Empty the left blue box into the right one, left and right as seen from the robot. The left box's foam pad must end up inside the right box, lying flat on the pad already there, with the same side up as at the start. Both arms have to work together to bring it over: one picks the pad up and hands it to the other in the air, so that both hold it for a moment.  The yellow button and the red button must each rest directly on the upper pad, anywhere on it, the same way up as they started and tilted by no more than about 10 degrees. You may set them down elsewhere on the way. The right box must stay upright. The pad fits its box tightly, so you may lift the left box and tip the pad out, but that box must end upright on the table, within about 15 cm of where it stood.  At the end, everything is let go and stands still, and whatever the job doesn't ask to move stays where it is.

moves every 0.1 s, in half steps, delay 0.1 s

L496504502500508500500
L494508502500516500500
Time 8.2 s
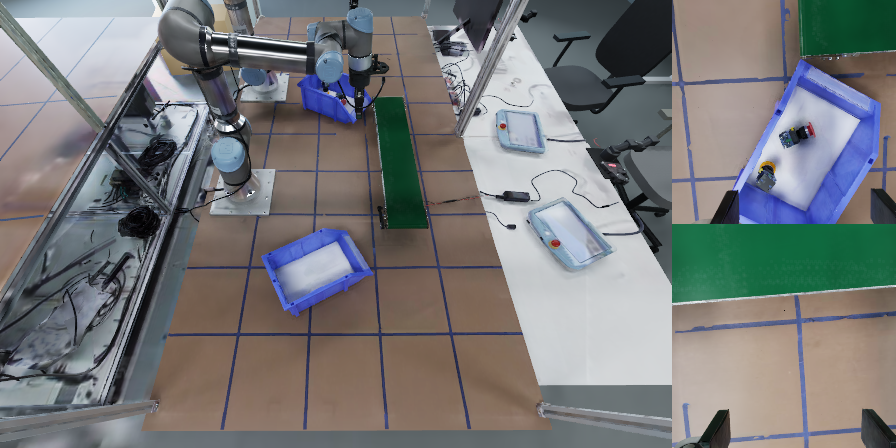C559 R517683482505600498494498400088 L512663597498600497498497400087

L484518506498538502495
L474528508498556502495
L462540512498582502490
L454548515496602502490
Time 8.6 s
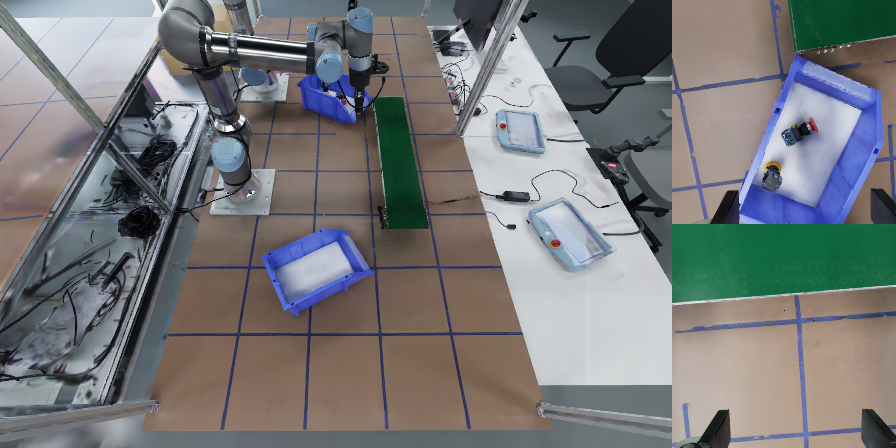C559 R517683482505600498494498400088 L510665598497600497485496401085

L448556519496616504489
L444560521496624504490
L442562521496628504489
L442564521496630504489
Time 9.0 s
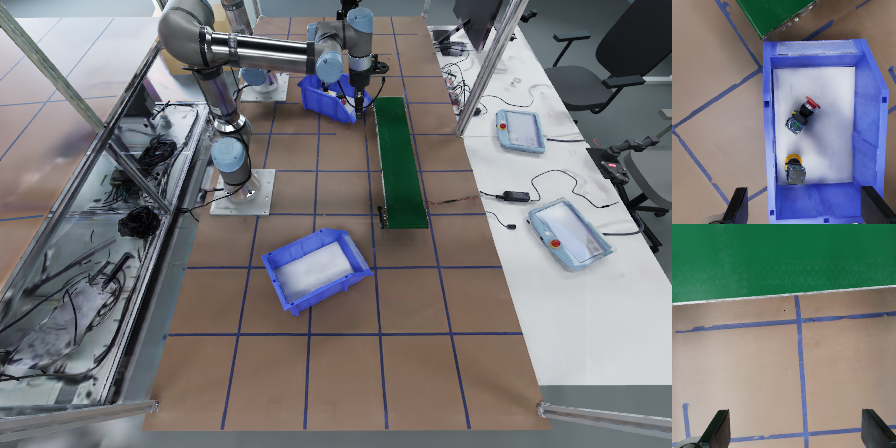C559 R517683482505600498494498400088 L504671599494600497443494418074

L442564521496630504489
L442564521496632504489
L442564521496632504489
L442564521496632504490
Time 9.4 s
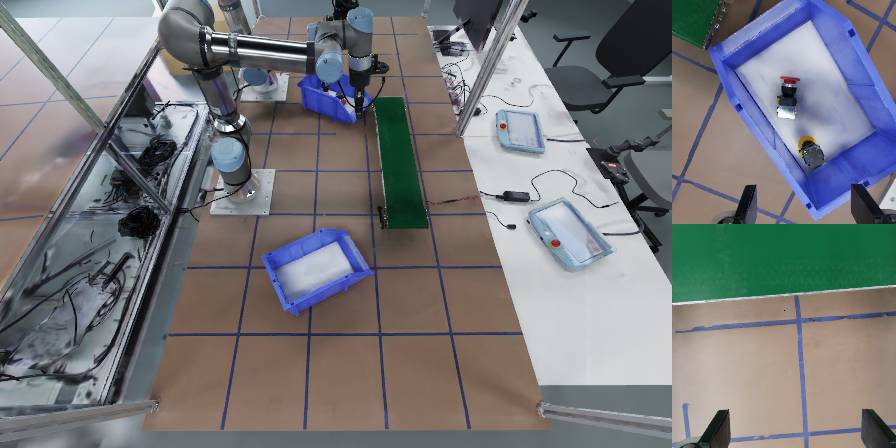C559 R517683482505600498494498400088 L497679602491600500409492460063

L440564521496632504489
L440564521496632504490
L446560519496622504491
L450554519496612504491
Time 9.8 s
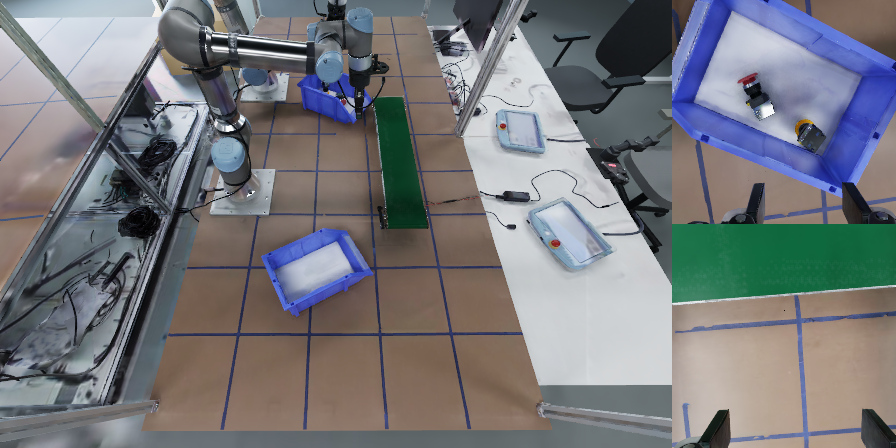C559 R517683482505600498494498400088 L490687604491600503401490514053

L460544514498590502495
L470534512498568502495
L480522508498544502500
L488512504500526500500
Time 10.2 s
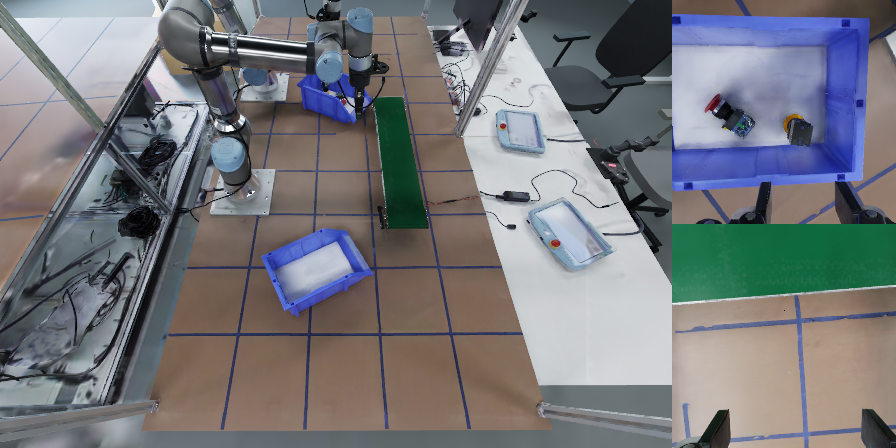C559 R517683482505600498494498400088 L485692606491599506415489552046

L494506502500514500500
L496504502500506500500
hold
hold
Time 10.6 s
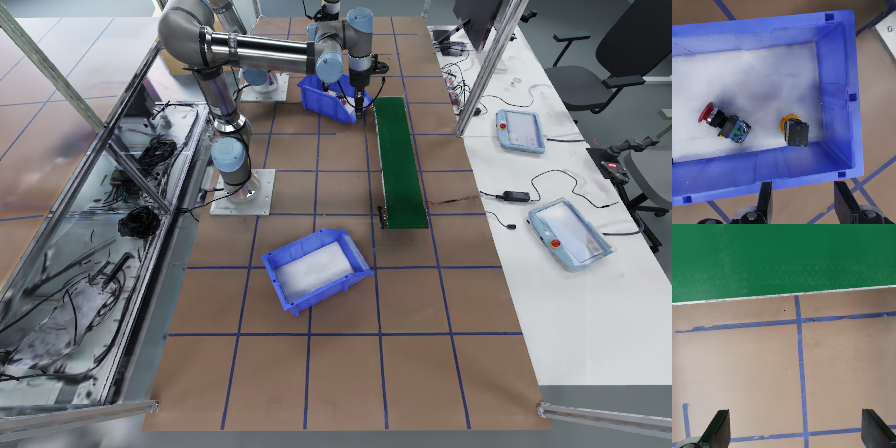C559 R517683482505600498494498400088 L484693607491599506419489558045

hold
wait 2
L498512498500502500500
L494524498
L488556498500504500500
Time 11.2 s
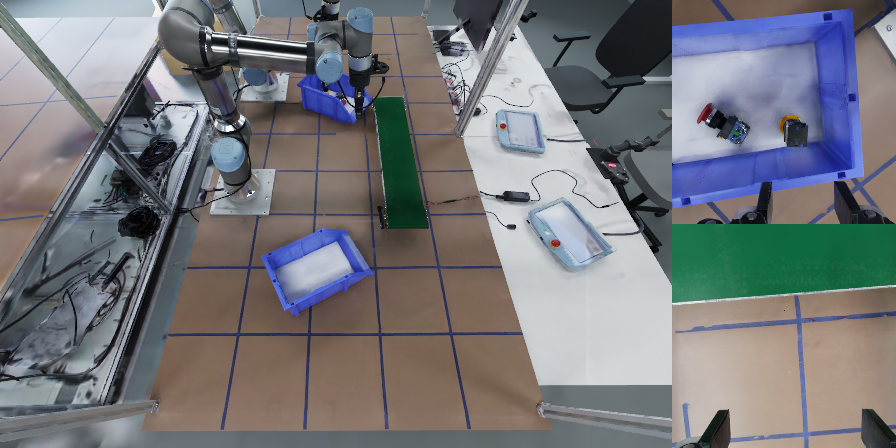C559 R517683482505600498494498400088 L484694607491599506420489559045

L482586498
L480614500
L482634502
L482646506
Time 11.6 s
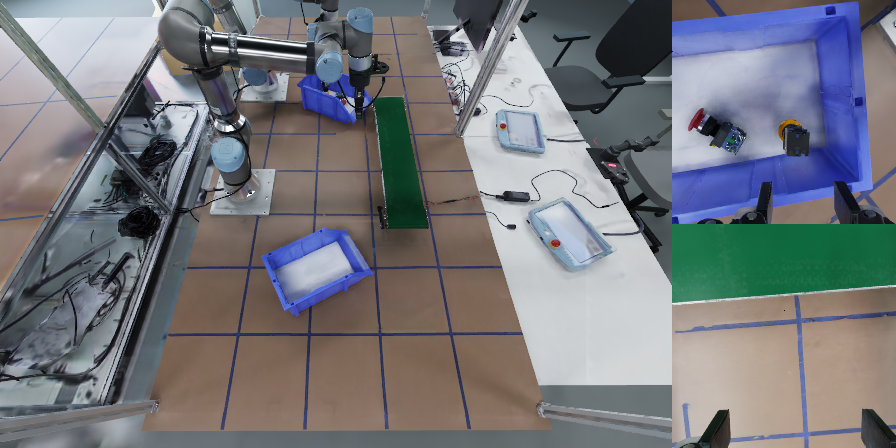C559 R517683482505600498494498400088 L482705607492599506421490560045

L484652508
L484650508
L486648508
L488622508
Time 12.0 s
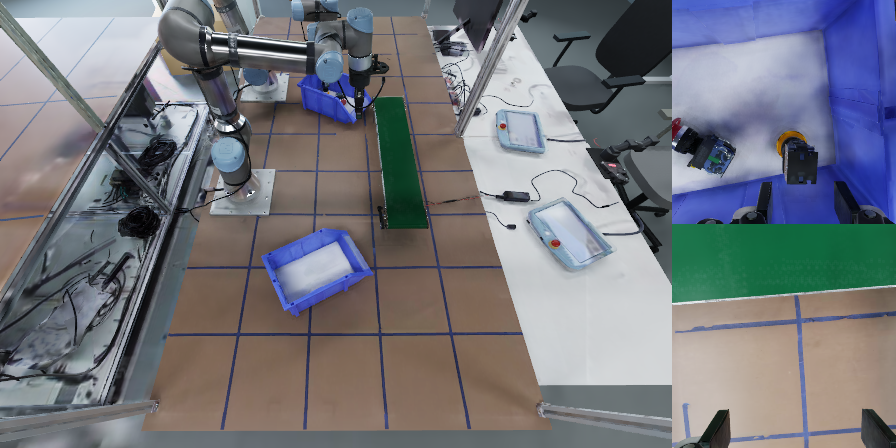C559 R517683482505600498494498400088 L481721608492599506421490560045

L490598506
L492564504
L496540502
L498520502500502500464
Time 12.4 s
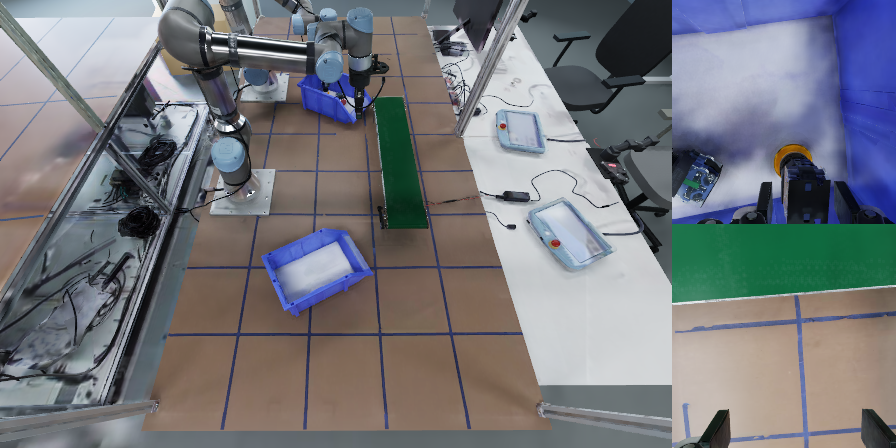C559 R517683482505600498494498400088 L479734608492599506421490560045

L498510500500502500464
L500504500500502500460
L500500500500500500460
L500498500500500500469
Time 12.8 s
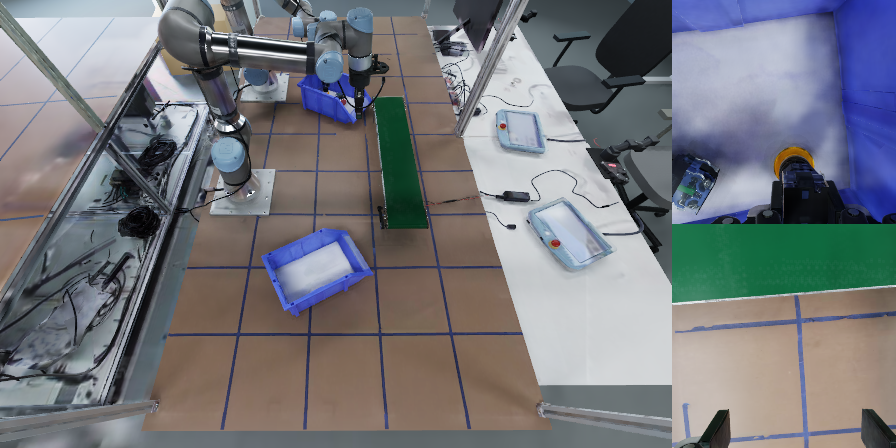C559 R517683482505600498494498400088 L479735608492599506421490561030

L500498500500500500470
L500492500500500500470
L500488498
L504458498
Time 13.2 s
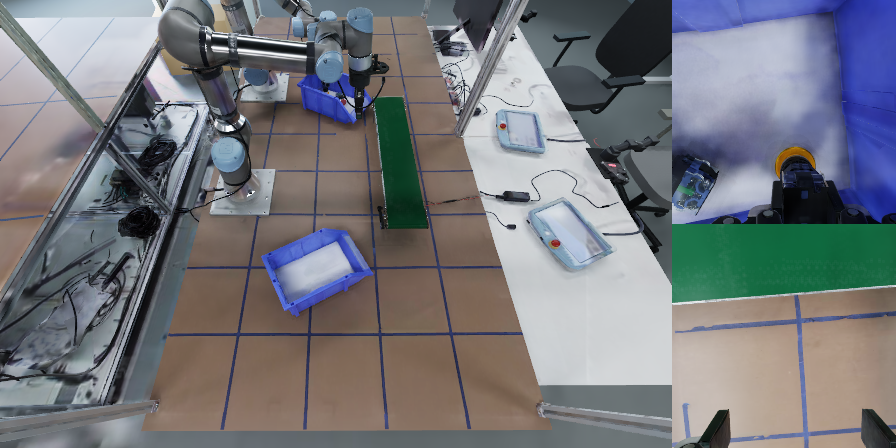C559 R517683482505600498494498400088 L479735608492599506421489561030

L508430496
L512390492
L514358490
L514340488
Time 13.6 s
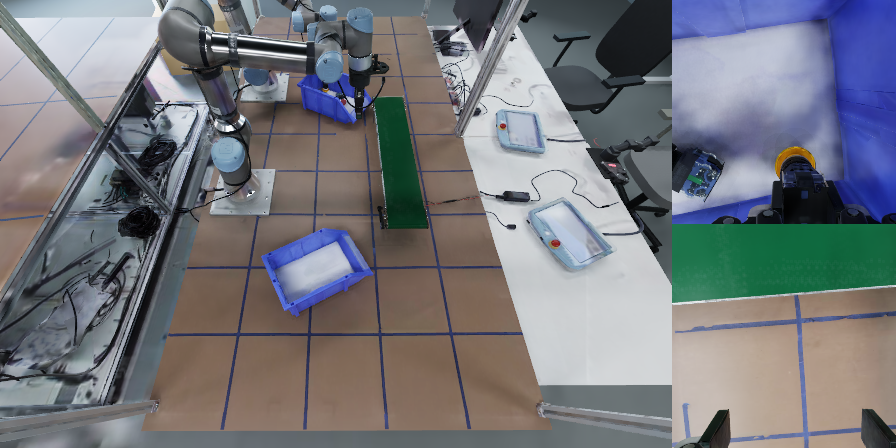C559 R517683482505600498494498400088 L480728608492599506421489561030

L514330488
L512354490
L508378492
L506418494
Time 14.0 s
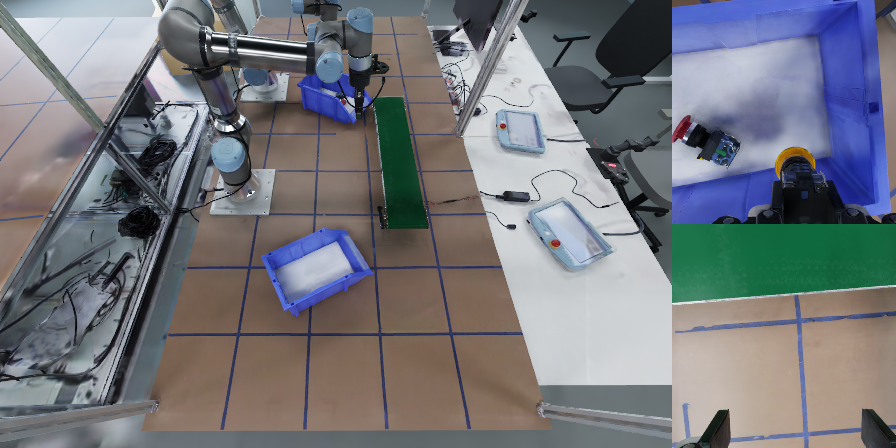C559 R517683482505600498494498400088 L481710607492599506421489561030

L504448496
L502470498
L502484498
L500490498
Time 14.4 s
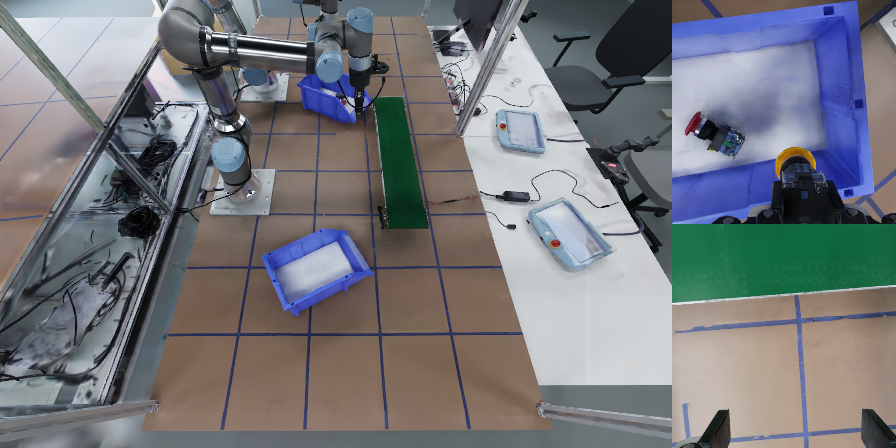C559 R517683482505600498494498400088 L482702606492599506421489561030

L500494498
hold
hold
hold
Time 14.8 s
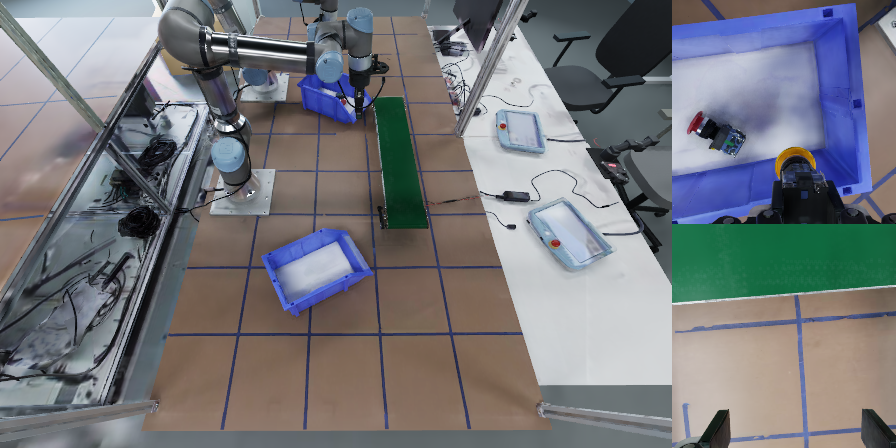C559 R517683482505600498494498400088 L482701606492599506421490561030

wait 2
L502502486
L502502474
L503502434
L505500400
L502500354498500498490
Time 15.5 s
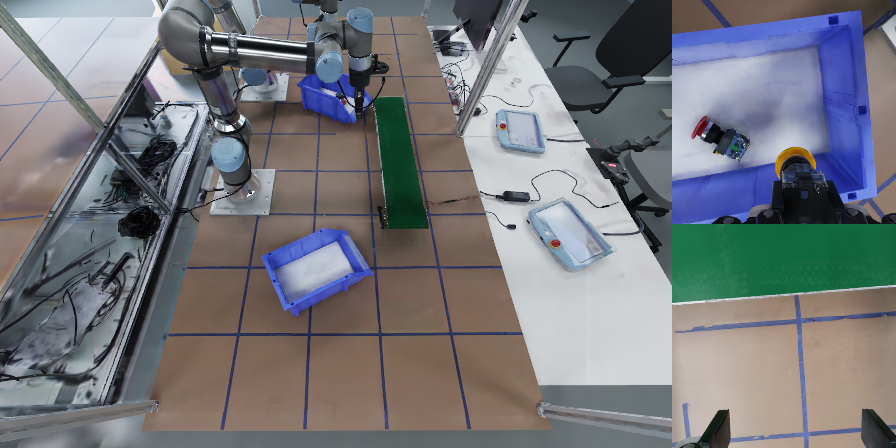C559 R517683482505600498494498400088 L482701601492599506421490561030

L500500318
L487500294
L477500278498500496490
L455512279
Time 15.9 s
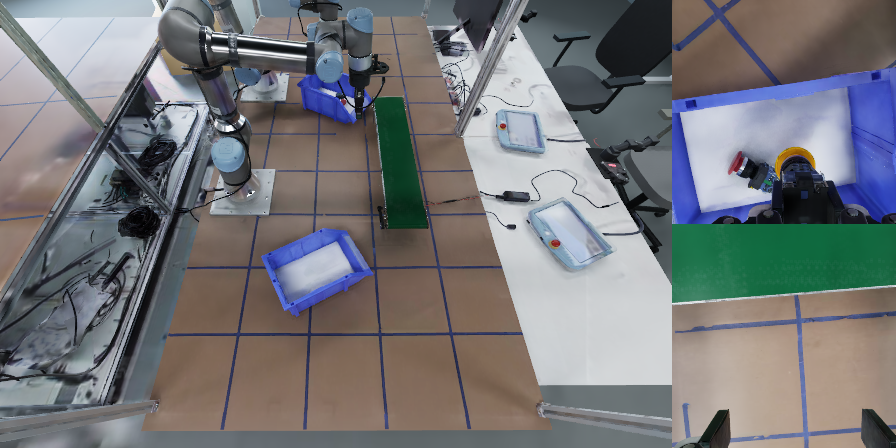C559 R517683482505600498494498400088 L482701583493600506421491561030

L437522281496500496490
L417554299
L404582315
L396616339
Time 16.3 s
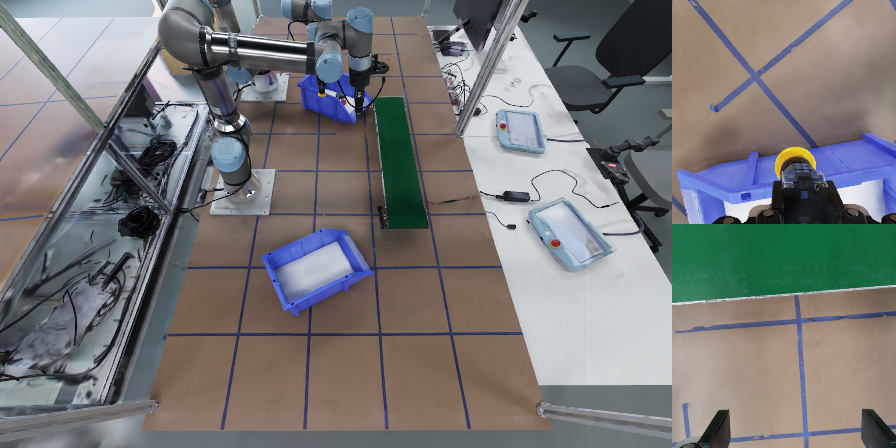C559 R517683482505600498494498400088 L476704557494600504421493561030

L390642361498500498490
L407658393
L423666421
L447654451
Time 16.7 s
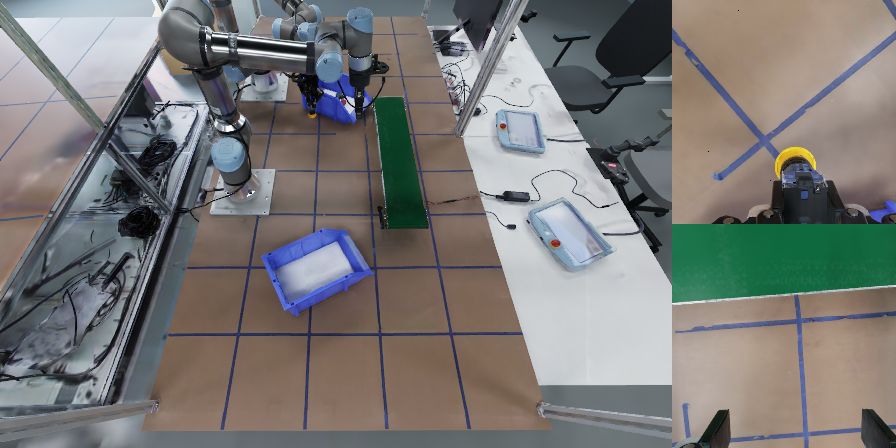C559 R517683482505600498494498400088 L464719539495600503421494561030

L468640472
L482608486
L490580494
L494550498
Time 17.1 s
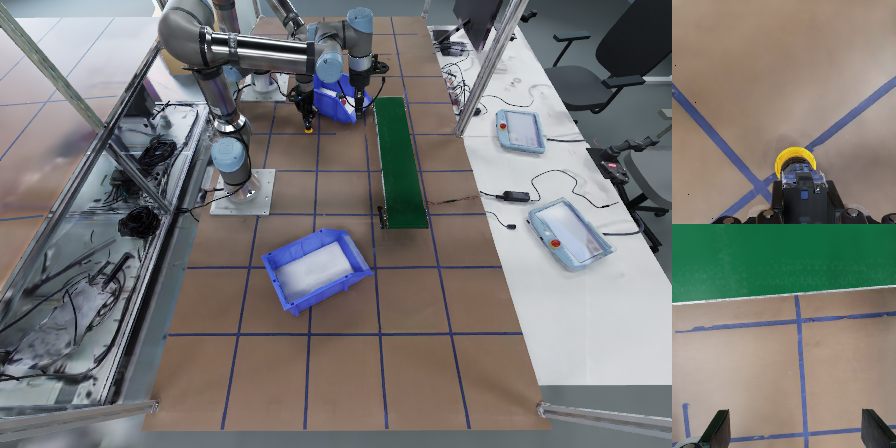C559 R517683482505600498494498400088 L459737534496600503421495561030

L496530500
L498516502
L498508502
L498506502500500500522
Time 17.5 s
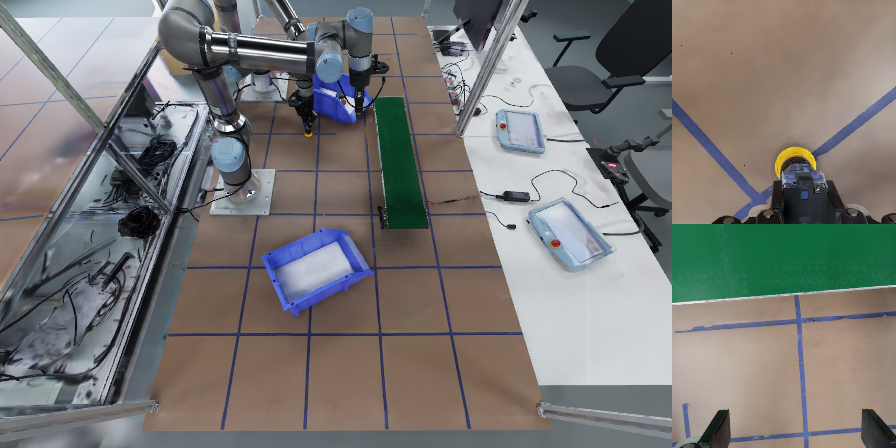C559 R517683482505600498494498400088 L459740534496600503421495561030

L498504502500500500522
L500502502500500500522
L500500500500500500522
L500498500500500500515
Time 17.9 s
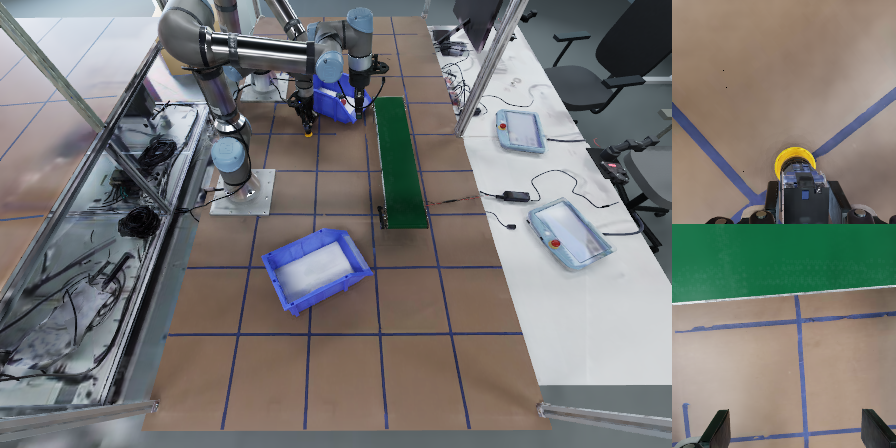C559 R517683482505600498494498400088 L459741534496600503421495561044

hold
hold
L502486500
L502474500
L504438498
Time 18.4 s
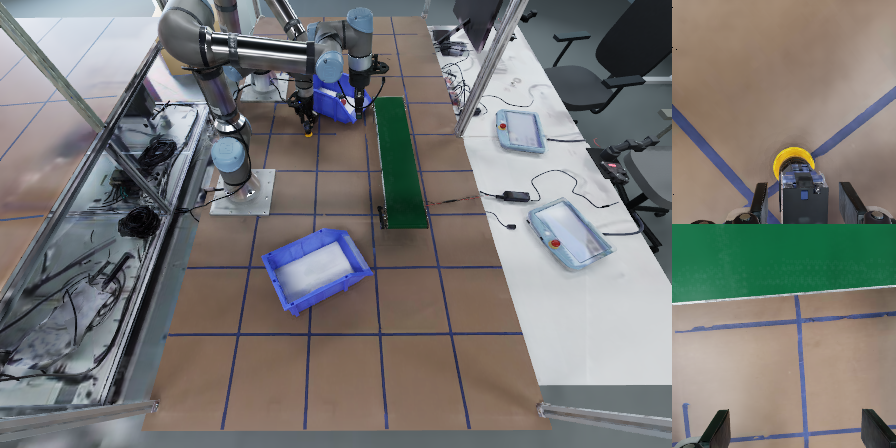C559 R517683482505600498494498400088 L459741534495600503421494561052

L506408496
L516372504500494498500
L524348512502490498500
L549356543504472498500
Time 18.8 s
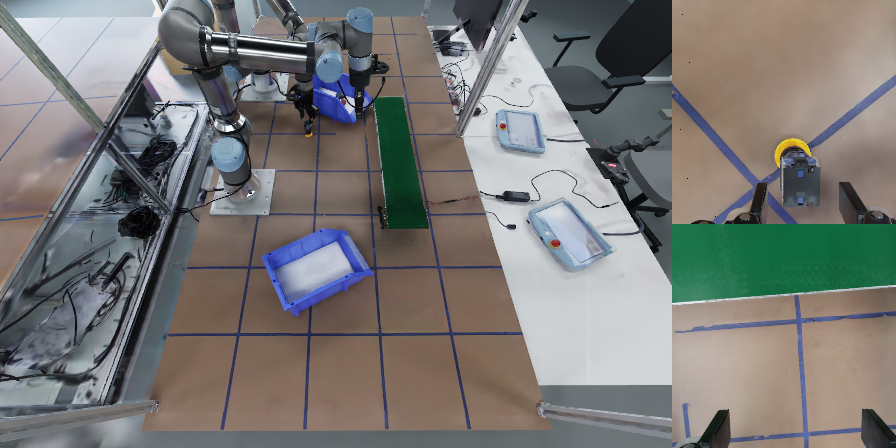C559 R517683482505600498494498400088 L459731534495600503421494561052

L571370573506456496500
L595400607508436494500
L616426633510422494500
L630454650512410492500
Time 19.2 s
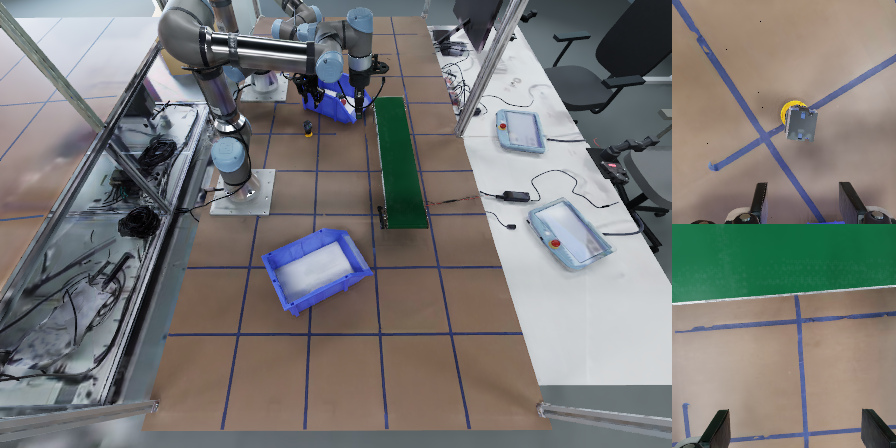C559 R517683482505600498494498400088 L469715543496600505410494543052

L636472660514404492500
L640490666514402492500
L640504668514402492500
L630512654512410494500
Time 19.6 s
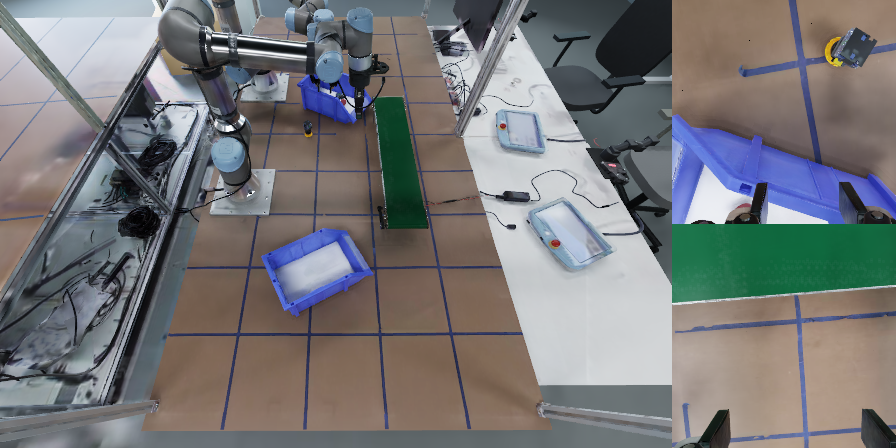C559 R517683482505600498494498400088 L483712560496600509401496510052

L620518643512418494500
L593516611508436494500
L573514585506450496500
L547508555504468496500
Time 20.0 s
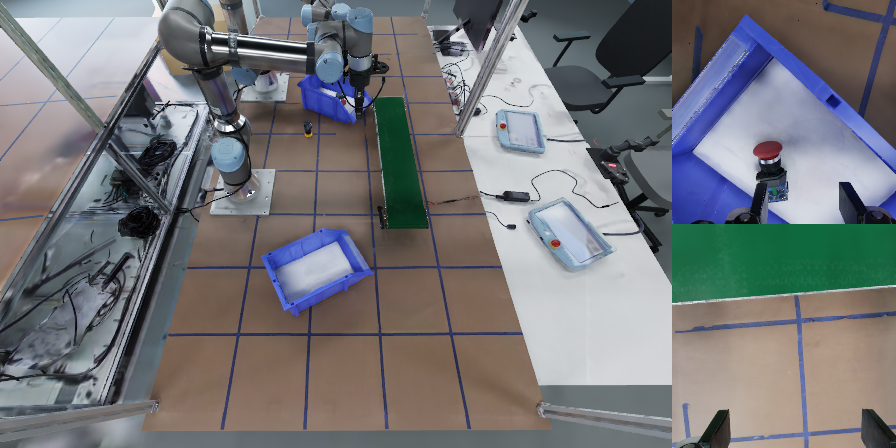C559 R517683482505600498494498400088 L498714578495599512404499472052

L528504534502480498500
L516502518502490498500
L510500510
L506500504
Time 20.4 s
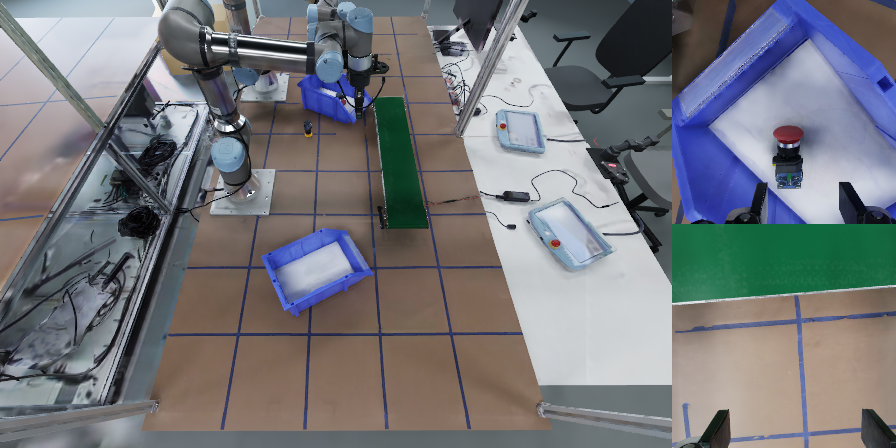C559 R517683482505600498494498400088 L501714582495599513406499465052

L504500502
hold
hold
hold
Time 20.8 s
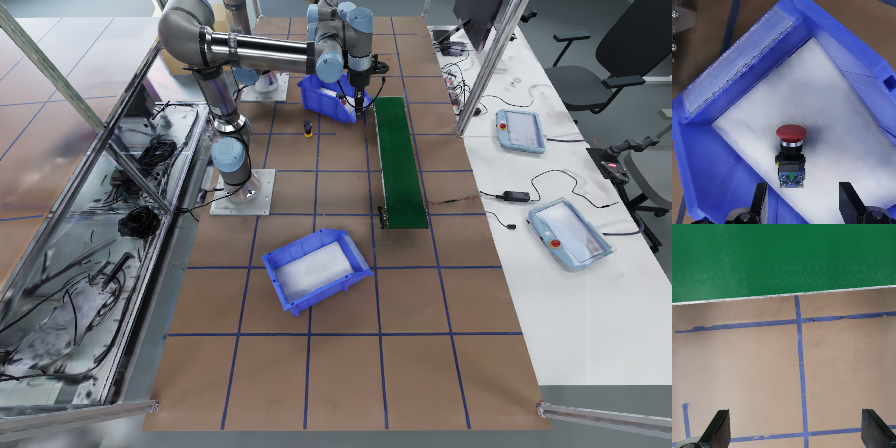C559 R517683482505600498494498400088 L502714582495599513407500464052

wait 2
L500512502
L500526504500504500500
L500560510500506500500
L498592516500510502500
L496620518500508502500
L492638520
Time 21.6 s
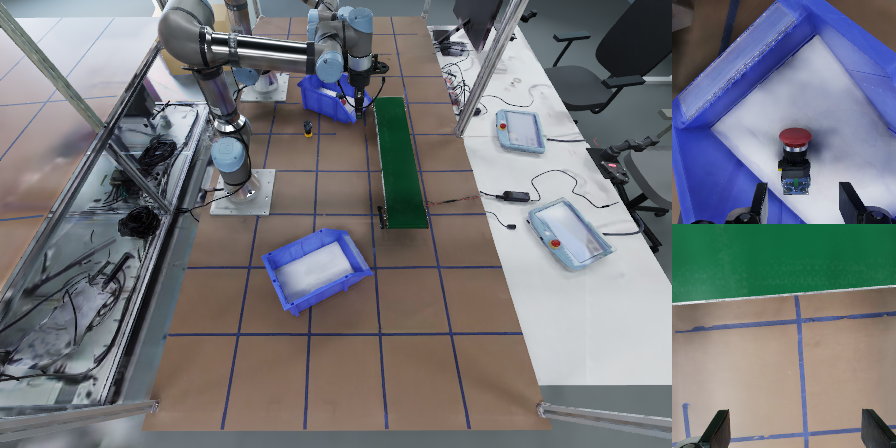C559 R517683482505600498494498400088 L502722584496599513406500467052

L490644520
L490646520
L490622518
L492600514
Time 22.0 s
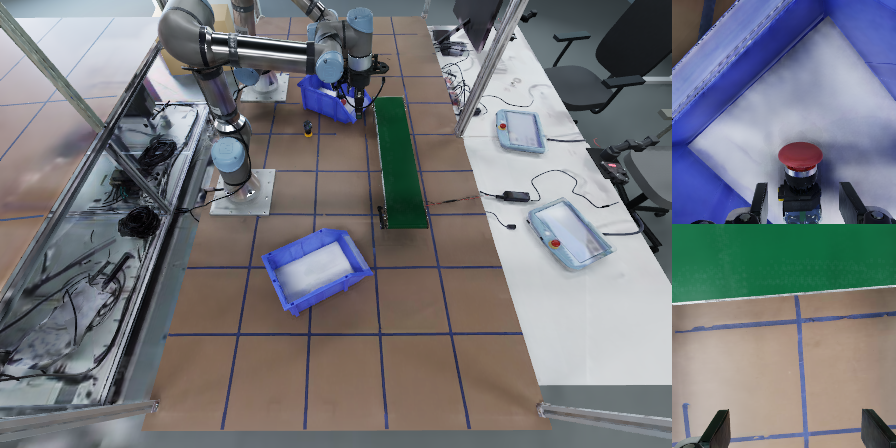C559 R517683482505600498494498400088 L502737586496599513405500468052

L492566510
L494542506
L494522504500500500460
L496512502500500500460
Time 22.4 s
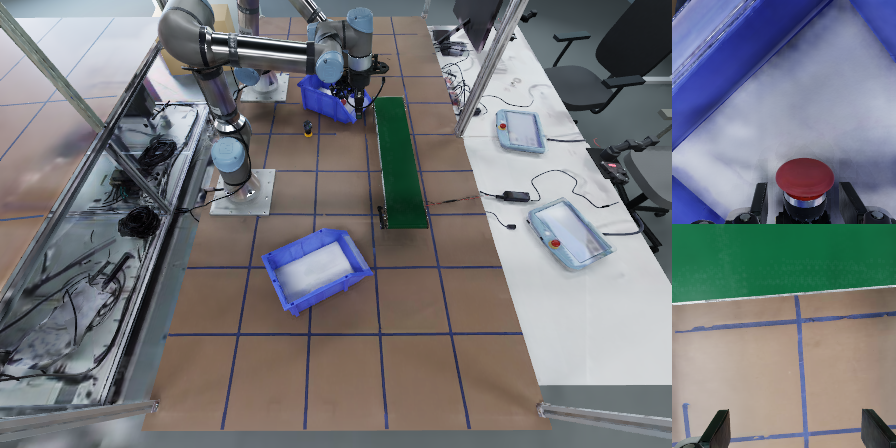C559 R517683482505600498494498400088 L502746587496599513405500468052

L496506502500500500460
L496502502
L498500500500500500464
L498498500500500500469
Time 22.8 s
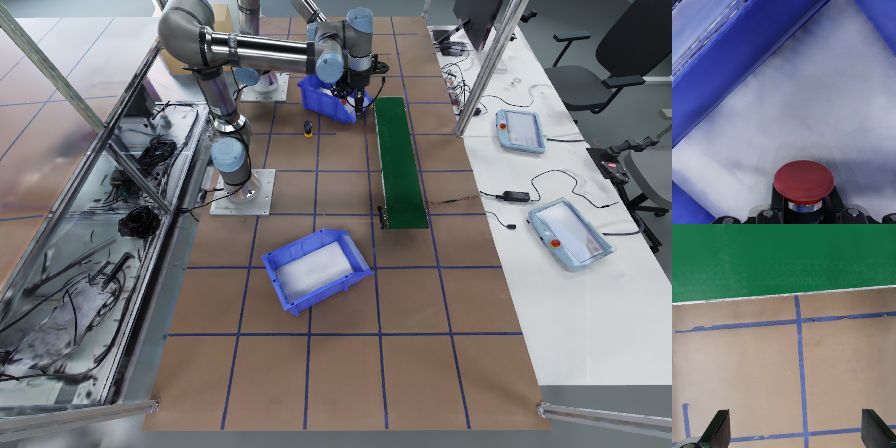C559 R517683482505600498494498400088 L501747587496599513405500468030

L498492500500500500469
L500488498500500500469
L502458494
L504430490
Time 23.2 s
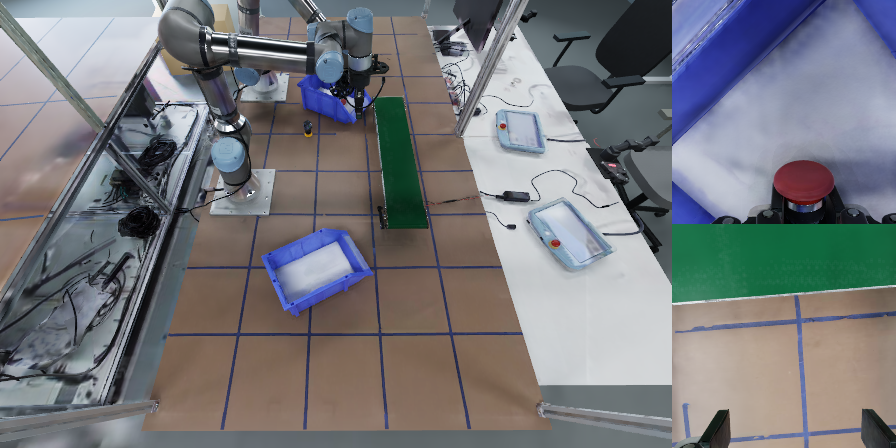C559 R517683482505600498494498400088 L501747587495599513405500468030

L508388484
L510356480
L510338478
L510330476
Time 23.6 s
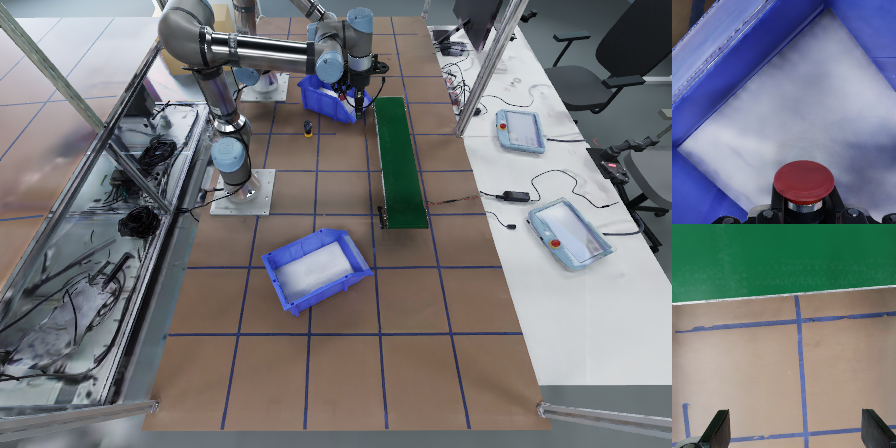C559 R517683482505600498494498400088 L501736586495599513405500468030

L508352480
L506378482
L504416488
L502446492
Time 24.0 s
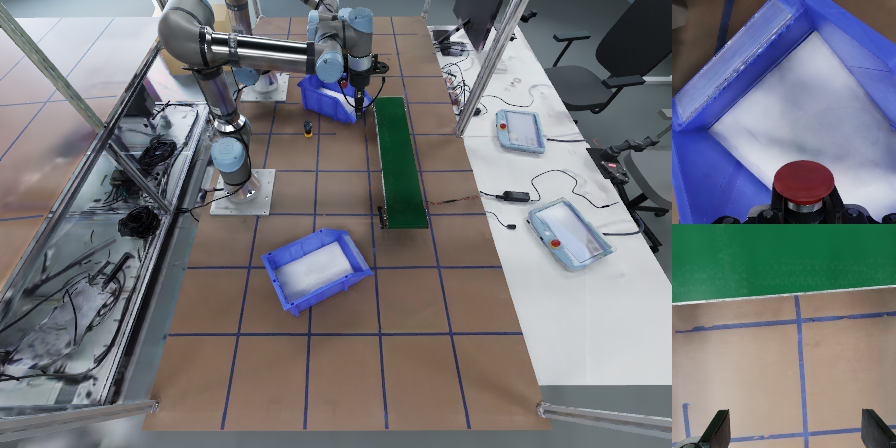C559 R517683482505600498494498400088 L502718584495599513405500468030

L502468494
L502482496
L502488496
L502492498
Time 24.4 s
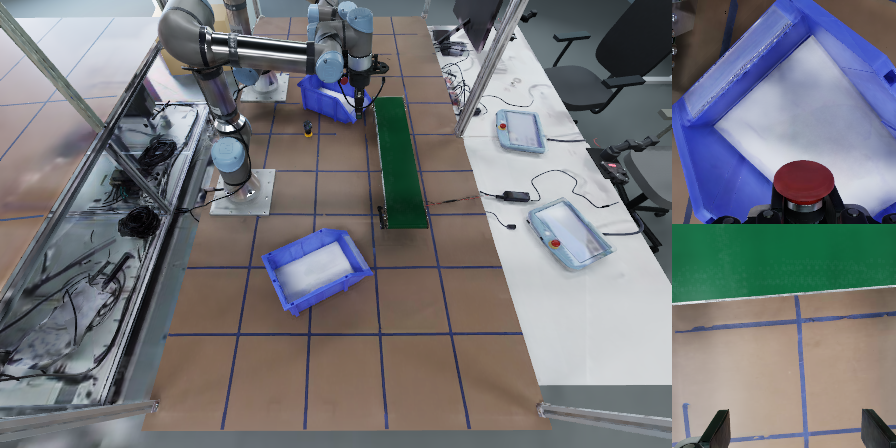C559 R517683482505600498494498400088 L502714583495599513405500468030

L500494498
hold
hold
hold
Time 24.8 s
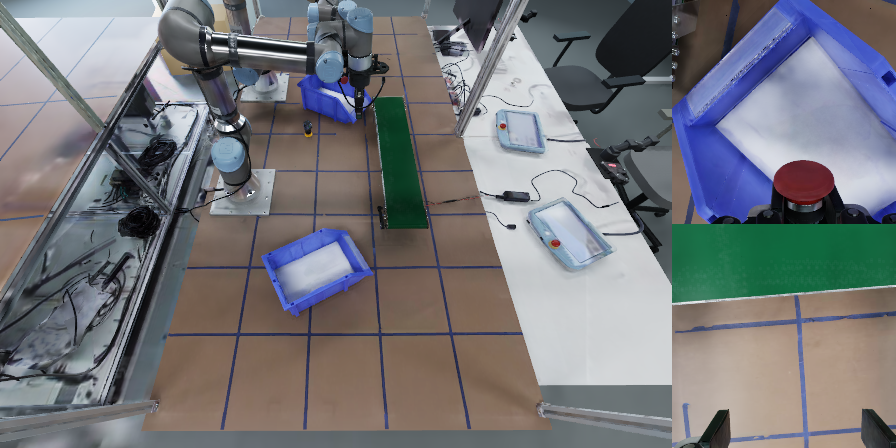C559 R517683482505600498494498400088 L503713583496599513405500468030

hold
L498502486
L494502474
L483502436
L475502404
L462504360
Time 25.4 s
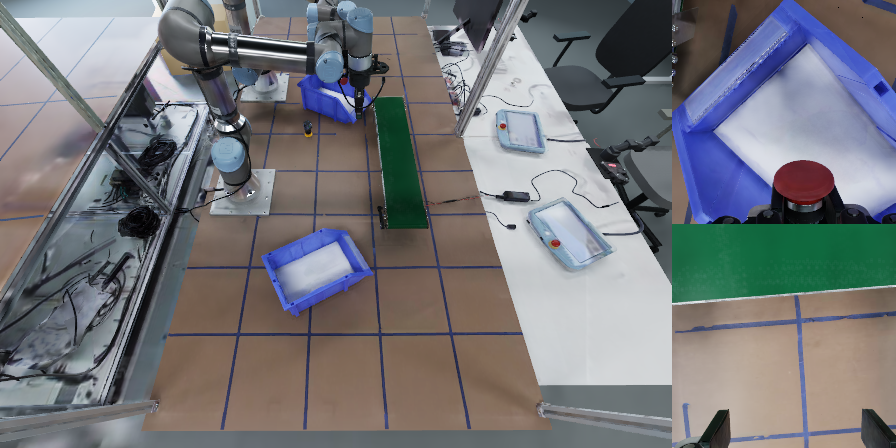C559 R517683482505600498494498400088 L501713578496599513405500468030

L454502329
L448512305
L443520293
L443554297
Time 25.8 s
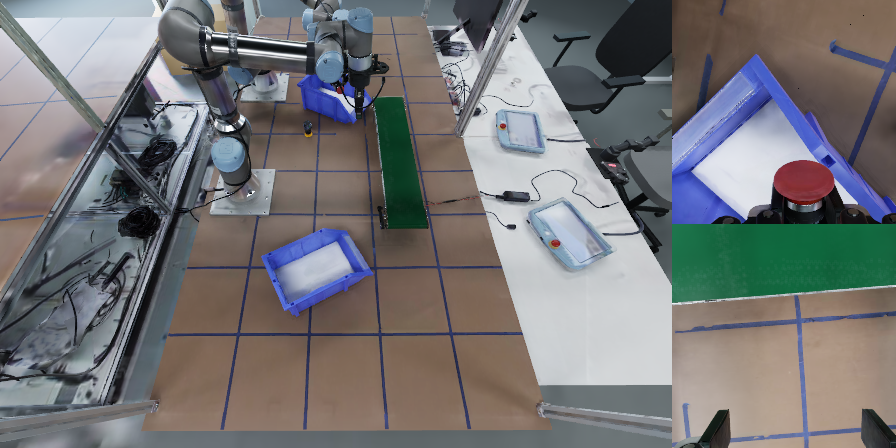C559 R517683482505600498494498400088 L496713557496599513405500468030

L444586305
L450620323
L454646337
L462660372
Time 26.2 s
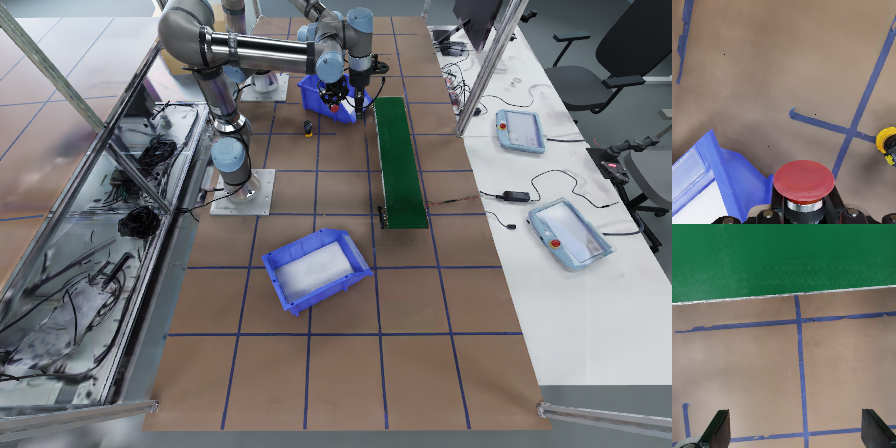C559 R517683482505600498494498400088 L490724534496599513405500468030

L471668402
L481656438
L488642464
L492610484
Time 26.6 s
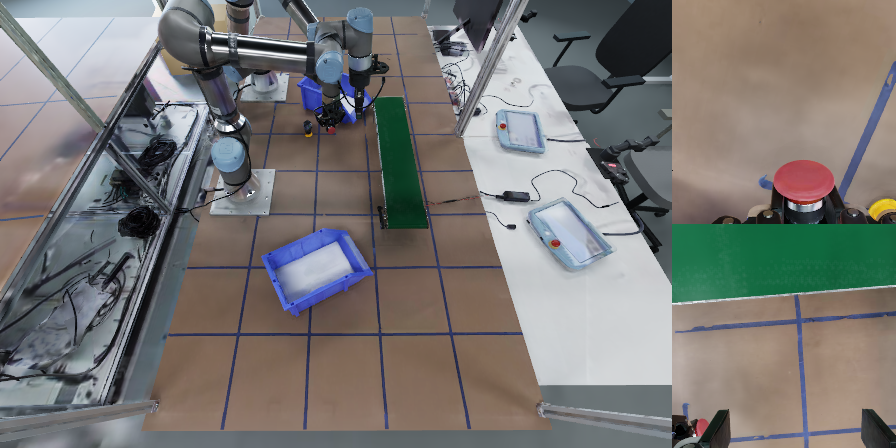C559 R517683482505600498494498400088 L487740523496599513405500468030

L494582494
L496552498
L496532500
L496520502
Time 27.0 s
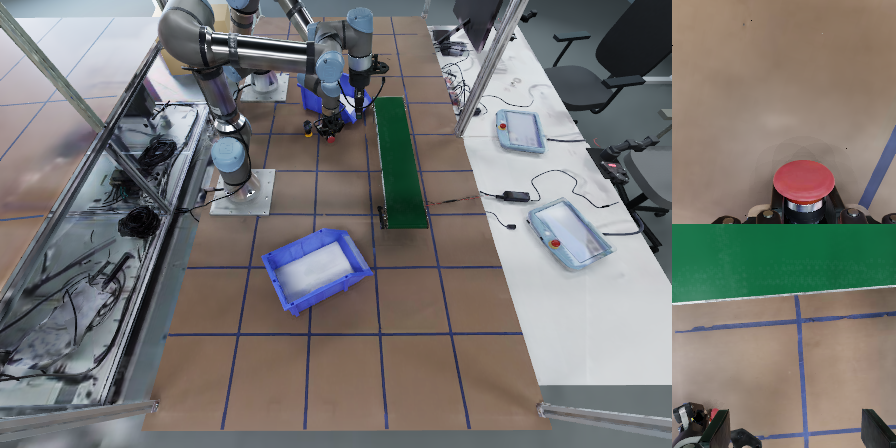C559 R517683482505600498494498400088 L487751522496599513405500468030

L496512502
L498508502500500502521
L498506502500500502521
L498502502500500502521
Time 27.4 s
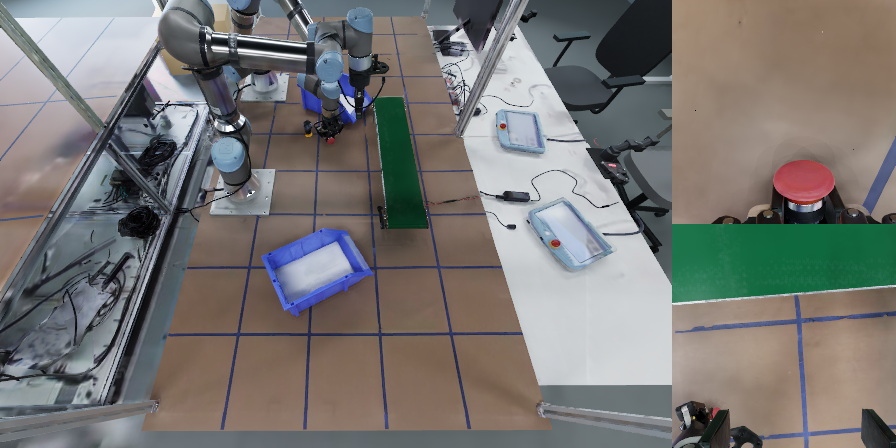C559 R517683482505600498494498400088 L486752522496599513405500468030

L500500502500500500521
L500500502500500500515
hold
hold
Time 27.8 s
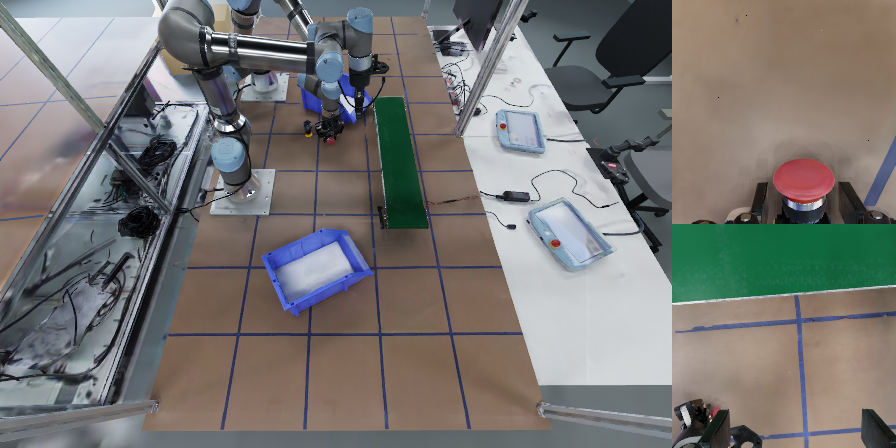C559 R517683482505600498494498400088 L486753522495599513405500468051

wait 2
L502486498
L502474496
L504438490
L506406486
L504370496500494498500
L502342510498488498500
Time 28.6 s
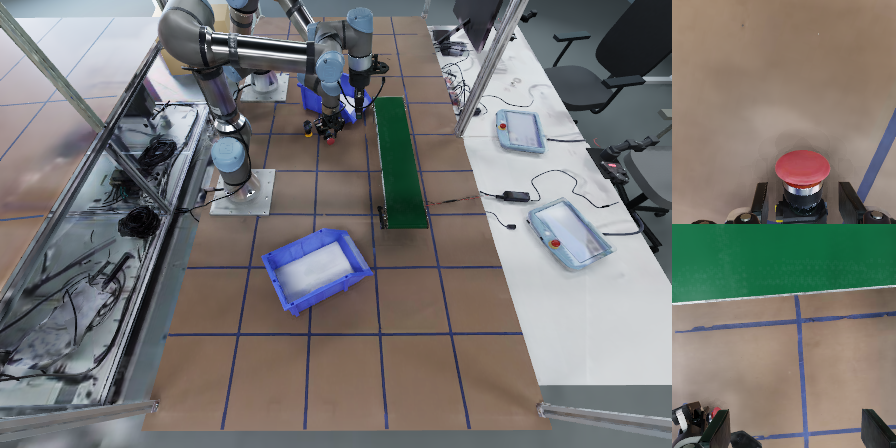C559 R517683482505600498494498400088 L487745521495599513405500468051

L495342552496470496500
L489348592494454494500
L482364632490438492500
L474380662490428492500
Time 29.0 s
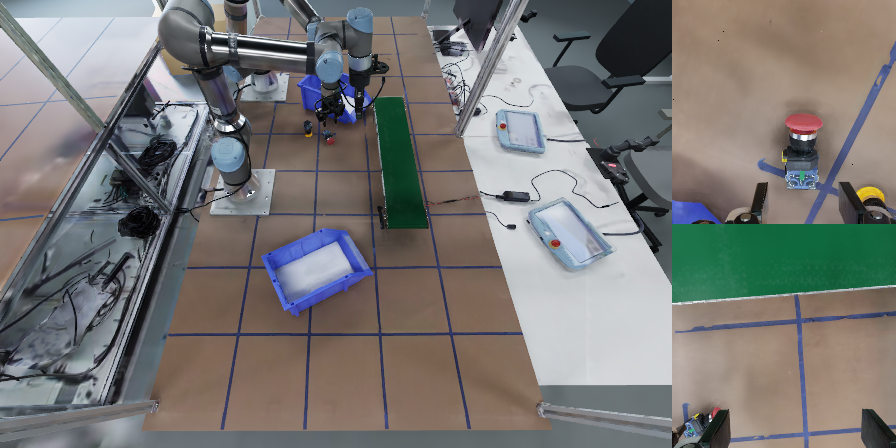C559 R517683482505600498494498400088 L486726528496599511410501456051

L470392678488422490495
L466398686488420490495
L468410674488424490494
L470418660490430492490
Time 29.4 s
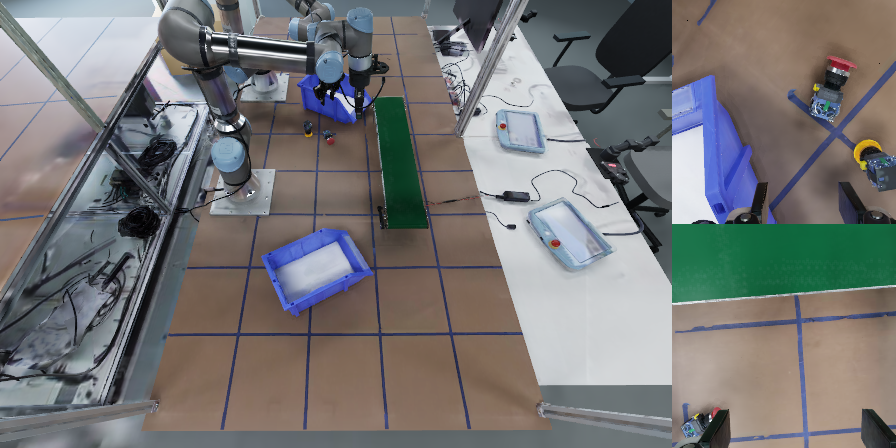C559 R517683482505600498494498400088 L484714547497600505426501432049

L476438626492444494500
L481452596494458496500
L487470562496472496500
L490482536498484498500
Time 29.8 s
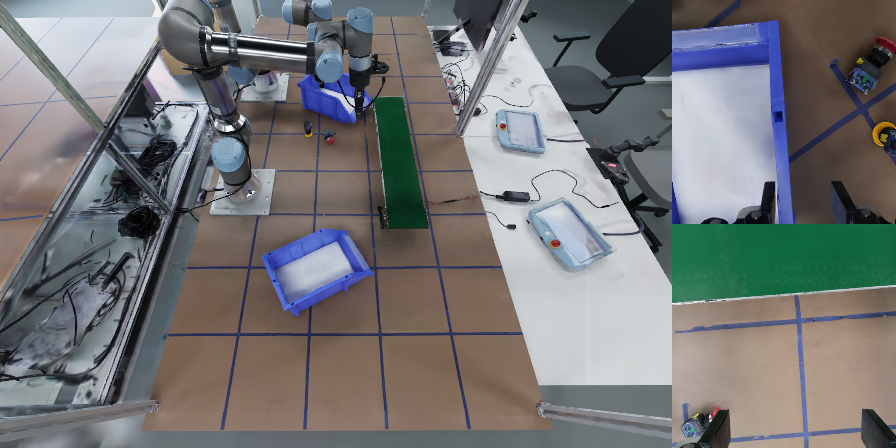C559 R517683482505600498494498400088 L481705565500600501447500415041

L494492518498492498505
L496496508498496500505
L498498504498498500505
L500500502500498500505
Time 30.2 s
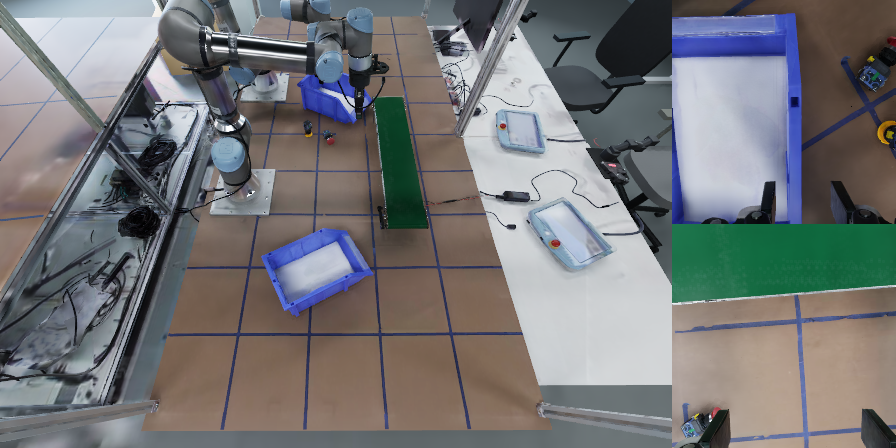C559 R517683482505600498494498400088 L480704567500600500450500414045

L500500500
hold
hold
L500512500
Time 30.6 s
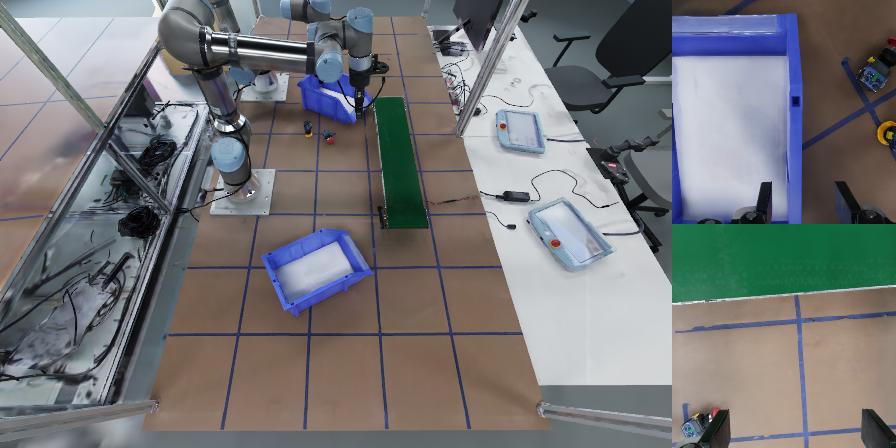C559 R517683482505600498494498400088 L480704567500600500450500413046

L500524500
L500558500
L500588502500502500500
L500610502
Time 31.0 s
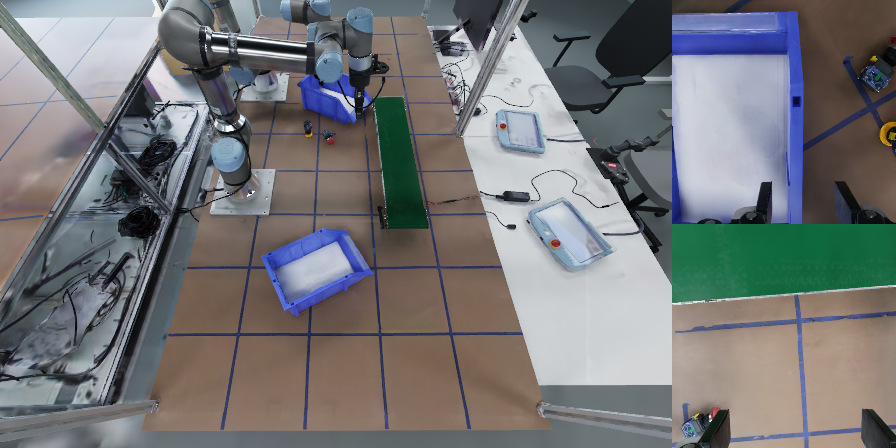C559 R517683482505600498494498400088 L480707567500600500450500413046

L500624502
L500608502
L500590502
L500562502
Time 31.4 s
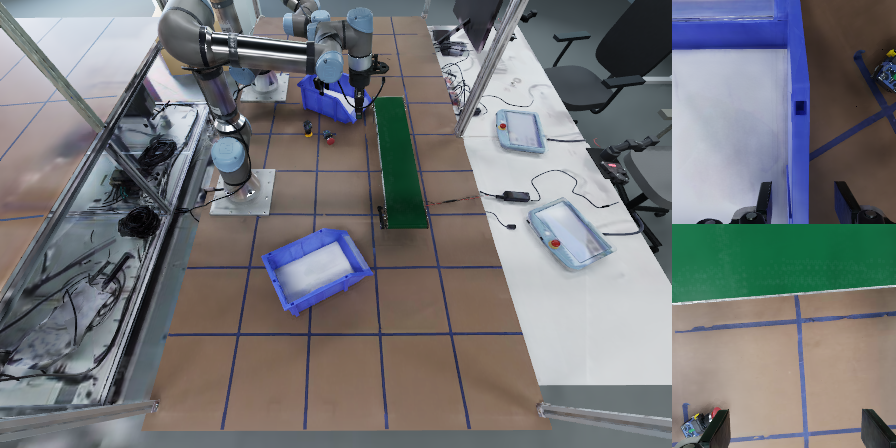C559 R517683482505600498494498400088 L480722567500600500450500413046

L500538500
L500520500500500500465
L500510500500500500465
L500504500500500500460
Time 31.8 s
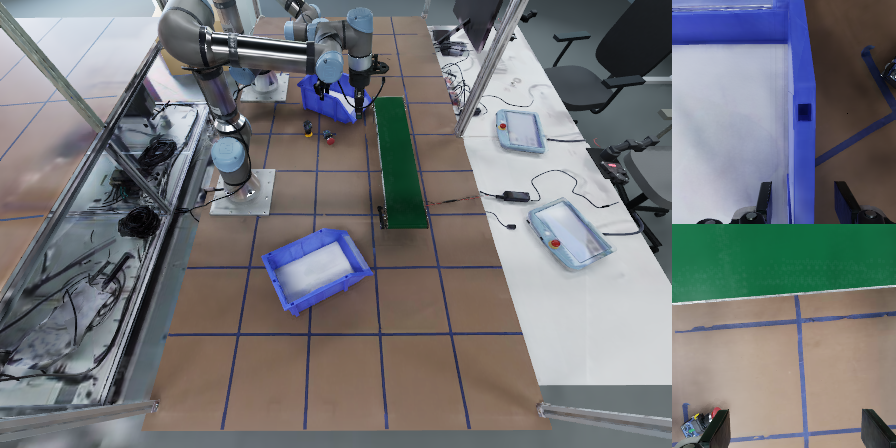C559 R517683482505600498494498400088 L480726567500600500450500413046

L500500500500500500460
L500498500500500500470
L500498500500502500486
L498496502500502500486
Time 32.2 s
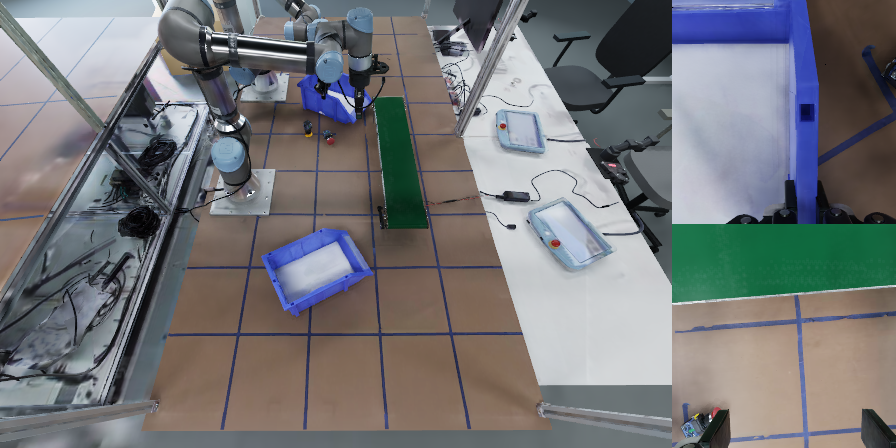C559 R517683482505600498494498400088 L480727567500600500450500413014

L496494502500502500486
L486484512496500502490
L476476520
L478452536484500510490
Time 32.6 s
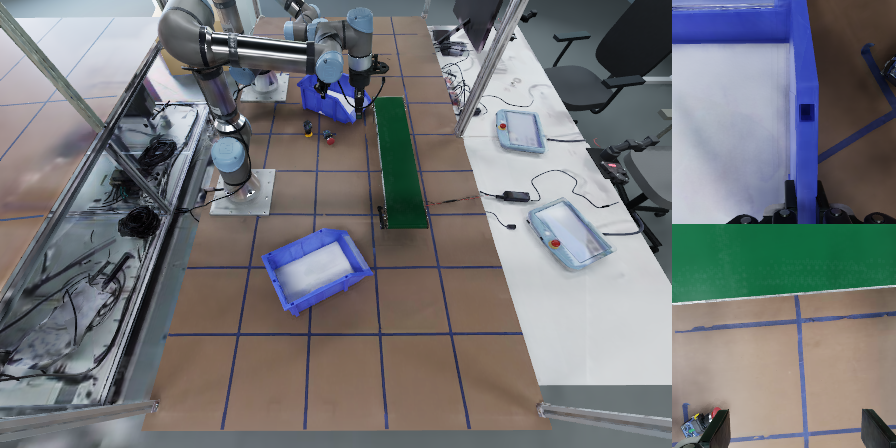C559 R517683482505600498494498400088 L479726568500600500450500414014

L485432548472500516490
L505408564454500527490
L525388574440500533490
L541378575428500539490
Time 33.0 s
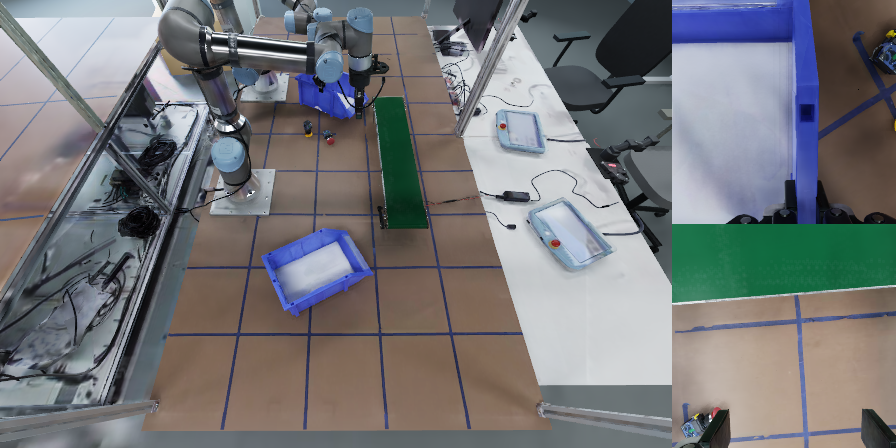C559 R517683482505600498494498400088 L478718575491599487450484415014

L551374575421498543490
L555384575417498545490
L559394573413498547490
L561414575411498547490
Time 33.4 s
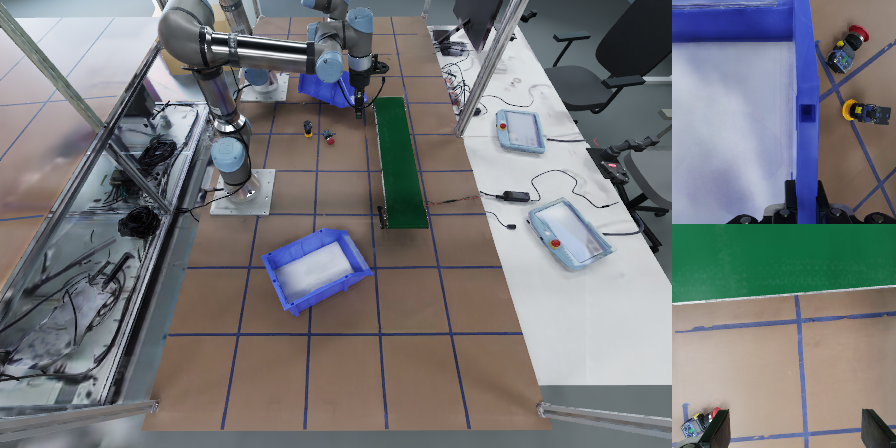C559 R517683482505600498494498400088 L482706582475588461456453424014

L563432577411496547490
L565454579411496549490
L567474581411496549490
L565498583413496549490
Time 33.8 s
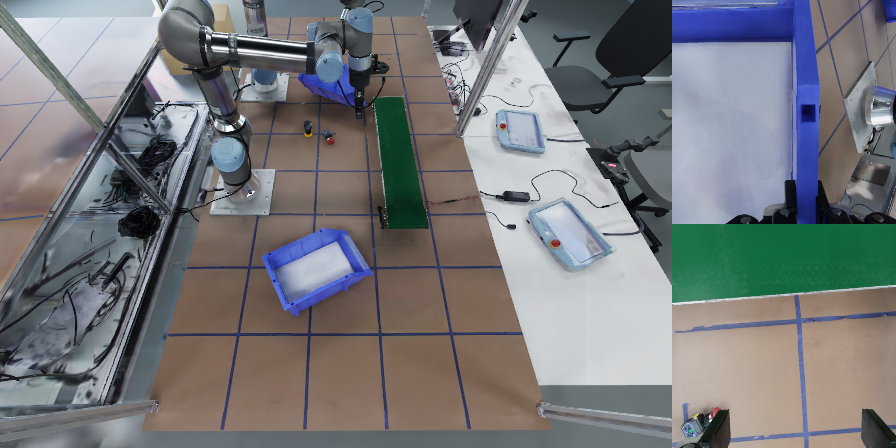C559 R517683482505600498494498400088 L490698593457557430472418451014

L563516583413498549490
L557532577419498545490
L551540571427498541490
L541540561436498535490
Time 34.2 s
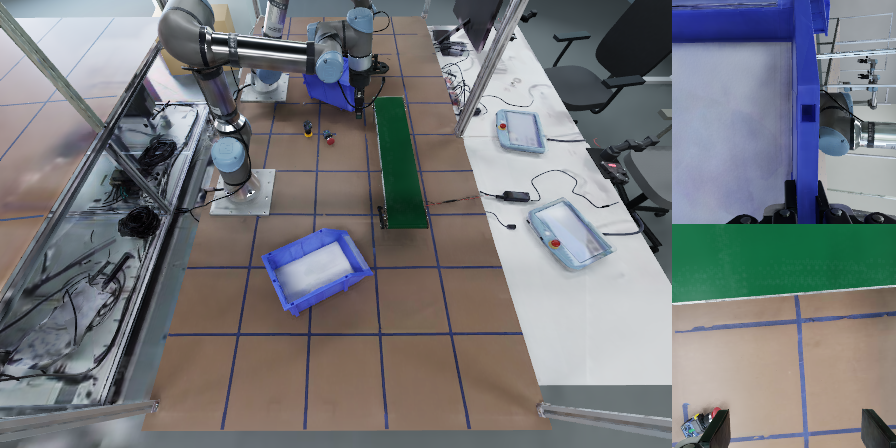C559 R517683482505600498494498400088 L496699601450524417488403479014

L535538552446498531490
L525528542456498525490
L520520534464498520490
L516514528472500516490
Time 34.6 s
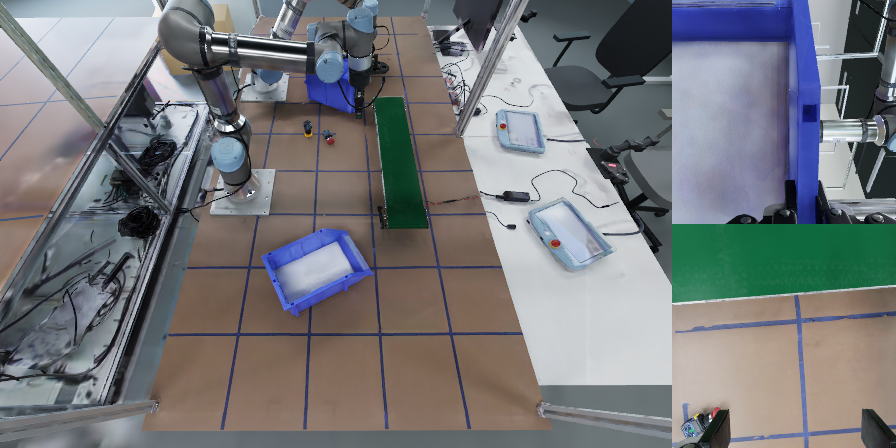C559 R517683482505600498494498400088 L501704607449497414502400502014

L512508522478500514490
L510504516484500510490
L506502510490500506490
L504500506494500502490
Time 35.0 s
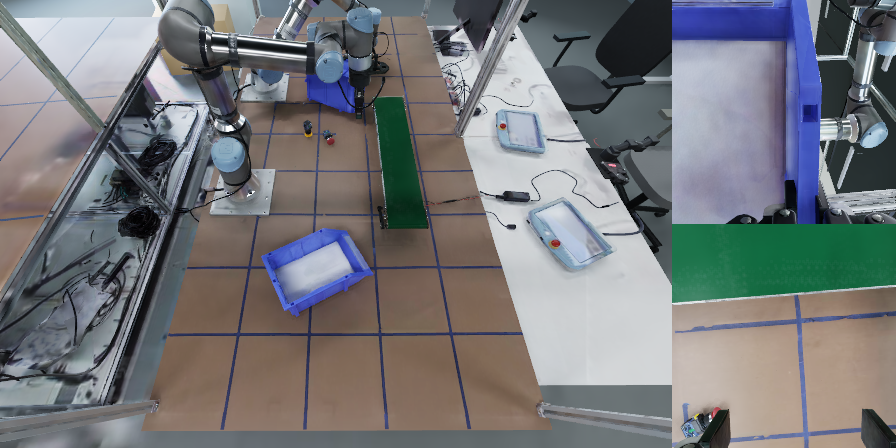C559 R517683482505600498494498400088 L502706610450485415508401513014

L502498504
hold
hold
hold
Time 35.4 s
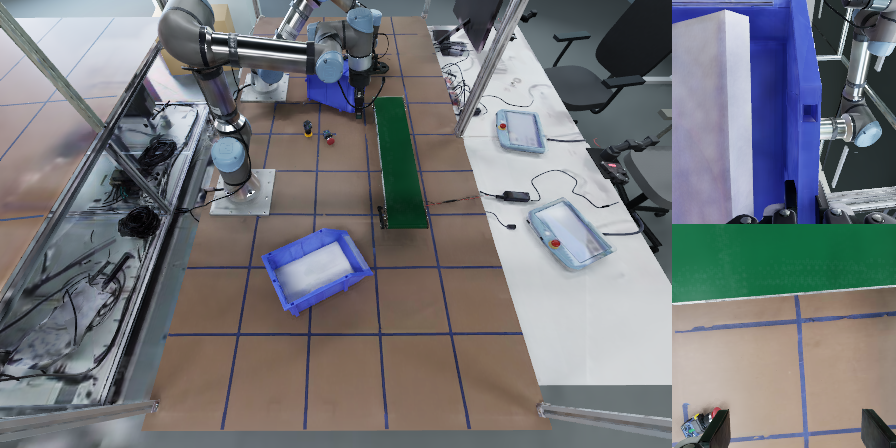C559 R517683482505600498494498400088 L503706611450483415508401514014

hold
hold
hold
L496498492508500496490
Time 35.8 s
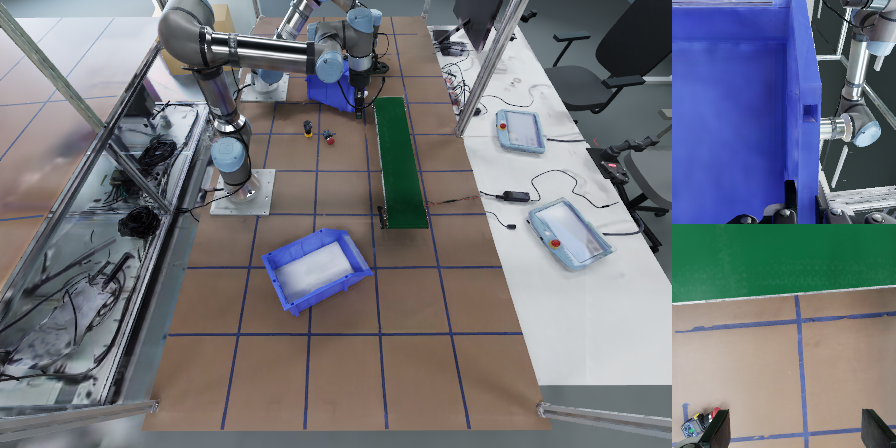C559 R517683482505600498494498400088 L503706611450483415508401514014

L492496486514500492490
L482480470534500482490
L473464454550500471490
L463452438566500463490
L457444427575500455490
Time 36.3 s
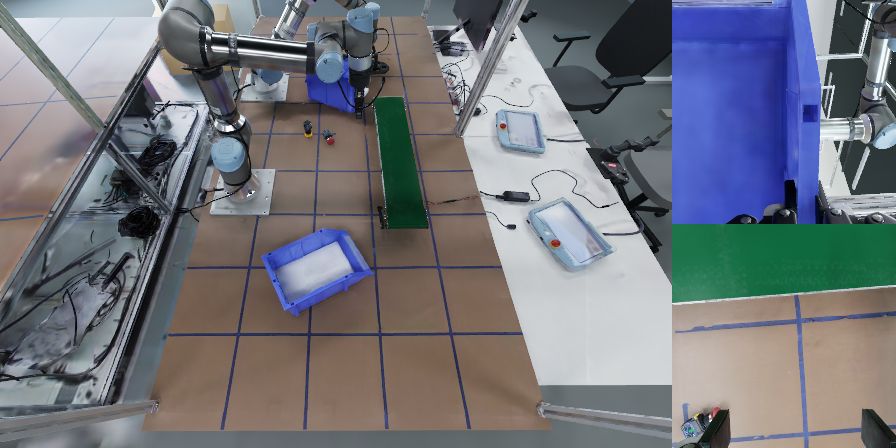C559 R517683482505600498494498400088 L500703607449501414500400499014

L449450421583498451490
L445458419585498449490
L443476421587498447490
L443494423587498447490
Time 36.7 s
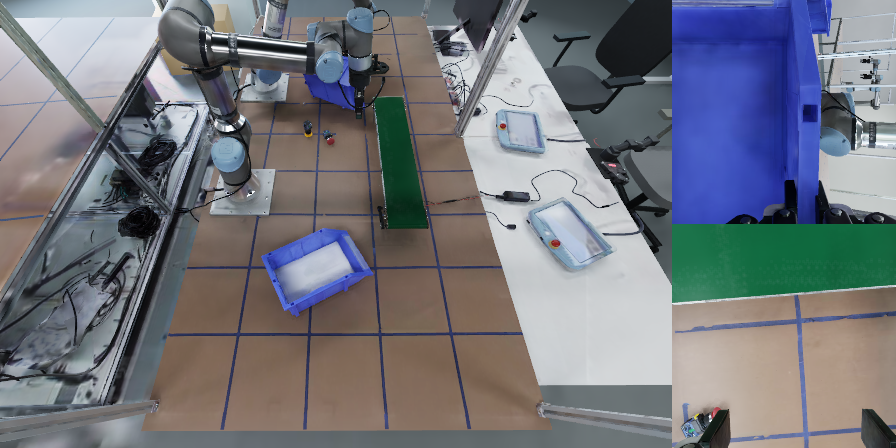C559 R517683482505600498494498400088 L494697598453540421480408465014

L441516425587498447490
L443534427587498447490
L445556429587498447490
L447574433587498445490
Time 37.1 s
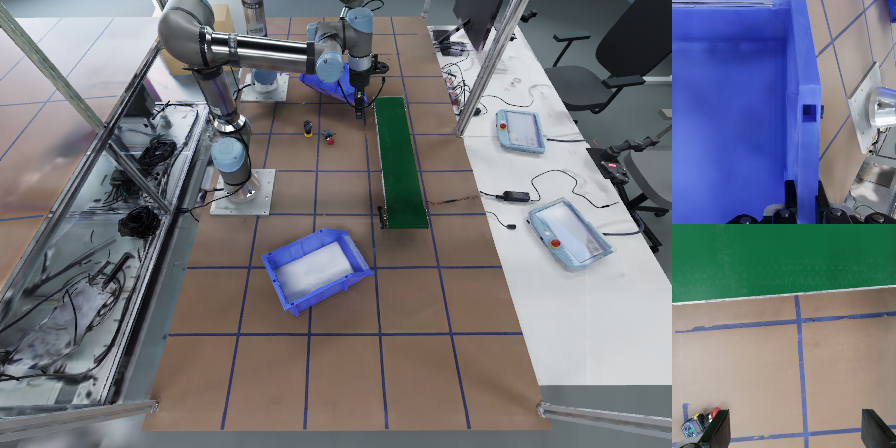C559 R517683482505600498494498400088 L487699590463571440464430439014

L451584435579498449490
L453590437573498453490
L457588439563498457490
L461584440558500463490
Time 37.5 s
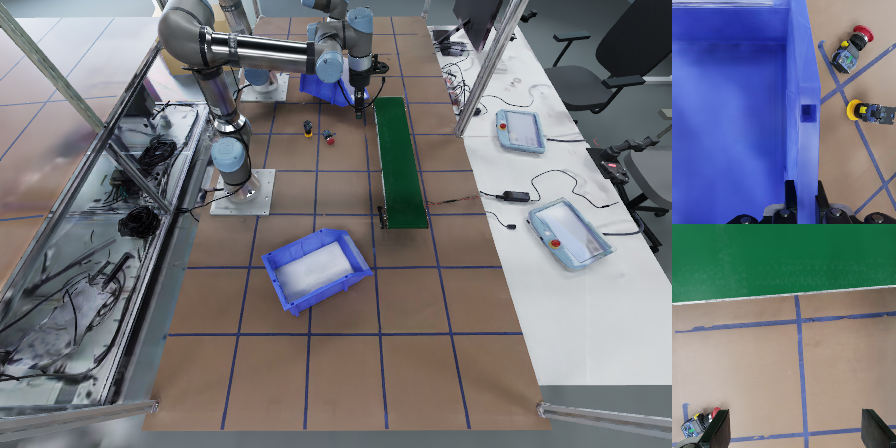C559 R517683482505600498494498400088 L481709582480593469453463420014

L467574448546500469490
L473566456538500474490
L480556466530500480490
L484550472524500484490
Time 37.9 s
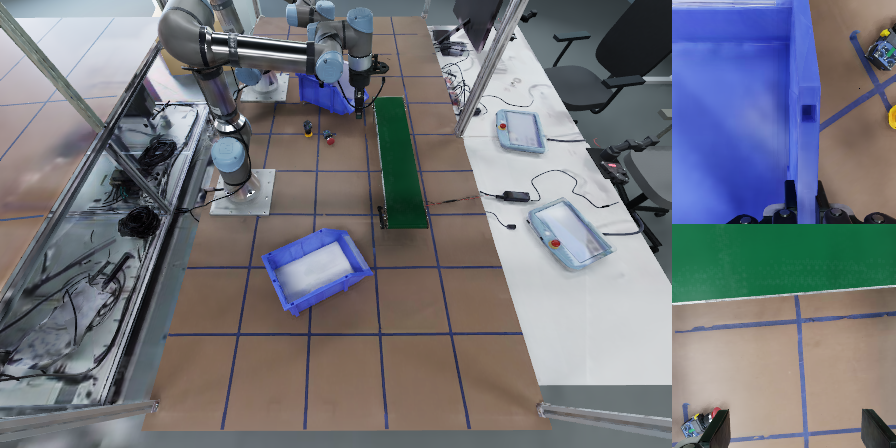C559 R517683482505600498494498400088 L477719575494599491450489414014

L488544478518500488490
L490540484514500490490
L492534488510500494490
L494526492506500496490
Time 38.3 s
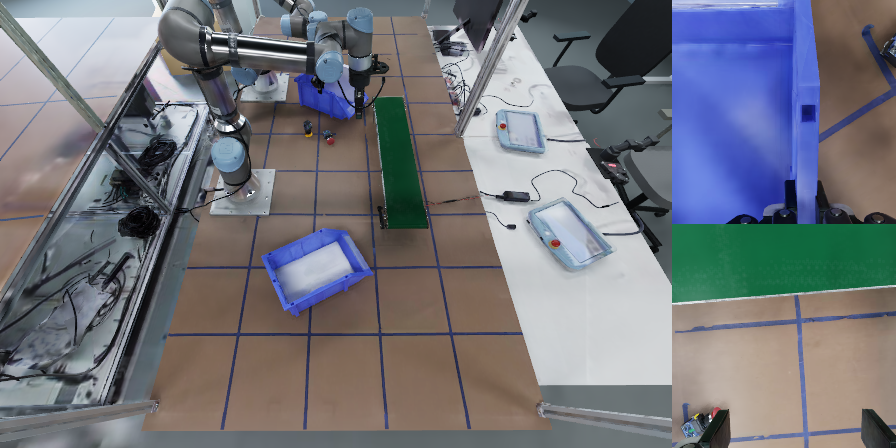C559 R517683482505600498494498400088 L475724573499600498449498414014

L496518496
L498512498
L498508498500500500514
L500504498500500500509
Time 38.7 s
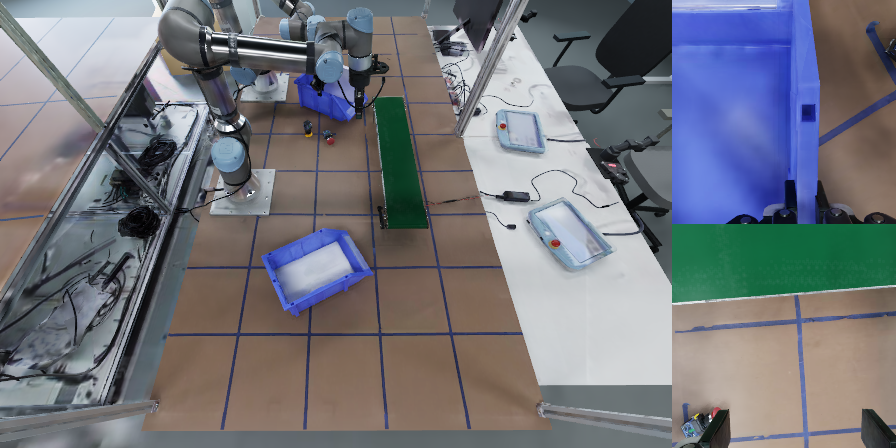C559 R517683482505600498494498400088 L475726572500600500449500414014

L500502498500500500532
L500502498500500500532
L498500500500500500524
L498500500500500500522
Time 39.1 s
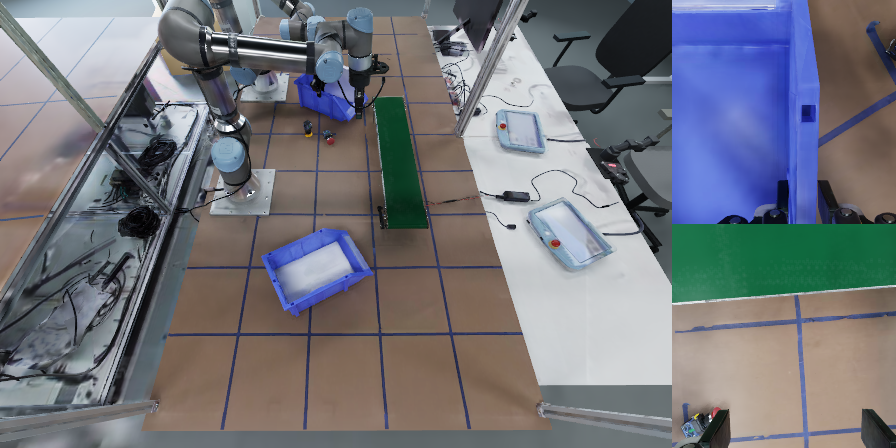C559 R517683482505600498494498400088 L475726572500600500449500414031

L498500500500500500506
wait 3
L502486500
L502474500
L502440504
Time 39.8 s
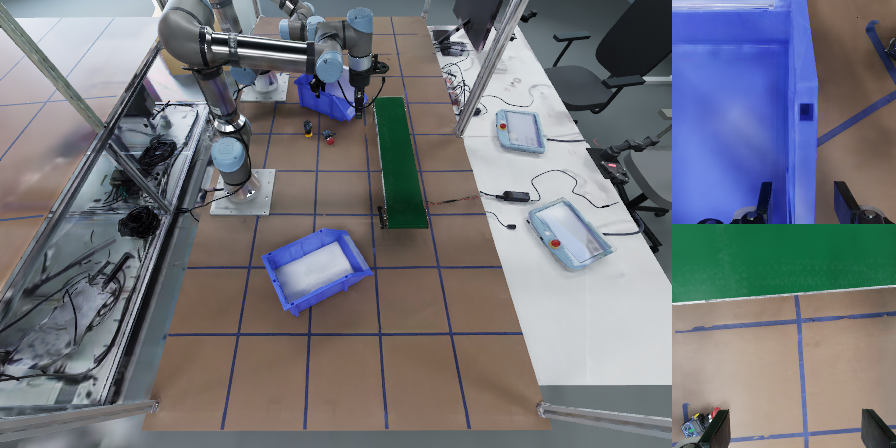C559 R517683482505600498494498400088 L475726572500600500449500414045

L504406506
L516382532
L529366560
L545364597
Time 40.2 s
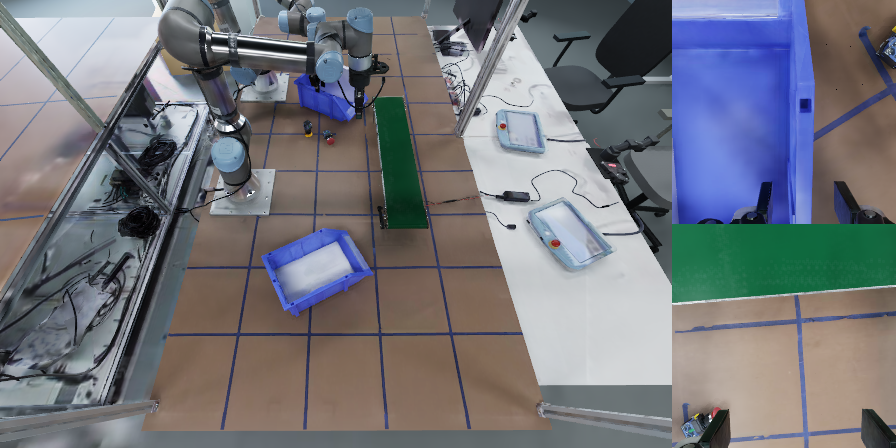C559 R517683482505600498494498400088 L475717573500600500449500414045

L558364625
L570380651
L580394667
L580420663500500500508
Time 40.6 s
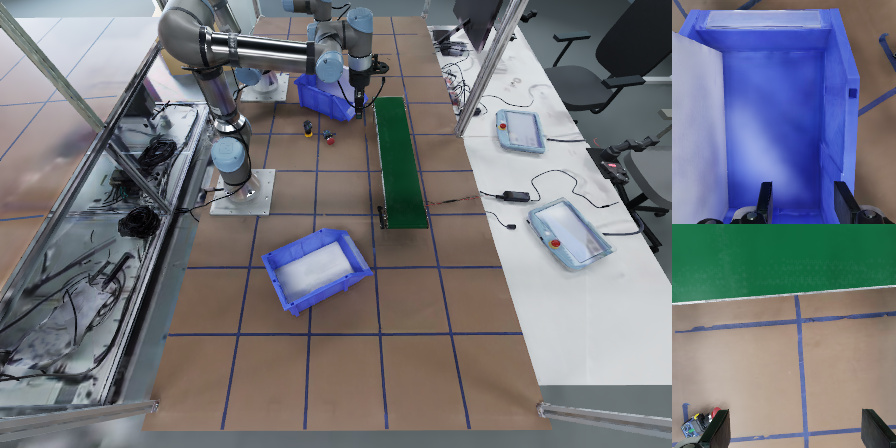C559 R517683482505600498494498400088 L482701587500600500449500414045

L578440655500500500508
L564460625500500500509
L549476597500500500509
L533486564
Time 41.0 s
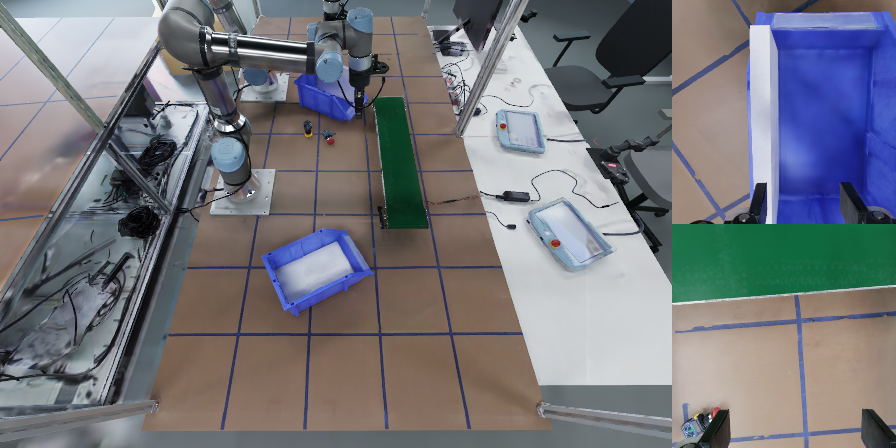C559 R517683482505600498494498400088 L491693605500600500449500414053

L520492540
L512496522
L506498510
L504498506
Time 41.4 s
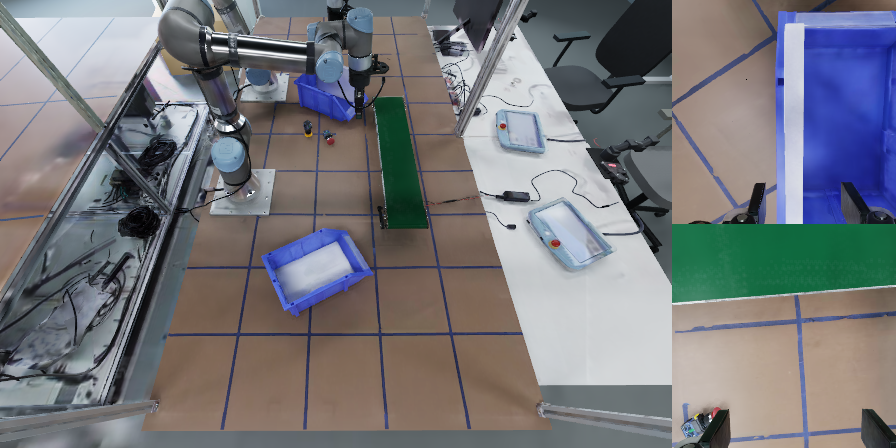C559 R517683482505600498494498400088 L494692611500600500449500414054

hold
hold
hold
L502514498
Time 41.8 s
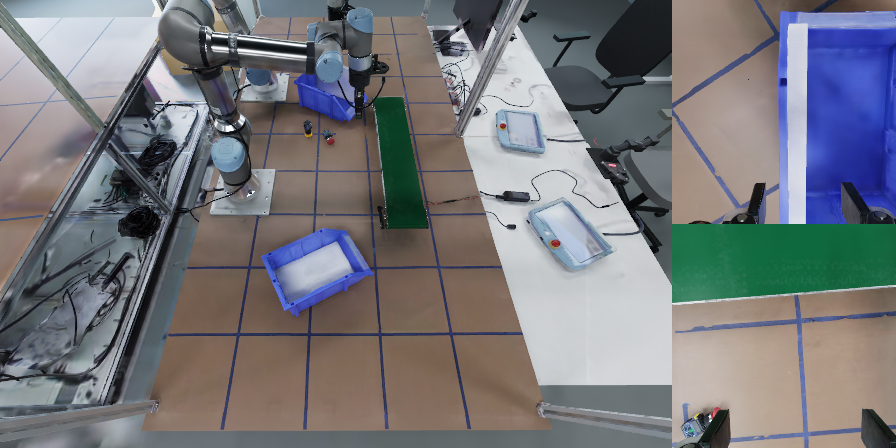C559 R517683482505600498494498400088 L494692612500600500449500414054

L502530498
L504566496
L502600496498502502500
L502626494
L500642494
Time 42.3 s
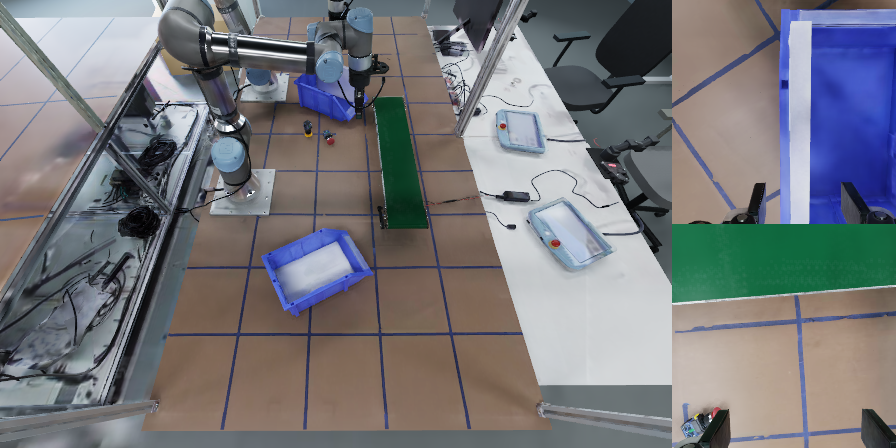C559 R517683482505600498494498400088 L495698612500600500449500414054

L498626496
L496606496
L496572498
L496544498
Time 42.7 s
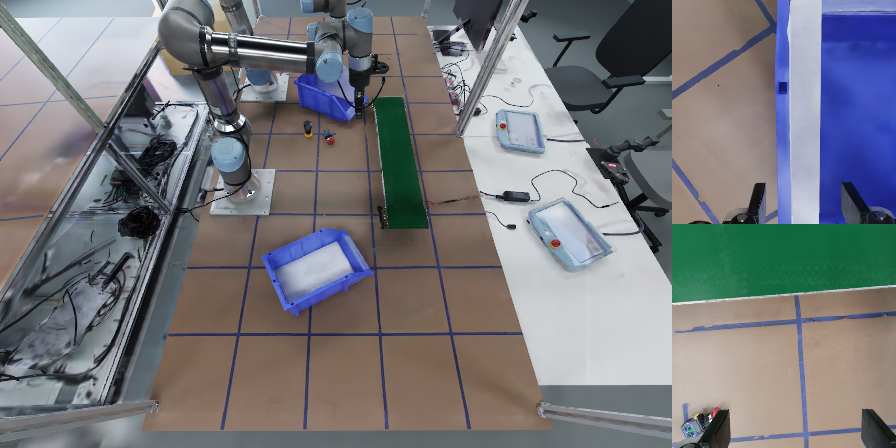C559 R517683482505600498494498400088 L495713611499600499449499414054

L496524498500500500463
L498512498500500500463
L498506498500500500460
L498502498500500500460
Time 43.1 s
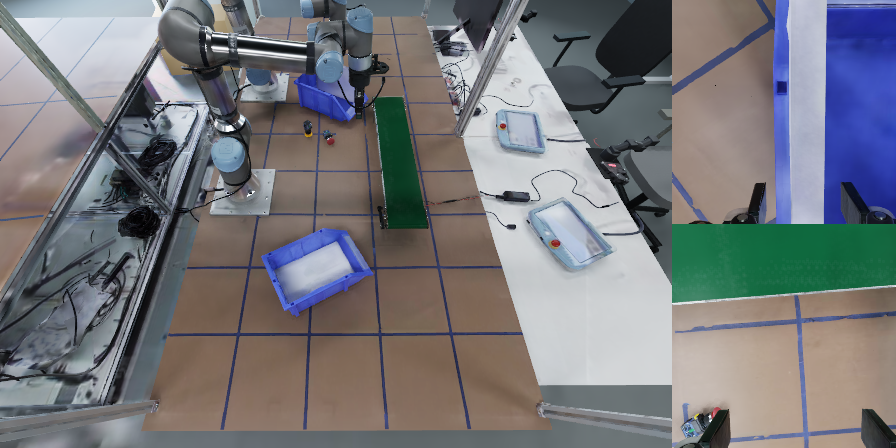C559 R517683482505600498494498400088 L495717611499600499449499414046

L498500498500500500462
L498498498500500500478
L498496498500500500485
L498494498500500500486
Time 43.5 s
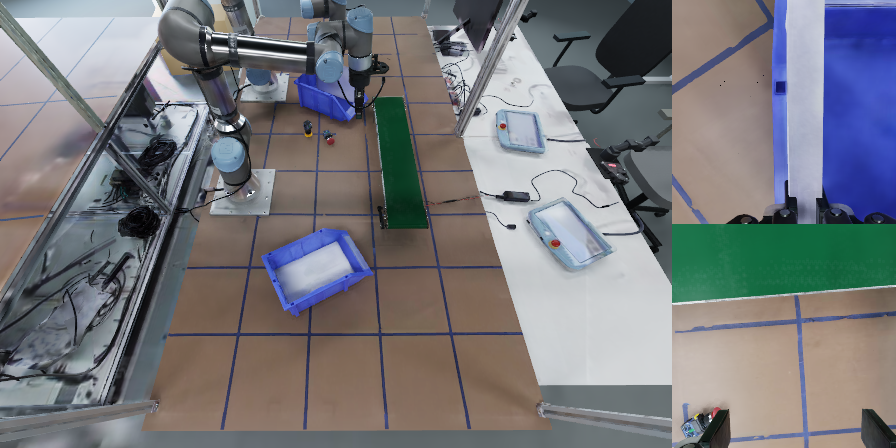C559 R517683482505600498494498400088 L495717611499600499449499414013

L498478494500500500487
L498462490500500500487
L500424484500500500487
L500392478
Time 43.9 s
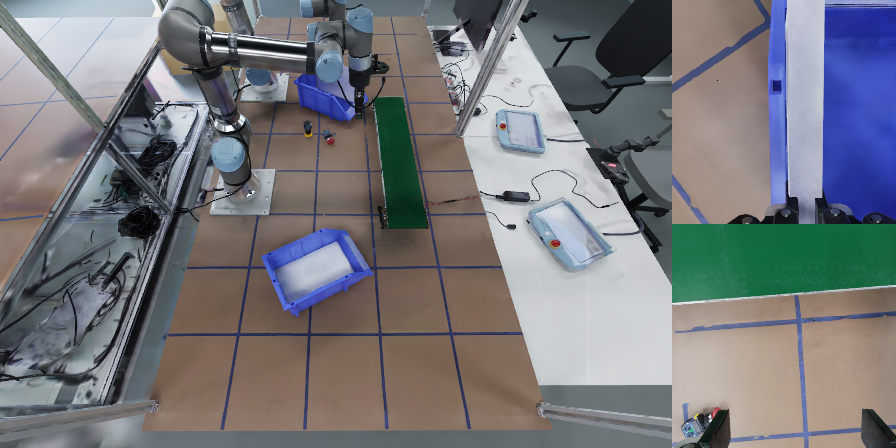C559 R517683482505600498494498400088 L495714610499600499449499414013

L500358474
L500334472
L500328474502500498490
L498328476
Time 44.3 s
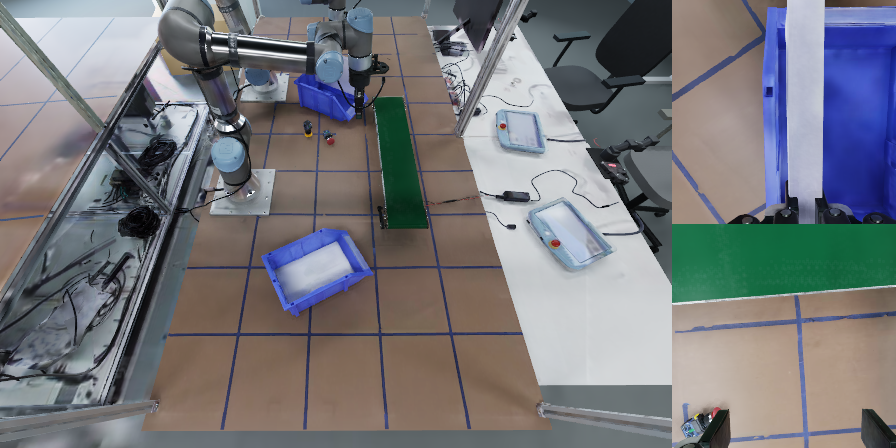C559 R517683482505600498494498400088 L495700607499600499449499414013

L498358480
L498386486
L498424490
L498452496
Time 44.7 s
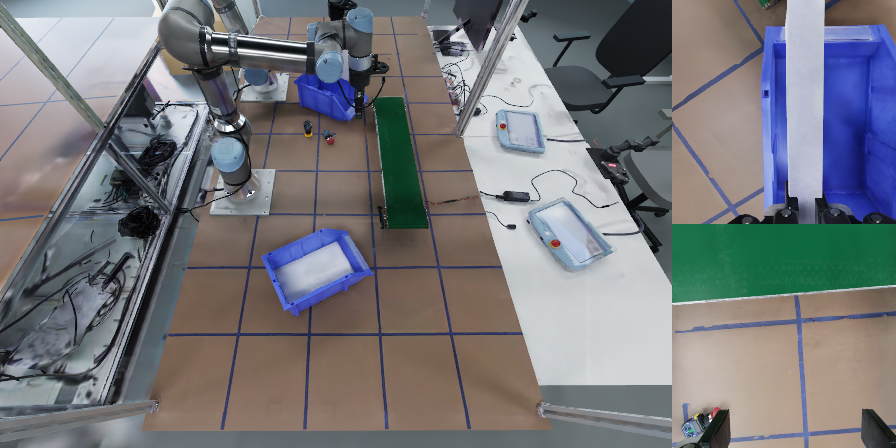C559 R517683482505600498494498400088 L495682605500600500449500414013

L498472498
L500484500
L500490500
L500494500
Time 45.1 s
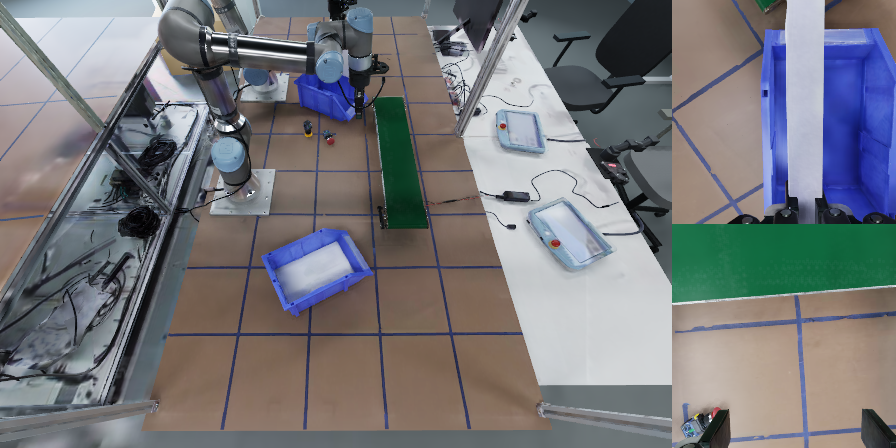C559 R517683482505600498494498400088 L494679604500600500449500414013

L500496500
hold
hold
hold
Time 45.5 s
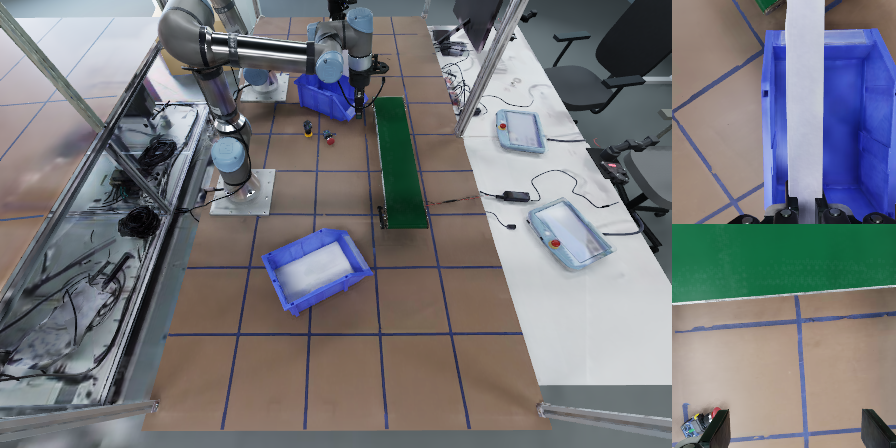C559 R517683482505600498494498400088 L494678604500600500449500414013

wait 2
R502498500504504506500 L502498488
R506496502506508512500 L502494476498502498490
R514492504516520530495 L505484438494504494490
R520488504523530546495 L507476406492508490490
R530482508533544566489 L510468360488512486490
R536478510541554581489 L512464326484516482490
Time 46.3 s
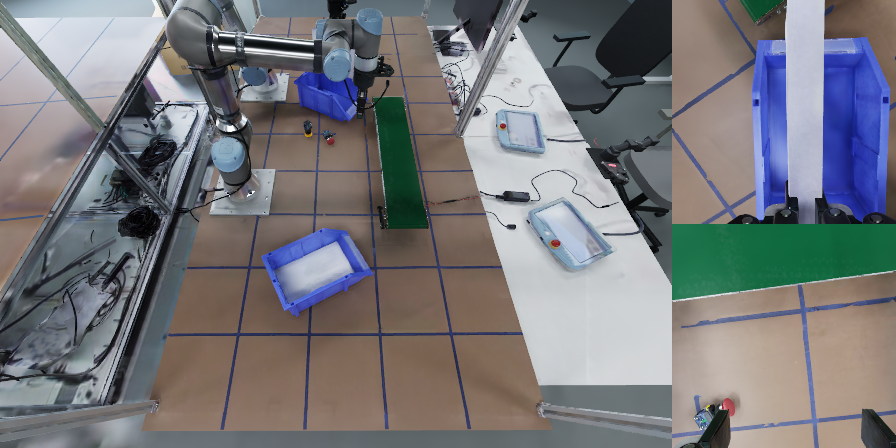C559 R519682483491599505485504401086 L495676596503600498447500415013

R542474509547562591485 L514464300482520478490
R544470511551566599488 L513468284480522476490
R548468511551568601485 L513476274478524474490
R550466511553568603489 L511482268478526474490
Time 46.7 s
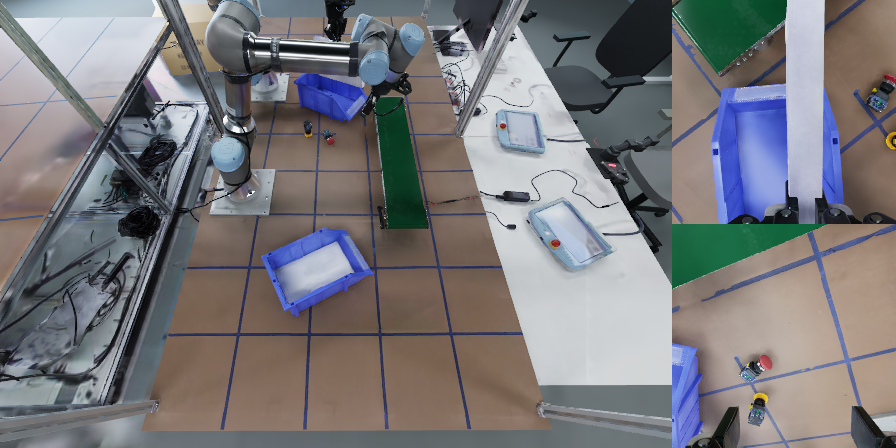C559 R523680484463589527461511408076 L497672576510599491441499419013

R550466509549564597487 L511492266476528472490
R548468509545560589491 L511500266476528472490
R540474506537548572491 L509508284476526472490
R532480504527538556495 L510512300478526474490
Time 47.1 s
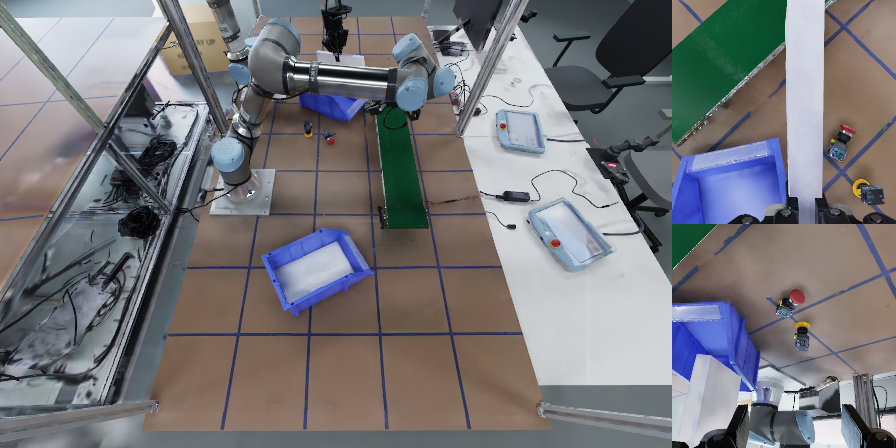C559 R529676486442556558432506427064 L499671545521595479431499428013

R522488502518526536500 L506514342482520480490
R514494502510516522500 L502516378486516484490
R508496500506508512500 L501512422490510490490
R506498500502504506500 L499510454494506494490
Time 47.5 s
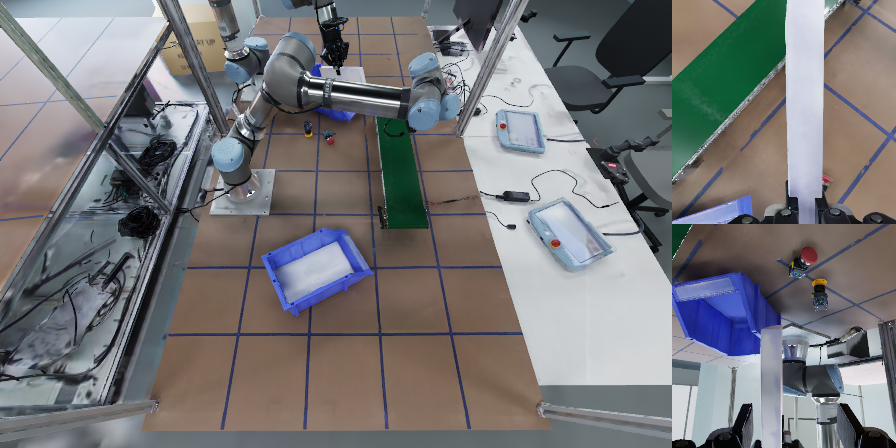C559 R531674486441544568425501434060 L499672528527592470426500433013

L500508476
L500506488
L500506494
L500504496
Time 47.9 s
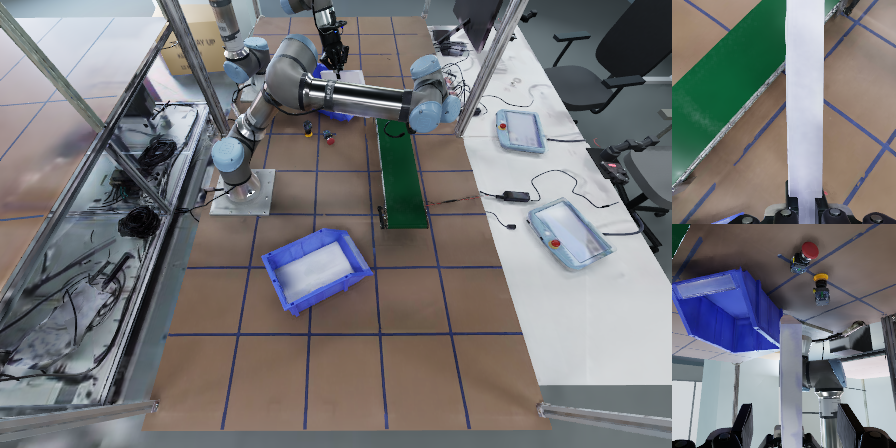C559 R531674486441542569424500435060 L500672523528591468424500434013

L500504498
hold
hold
hold
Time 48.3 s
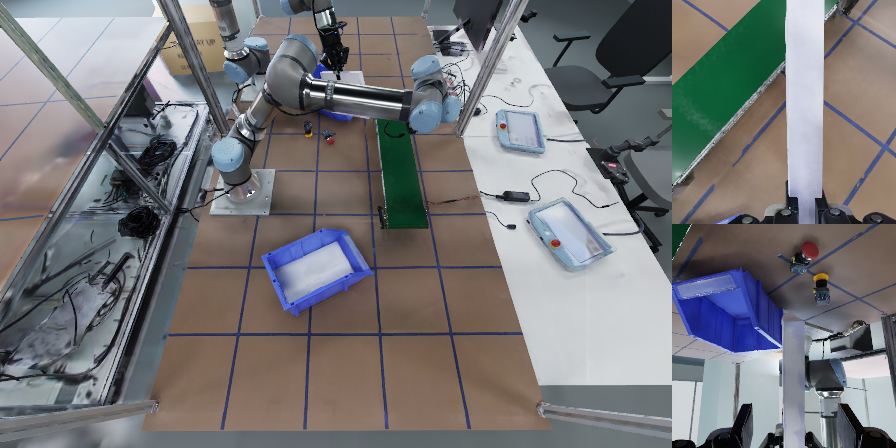C559 R532674486441542569424500435060 L500673523528591468424500435013

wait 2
R488510510
R478518520
R457534545
R437546565
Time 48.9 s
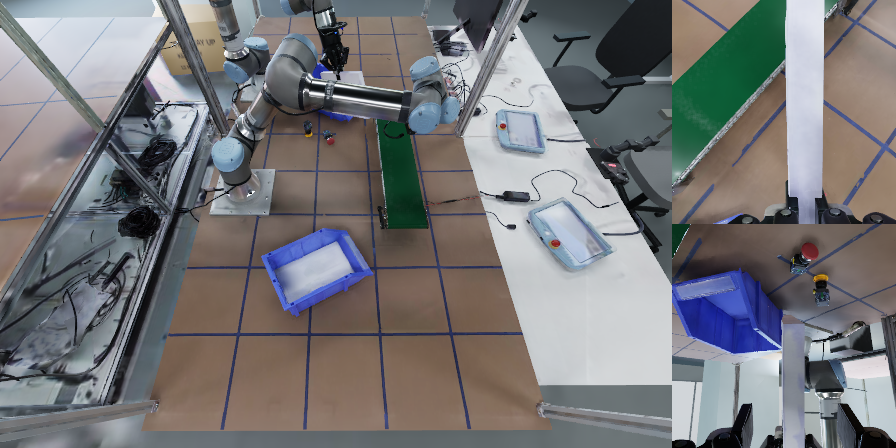C559 R530676487441542569424500435060 L500673523528591468424500435013

R435546569
R439542567
R455530549
R470518532
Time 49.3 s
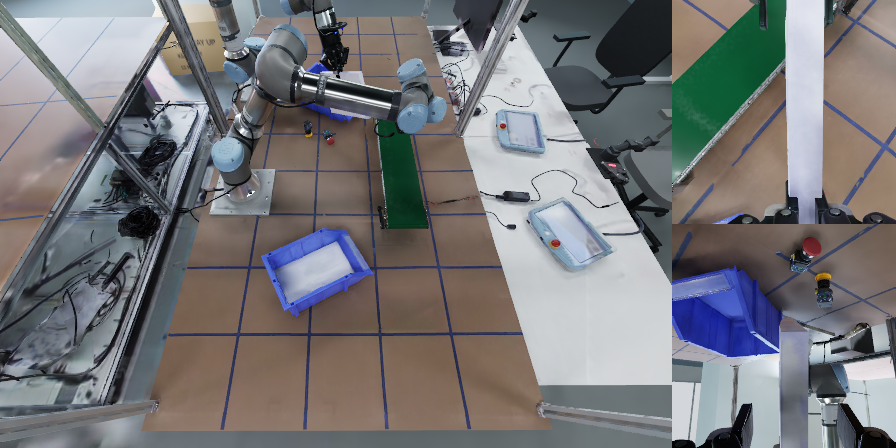C559 R524681494441542569424500435060 L499673523528591468424500435013

R484508518500500500460
R492502510500500500460
R496500504500500500460
hold
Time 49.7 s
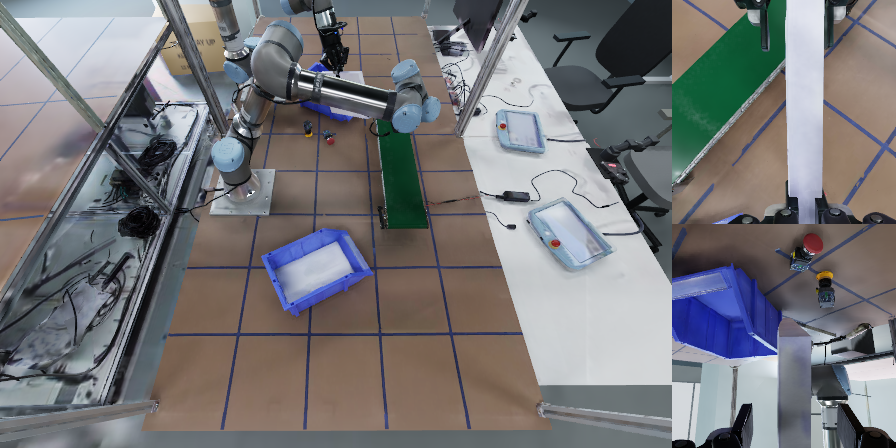C559 R521683497441542569424500435057 L500673523528591468424500435013

R500498500500500500460
R502496498500500500461
R502498496500500500475
R504498496500500500480
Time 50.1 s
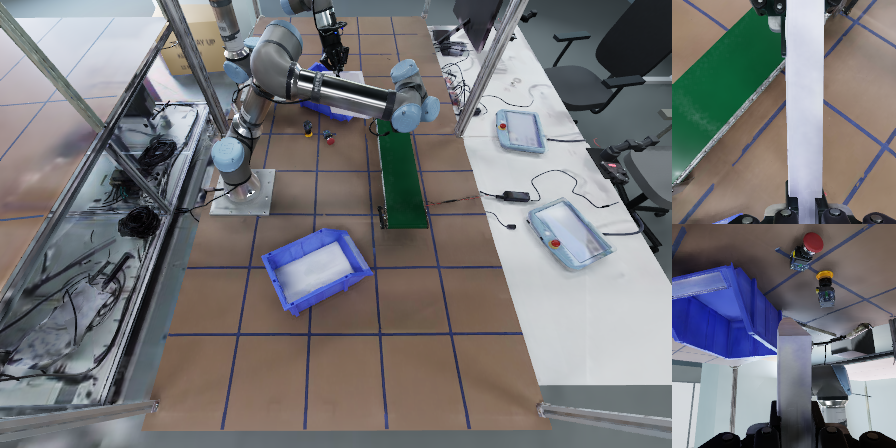C559 R521682497441542569424500435019 L500673523528591468424500435013

R504498496500500500483
R504498496500500500488
R502500496500500500488
R502502496500500500488
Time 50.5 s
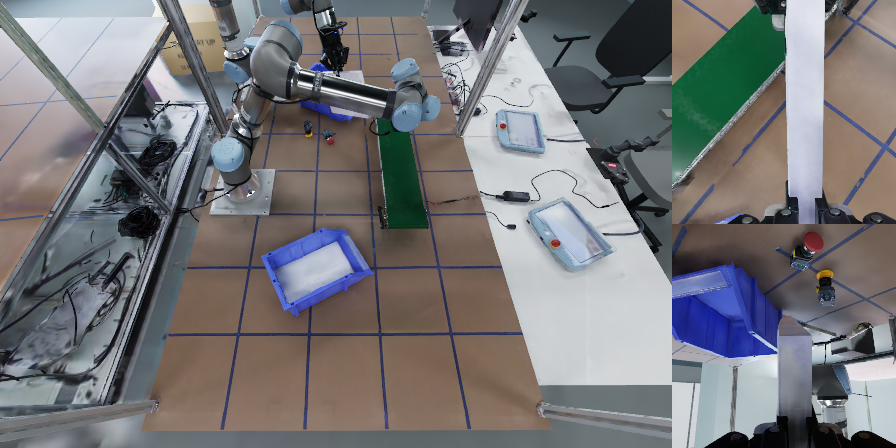C559 R521682497441542569424500435013 L500673523528591468424500435013

R502502496
R502502496
R502502498
R502504498
R502504498
R502504498
R502504498
R502504498
R502504498
R502502498
R502502498
R502502498 L498500500500500500514
R502502498 L498500500500500500511
R502504498 L498500500500500500537
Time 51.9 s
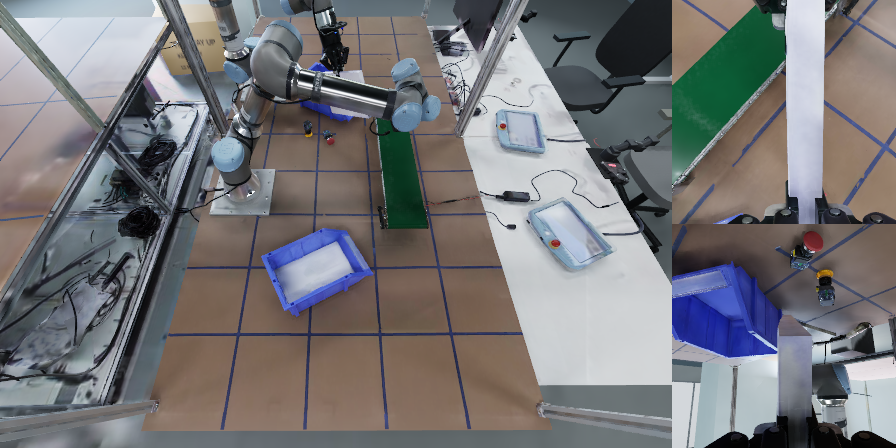C559 R521682497441542569424500435013 L500673523528591468424500435013

R502504498 L498500500500500500537
L498496502500500500528
L496492504500500500525
L490472510500500500509
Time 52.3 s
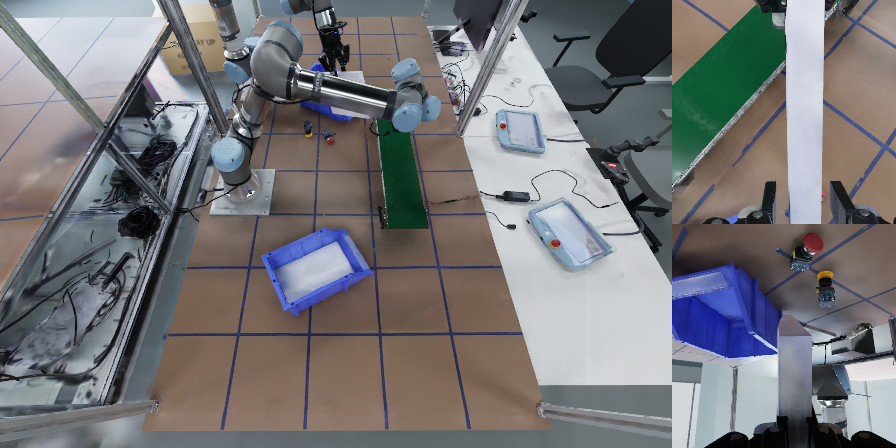C559 R521682497441542569424500435013 L499673523528591468424500435050

L484450518
R498496488502494496490 L477424542
R498492474504488494490 L469406564
R495480438508472484490 L463416610
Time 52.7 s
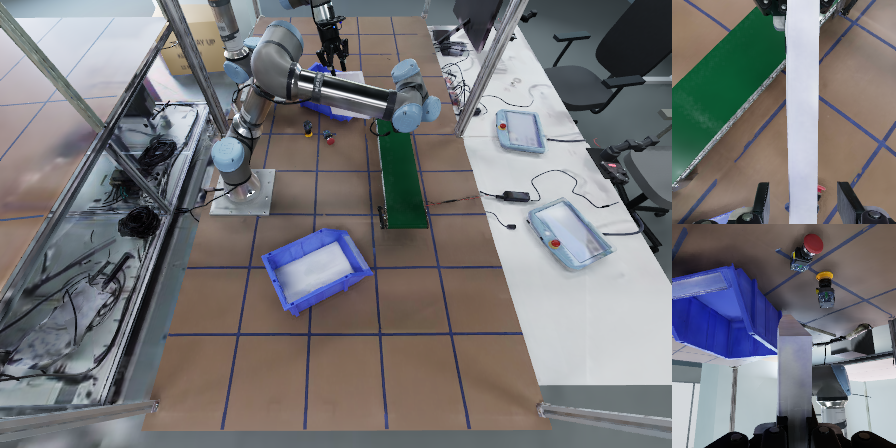C559 R521682496440543568425501434013 L497667526528591468424500435049

R495470404514458476490 L460432647
R488458360518438466490 L462452664
R484450326523424458490 L462472670
R478442302525412452490 L470484640
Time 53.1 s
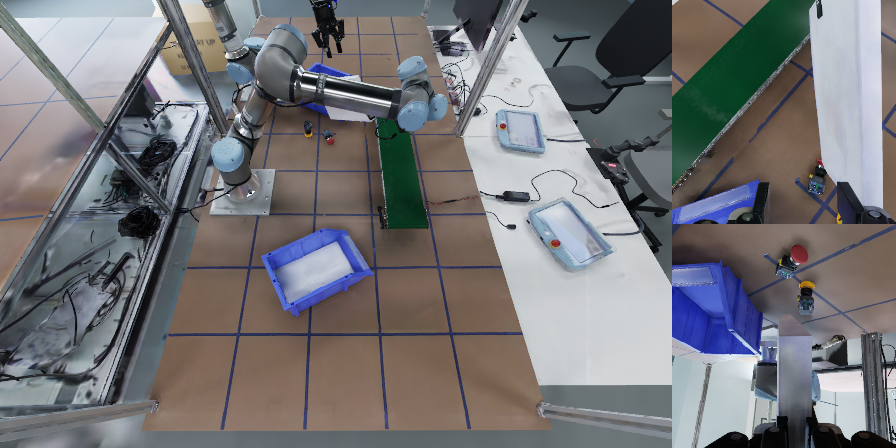C559 R521679486434545560437510423013 L493659541528591468424500435049

R473440288527406448490 L475490610
R467438280527404448490 L485496572
R463438278527404448490 L491498542
R455436277527406448490 L494500522
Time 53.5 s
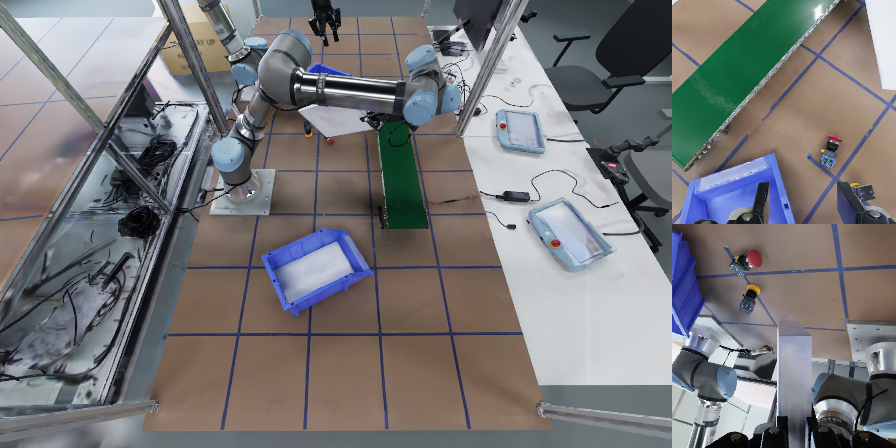C559 R518673462426555539474530408013 L490657556528591468424500435049

R449434279527406448490 L498500510
R443436281525408448490 L498500504
R437438283525408448490
R431440285523410450490
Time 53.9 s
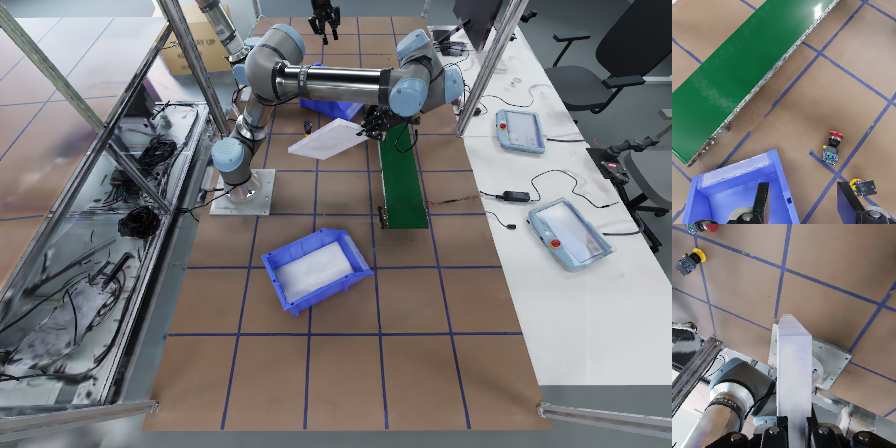C559 R512666435429568517518541411013 L490657558528590468424500435049

R425442287523412450490
R417444289523414452490
R411446291521414452490
R405446295521416454490
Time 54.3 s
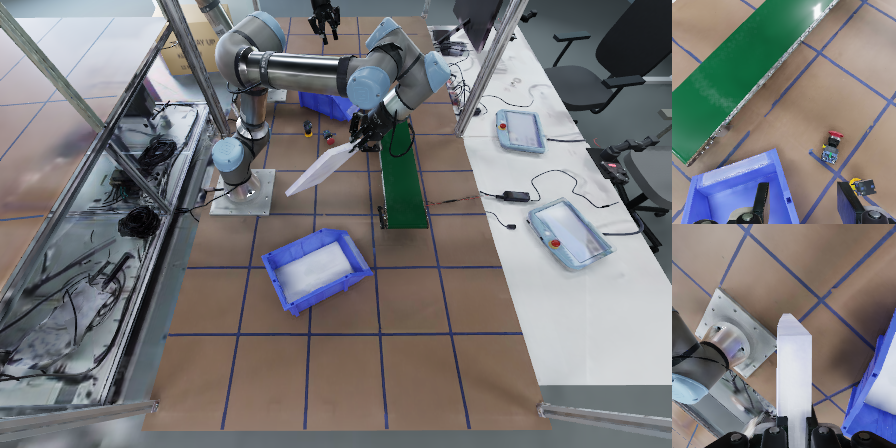C559 R504659409442582501558542430013 L490657558528590468424500435049

R399448299521418454490
R394448301519420456490
R390450305519422458490
R396454321517428460490
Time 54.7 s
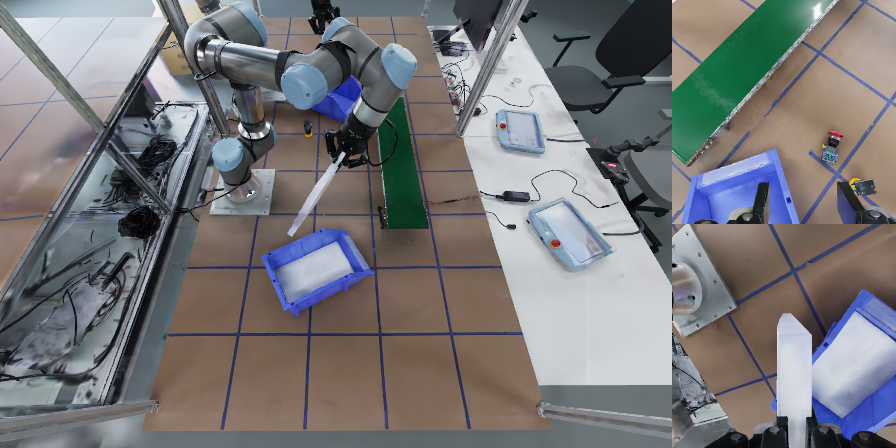C559 R491653381463593493587532462013 L490657558528590468424500435049

R402458337516436464490
R422468373512448472490
R439474403508462478490
R459482439506474486490
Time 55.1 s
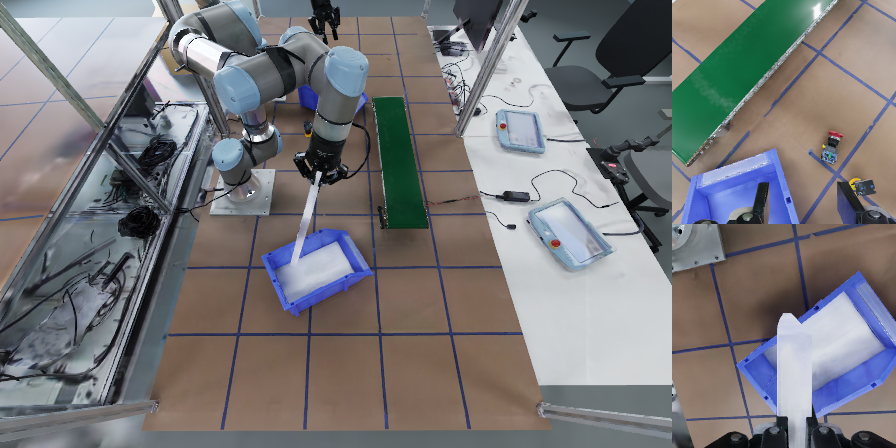C559 R480648362479597491597520488013 L490657558528591468424500435049

R476488464502486490490
R486492484502492494490
R494496494
R496496498
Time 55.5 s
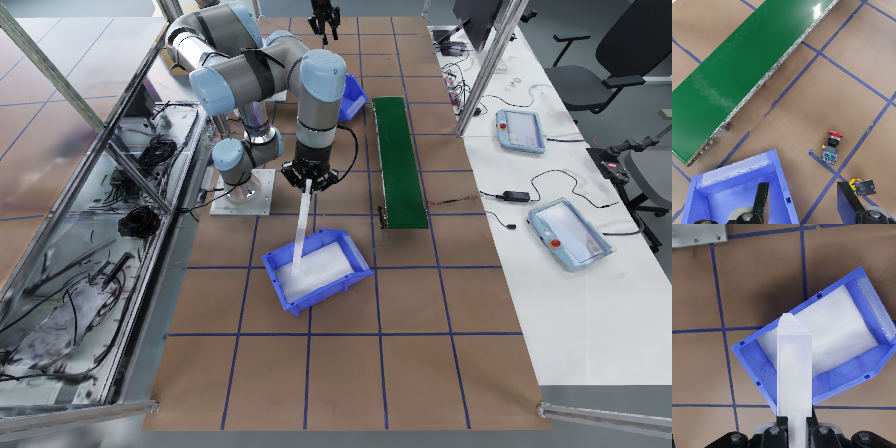C559 R478647358482598492598517494013 L490657558528591468424500435049

hold
hold
hold
hold
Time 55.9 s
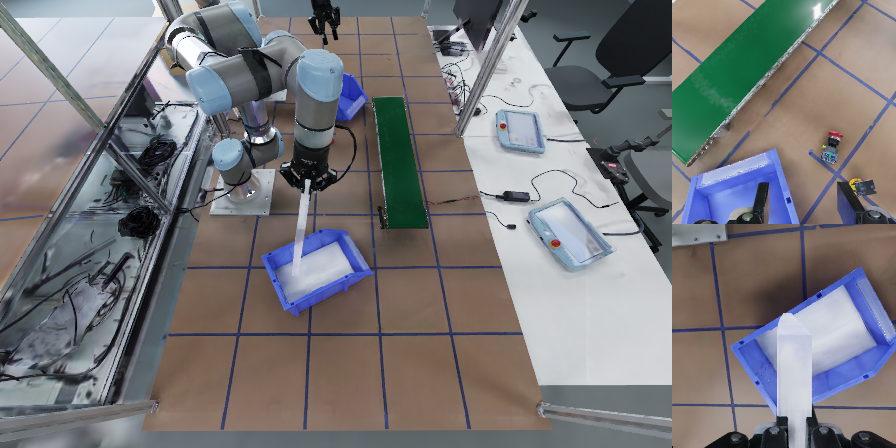C559 R477647357483598492599516494013 L490657558528591468424500435049

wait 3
R500512492498500504490
R500524484496500506490
R500556466492498510490
R499586450490496516490
R501616458490492520490
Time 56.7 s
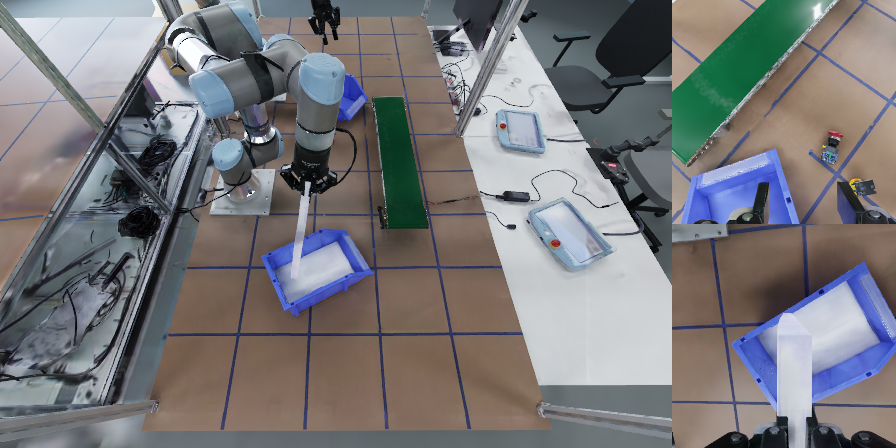C559 R477649356481598490598518494013 L490657558528591468424500435049

R506636468490488526490
R510650484490482528490
R512656496492478532490
R512650502496466534490
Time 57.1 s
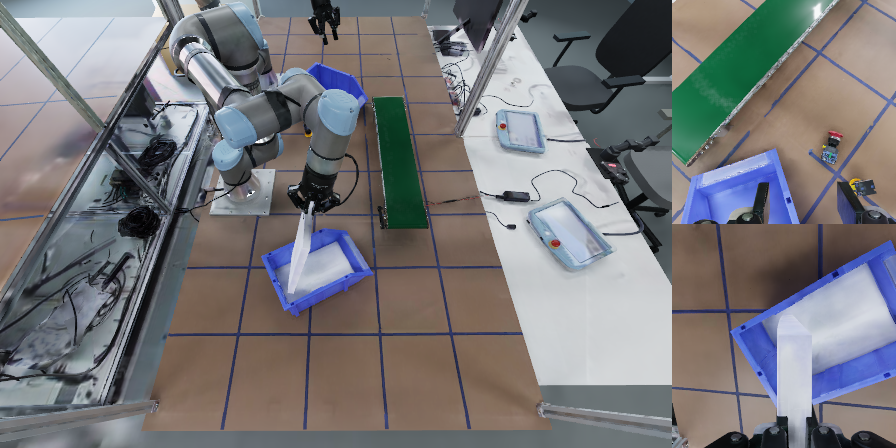C559 R477664352473595485596527498013 L490657558528591468424500435049

R510640506502456538490
R508624508508446540490
R506612508512440540490
R508606508511446542490
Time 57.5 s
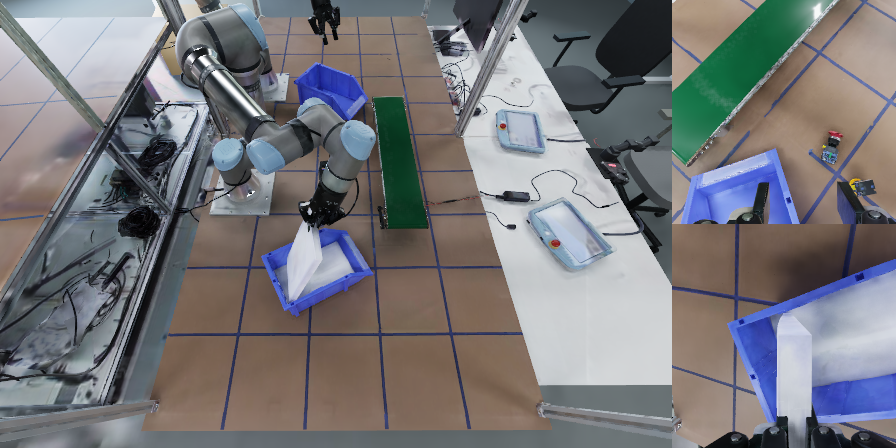C559 R479683352460589479589543516013 L490657558528591468424500435049

R512606510509452544490
R518602512503464544490
R522600512497474542490
R524590512494484538490
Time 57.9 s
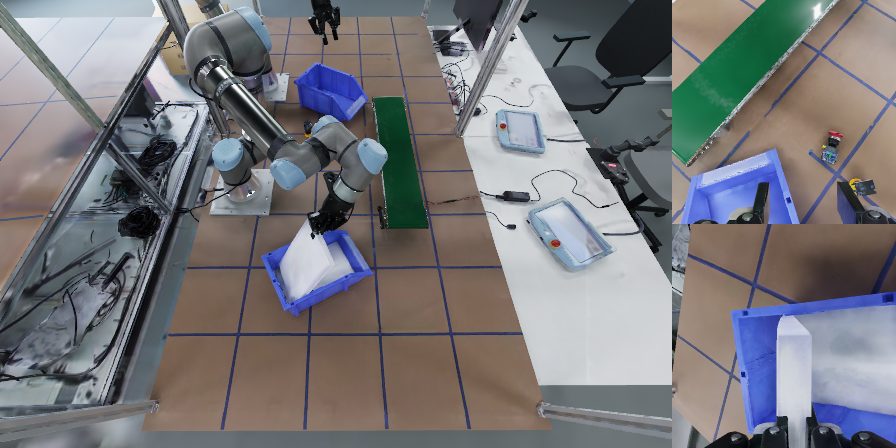C559 R480694353451583474577555532013 L490657558528591468424500435049

R524582512490490532490
R518566510496496518524
R510552506502498506524
R512560508508500494540
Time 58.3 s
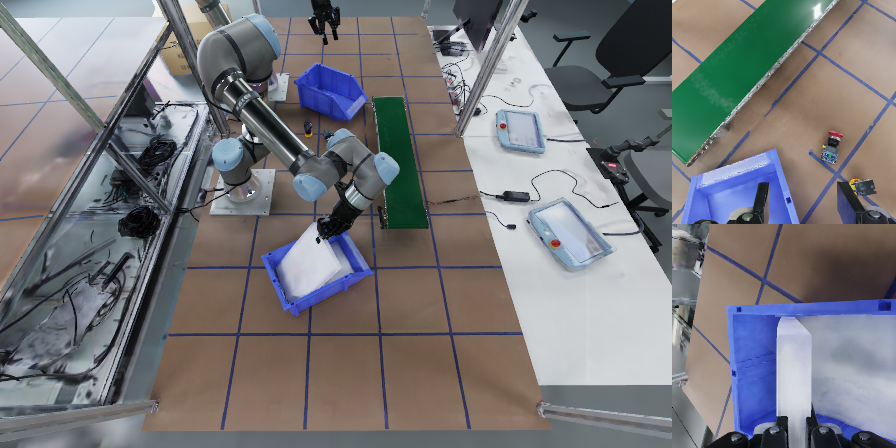C559 R483703355442575469567566534013 L490657558528591468424500435049

R518572508510500484540
R528590514512500482540
R538604520512500480536
R542610521510500482523
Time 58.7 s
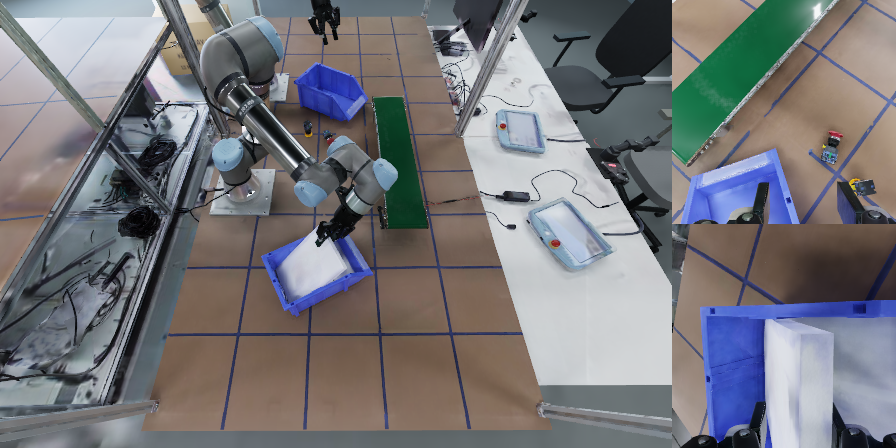C559 R485711356446579472570561536047 L490657558528591468424500435049

R542610521510500484513
R538606520508500486512
R534600518508500488507
R526590514506500490500
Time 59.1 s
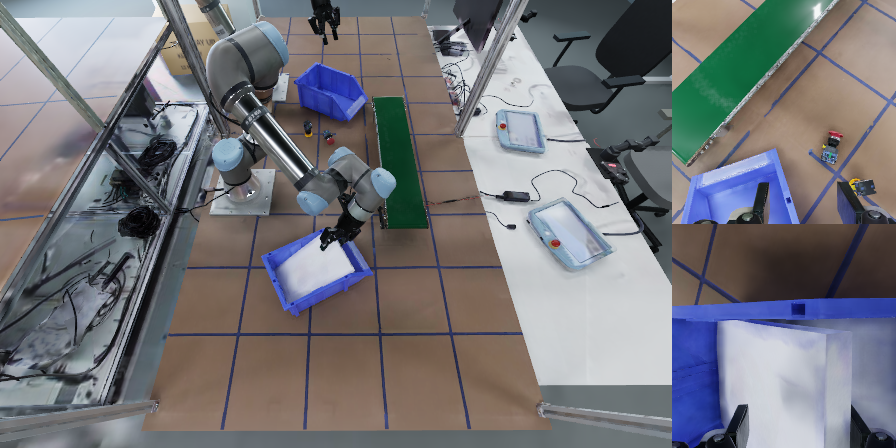C559 R490725358452584475575554539065 L490657558528591468424500435049

R522580512506500492500
R520568512504500494500
R518558512
R520540512
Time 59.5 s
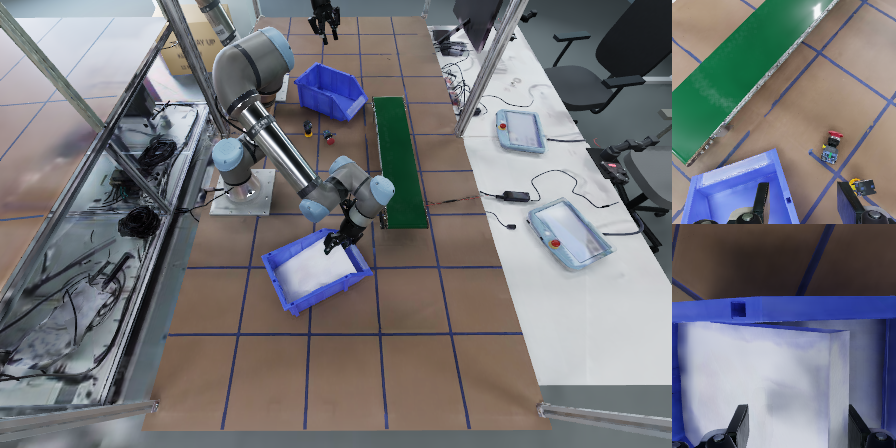C559 R493733360455586477577551539065 L490657558528591468424500435049

R524524514
R524504514
R526490514
R524480512
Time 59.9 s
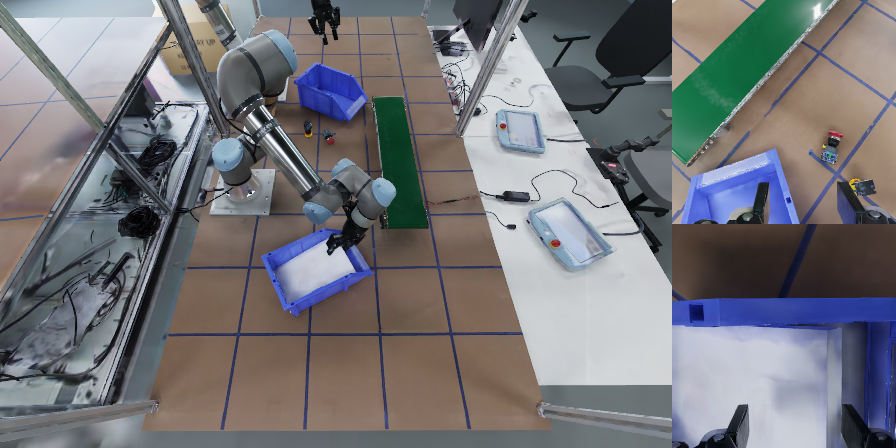C559 R495737361455586477577550540065 L490657558528591468424500435049

R522476510
R516480508
R512486504
R508490502
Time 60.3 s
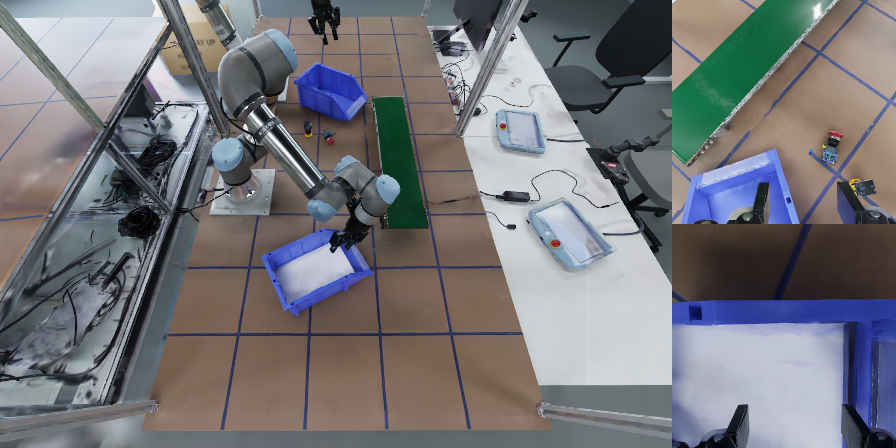C559 R498734363455586477577550540065 L490657558528591468424500435049

R506494500
R504496500
R502498500
hold
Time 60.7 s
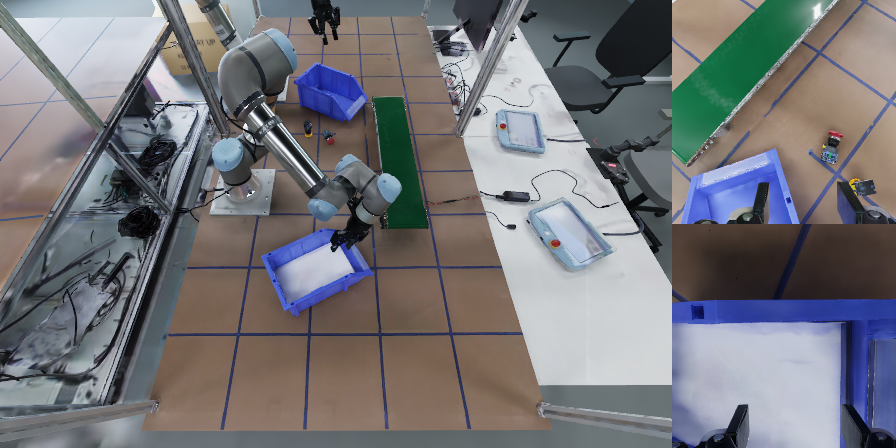C559 R498734363455586477577550540065 L490657558528591468424500435049

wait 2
R502486500502500496500
R502472500504500490500
R502430500512500478500
R500394500518500468500
R500370518521500460500
R502356534523500454500
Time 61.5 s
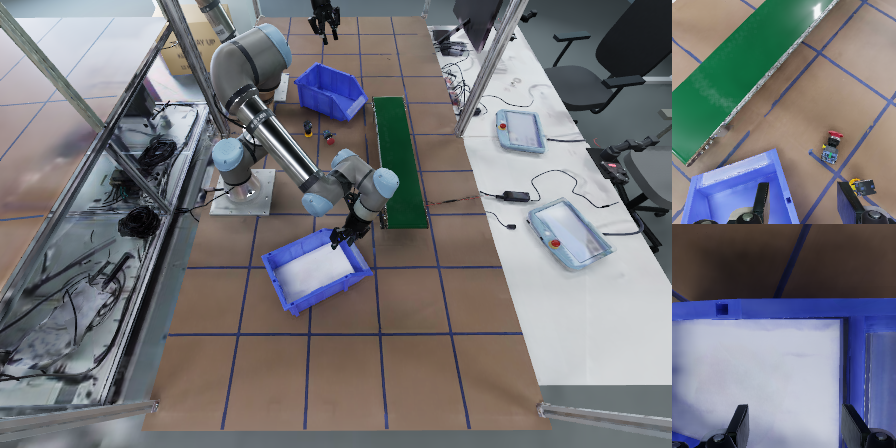C559 R499724363464592482581540542065 L490657558528591468424500435049

R505384578521502458500
R505416620518504466500
R506458664514504474500
R506488698510506482500
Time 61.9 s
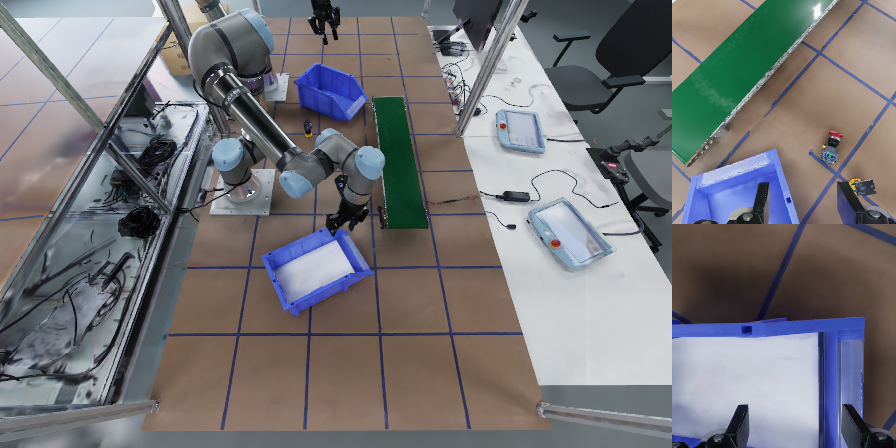C559 R500711373480598490587522544065 L490657558528591468424500435049

R505506720506506488500
R503516730506506490500
R499520736504506492495
R497522738504506492495
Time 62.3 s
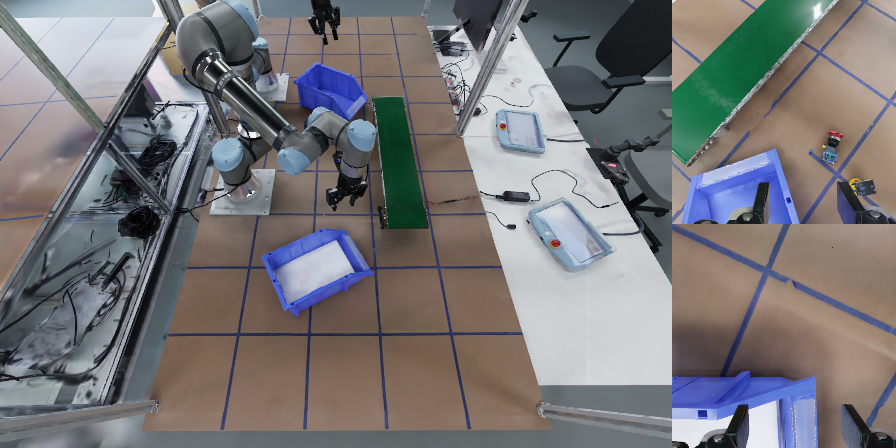C559 R501711396485599493589516542065 L490657558528591468424500435049

R493526740504506492494
R489528740504508492490
R485532738504508492495
R481536738504508492500
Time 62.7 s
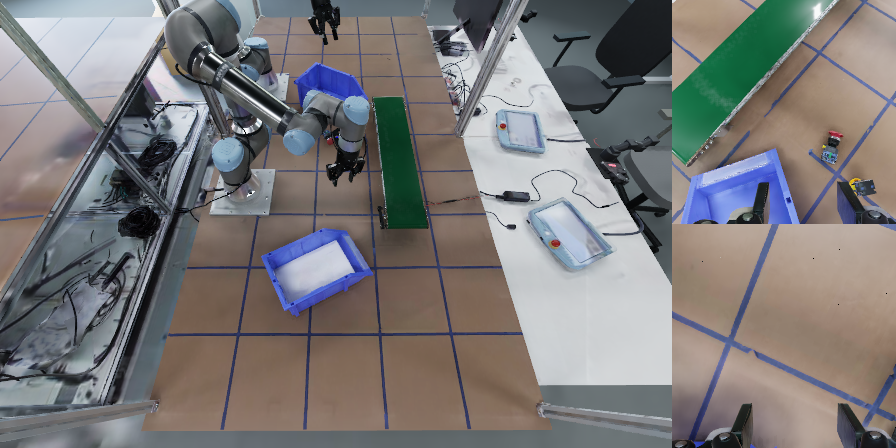C559 R501713425489599494591513540060 L490657558528591468424500435049

R477538736504506492500
R473538736504506494500
R469536736504506494500
R465534736504506494500
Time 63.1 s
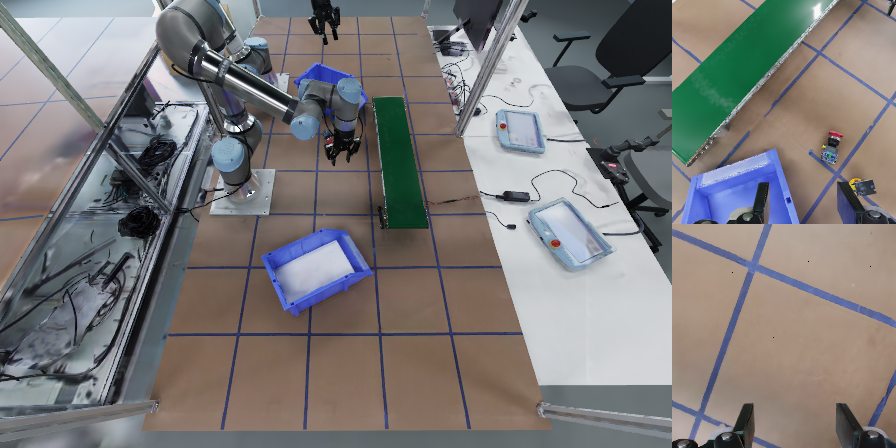C559 R499717453492600496592509538058 L490657558528591468424500435049

R459534737504506494500
R455534737504506492500
R451534735504506492500
R449534735504508492500
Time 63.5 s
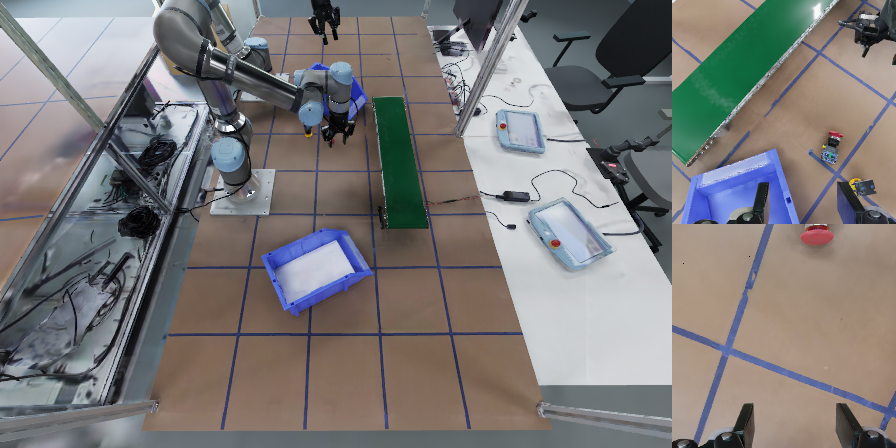C559 R495721482496600498593505536058 L490657558528591468424500435049

R451532719504508494495
R455530703502506494495
R462524660502506496495
R470520624
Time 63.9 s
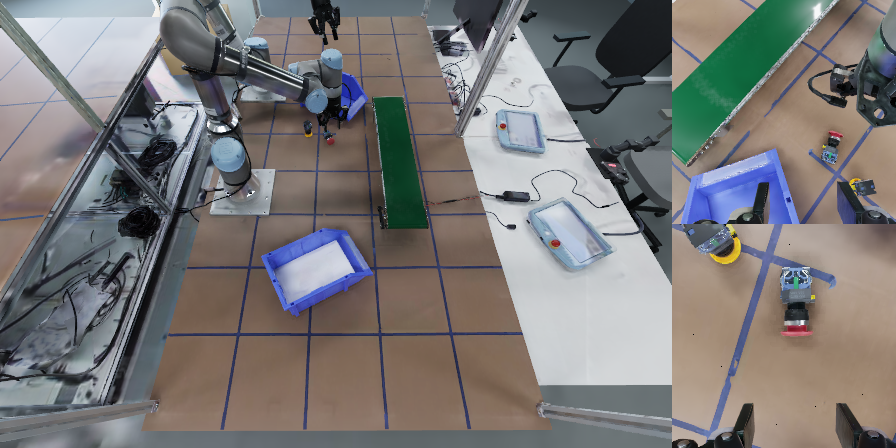C559 R490724509499600499594501533058 L490657558528591468424500435049

R481514580
R489510548
R494506524
R496504512
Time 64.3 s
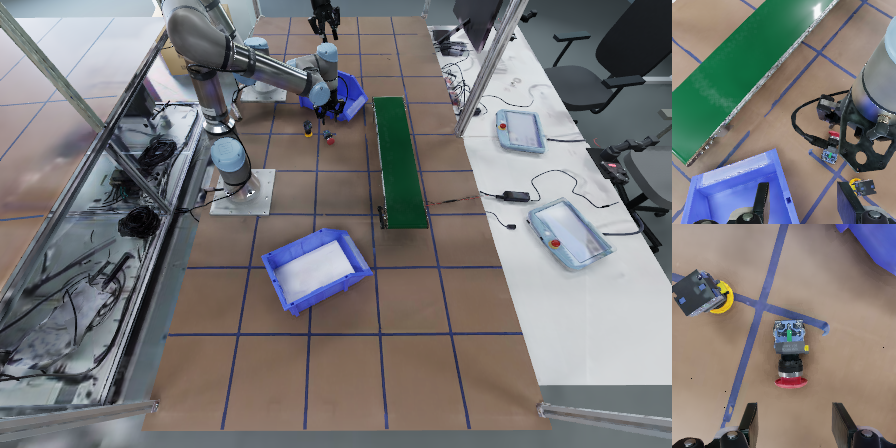C559 R487726520500600500595500532053 L490657558528591468424500435049

R498504504
R500504502
hold
hold
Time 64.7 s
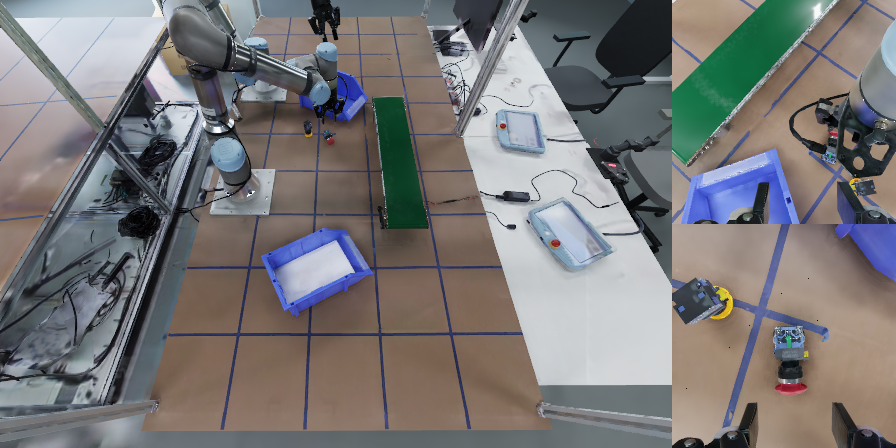C559 R486726522500600500595501531053 L490657558528591468424500435049

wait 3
R500514498
R500530500
R498570500500498498500
R498606500
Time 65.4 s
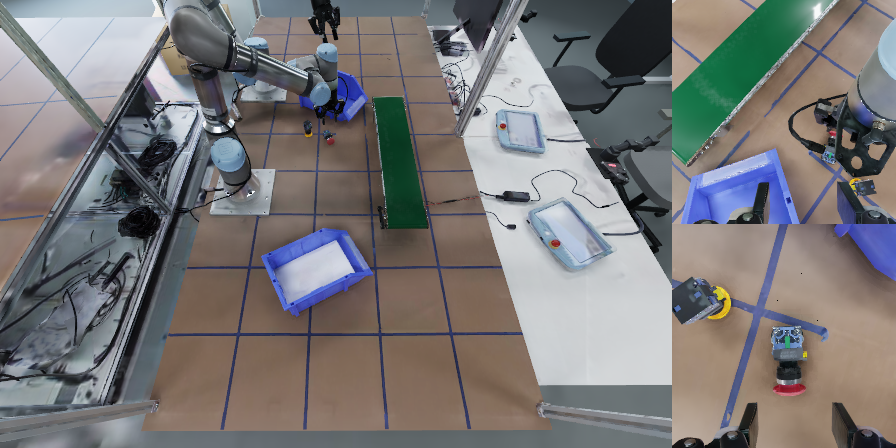C559 R487729522500600500595500532053 L490657558528591468424500435049

R498634500
R496650500
R496634500
R496612500
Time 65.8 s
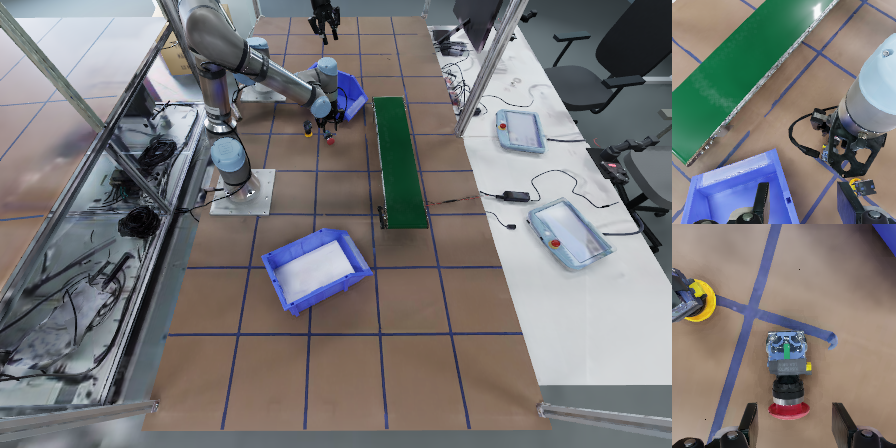C559 R487744522500600500595500532053 L490657558528591468424500435049

R496576500
R496546500
R496526498500500502465
R496512498500500502465
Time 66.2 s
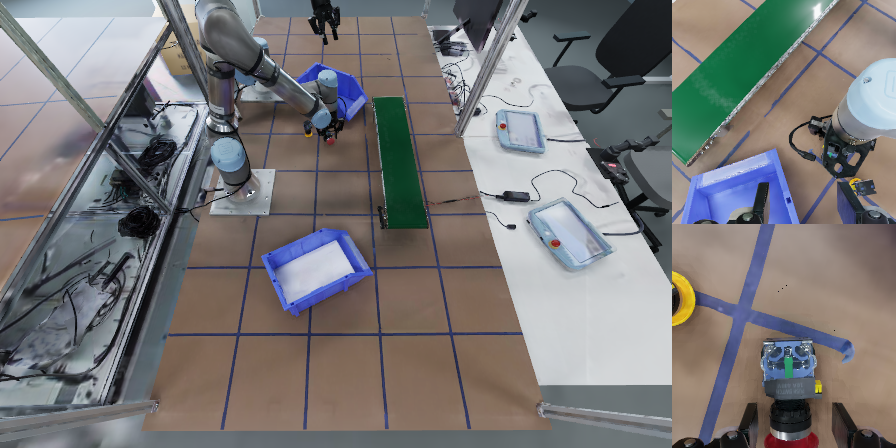C559 R487753522500600500595500532053 L490657558528591468424500435049

R496504500500500502460
R498500500500500500460
R498496500500500500460
R500494500500500500468
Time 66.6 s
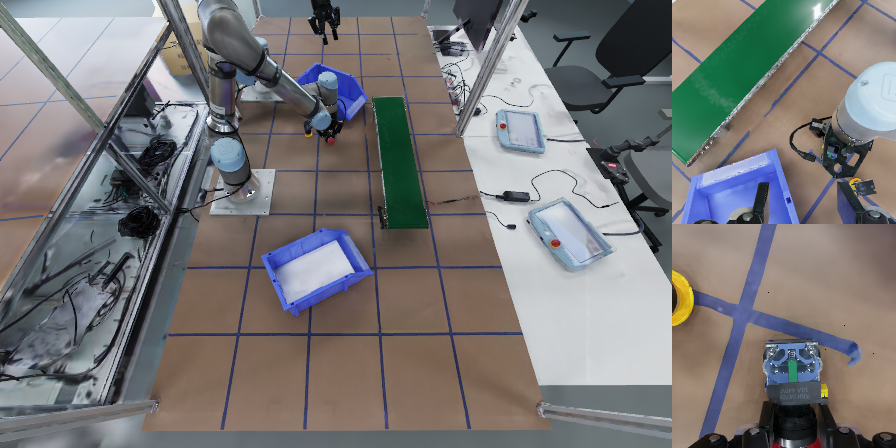C559 R487754522500600500595500532030 L490657558528591468424500435049

R500492500500500500470
R500492500500500500470
R500492500500500500470
R502494502
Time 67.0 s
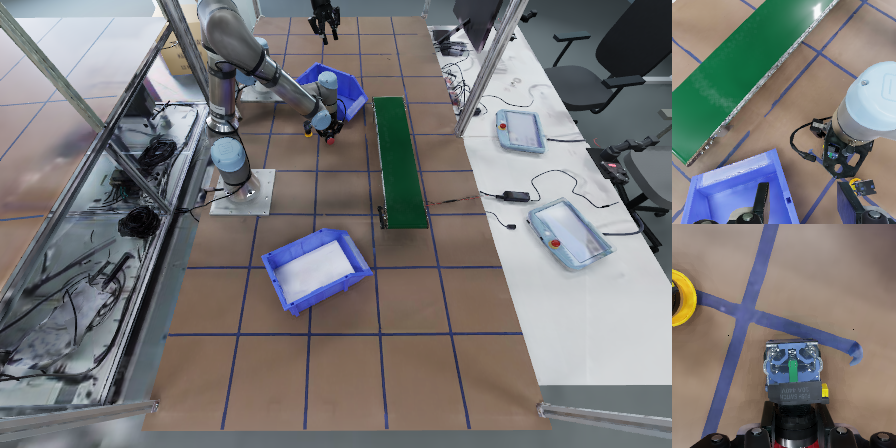C559 R486754522500600500595501532030 L490657558528591468424500435049

R502494502
R504496502
R504496502
hold
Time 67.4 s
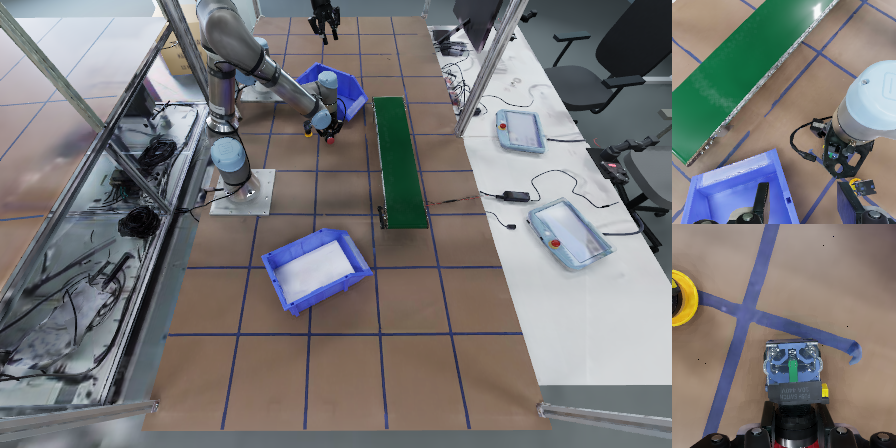C559 R486753522499600500595501532030 L490657558528591468424500435049

hold
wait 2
R498488500
R498474500
R500434494
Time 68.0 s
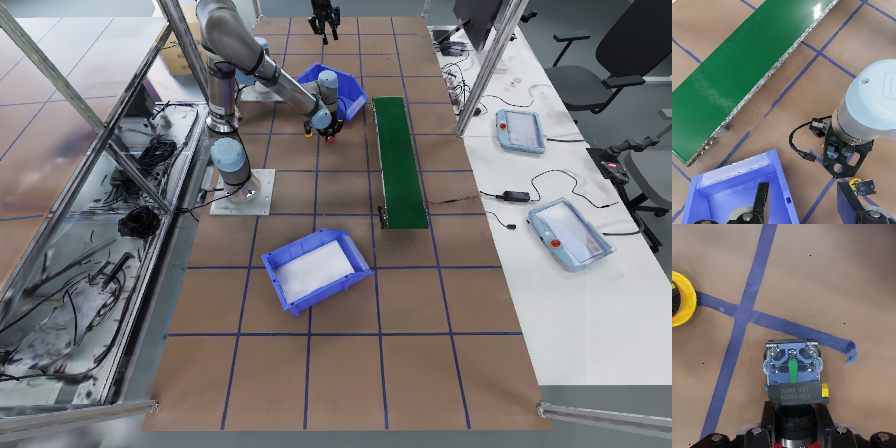C559 R487753522500600500595500532030 L490657558528591468424500435049

R502400490
R510376462
R517362434
R531384386
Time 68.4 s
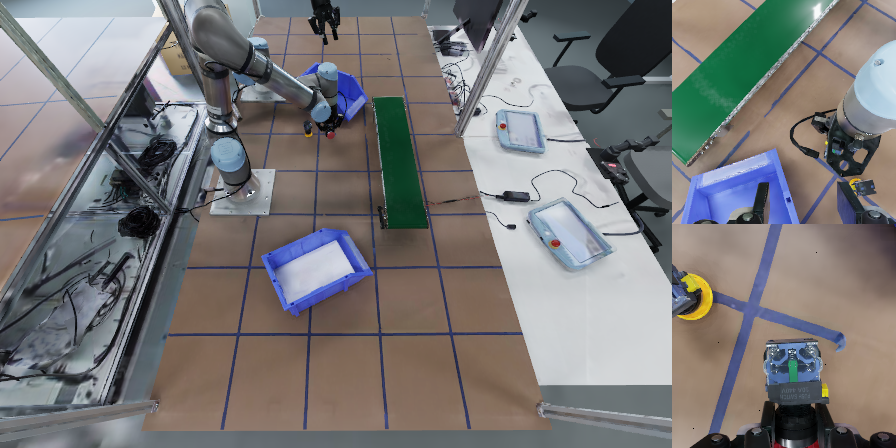C559 R487740519500600500595500532030 L490657558528591468424500435049

R540408345
R544436313
R543456291
R539468279
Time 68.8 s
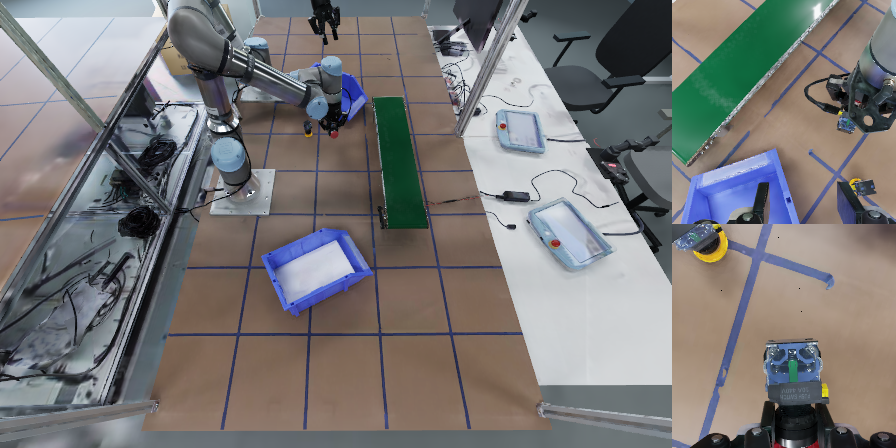C559 R492730504500600500595500532030 L490657558528591468424500435049

R535474274
R527472270
R521470268
R513464268
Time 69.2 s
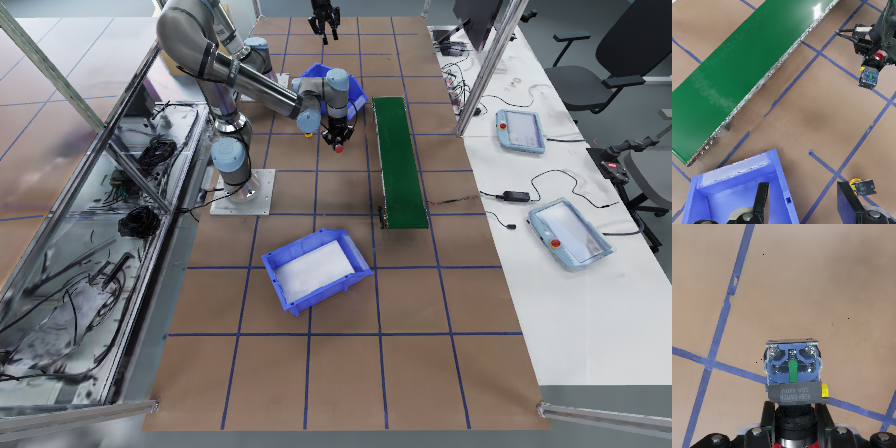C559 R498725473500600500595500532030 L490657558528591468424500435049

R507458268
R499454270
R493452270
R485452270
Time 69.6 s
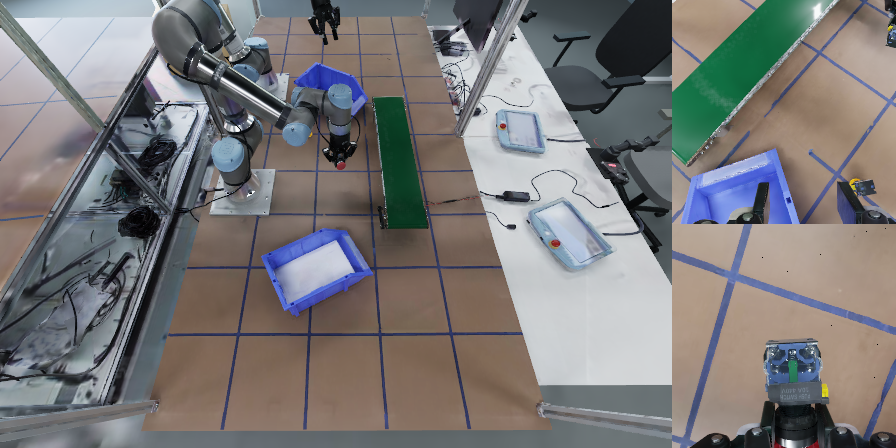C559 R499721449500600500595500532030 L490657558528591468424500435049

R479456268
R469464268
R463470268
R455476269
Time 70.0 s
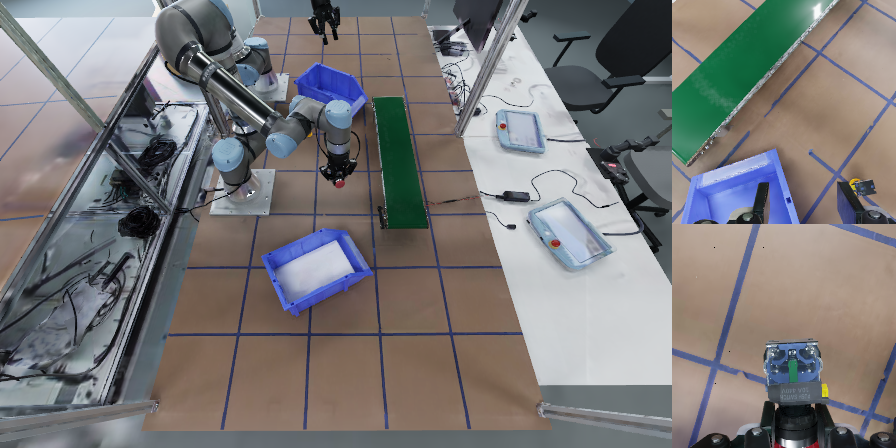C559 R497716421500600500595500532030 L490657558528591468424500435049

R449482269
R441490271
R435494273
R427498275
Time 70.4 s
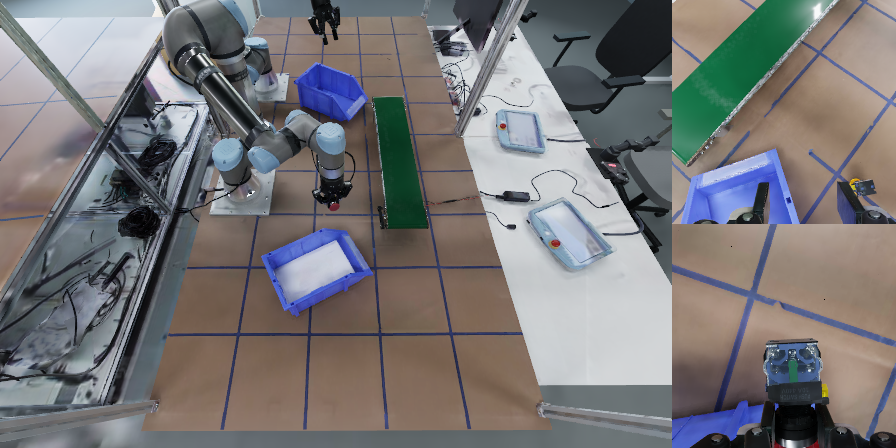C559 R491713390500600500595500532030 L490657558528591468424500435049

R419500277
R413500279
R407502281
R409502297
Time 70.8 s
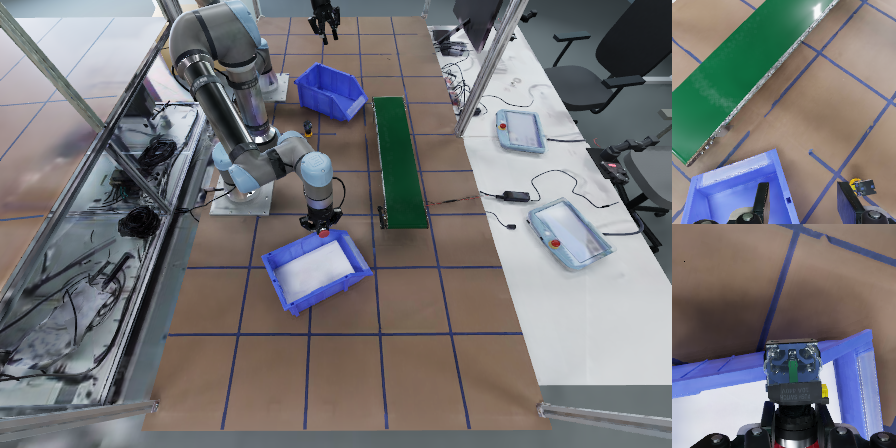C559 R483712366500600500595500532030 L490657558528591468424500435049

R414504313
R430504353
R445504387
R463504428
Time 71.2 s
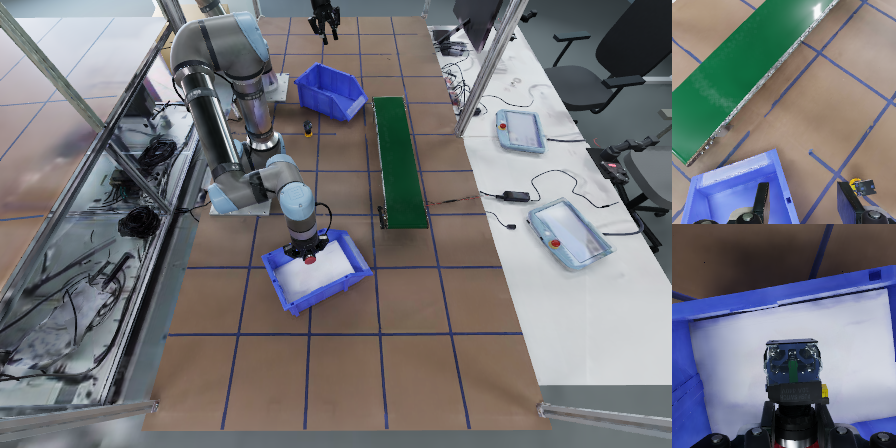C559 R473712344500600500595500532030 L490657558528591468424500435049

R477504458
R488504478
R494504490
R496502494
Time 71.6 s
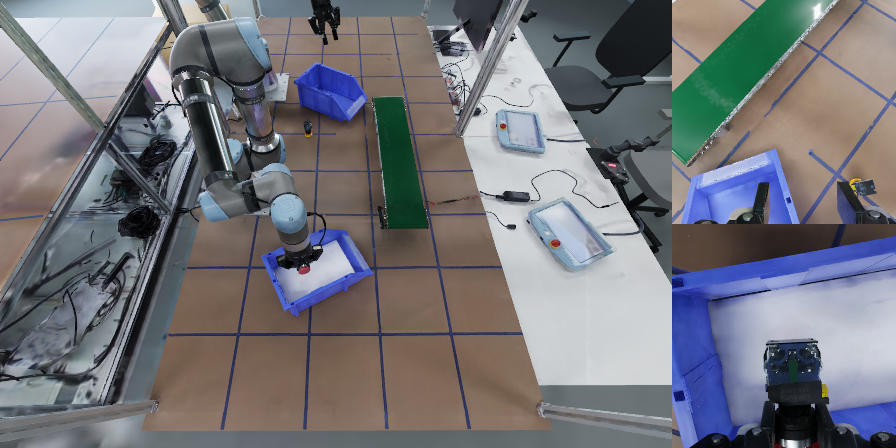C559 R470712337500600500595500532030 L490657558528591468424500435049

R498502498
hold
hold
hold
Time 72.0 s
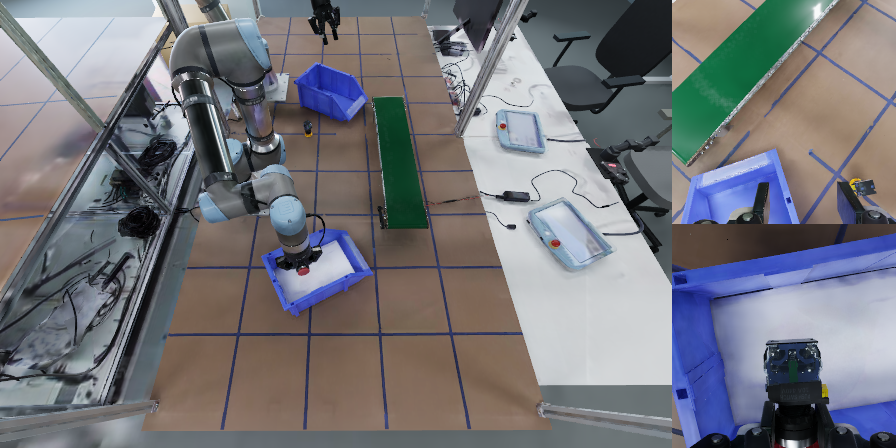C559 R469713337500600500595500532030 L490657558528591468424500435049

R500514502
R500528502
R500564502
R500596502
R500626502
R500644502
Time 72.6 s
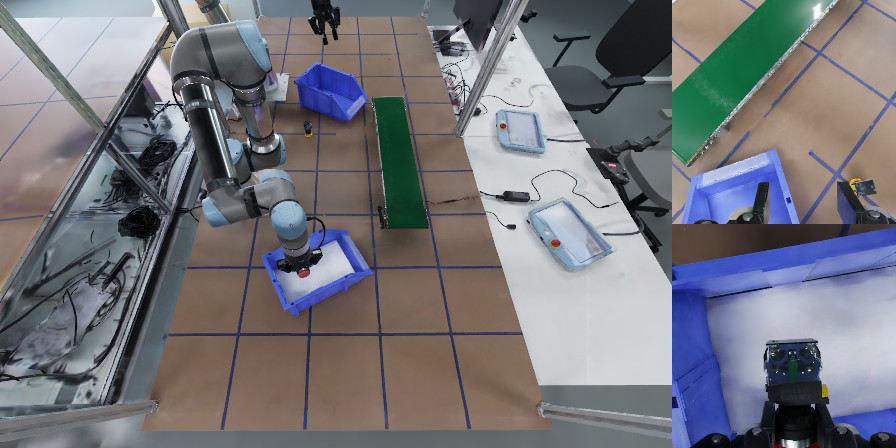C559 R469721336500600500595500532030 L490657558528591468424500435049

R500642502
R500634502
R500606504
R500578504
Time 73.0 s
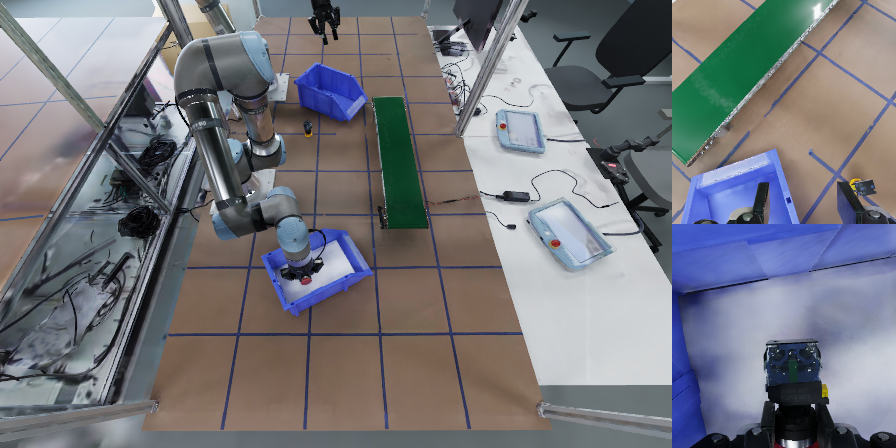C559 R469738336500600500595500532030 L490657558528591468424500435049

R500550504
R500528502
R500516502
R500508502
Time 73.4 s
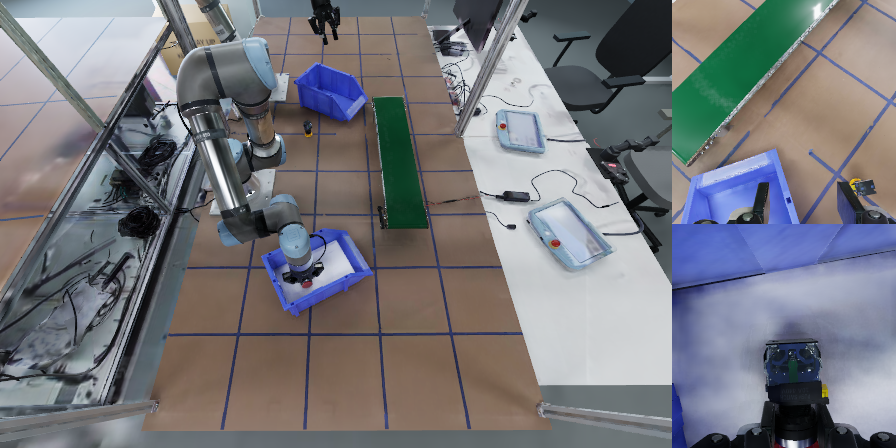C559 R469743336500600500595500532030 L490657558528591468424500435049

R500504502500500500522
R500502502500500500522
R500500502500500500522
R502500502500500500522
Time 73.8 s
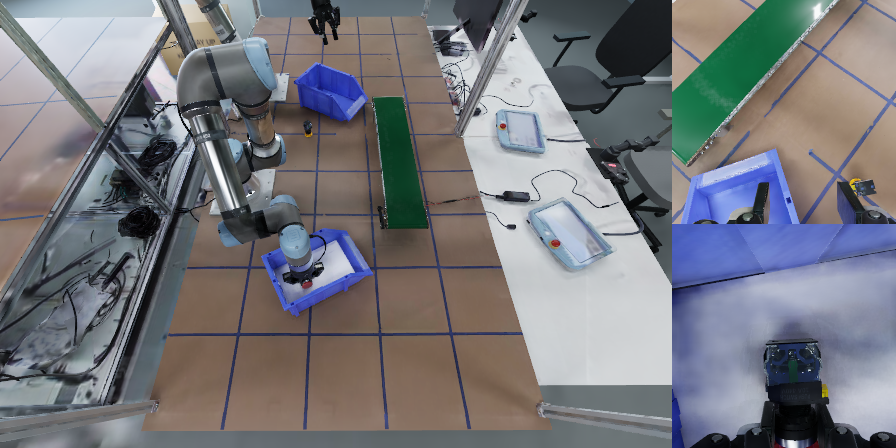C559 R469744337500600500595500532030 L490657558528591468424500435049

R502500502500500500522
R502500500500500500509
hold
hold
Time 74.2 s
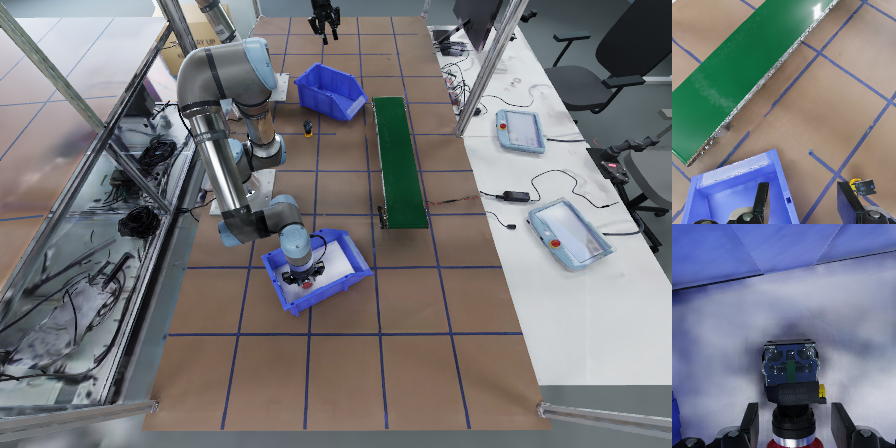C559 R469744337500600500595500532052 L490657558528591468424500435049

hold
R500486500
R500472500
R500432500
R500394498
R500350498
R500316500
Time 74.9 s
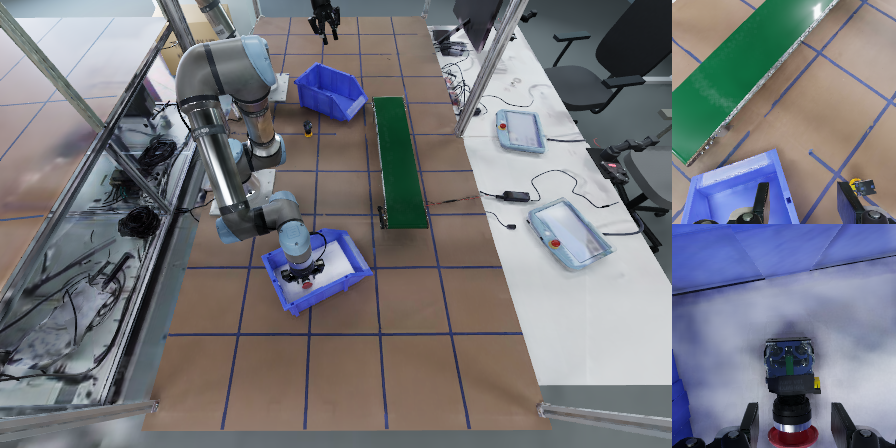C559 R469735337500600500595500532052 L490657558528591468424500435049

R510318516500504500500
R522328534500508500500
R547376569500518500500
R567420603500526500500
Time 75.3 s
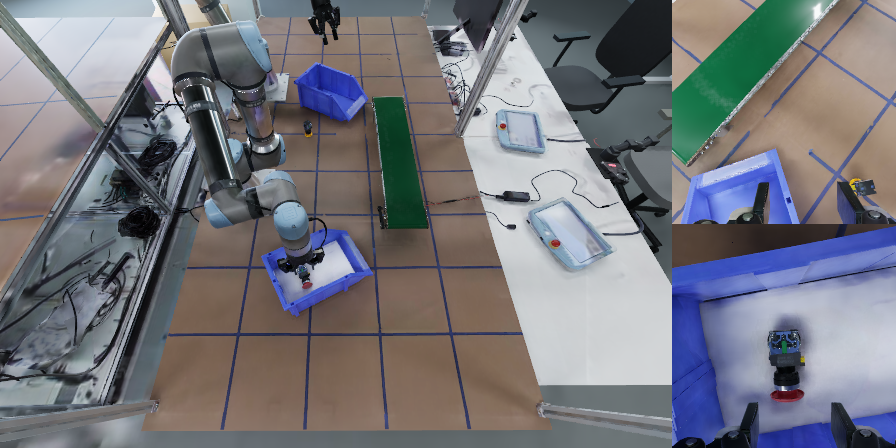C559 R471717338500600500595500531052 L490657558528591468424500435049

R586458641500532498500
R596484669498536498500
R594500693500536500500
R593508705500536500500
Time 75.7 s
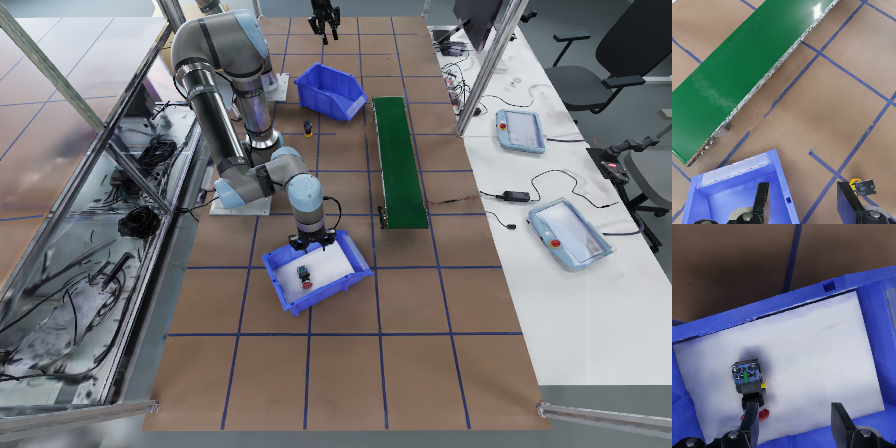C559 R482710356500600500599500517052 L490657558528591468424500435049

R583508715500534500500
R575508719500532500500
R565506725500530500500
R557504727500528500500
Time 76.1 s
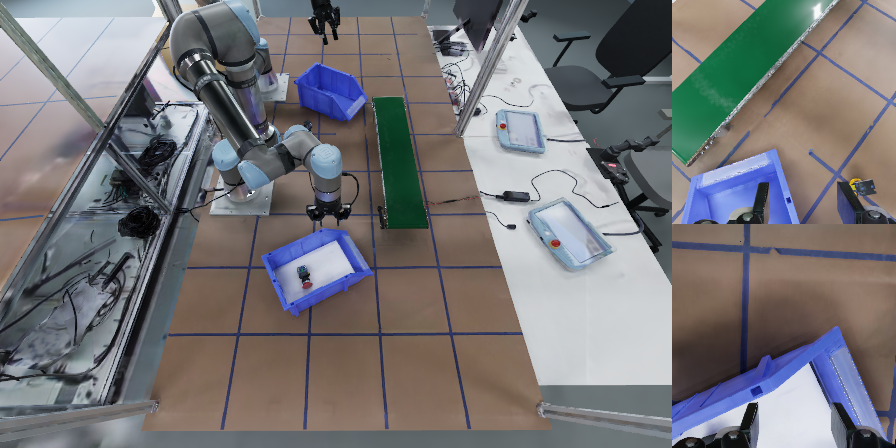C559 R492711382500600501600500503052 L490657558528591468424500435049

R545504729498528500500
R537506732498526500500
R525508732498526500500
R515510734500524500500
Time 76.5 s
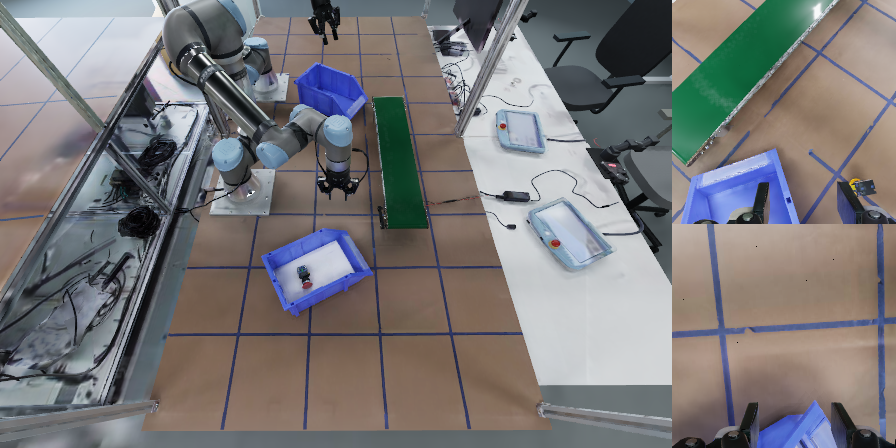C559 R498712406500600500600500493052 L490657558528591468424500435049

R505512734500524500500
R497514734500524498500
R487514734500524498500
R477514732500524498500
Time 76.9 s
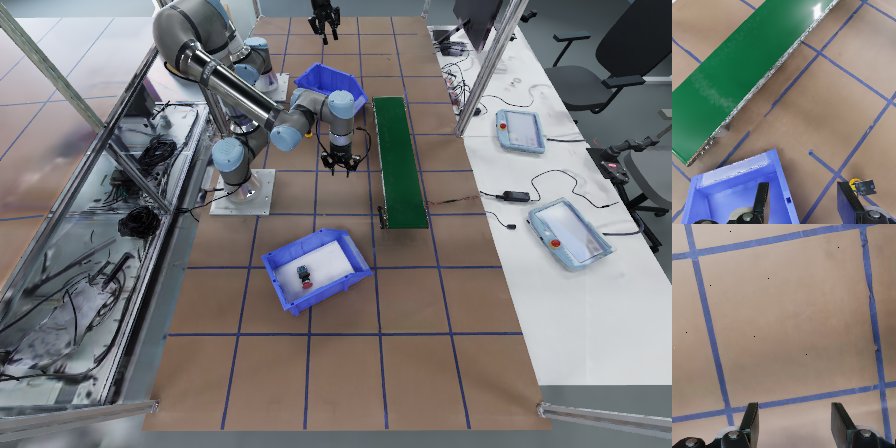C559 R499713438500600500598500481052 L490657558528591468424500435049

R465512732500524500500
R455512731500522500500
R445510729500524500500
R435510725500524500500
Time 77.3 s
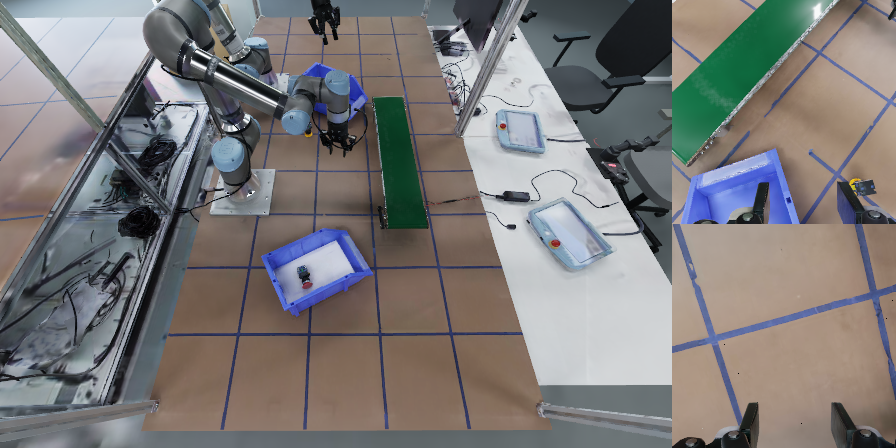C559 R496715463500600500596500473052 L490657558528591468424500435049

R425512721500526500500
R417512719500526500500
R403514713500528500500
R395514709500530500500
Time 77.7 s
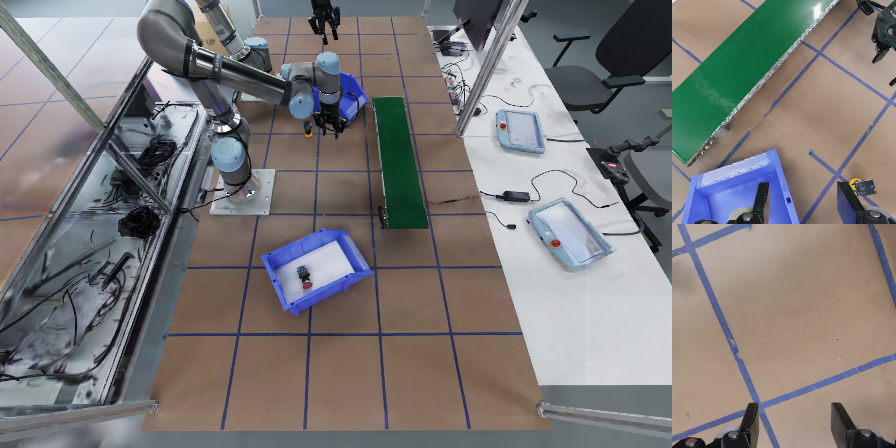C559 R488716490500600500593500463052 L490657558528591468424500435049

R383512701500532500500
R372514696500534500500
R374512676500534500500
R378512658500534500500
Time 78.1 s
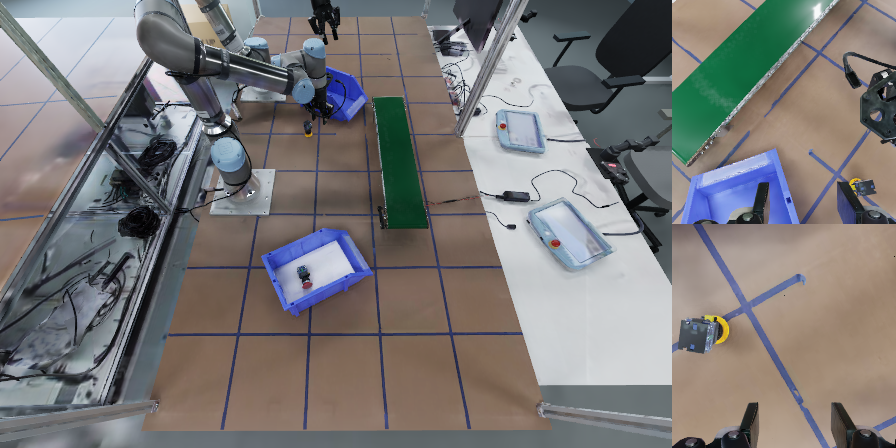C559 R472718518500600500586500450052 L490657558528591468424500435049

R400510623500528500500
R421508593500522500500
R449504559500514500500
R470502534500508498500
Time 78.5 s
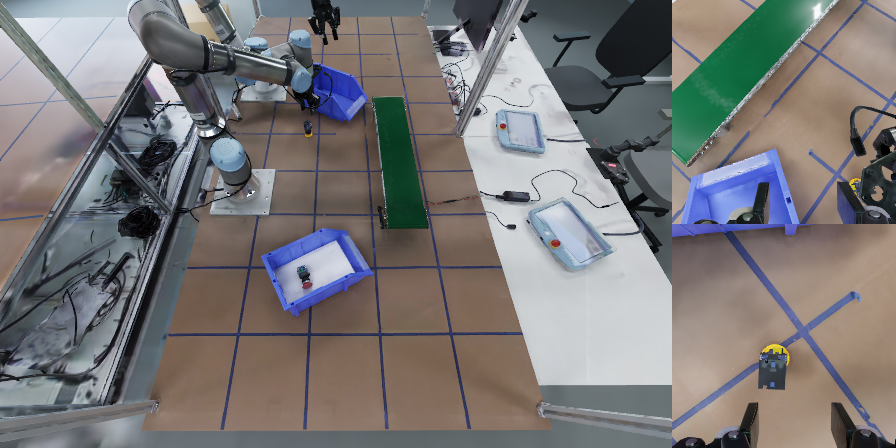C559 R461719531500600500581501441052 L490657558528591468424500435049

R484500518
R494500510
R498500504
hold
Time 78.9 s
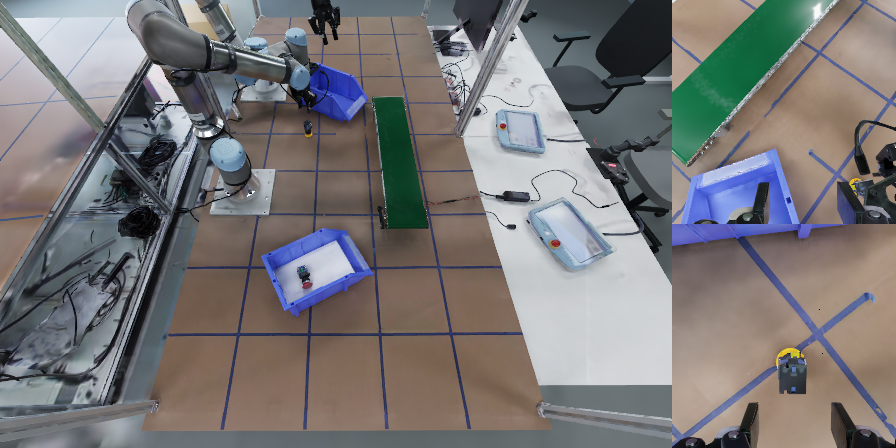C559 R459720534500600500579500439052 L490657558528591468424500435049

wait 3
R502512500
R504524500500502502500
R504558500500504502500
R506588502
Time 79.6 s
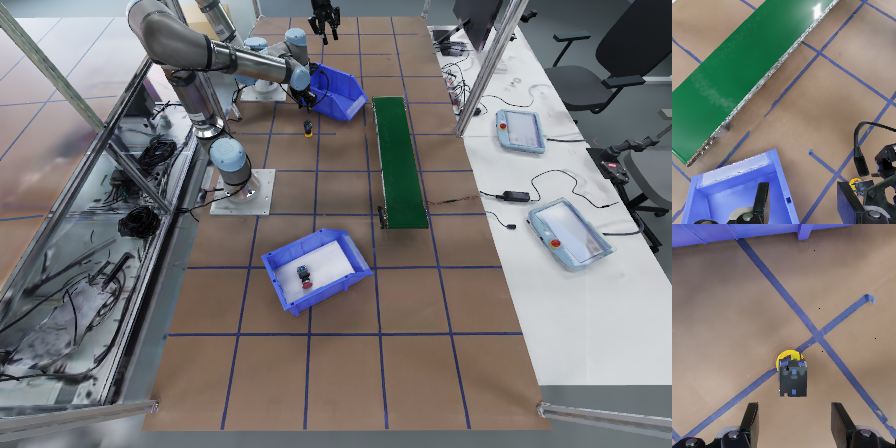C559 R459721534501600500579500439052 L490657558528591468424500435049

R504610502
R504624500
R502610500
R500592498
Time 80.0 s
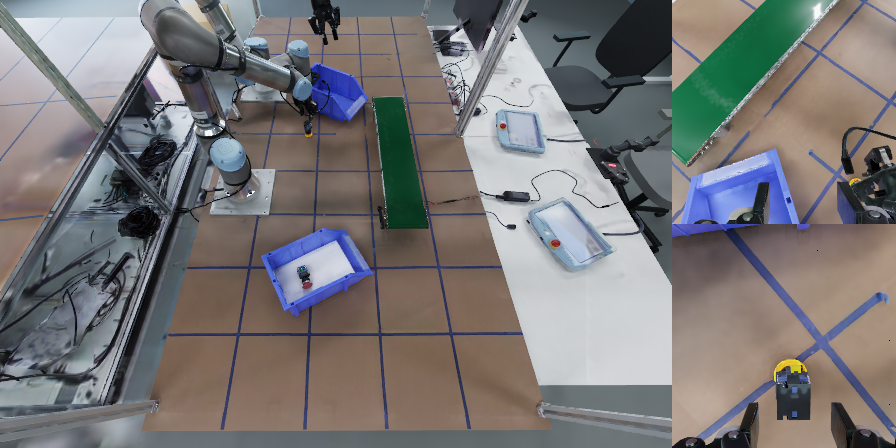C559 R460733535500600500578500438052 L490657558528591468424500435049

R498562498
R498538500
R498520500500502500466
R500508500500502500466
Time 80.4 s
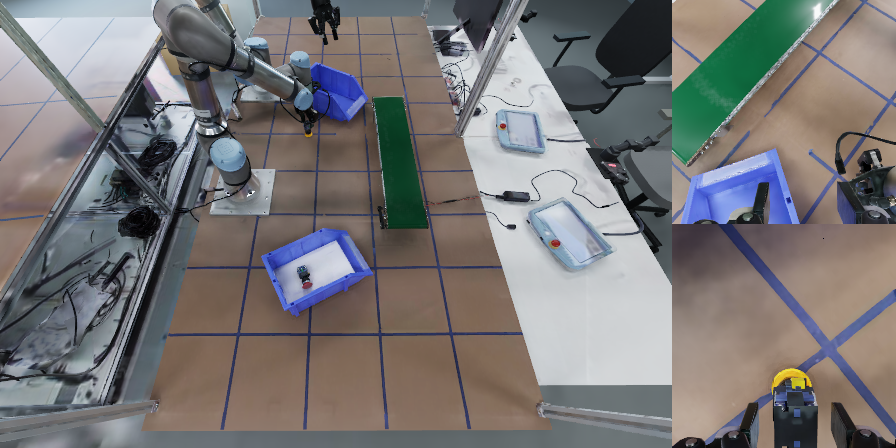C559 R460741535500600500578500437052 L490657558528591468424500435049

R500504500500502500460
R500500500500500500460
R498498500500500500460
R498498500500500500469
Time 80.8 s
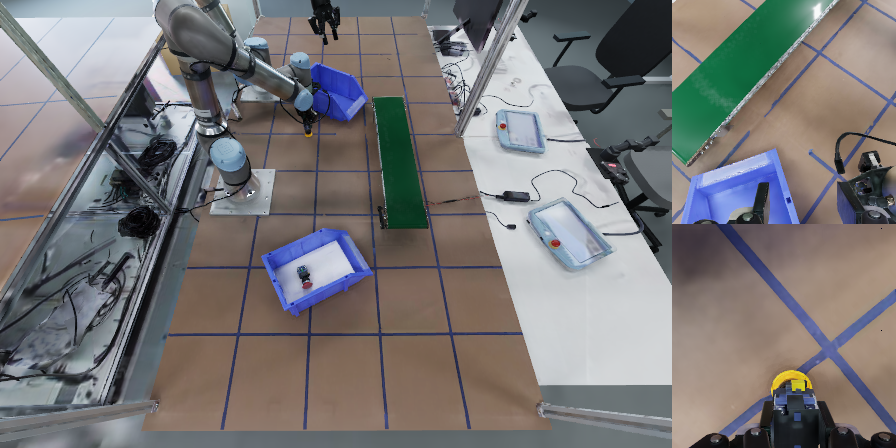C559 R460742535500600500577500437030 L490657558528591468424500435049

R498498500500500500471
R500496498500500500471
R500496498500500500471
R500496498
R500496500
R500496500
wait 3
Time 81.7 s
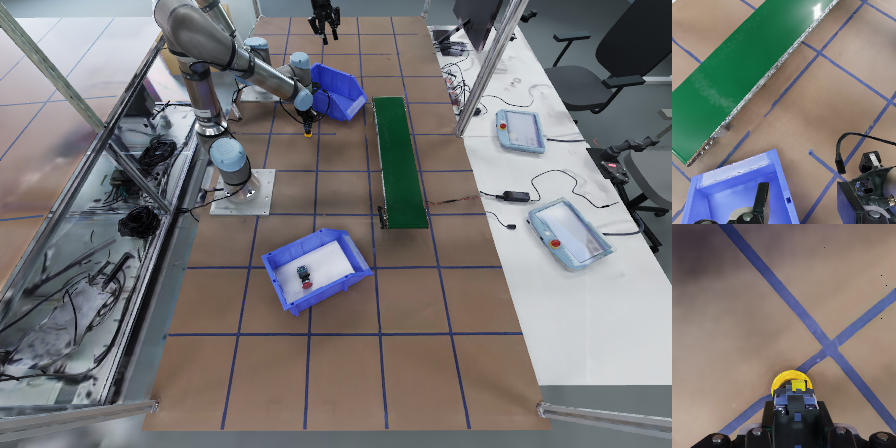C559 R459741534500600500577500437029 L490657558528591468424500435049

R502484500
R502472500
R504432496
R508398492
R526374470
R541362447
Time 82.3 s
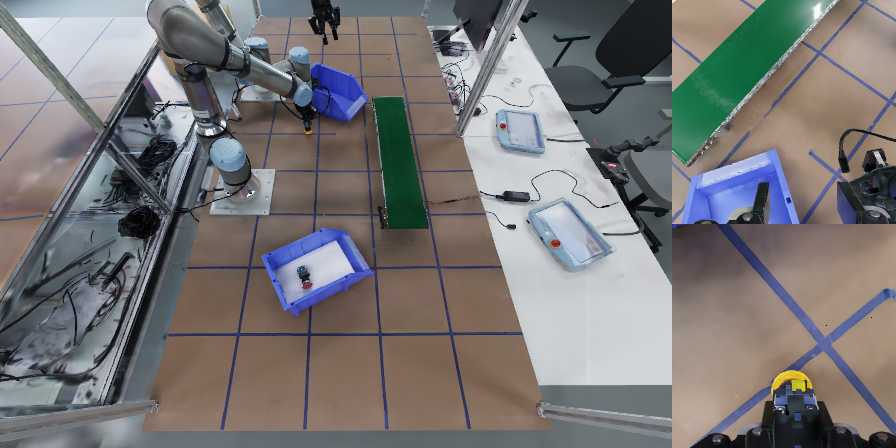C559 R460735534500600500578500437029 L490657558528591468424500435049

R571384407
R594408373
R608436343
R616454323
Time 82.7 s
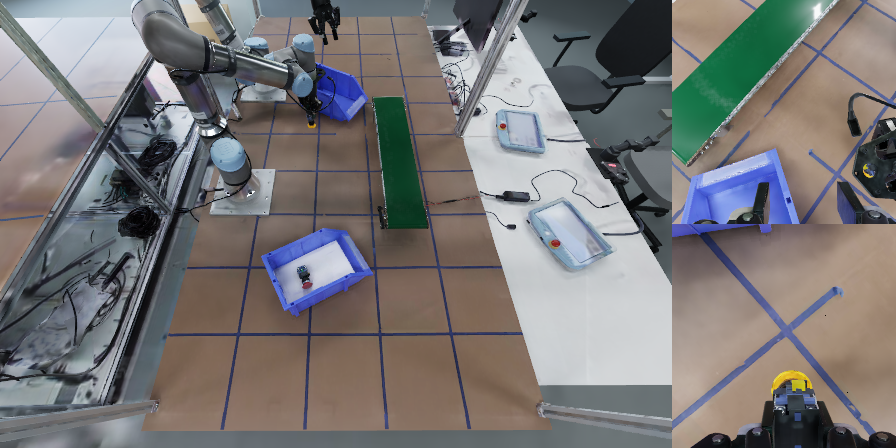C559 R469719522500600500578500437029 L490657558528591468424500435049

R616466309
R612474301
R601480293
R595482287
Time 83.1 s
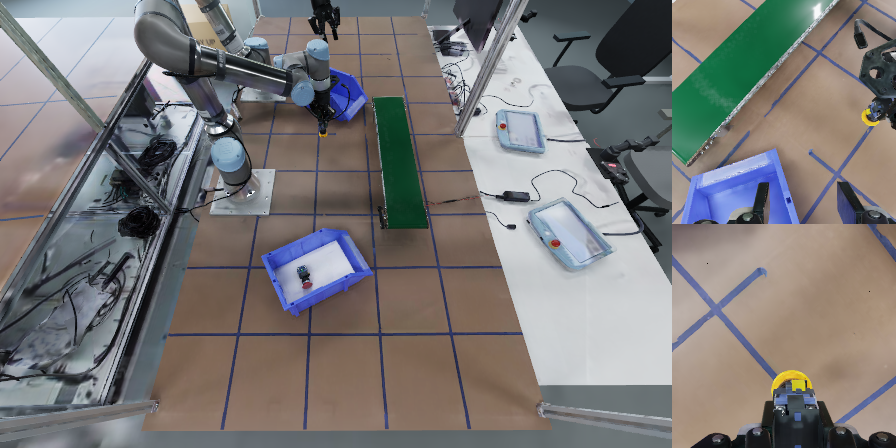C559 R482715502500600500578500437029 L490657558528591468424500435049

R585482281
R577482279
R569480275
R563478273
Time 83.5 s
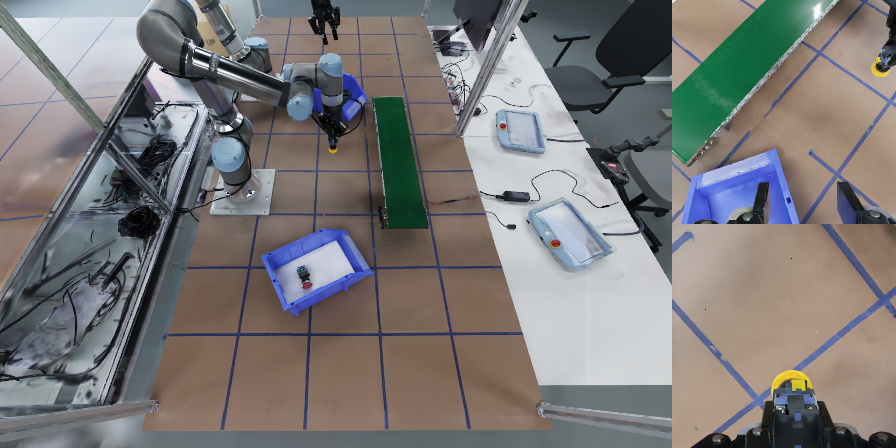C559 R493713476500600500578500437029 L490657558528591468424500435049

R553474271
R545470271
R535464270
R527460270
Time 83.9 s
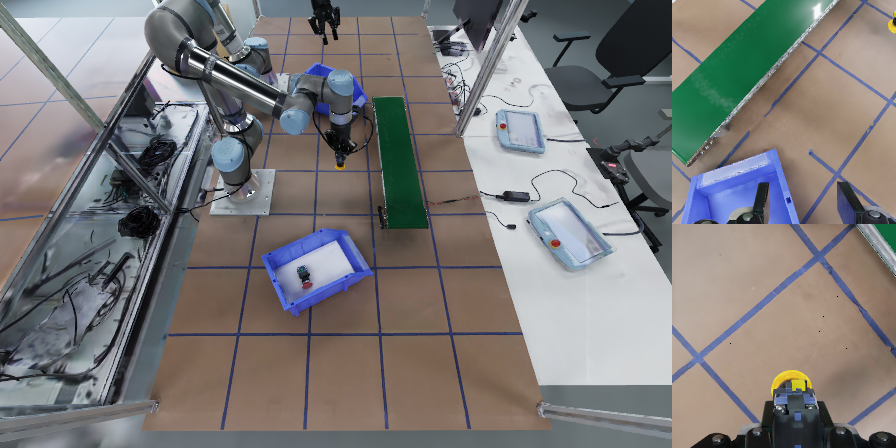C559 R501709445500600500578500437029 L490657558528591468424500435049

R519458268
R511456268
R503462266
R495468266
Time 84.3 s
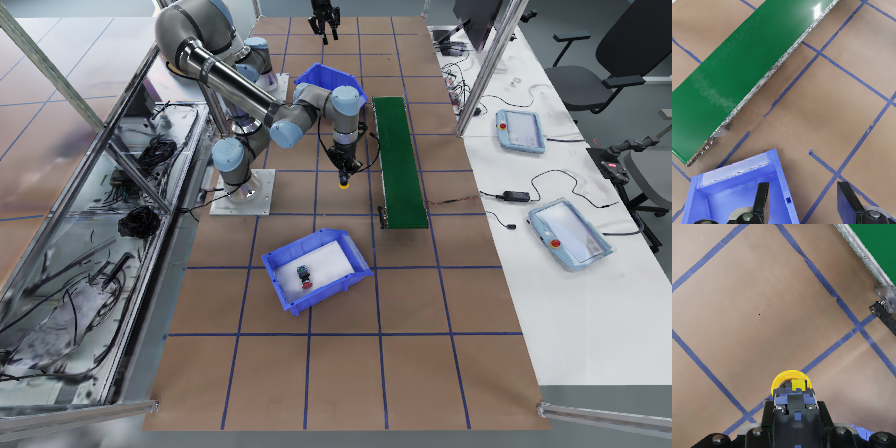C559 R503704421500600500578500437029 L490657558528591468424500435049

R487478266
R479488264
R469494266
R461500266
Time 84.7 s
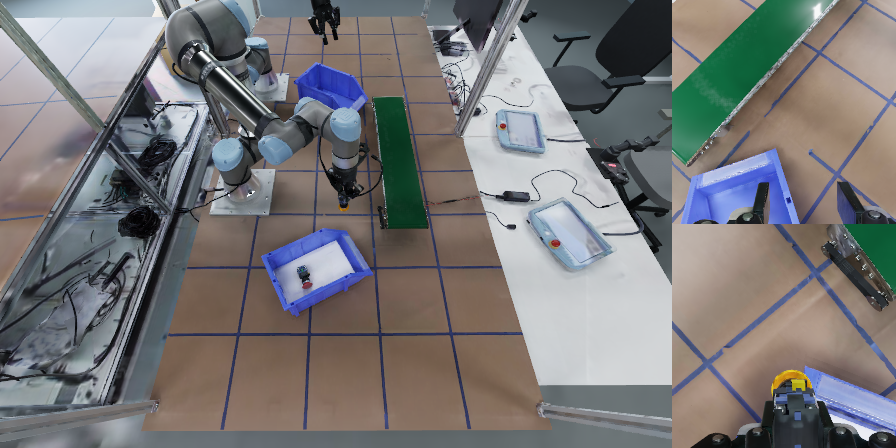C559 R502701393500600500578500437029 L490657558528591468424500435049

R457502283
R456504301
R462504340
R470504378
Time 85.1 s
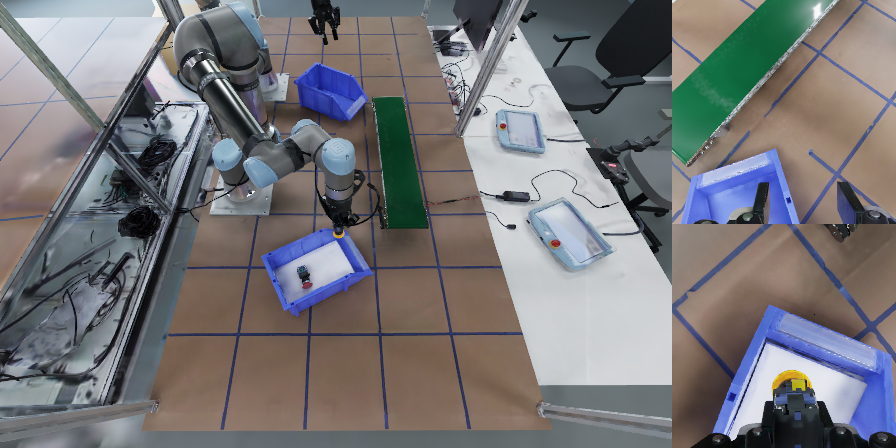C559 R497700364500600500578500437029 L490657558528591468424500435049

R481504420
R489504454
R496504476
R498504488
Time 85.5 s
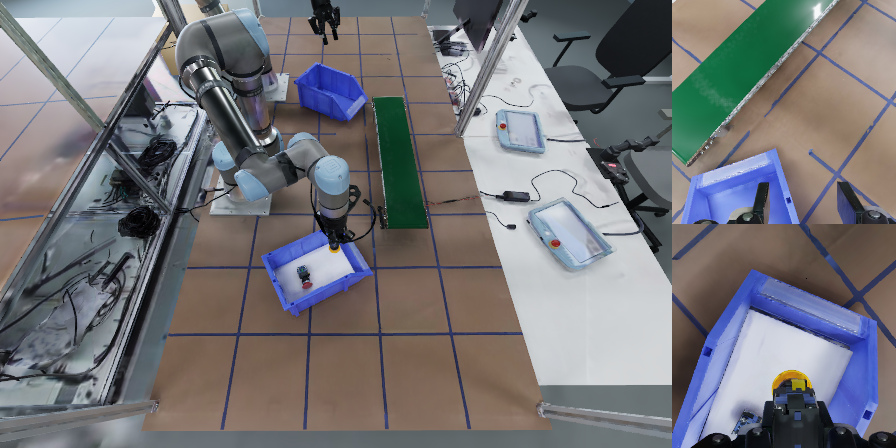C559 R494701354500600500578500437029 L490657558528591468424500435049

R500502494
R500502496
hold
hold
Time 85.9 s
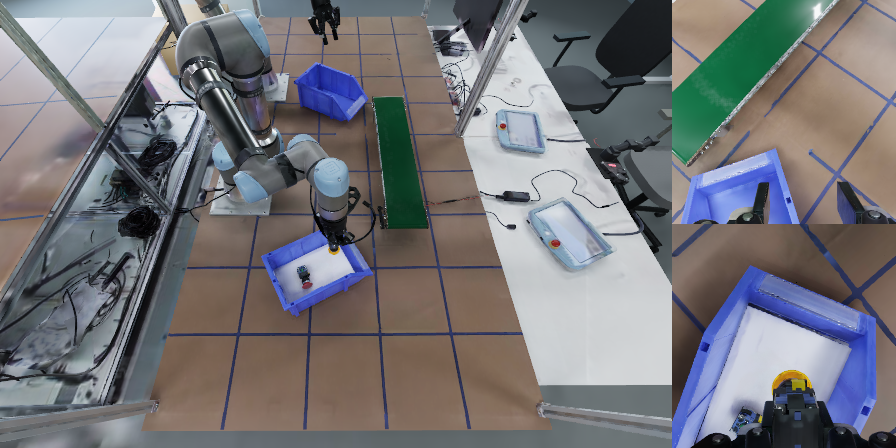C559 R494701354500600500578500437029 L490657558528591468424500435049

R500516500
R500528502
R500564502
R500598502
R500626502
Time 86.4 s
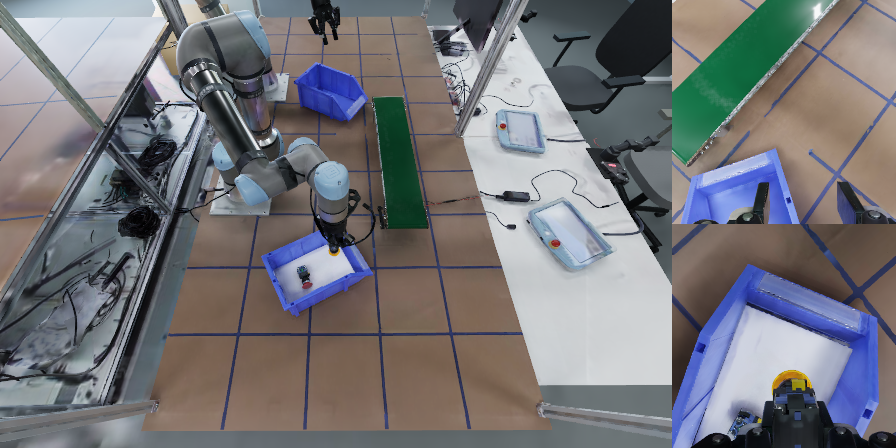C559 R494705353500600500578500437029 L490657558528591468424500435049

R500644502
R500642504
R500634504
R500606504
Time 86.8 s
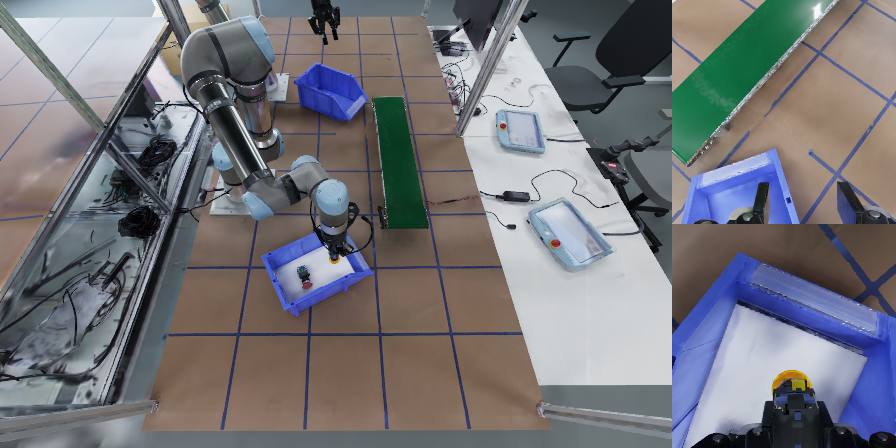C559 R494722353500600500577500437029 L490657558528591468424500435049

R500580504
R498550504
R498528504
R498516504
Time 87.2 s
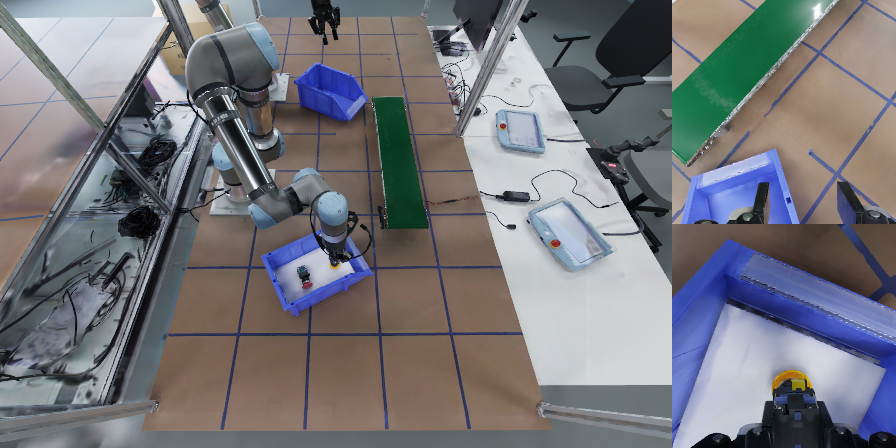C559 R494731353500600500577500437029 L490657558528591468424500435049

R500508504
R500504502
hold
hold
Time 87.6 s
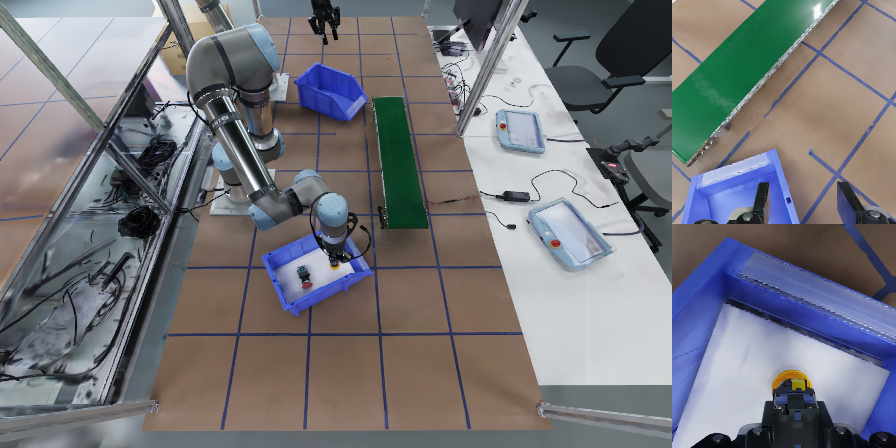C559 R494732353500600500577500437029 L490657558528591468424500435049

hold
R500500502498500500523
R500498502498500500523
R500496500500500500523
R500492500500500500523
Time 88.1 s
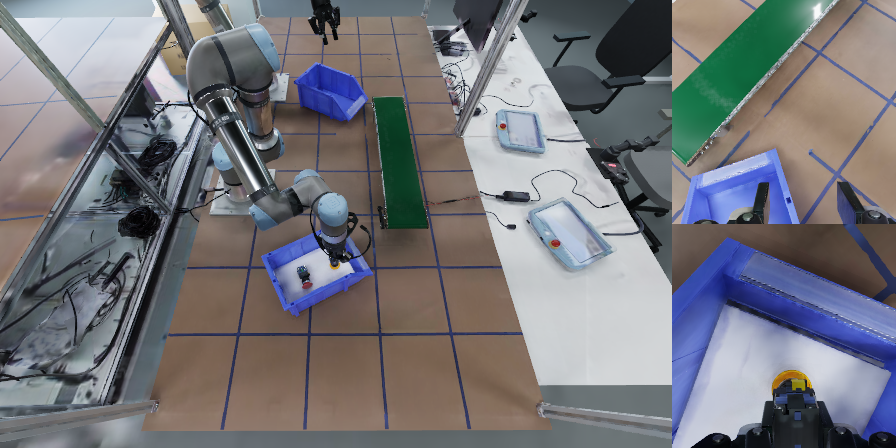C559 R494732354500600500577500437029 L490657558528591468424500435049

R500474498500500500523
R500456498500500500509
R500418498
R500386498
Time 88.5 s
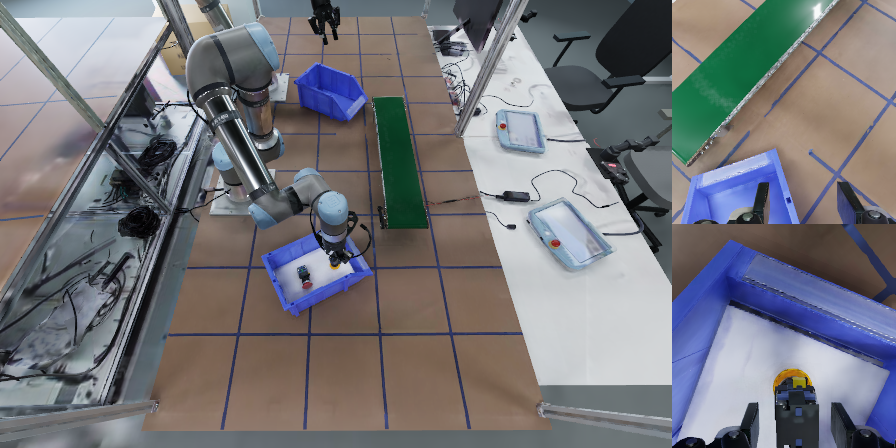C559 R494730354500600500577500437052 L490657558528591468424500435049

R500356498
R500336498
R500334498
R500336498
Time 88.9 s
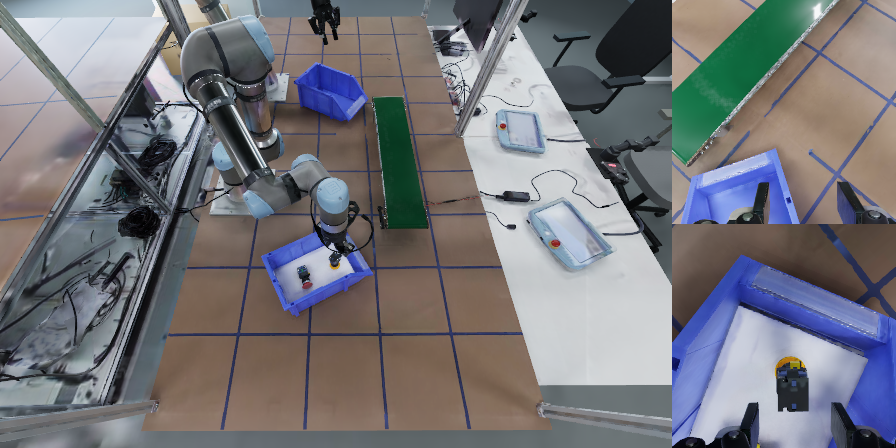C559 R494712354500600500578500437052 L490657558528591468424500435049

R498364498
R498392498
R498428500
R498454500
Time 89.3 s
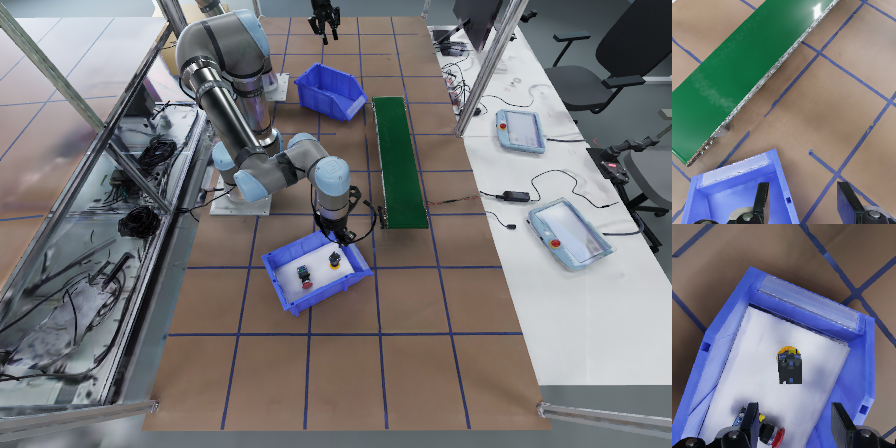C559 R494697354500600500578500437052 L490657558528591468424500435049

R500474498
R500484498
R500490498
R500494498
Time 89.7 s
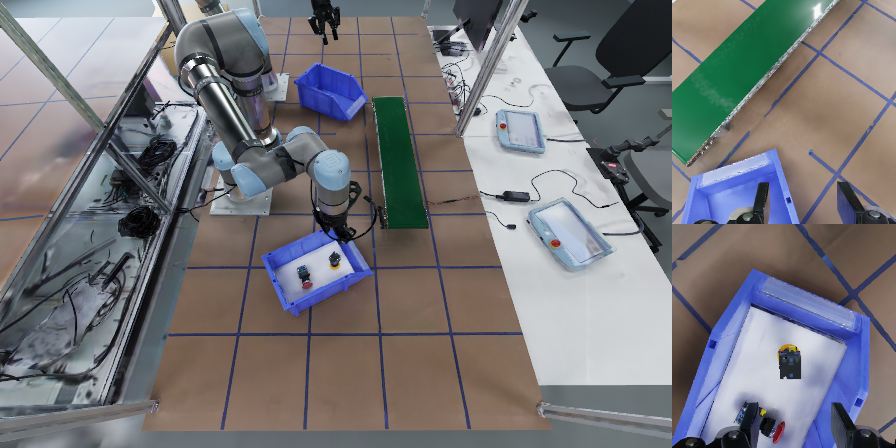C559 R494695354500600500578500437052 L490657558528591468424500435049

R500496498
hold
hold
hold
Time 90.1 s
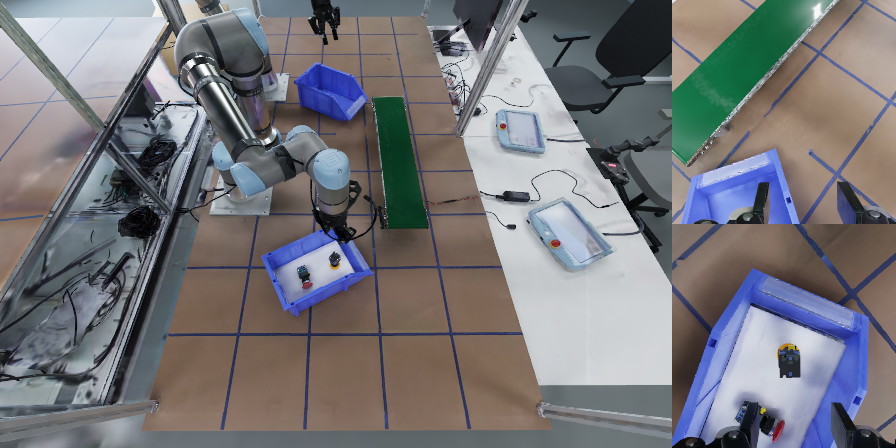C559 R494694354500600500577500437052 L490657558528591468424500435049

hold
hold
hold
hold
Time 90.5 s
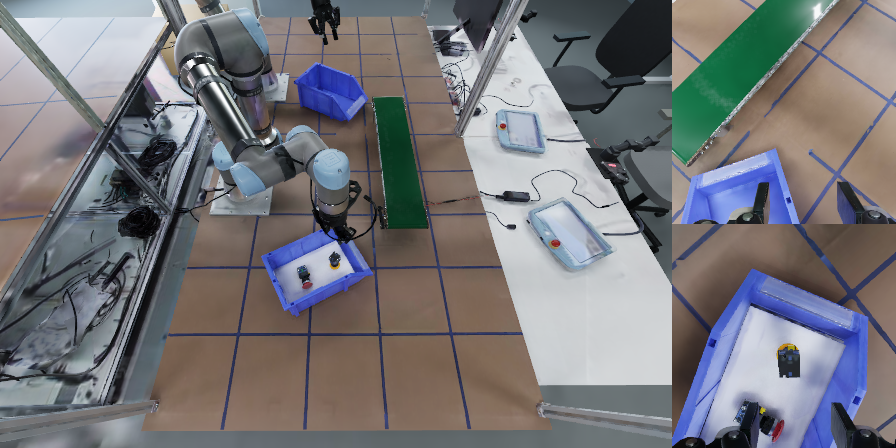C559 R494694354500600500577500437052 L490657558528591468424500435049

hold
hold
hold
hold
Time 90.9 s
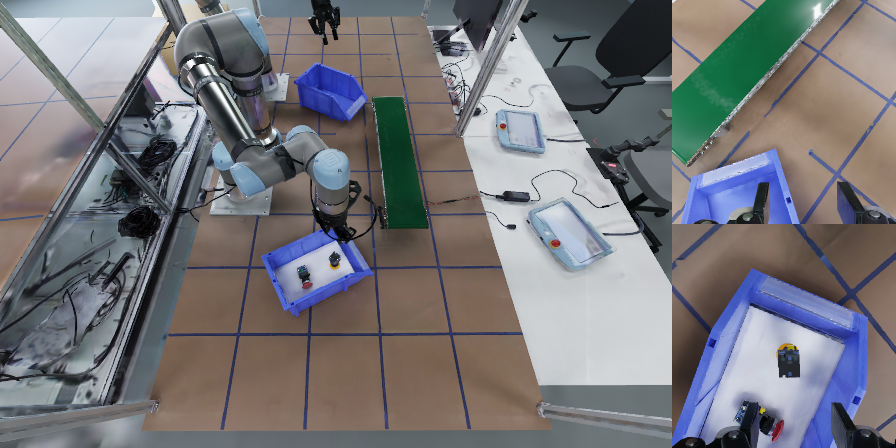C559 R494694354500600500577500437052 L490657558528591468424500435049

hold
hold
hold
hold
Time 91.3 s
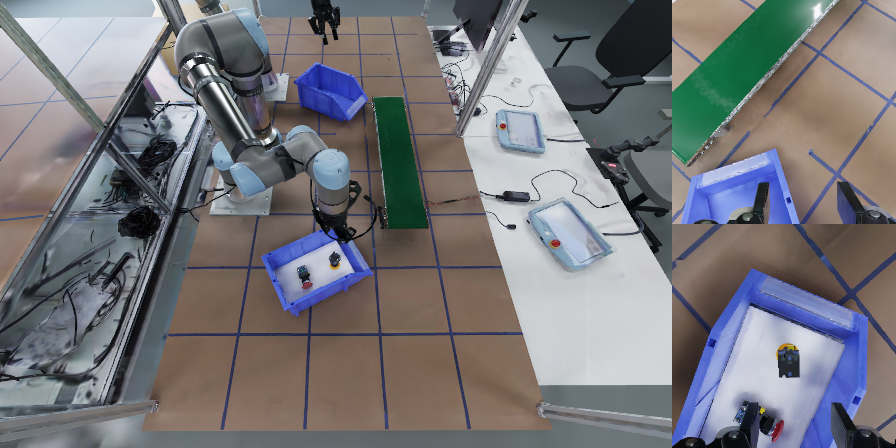C559 R494694354500600500577500437052 L490657558528591468424500435049

done
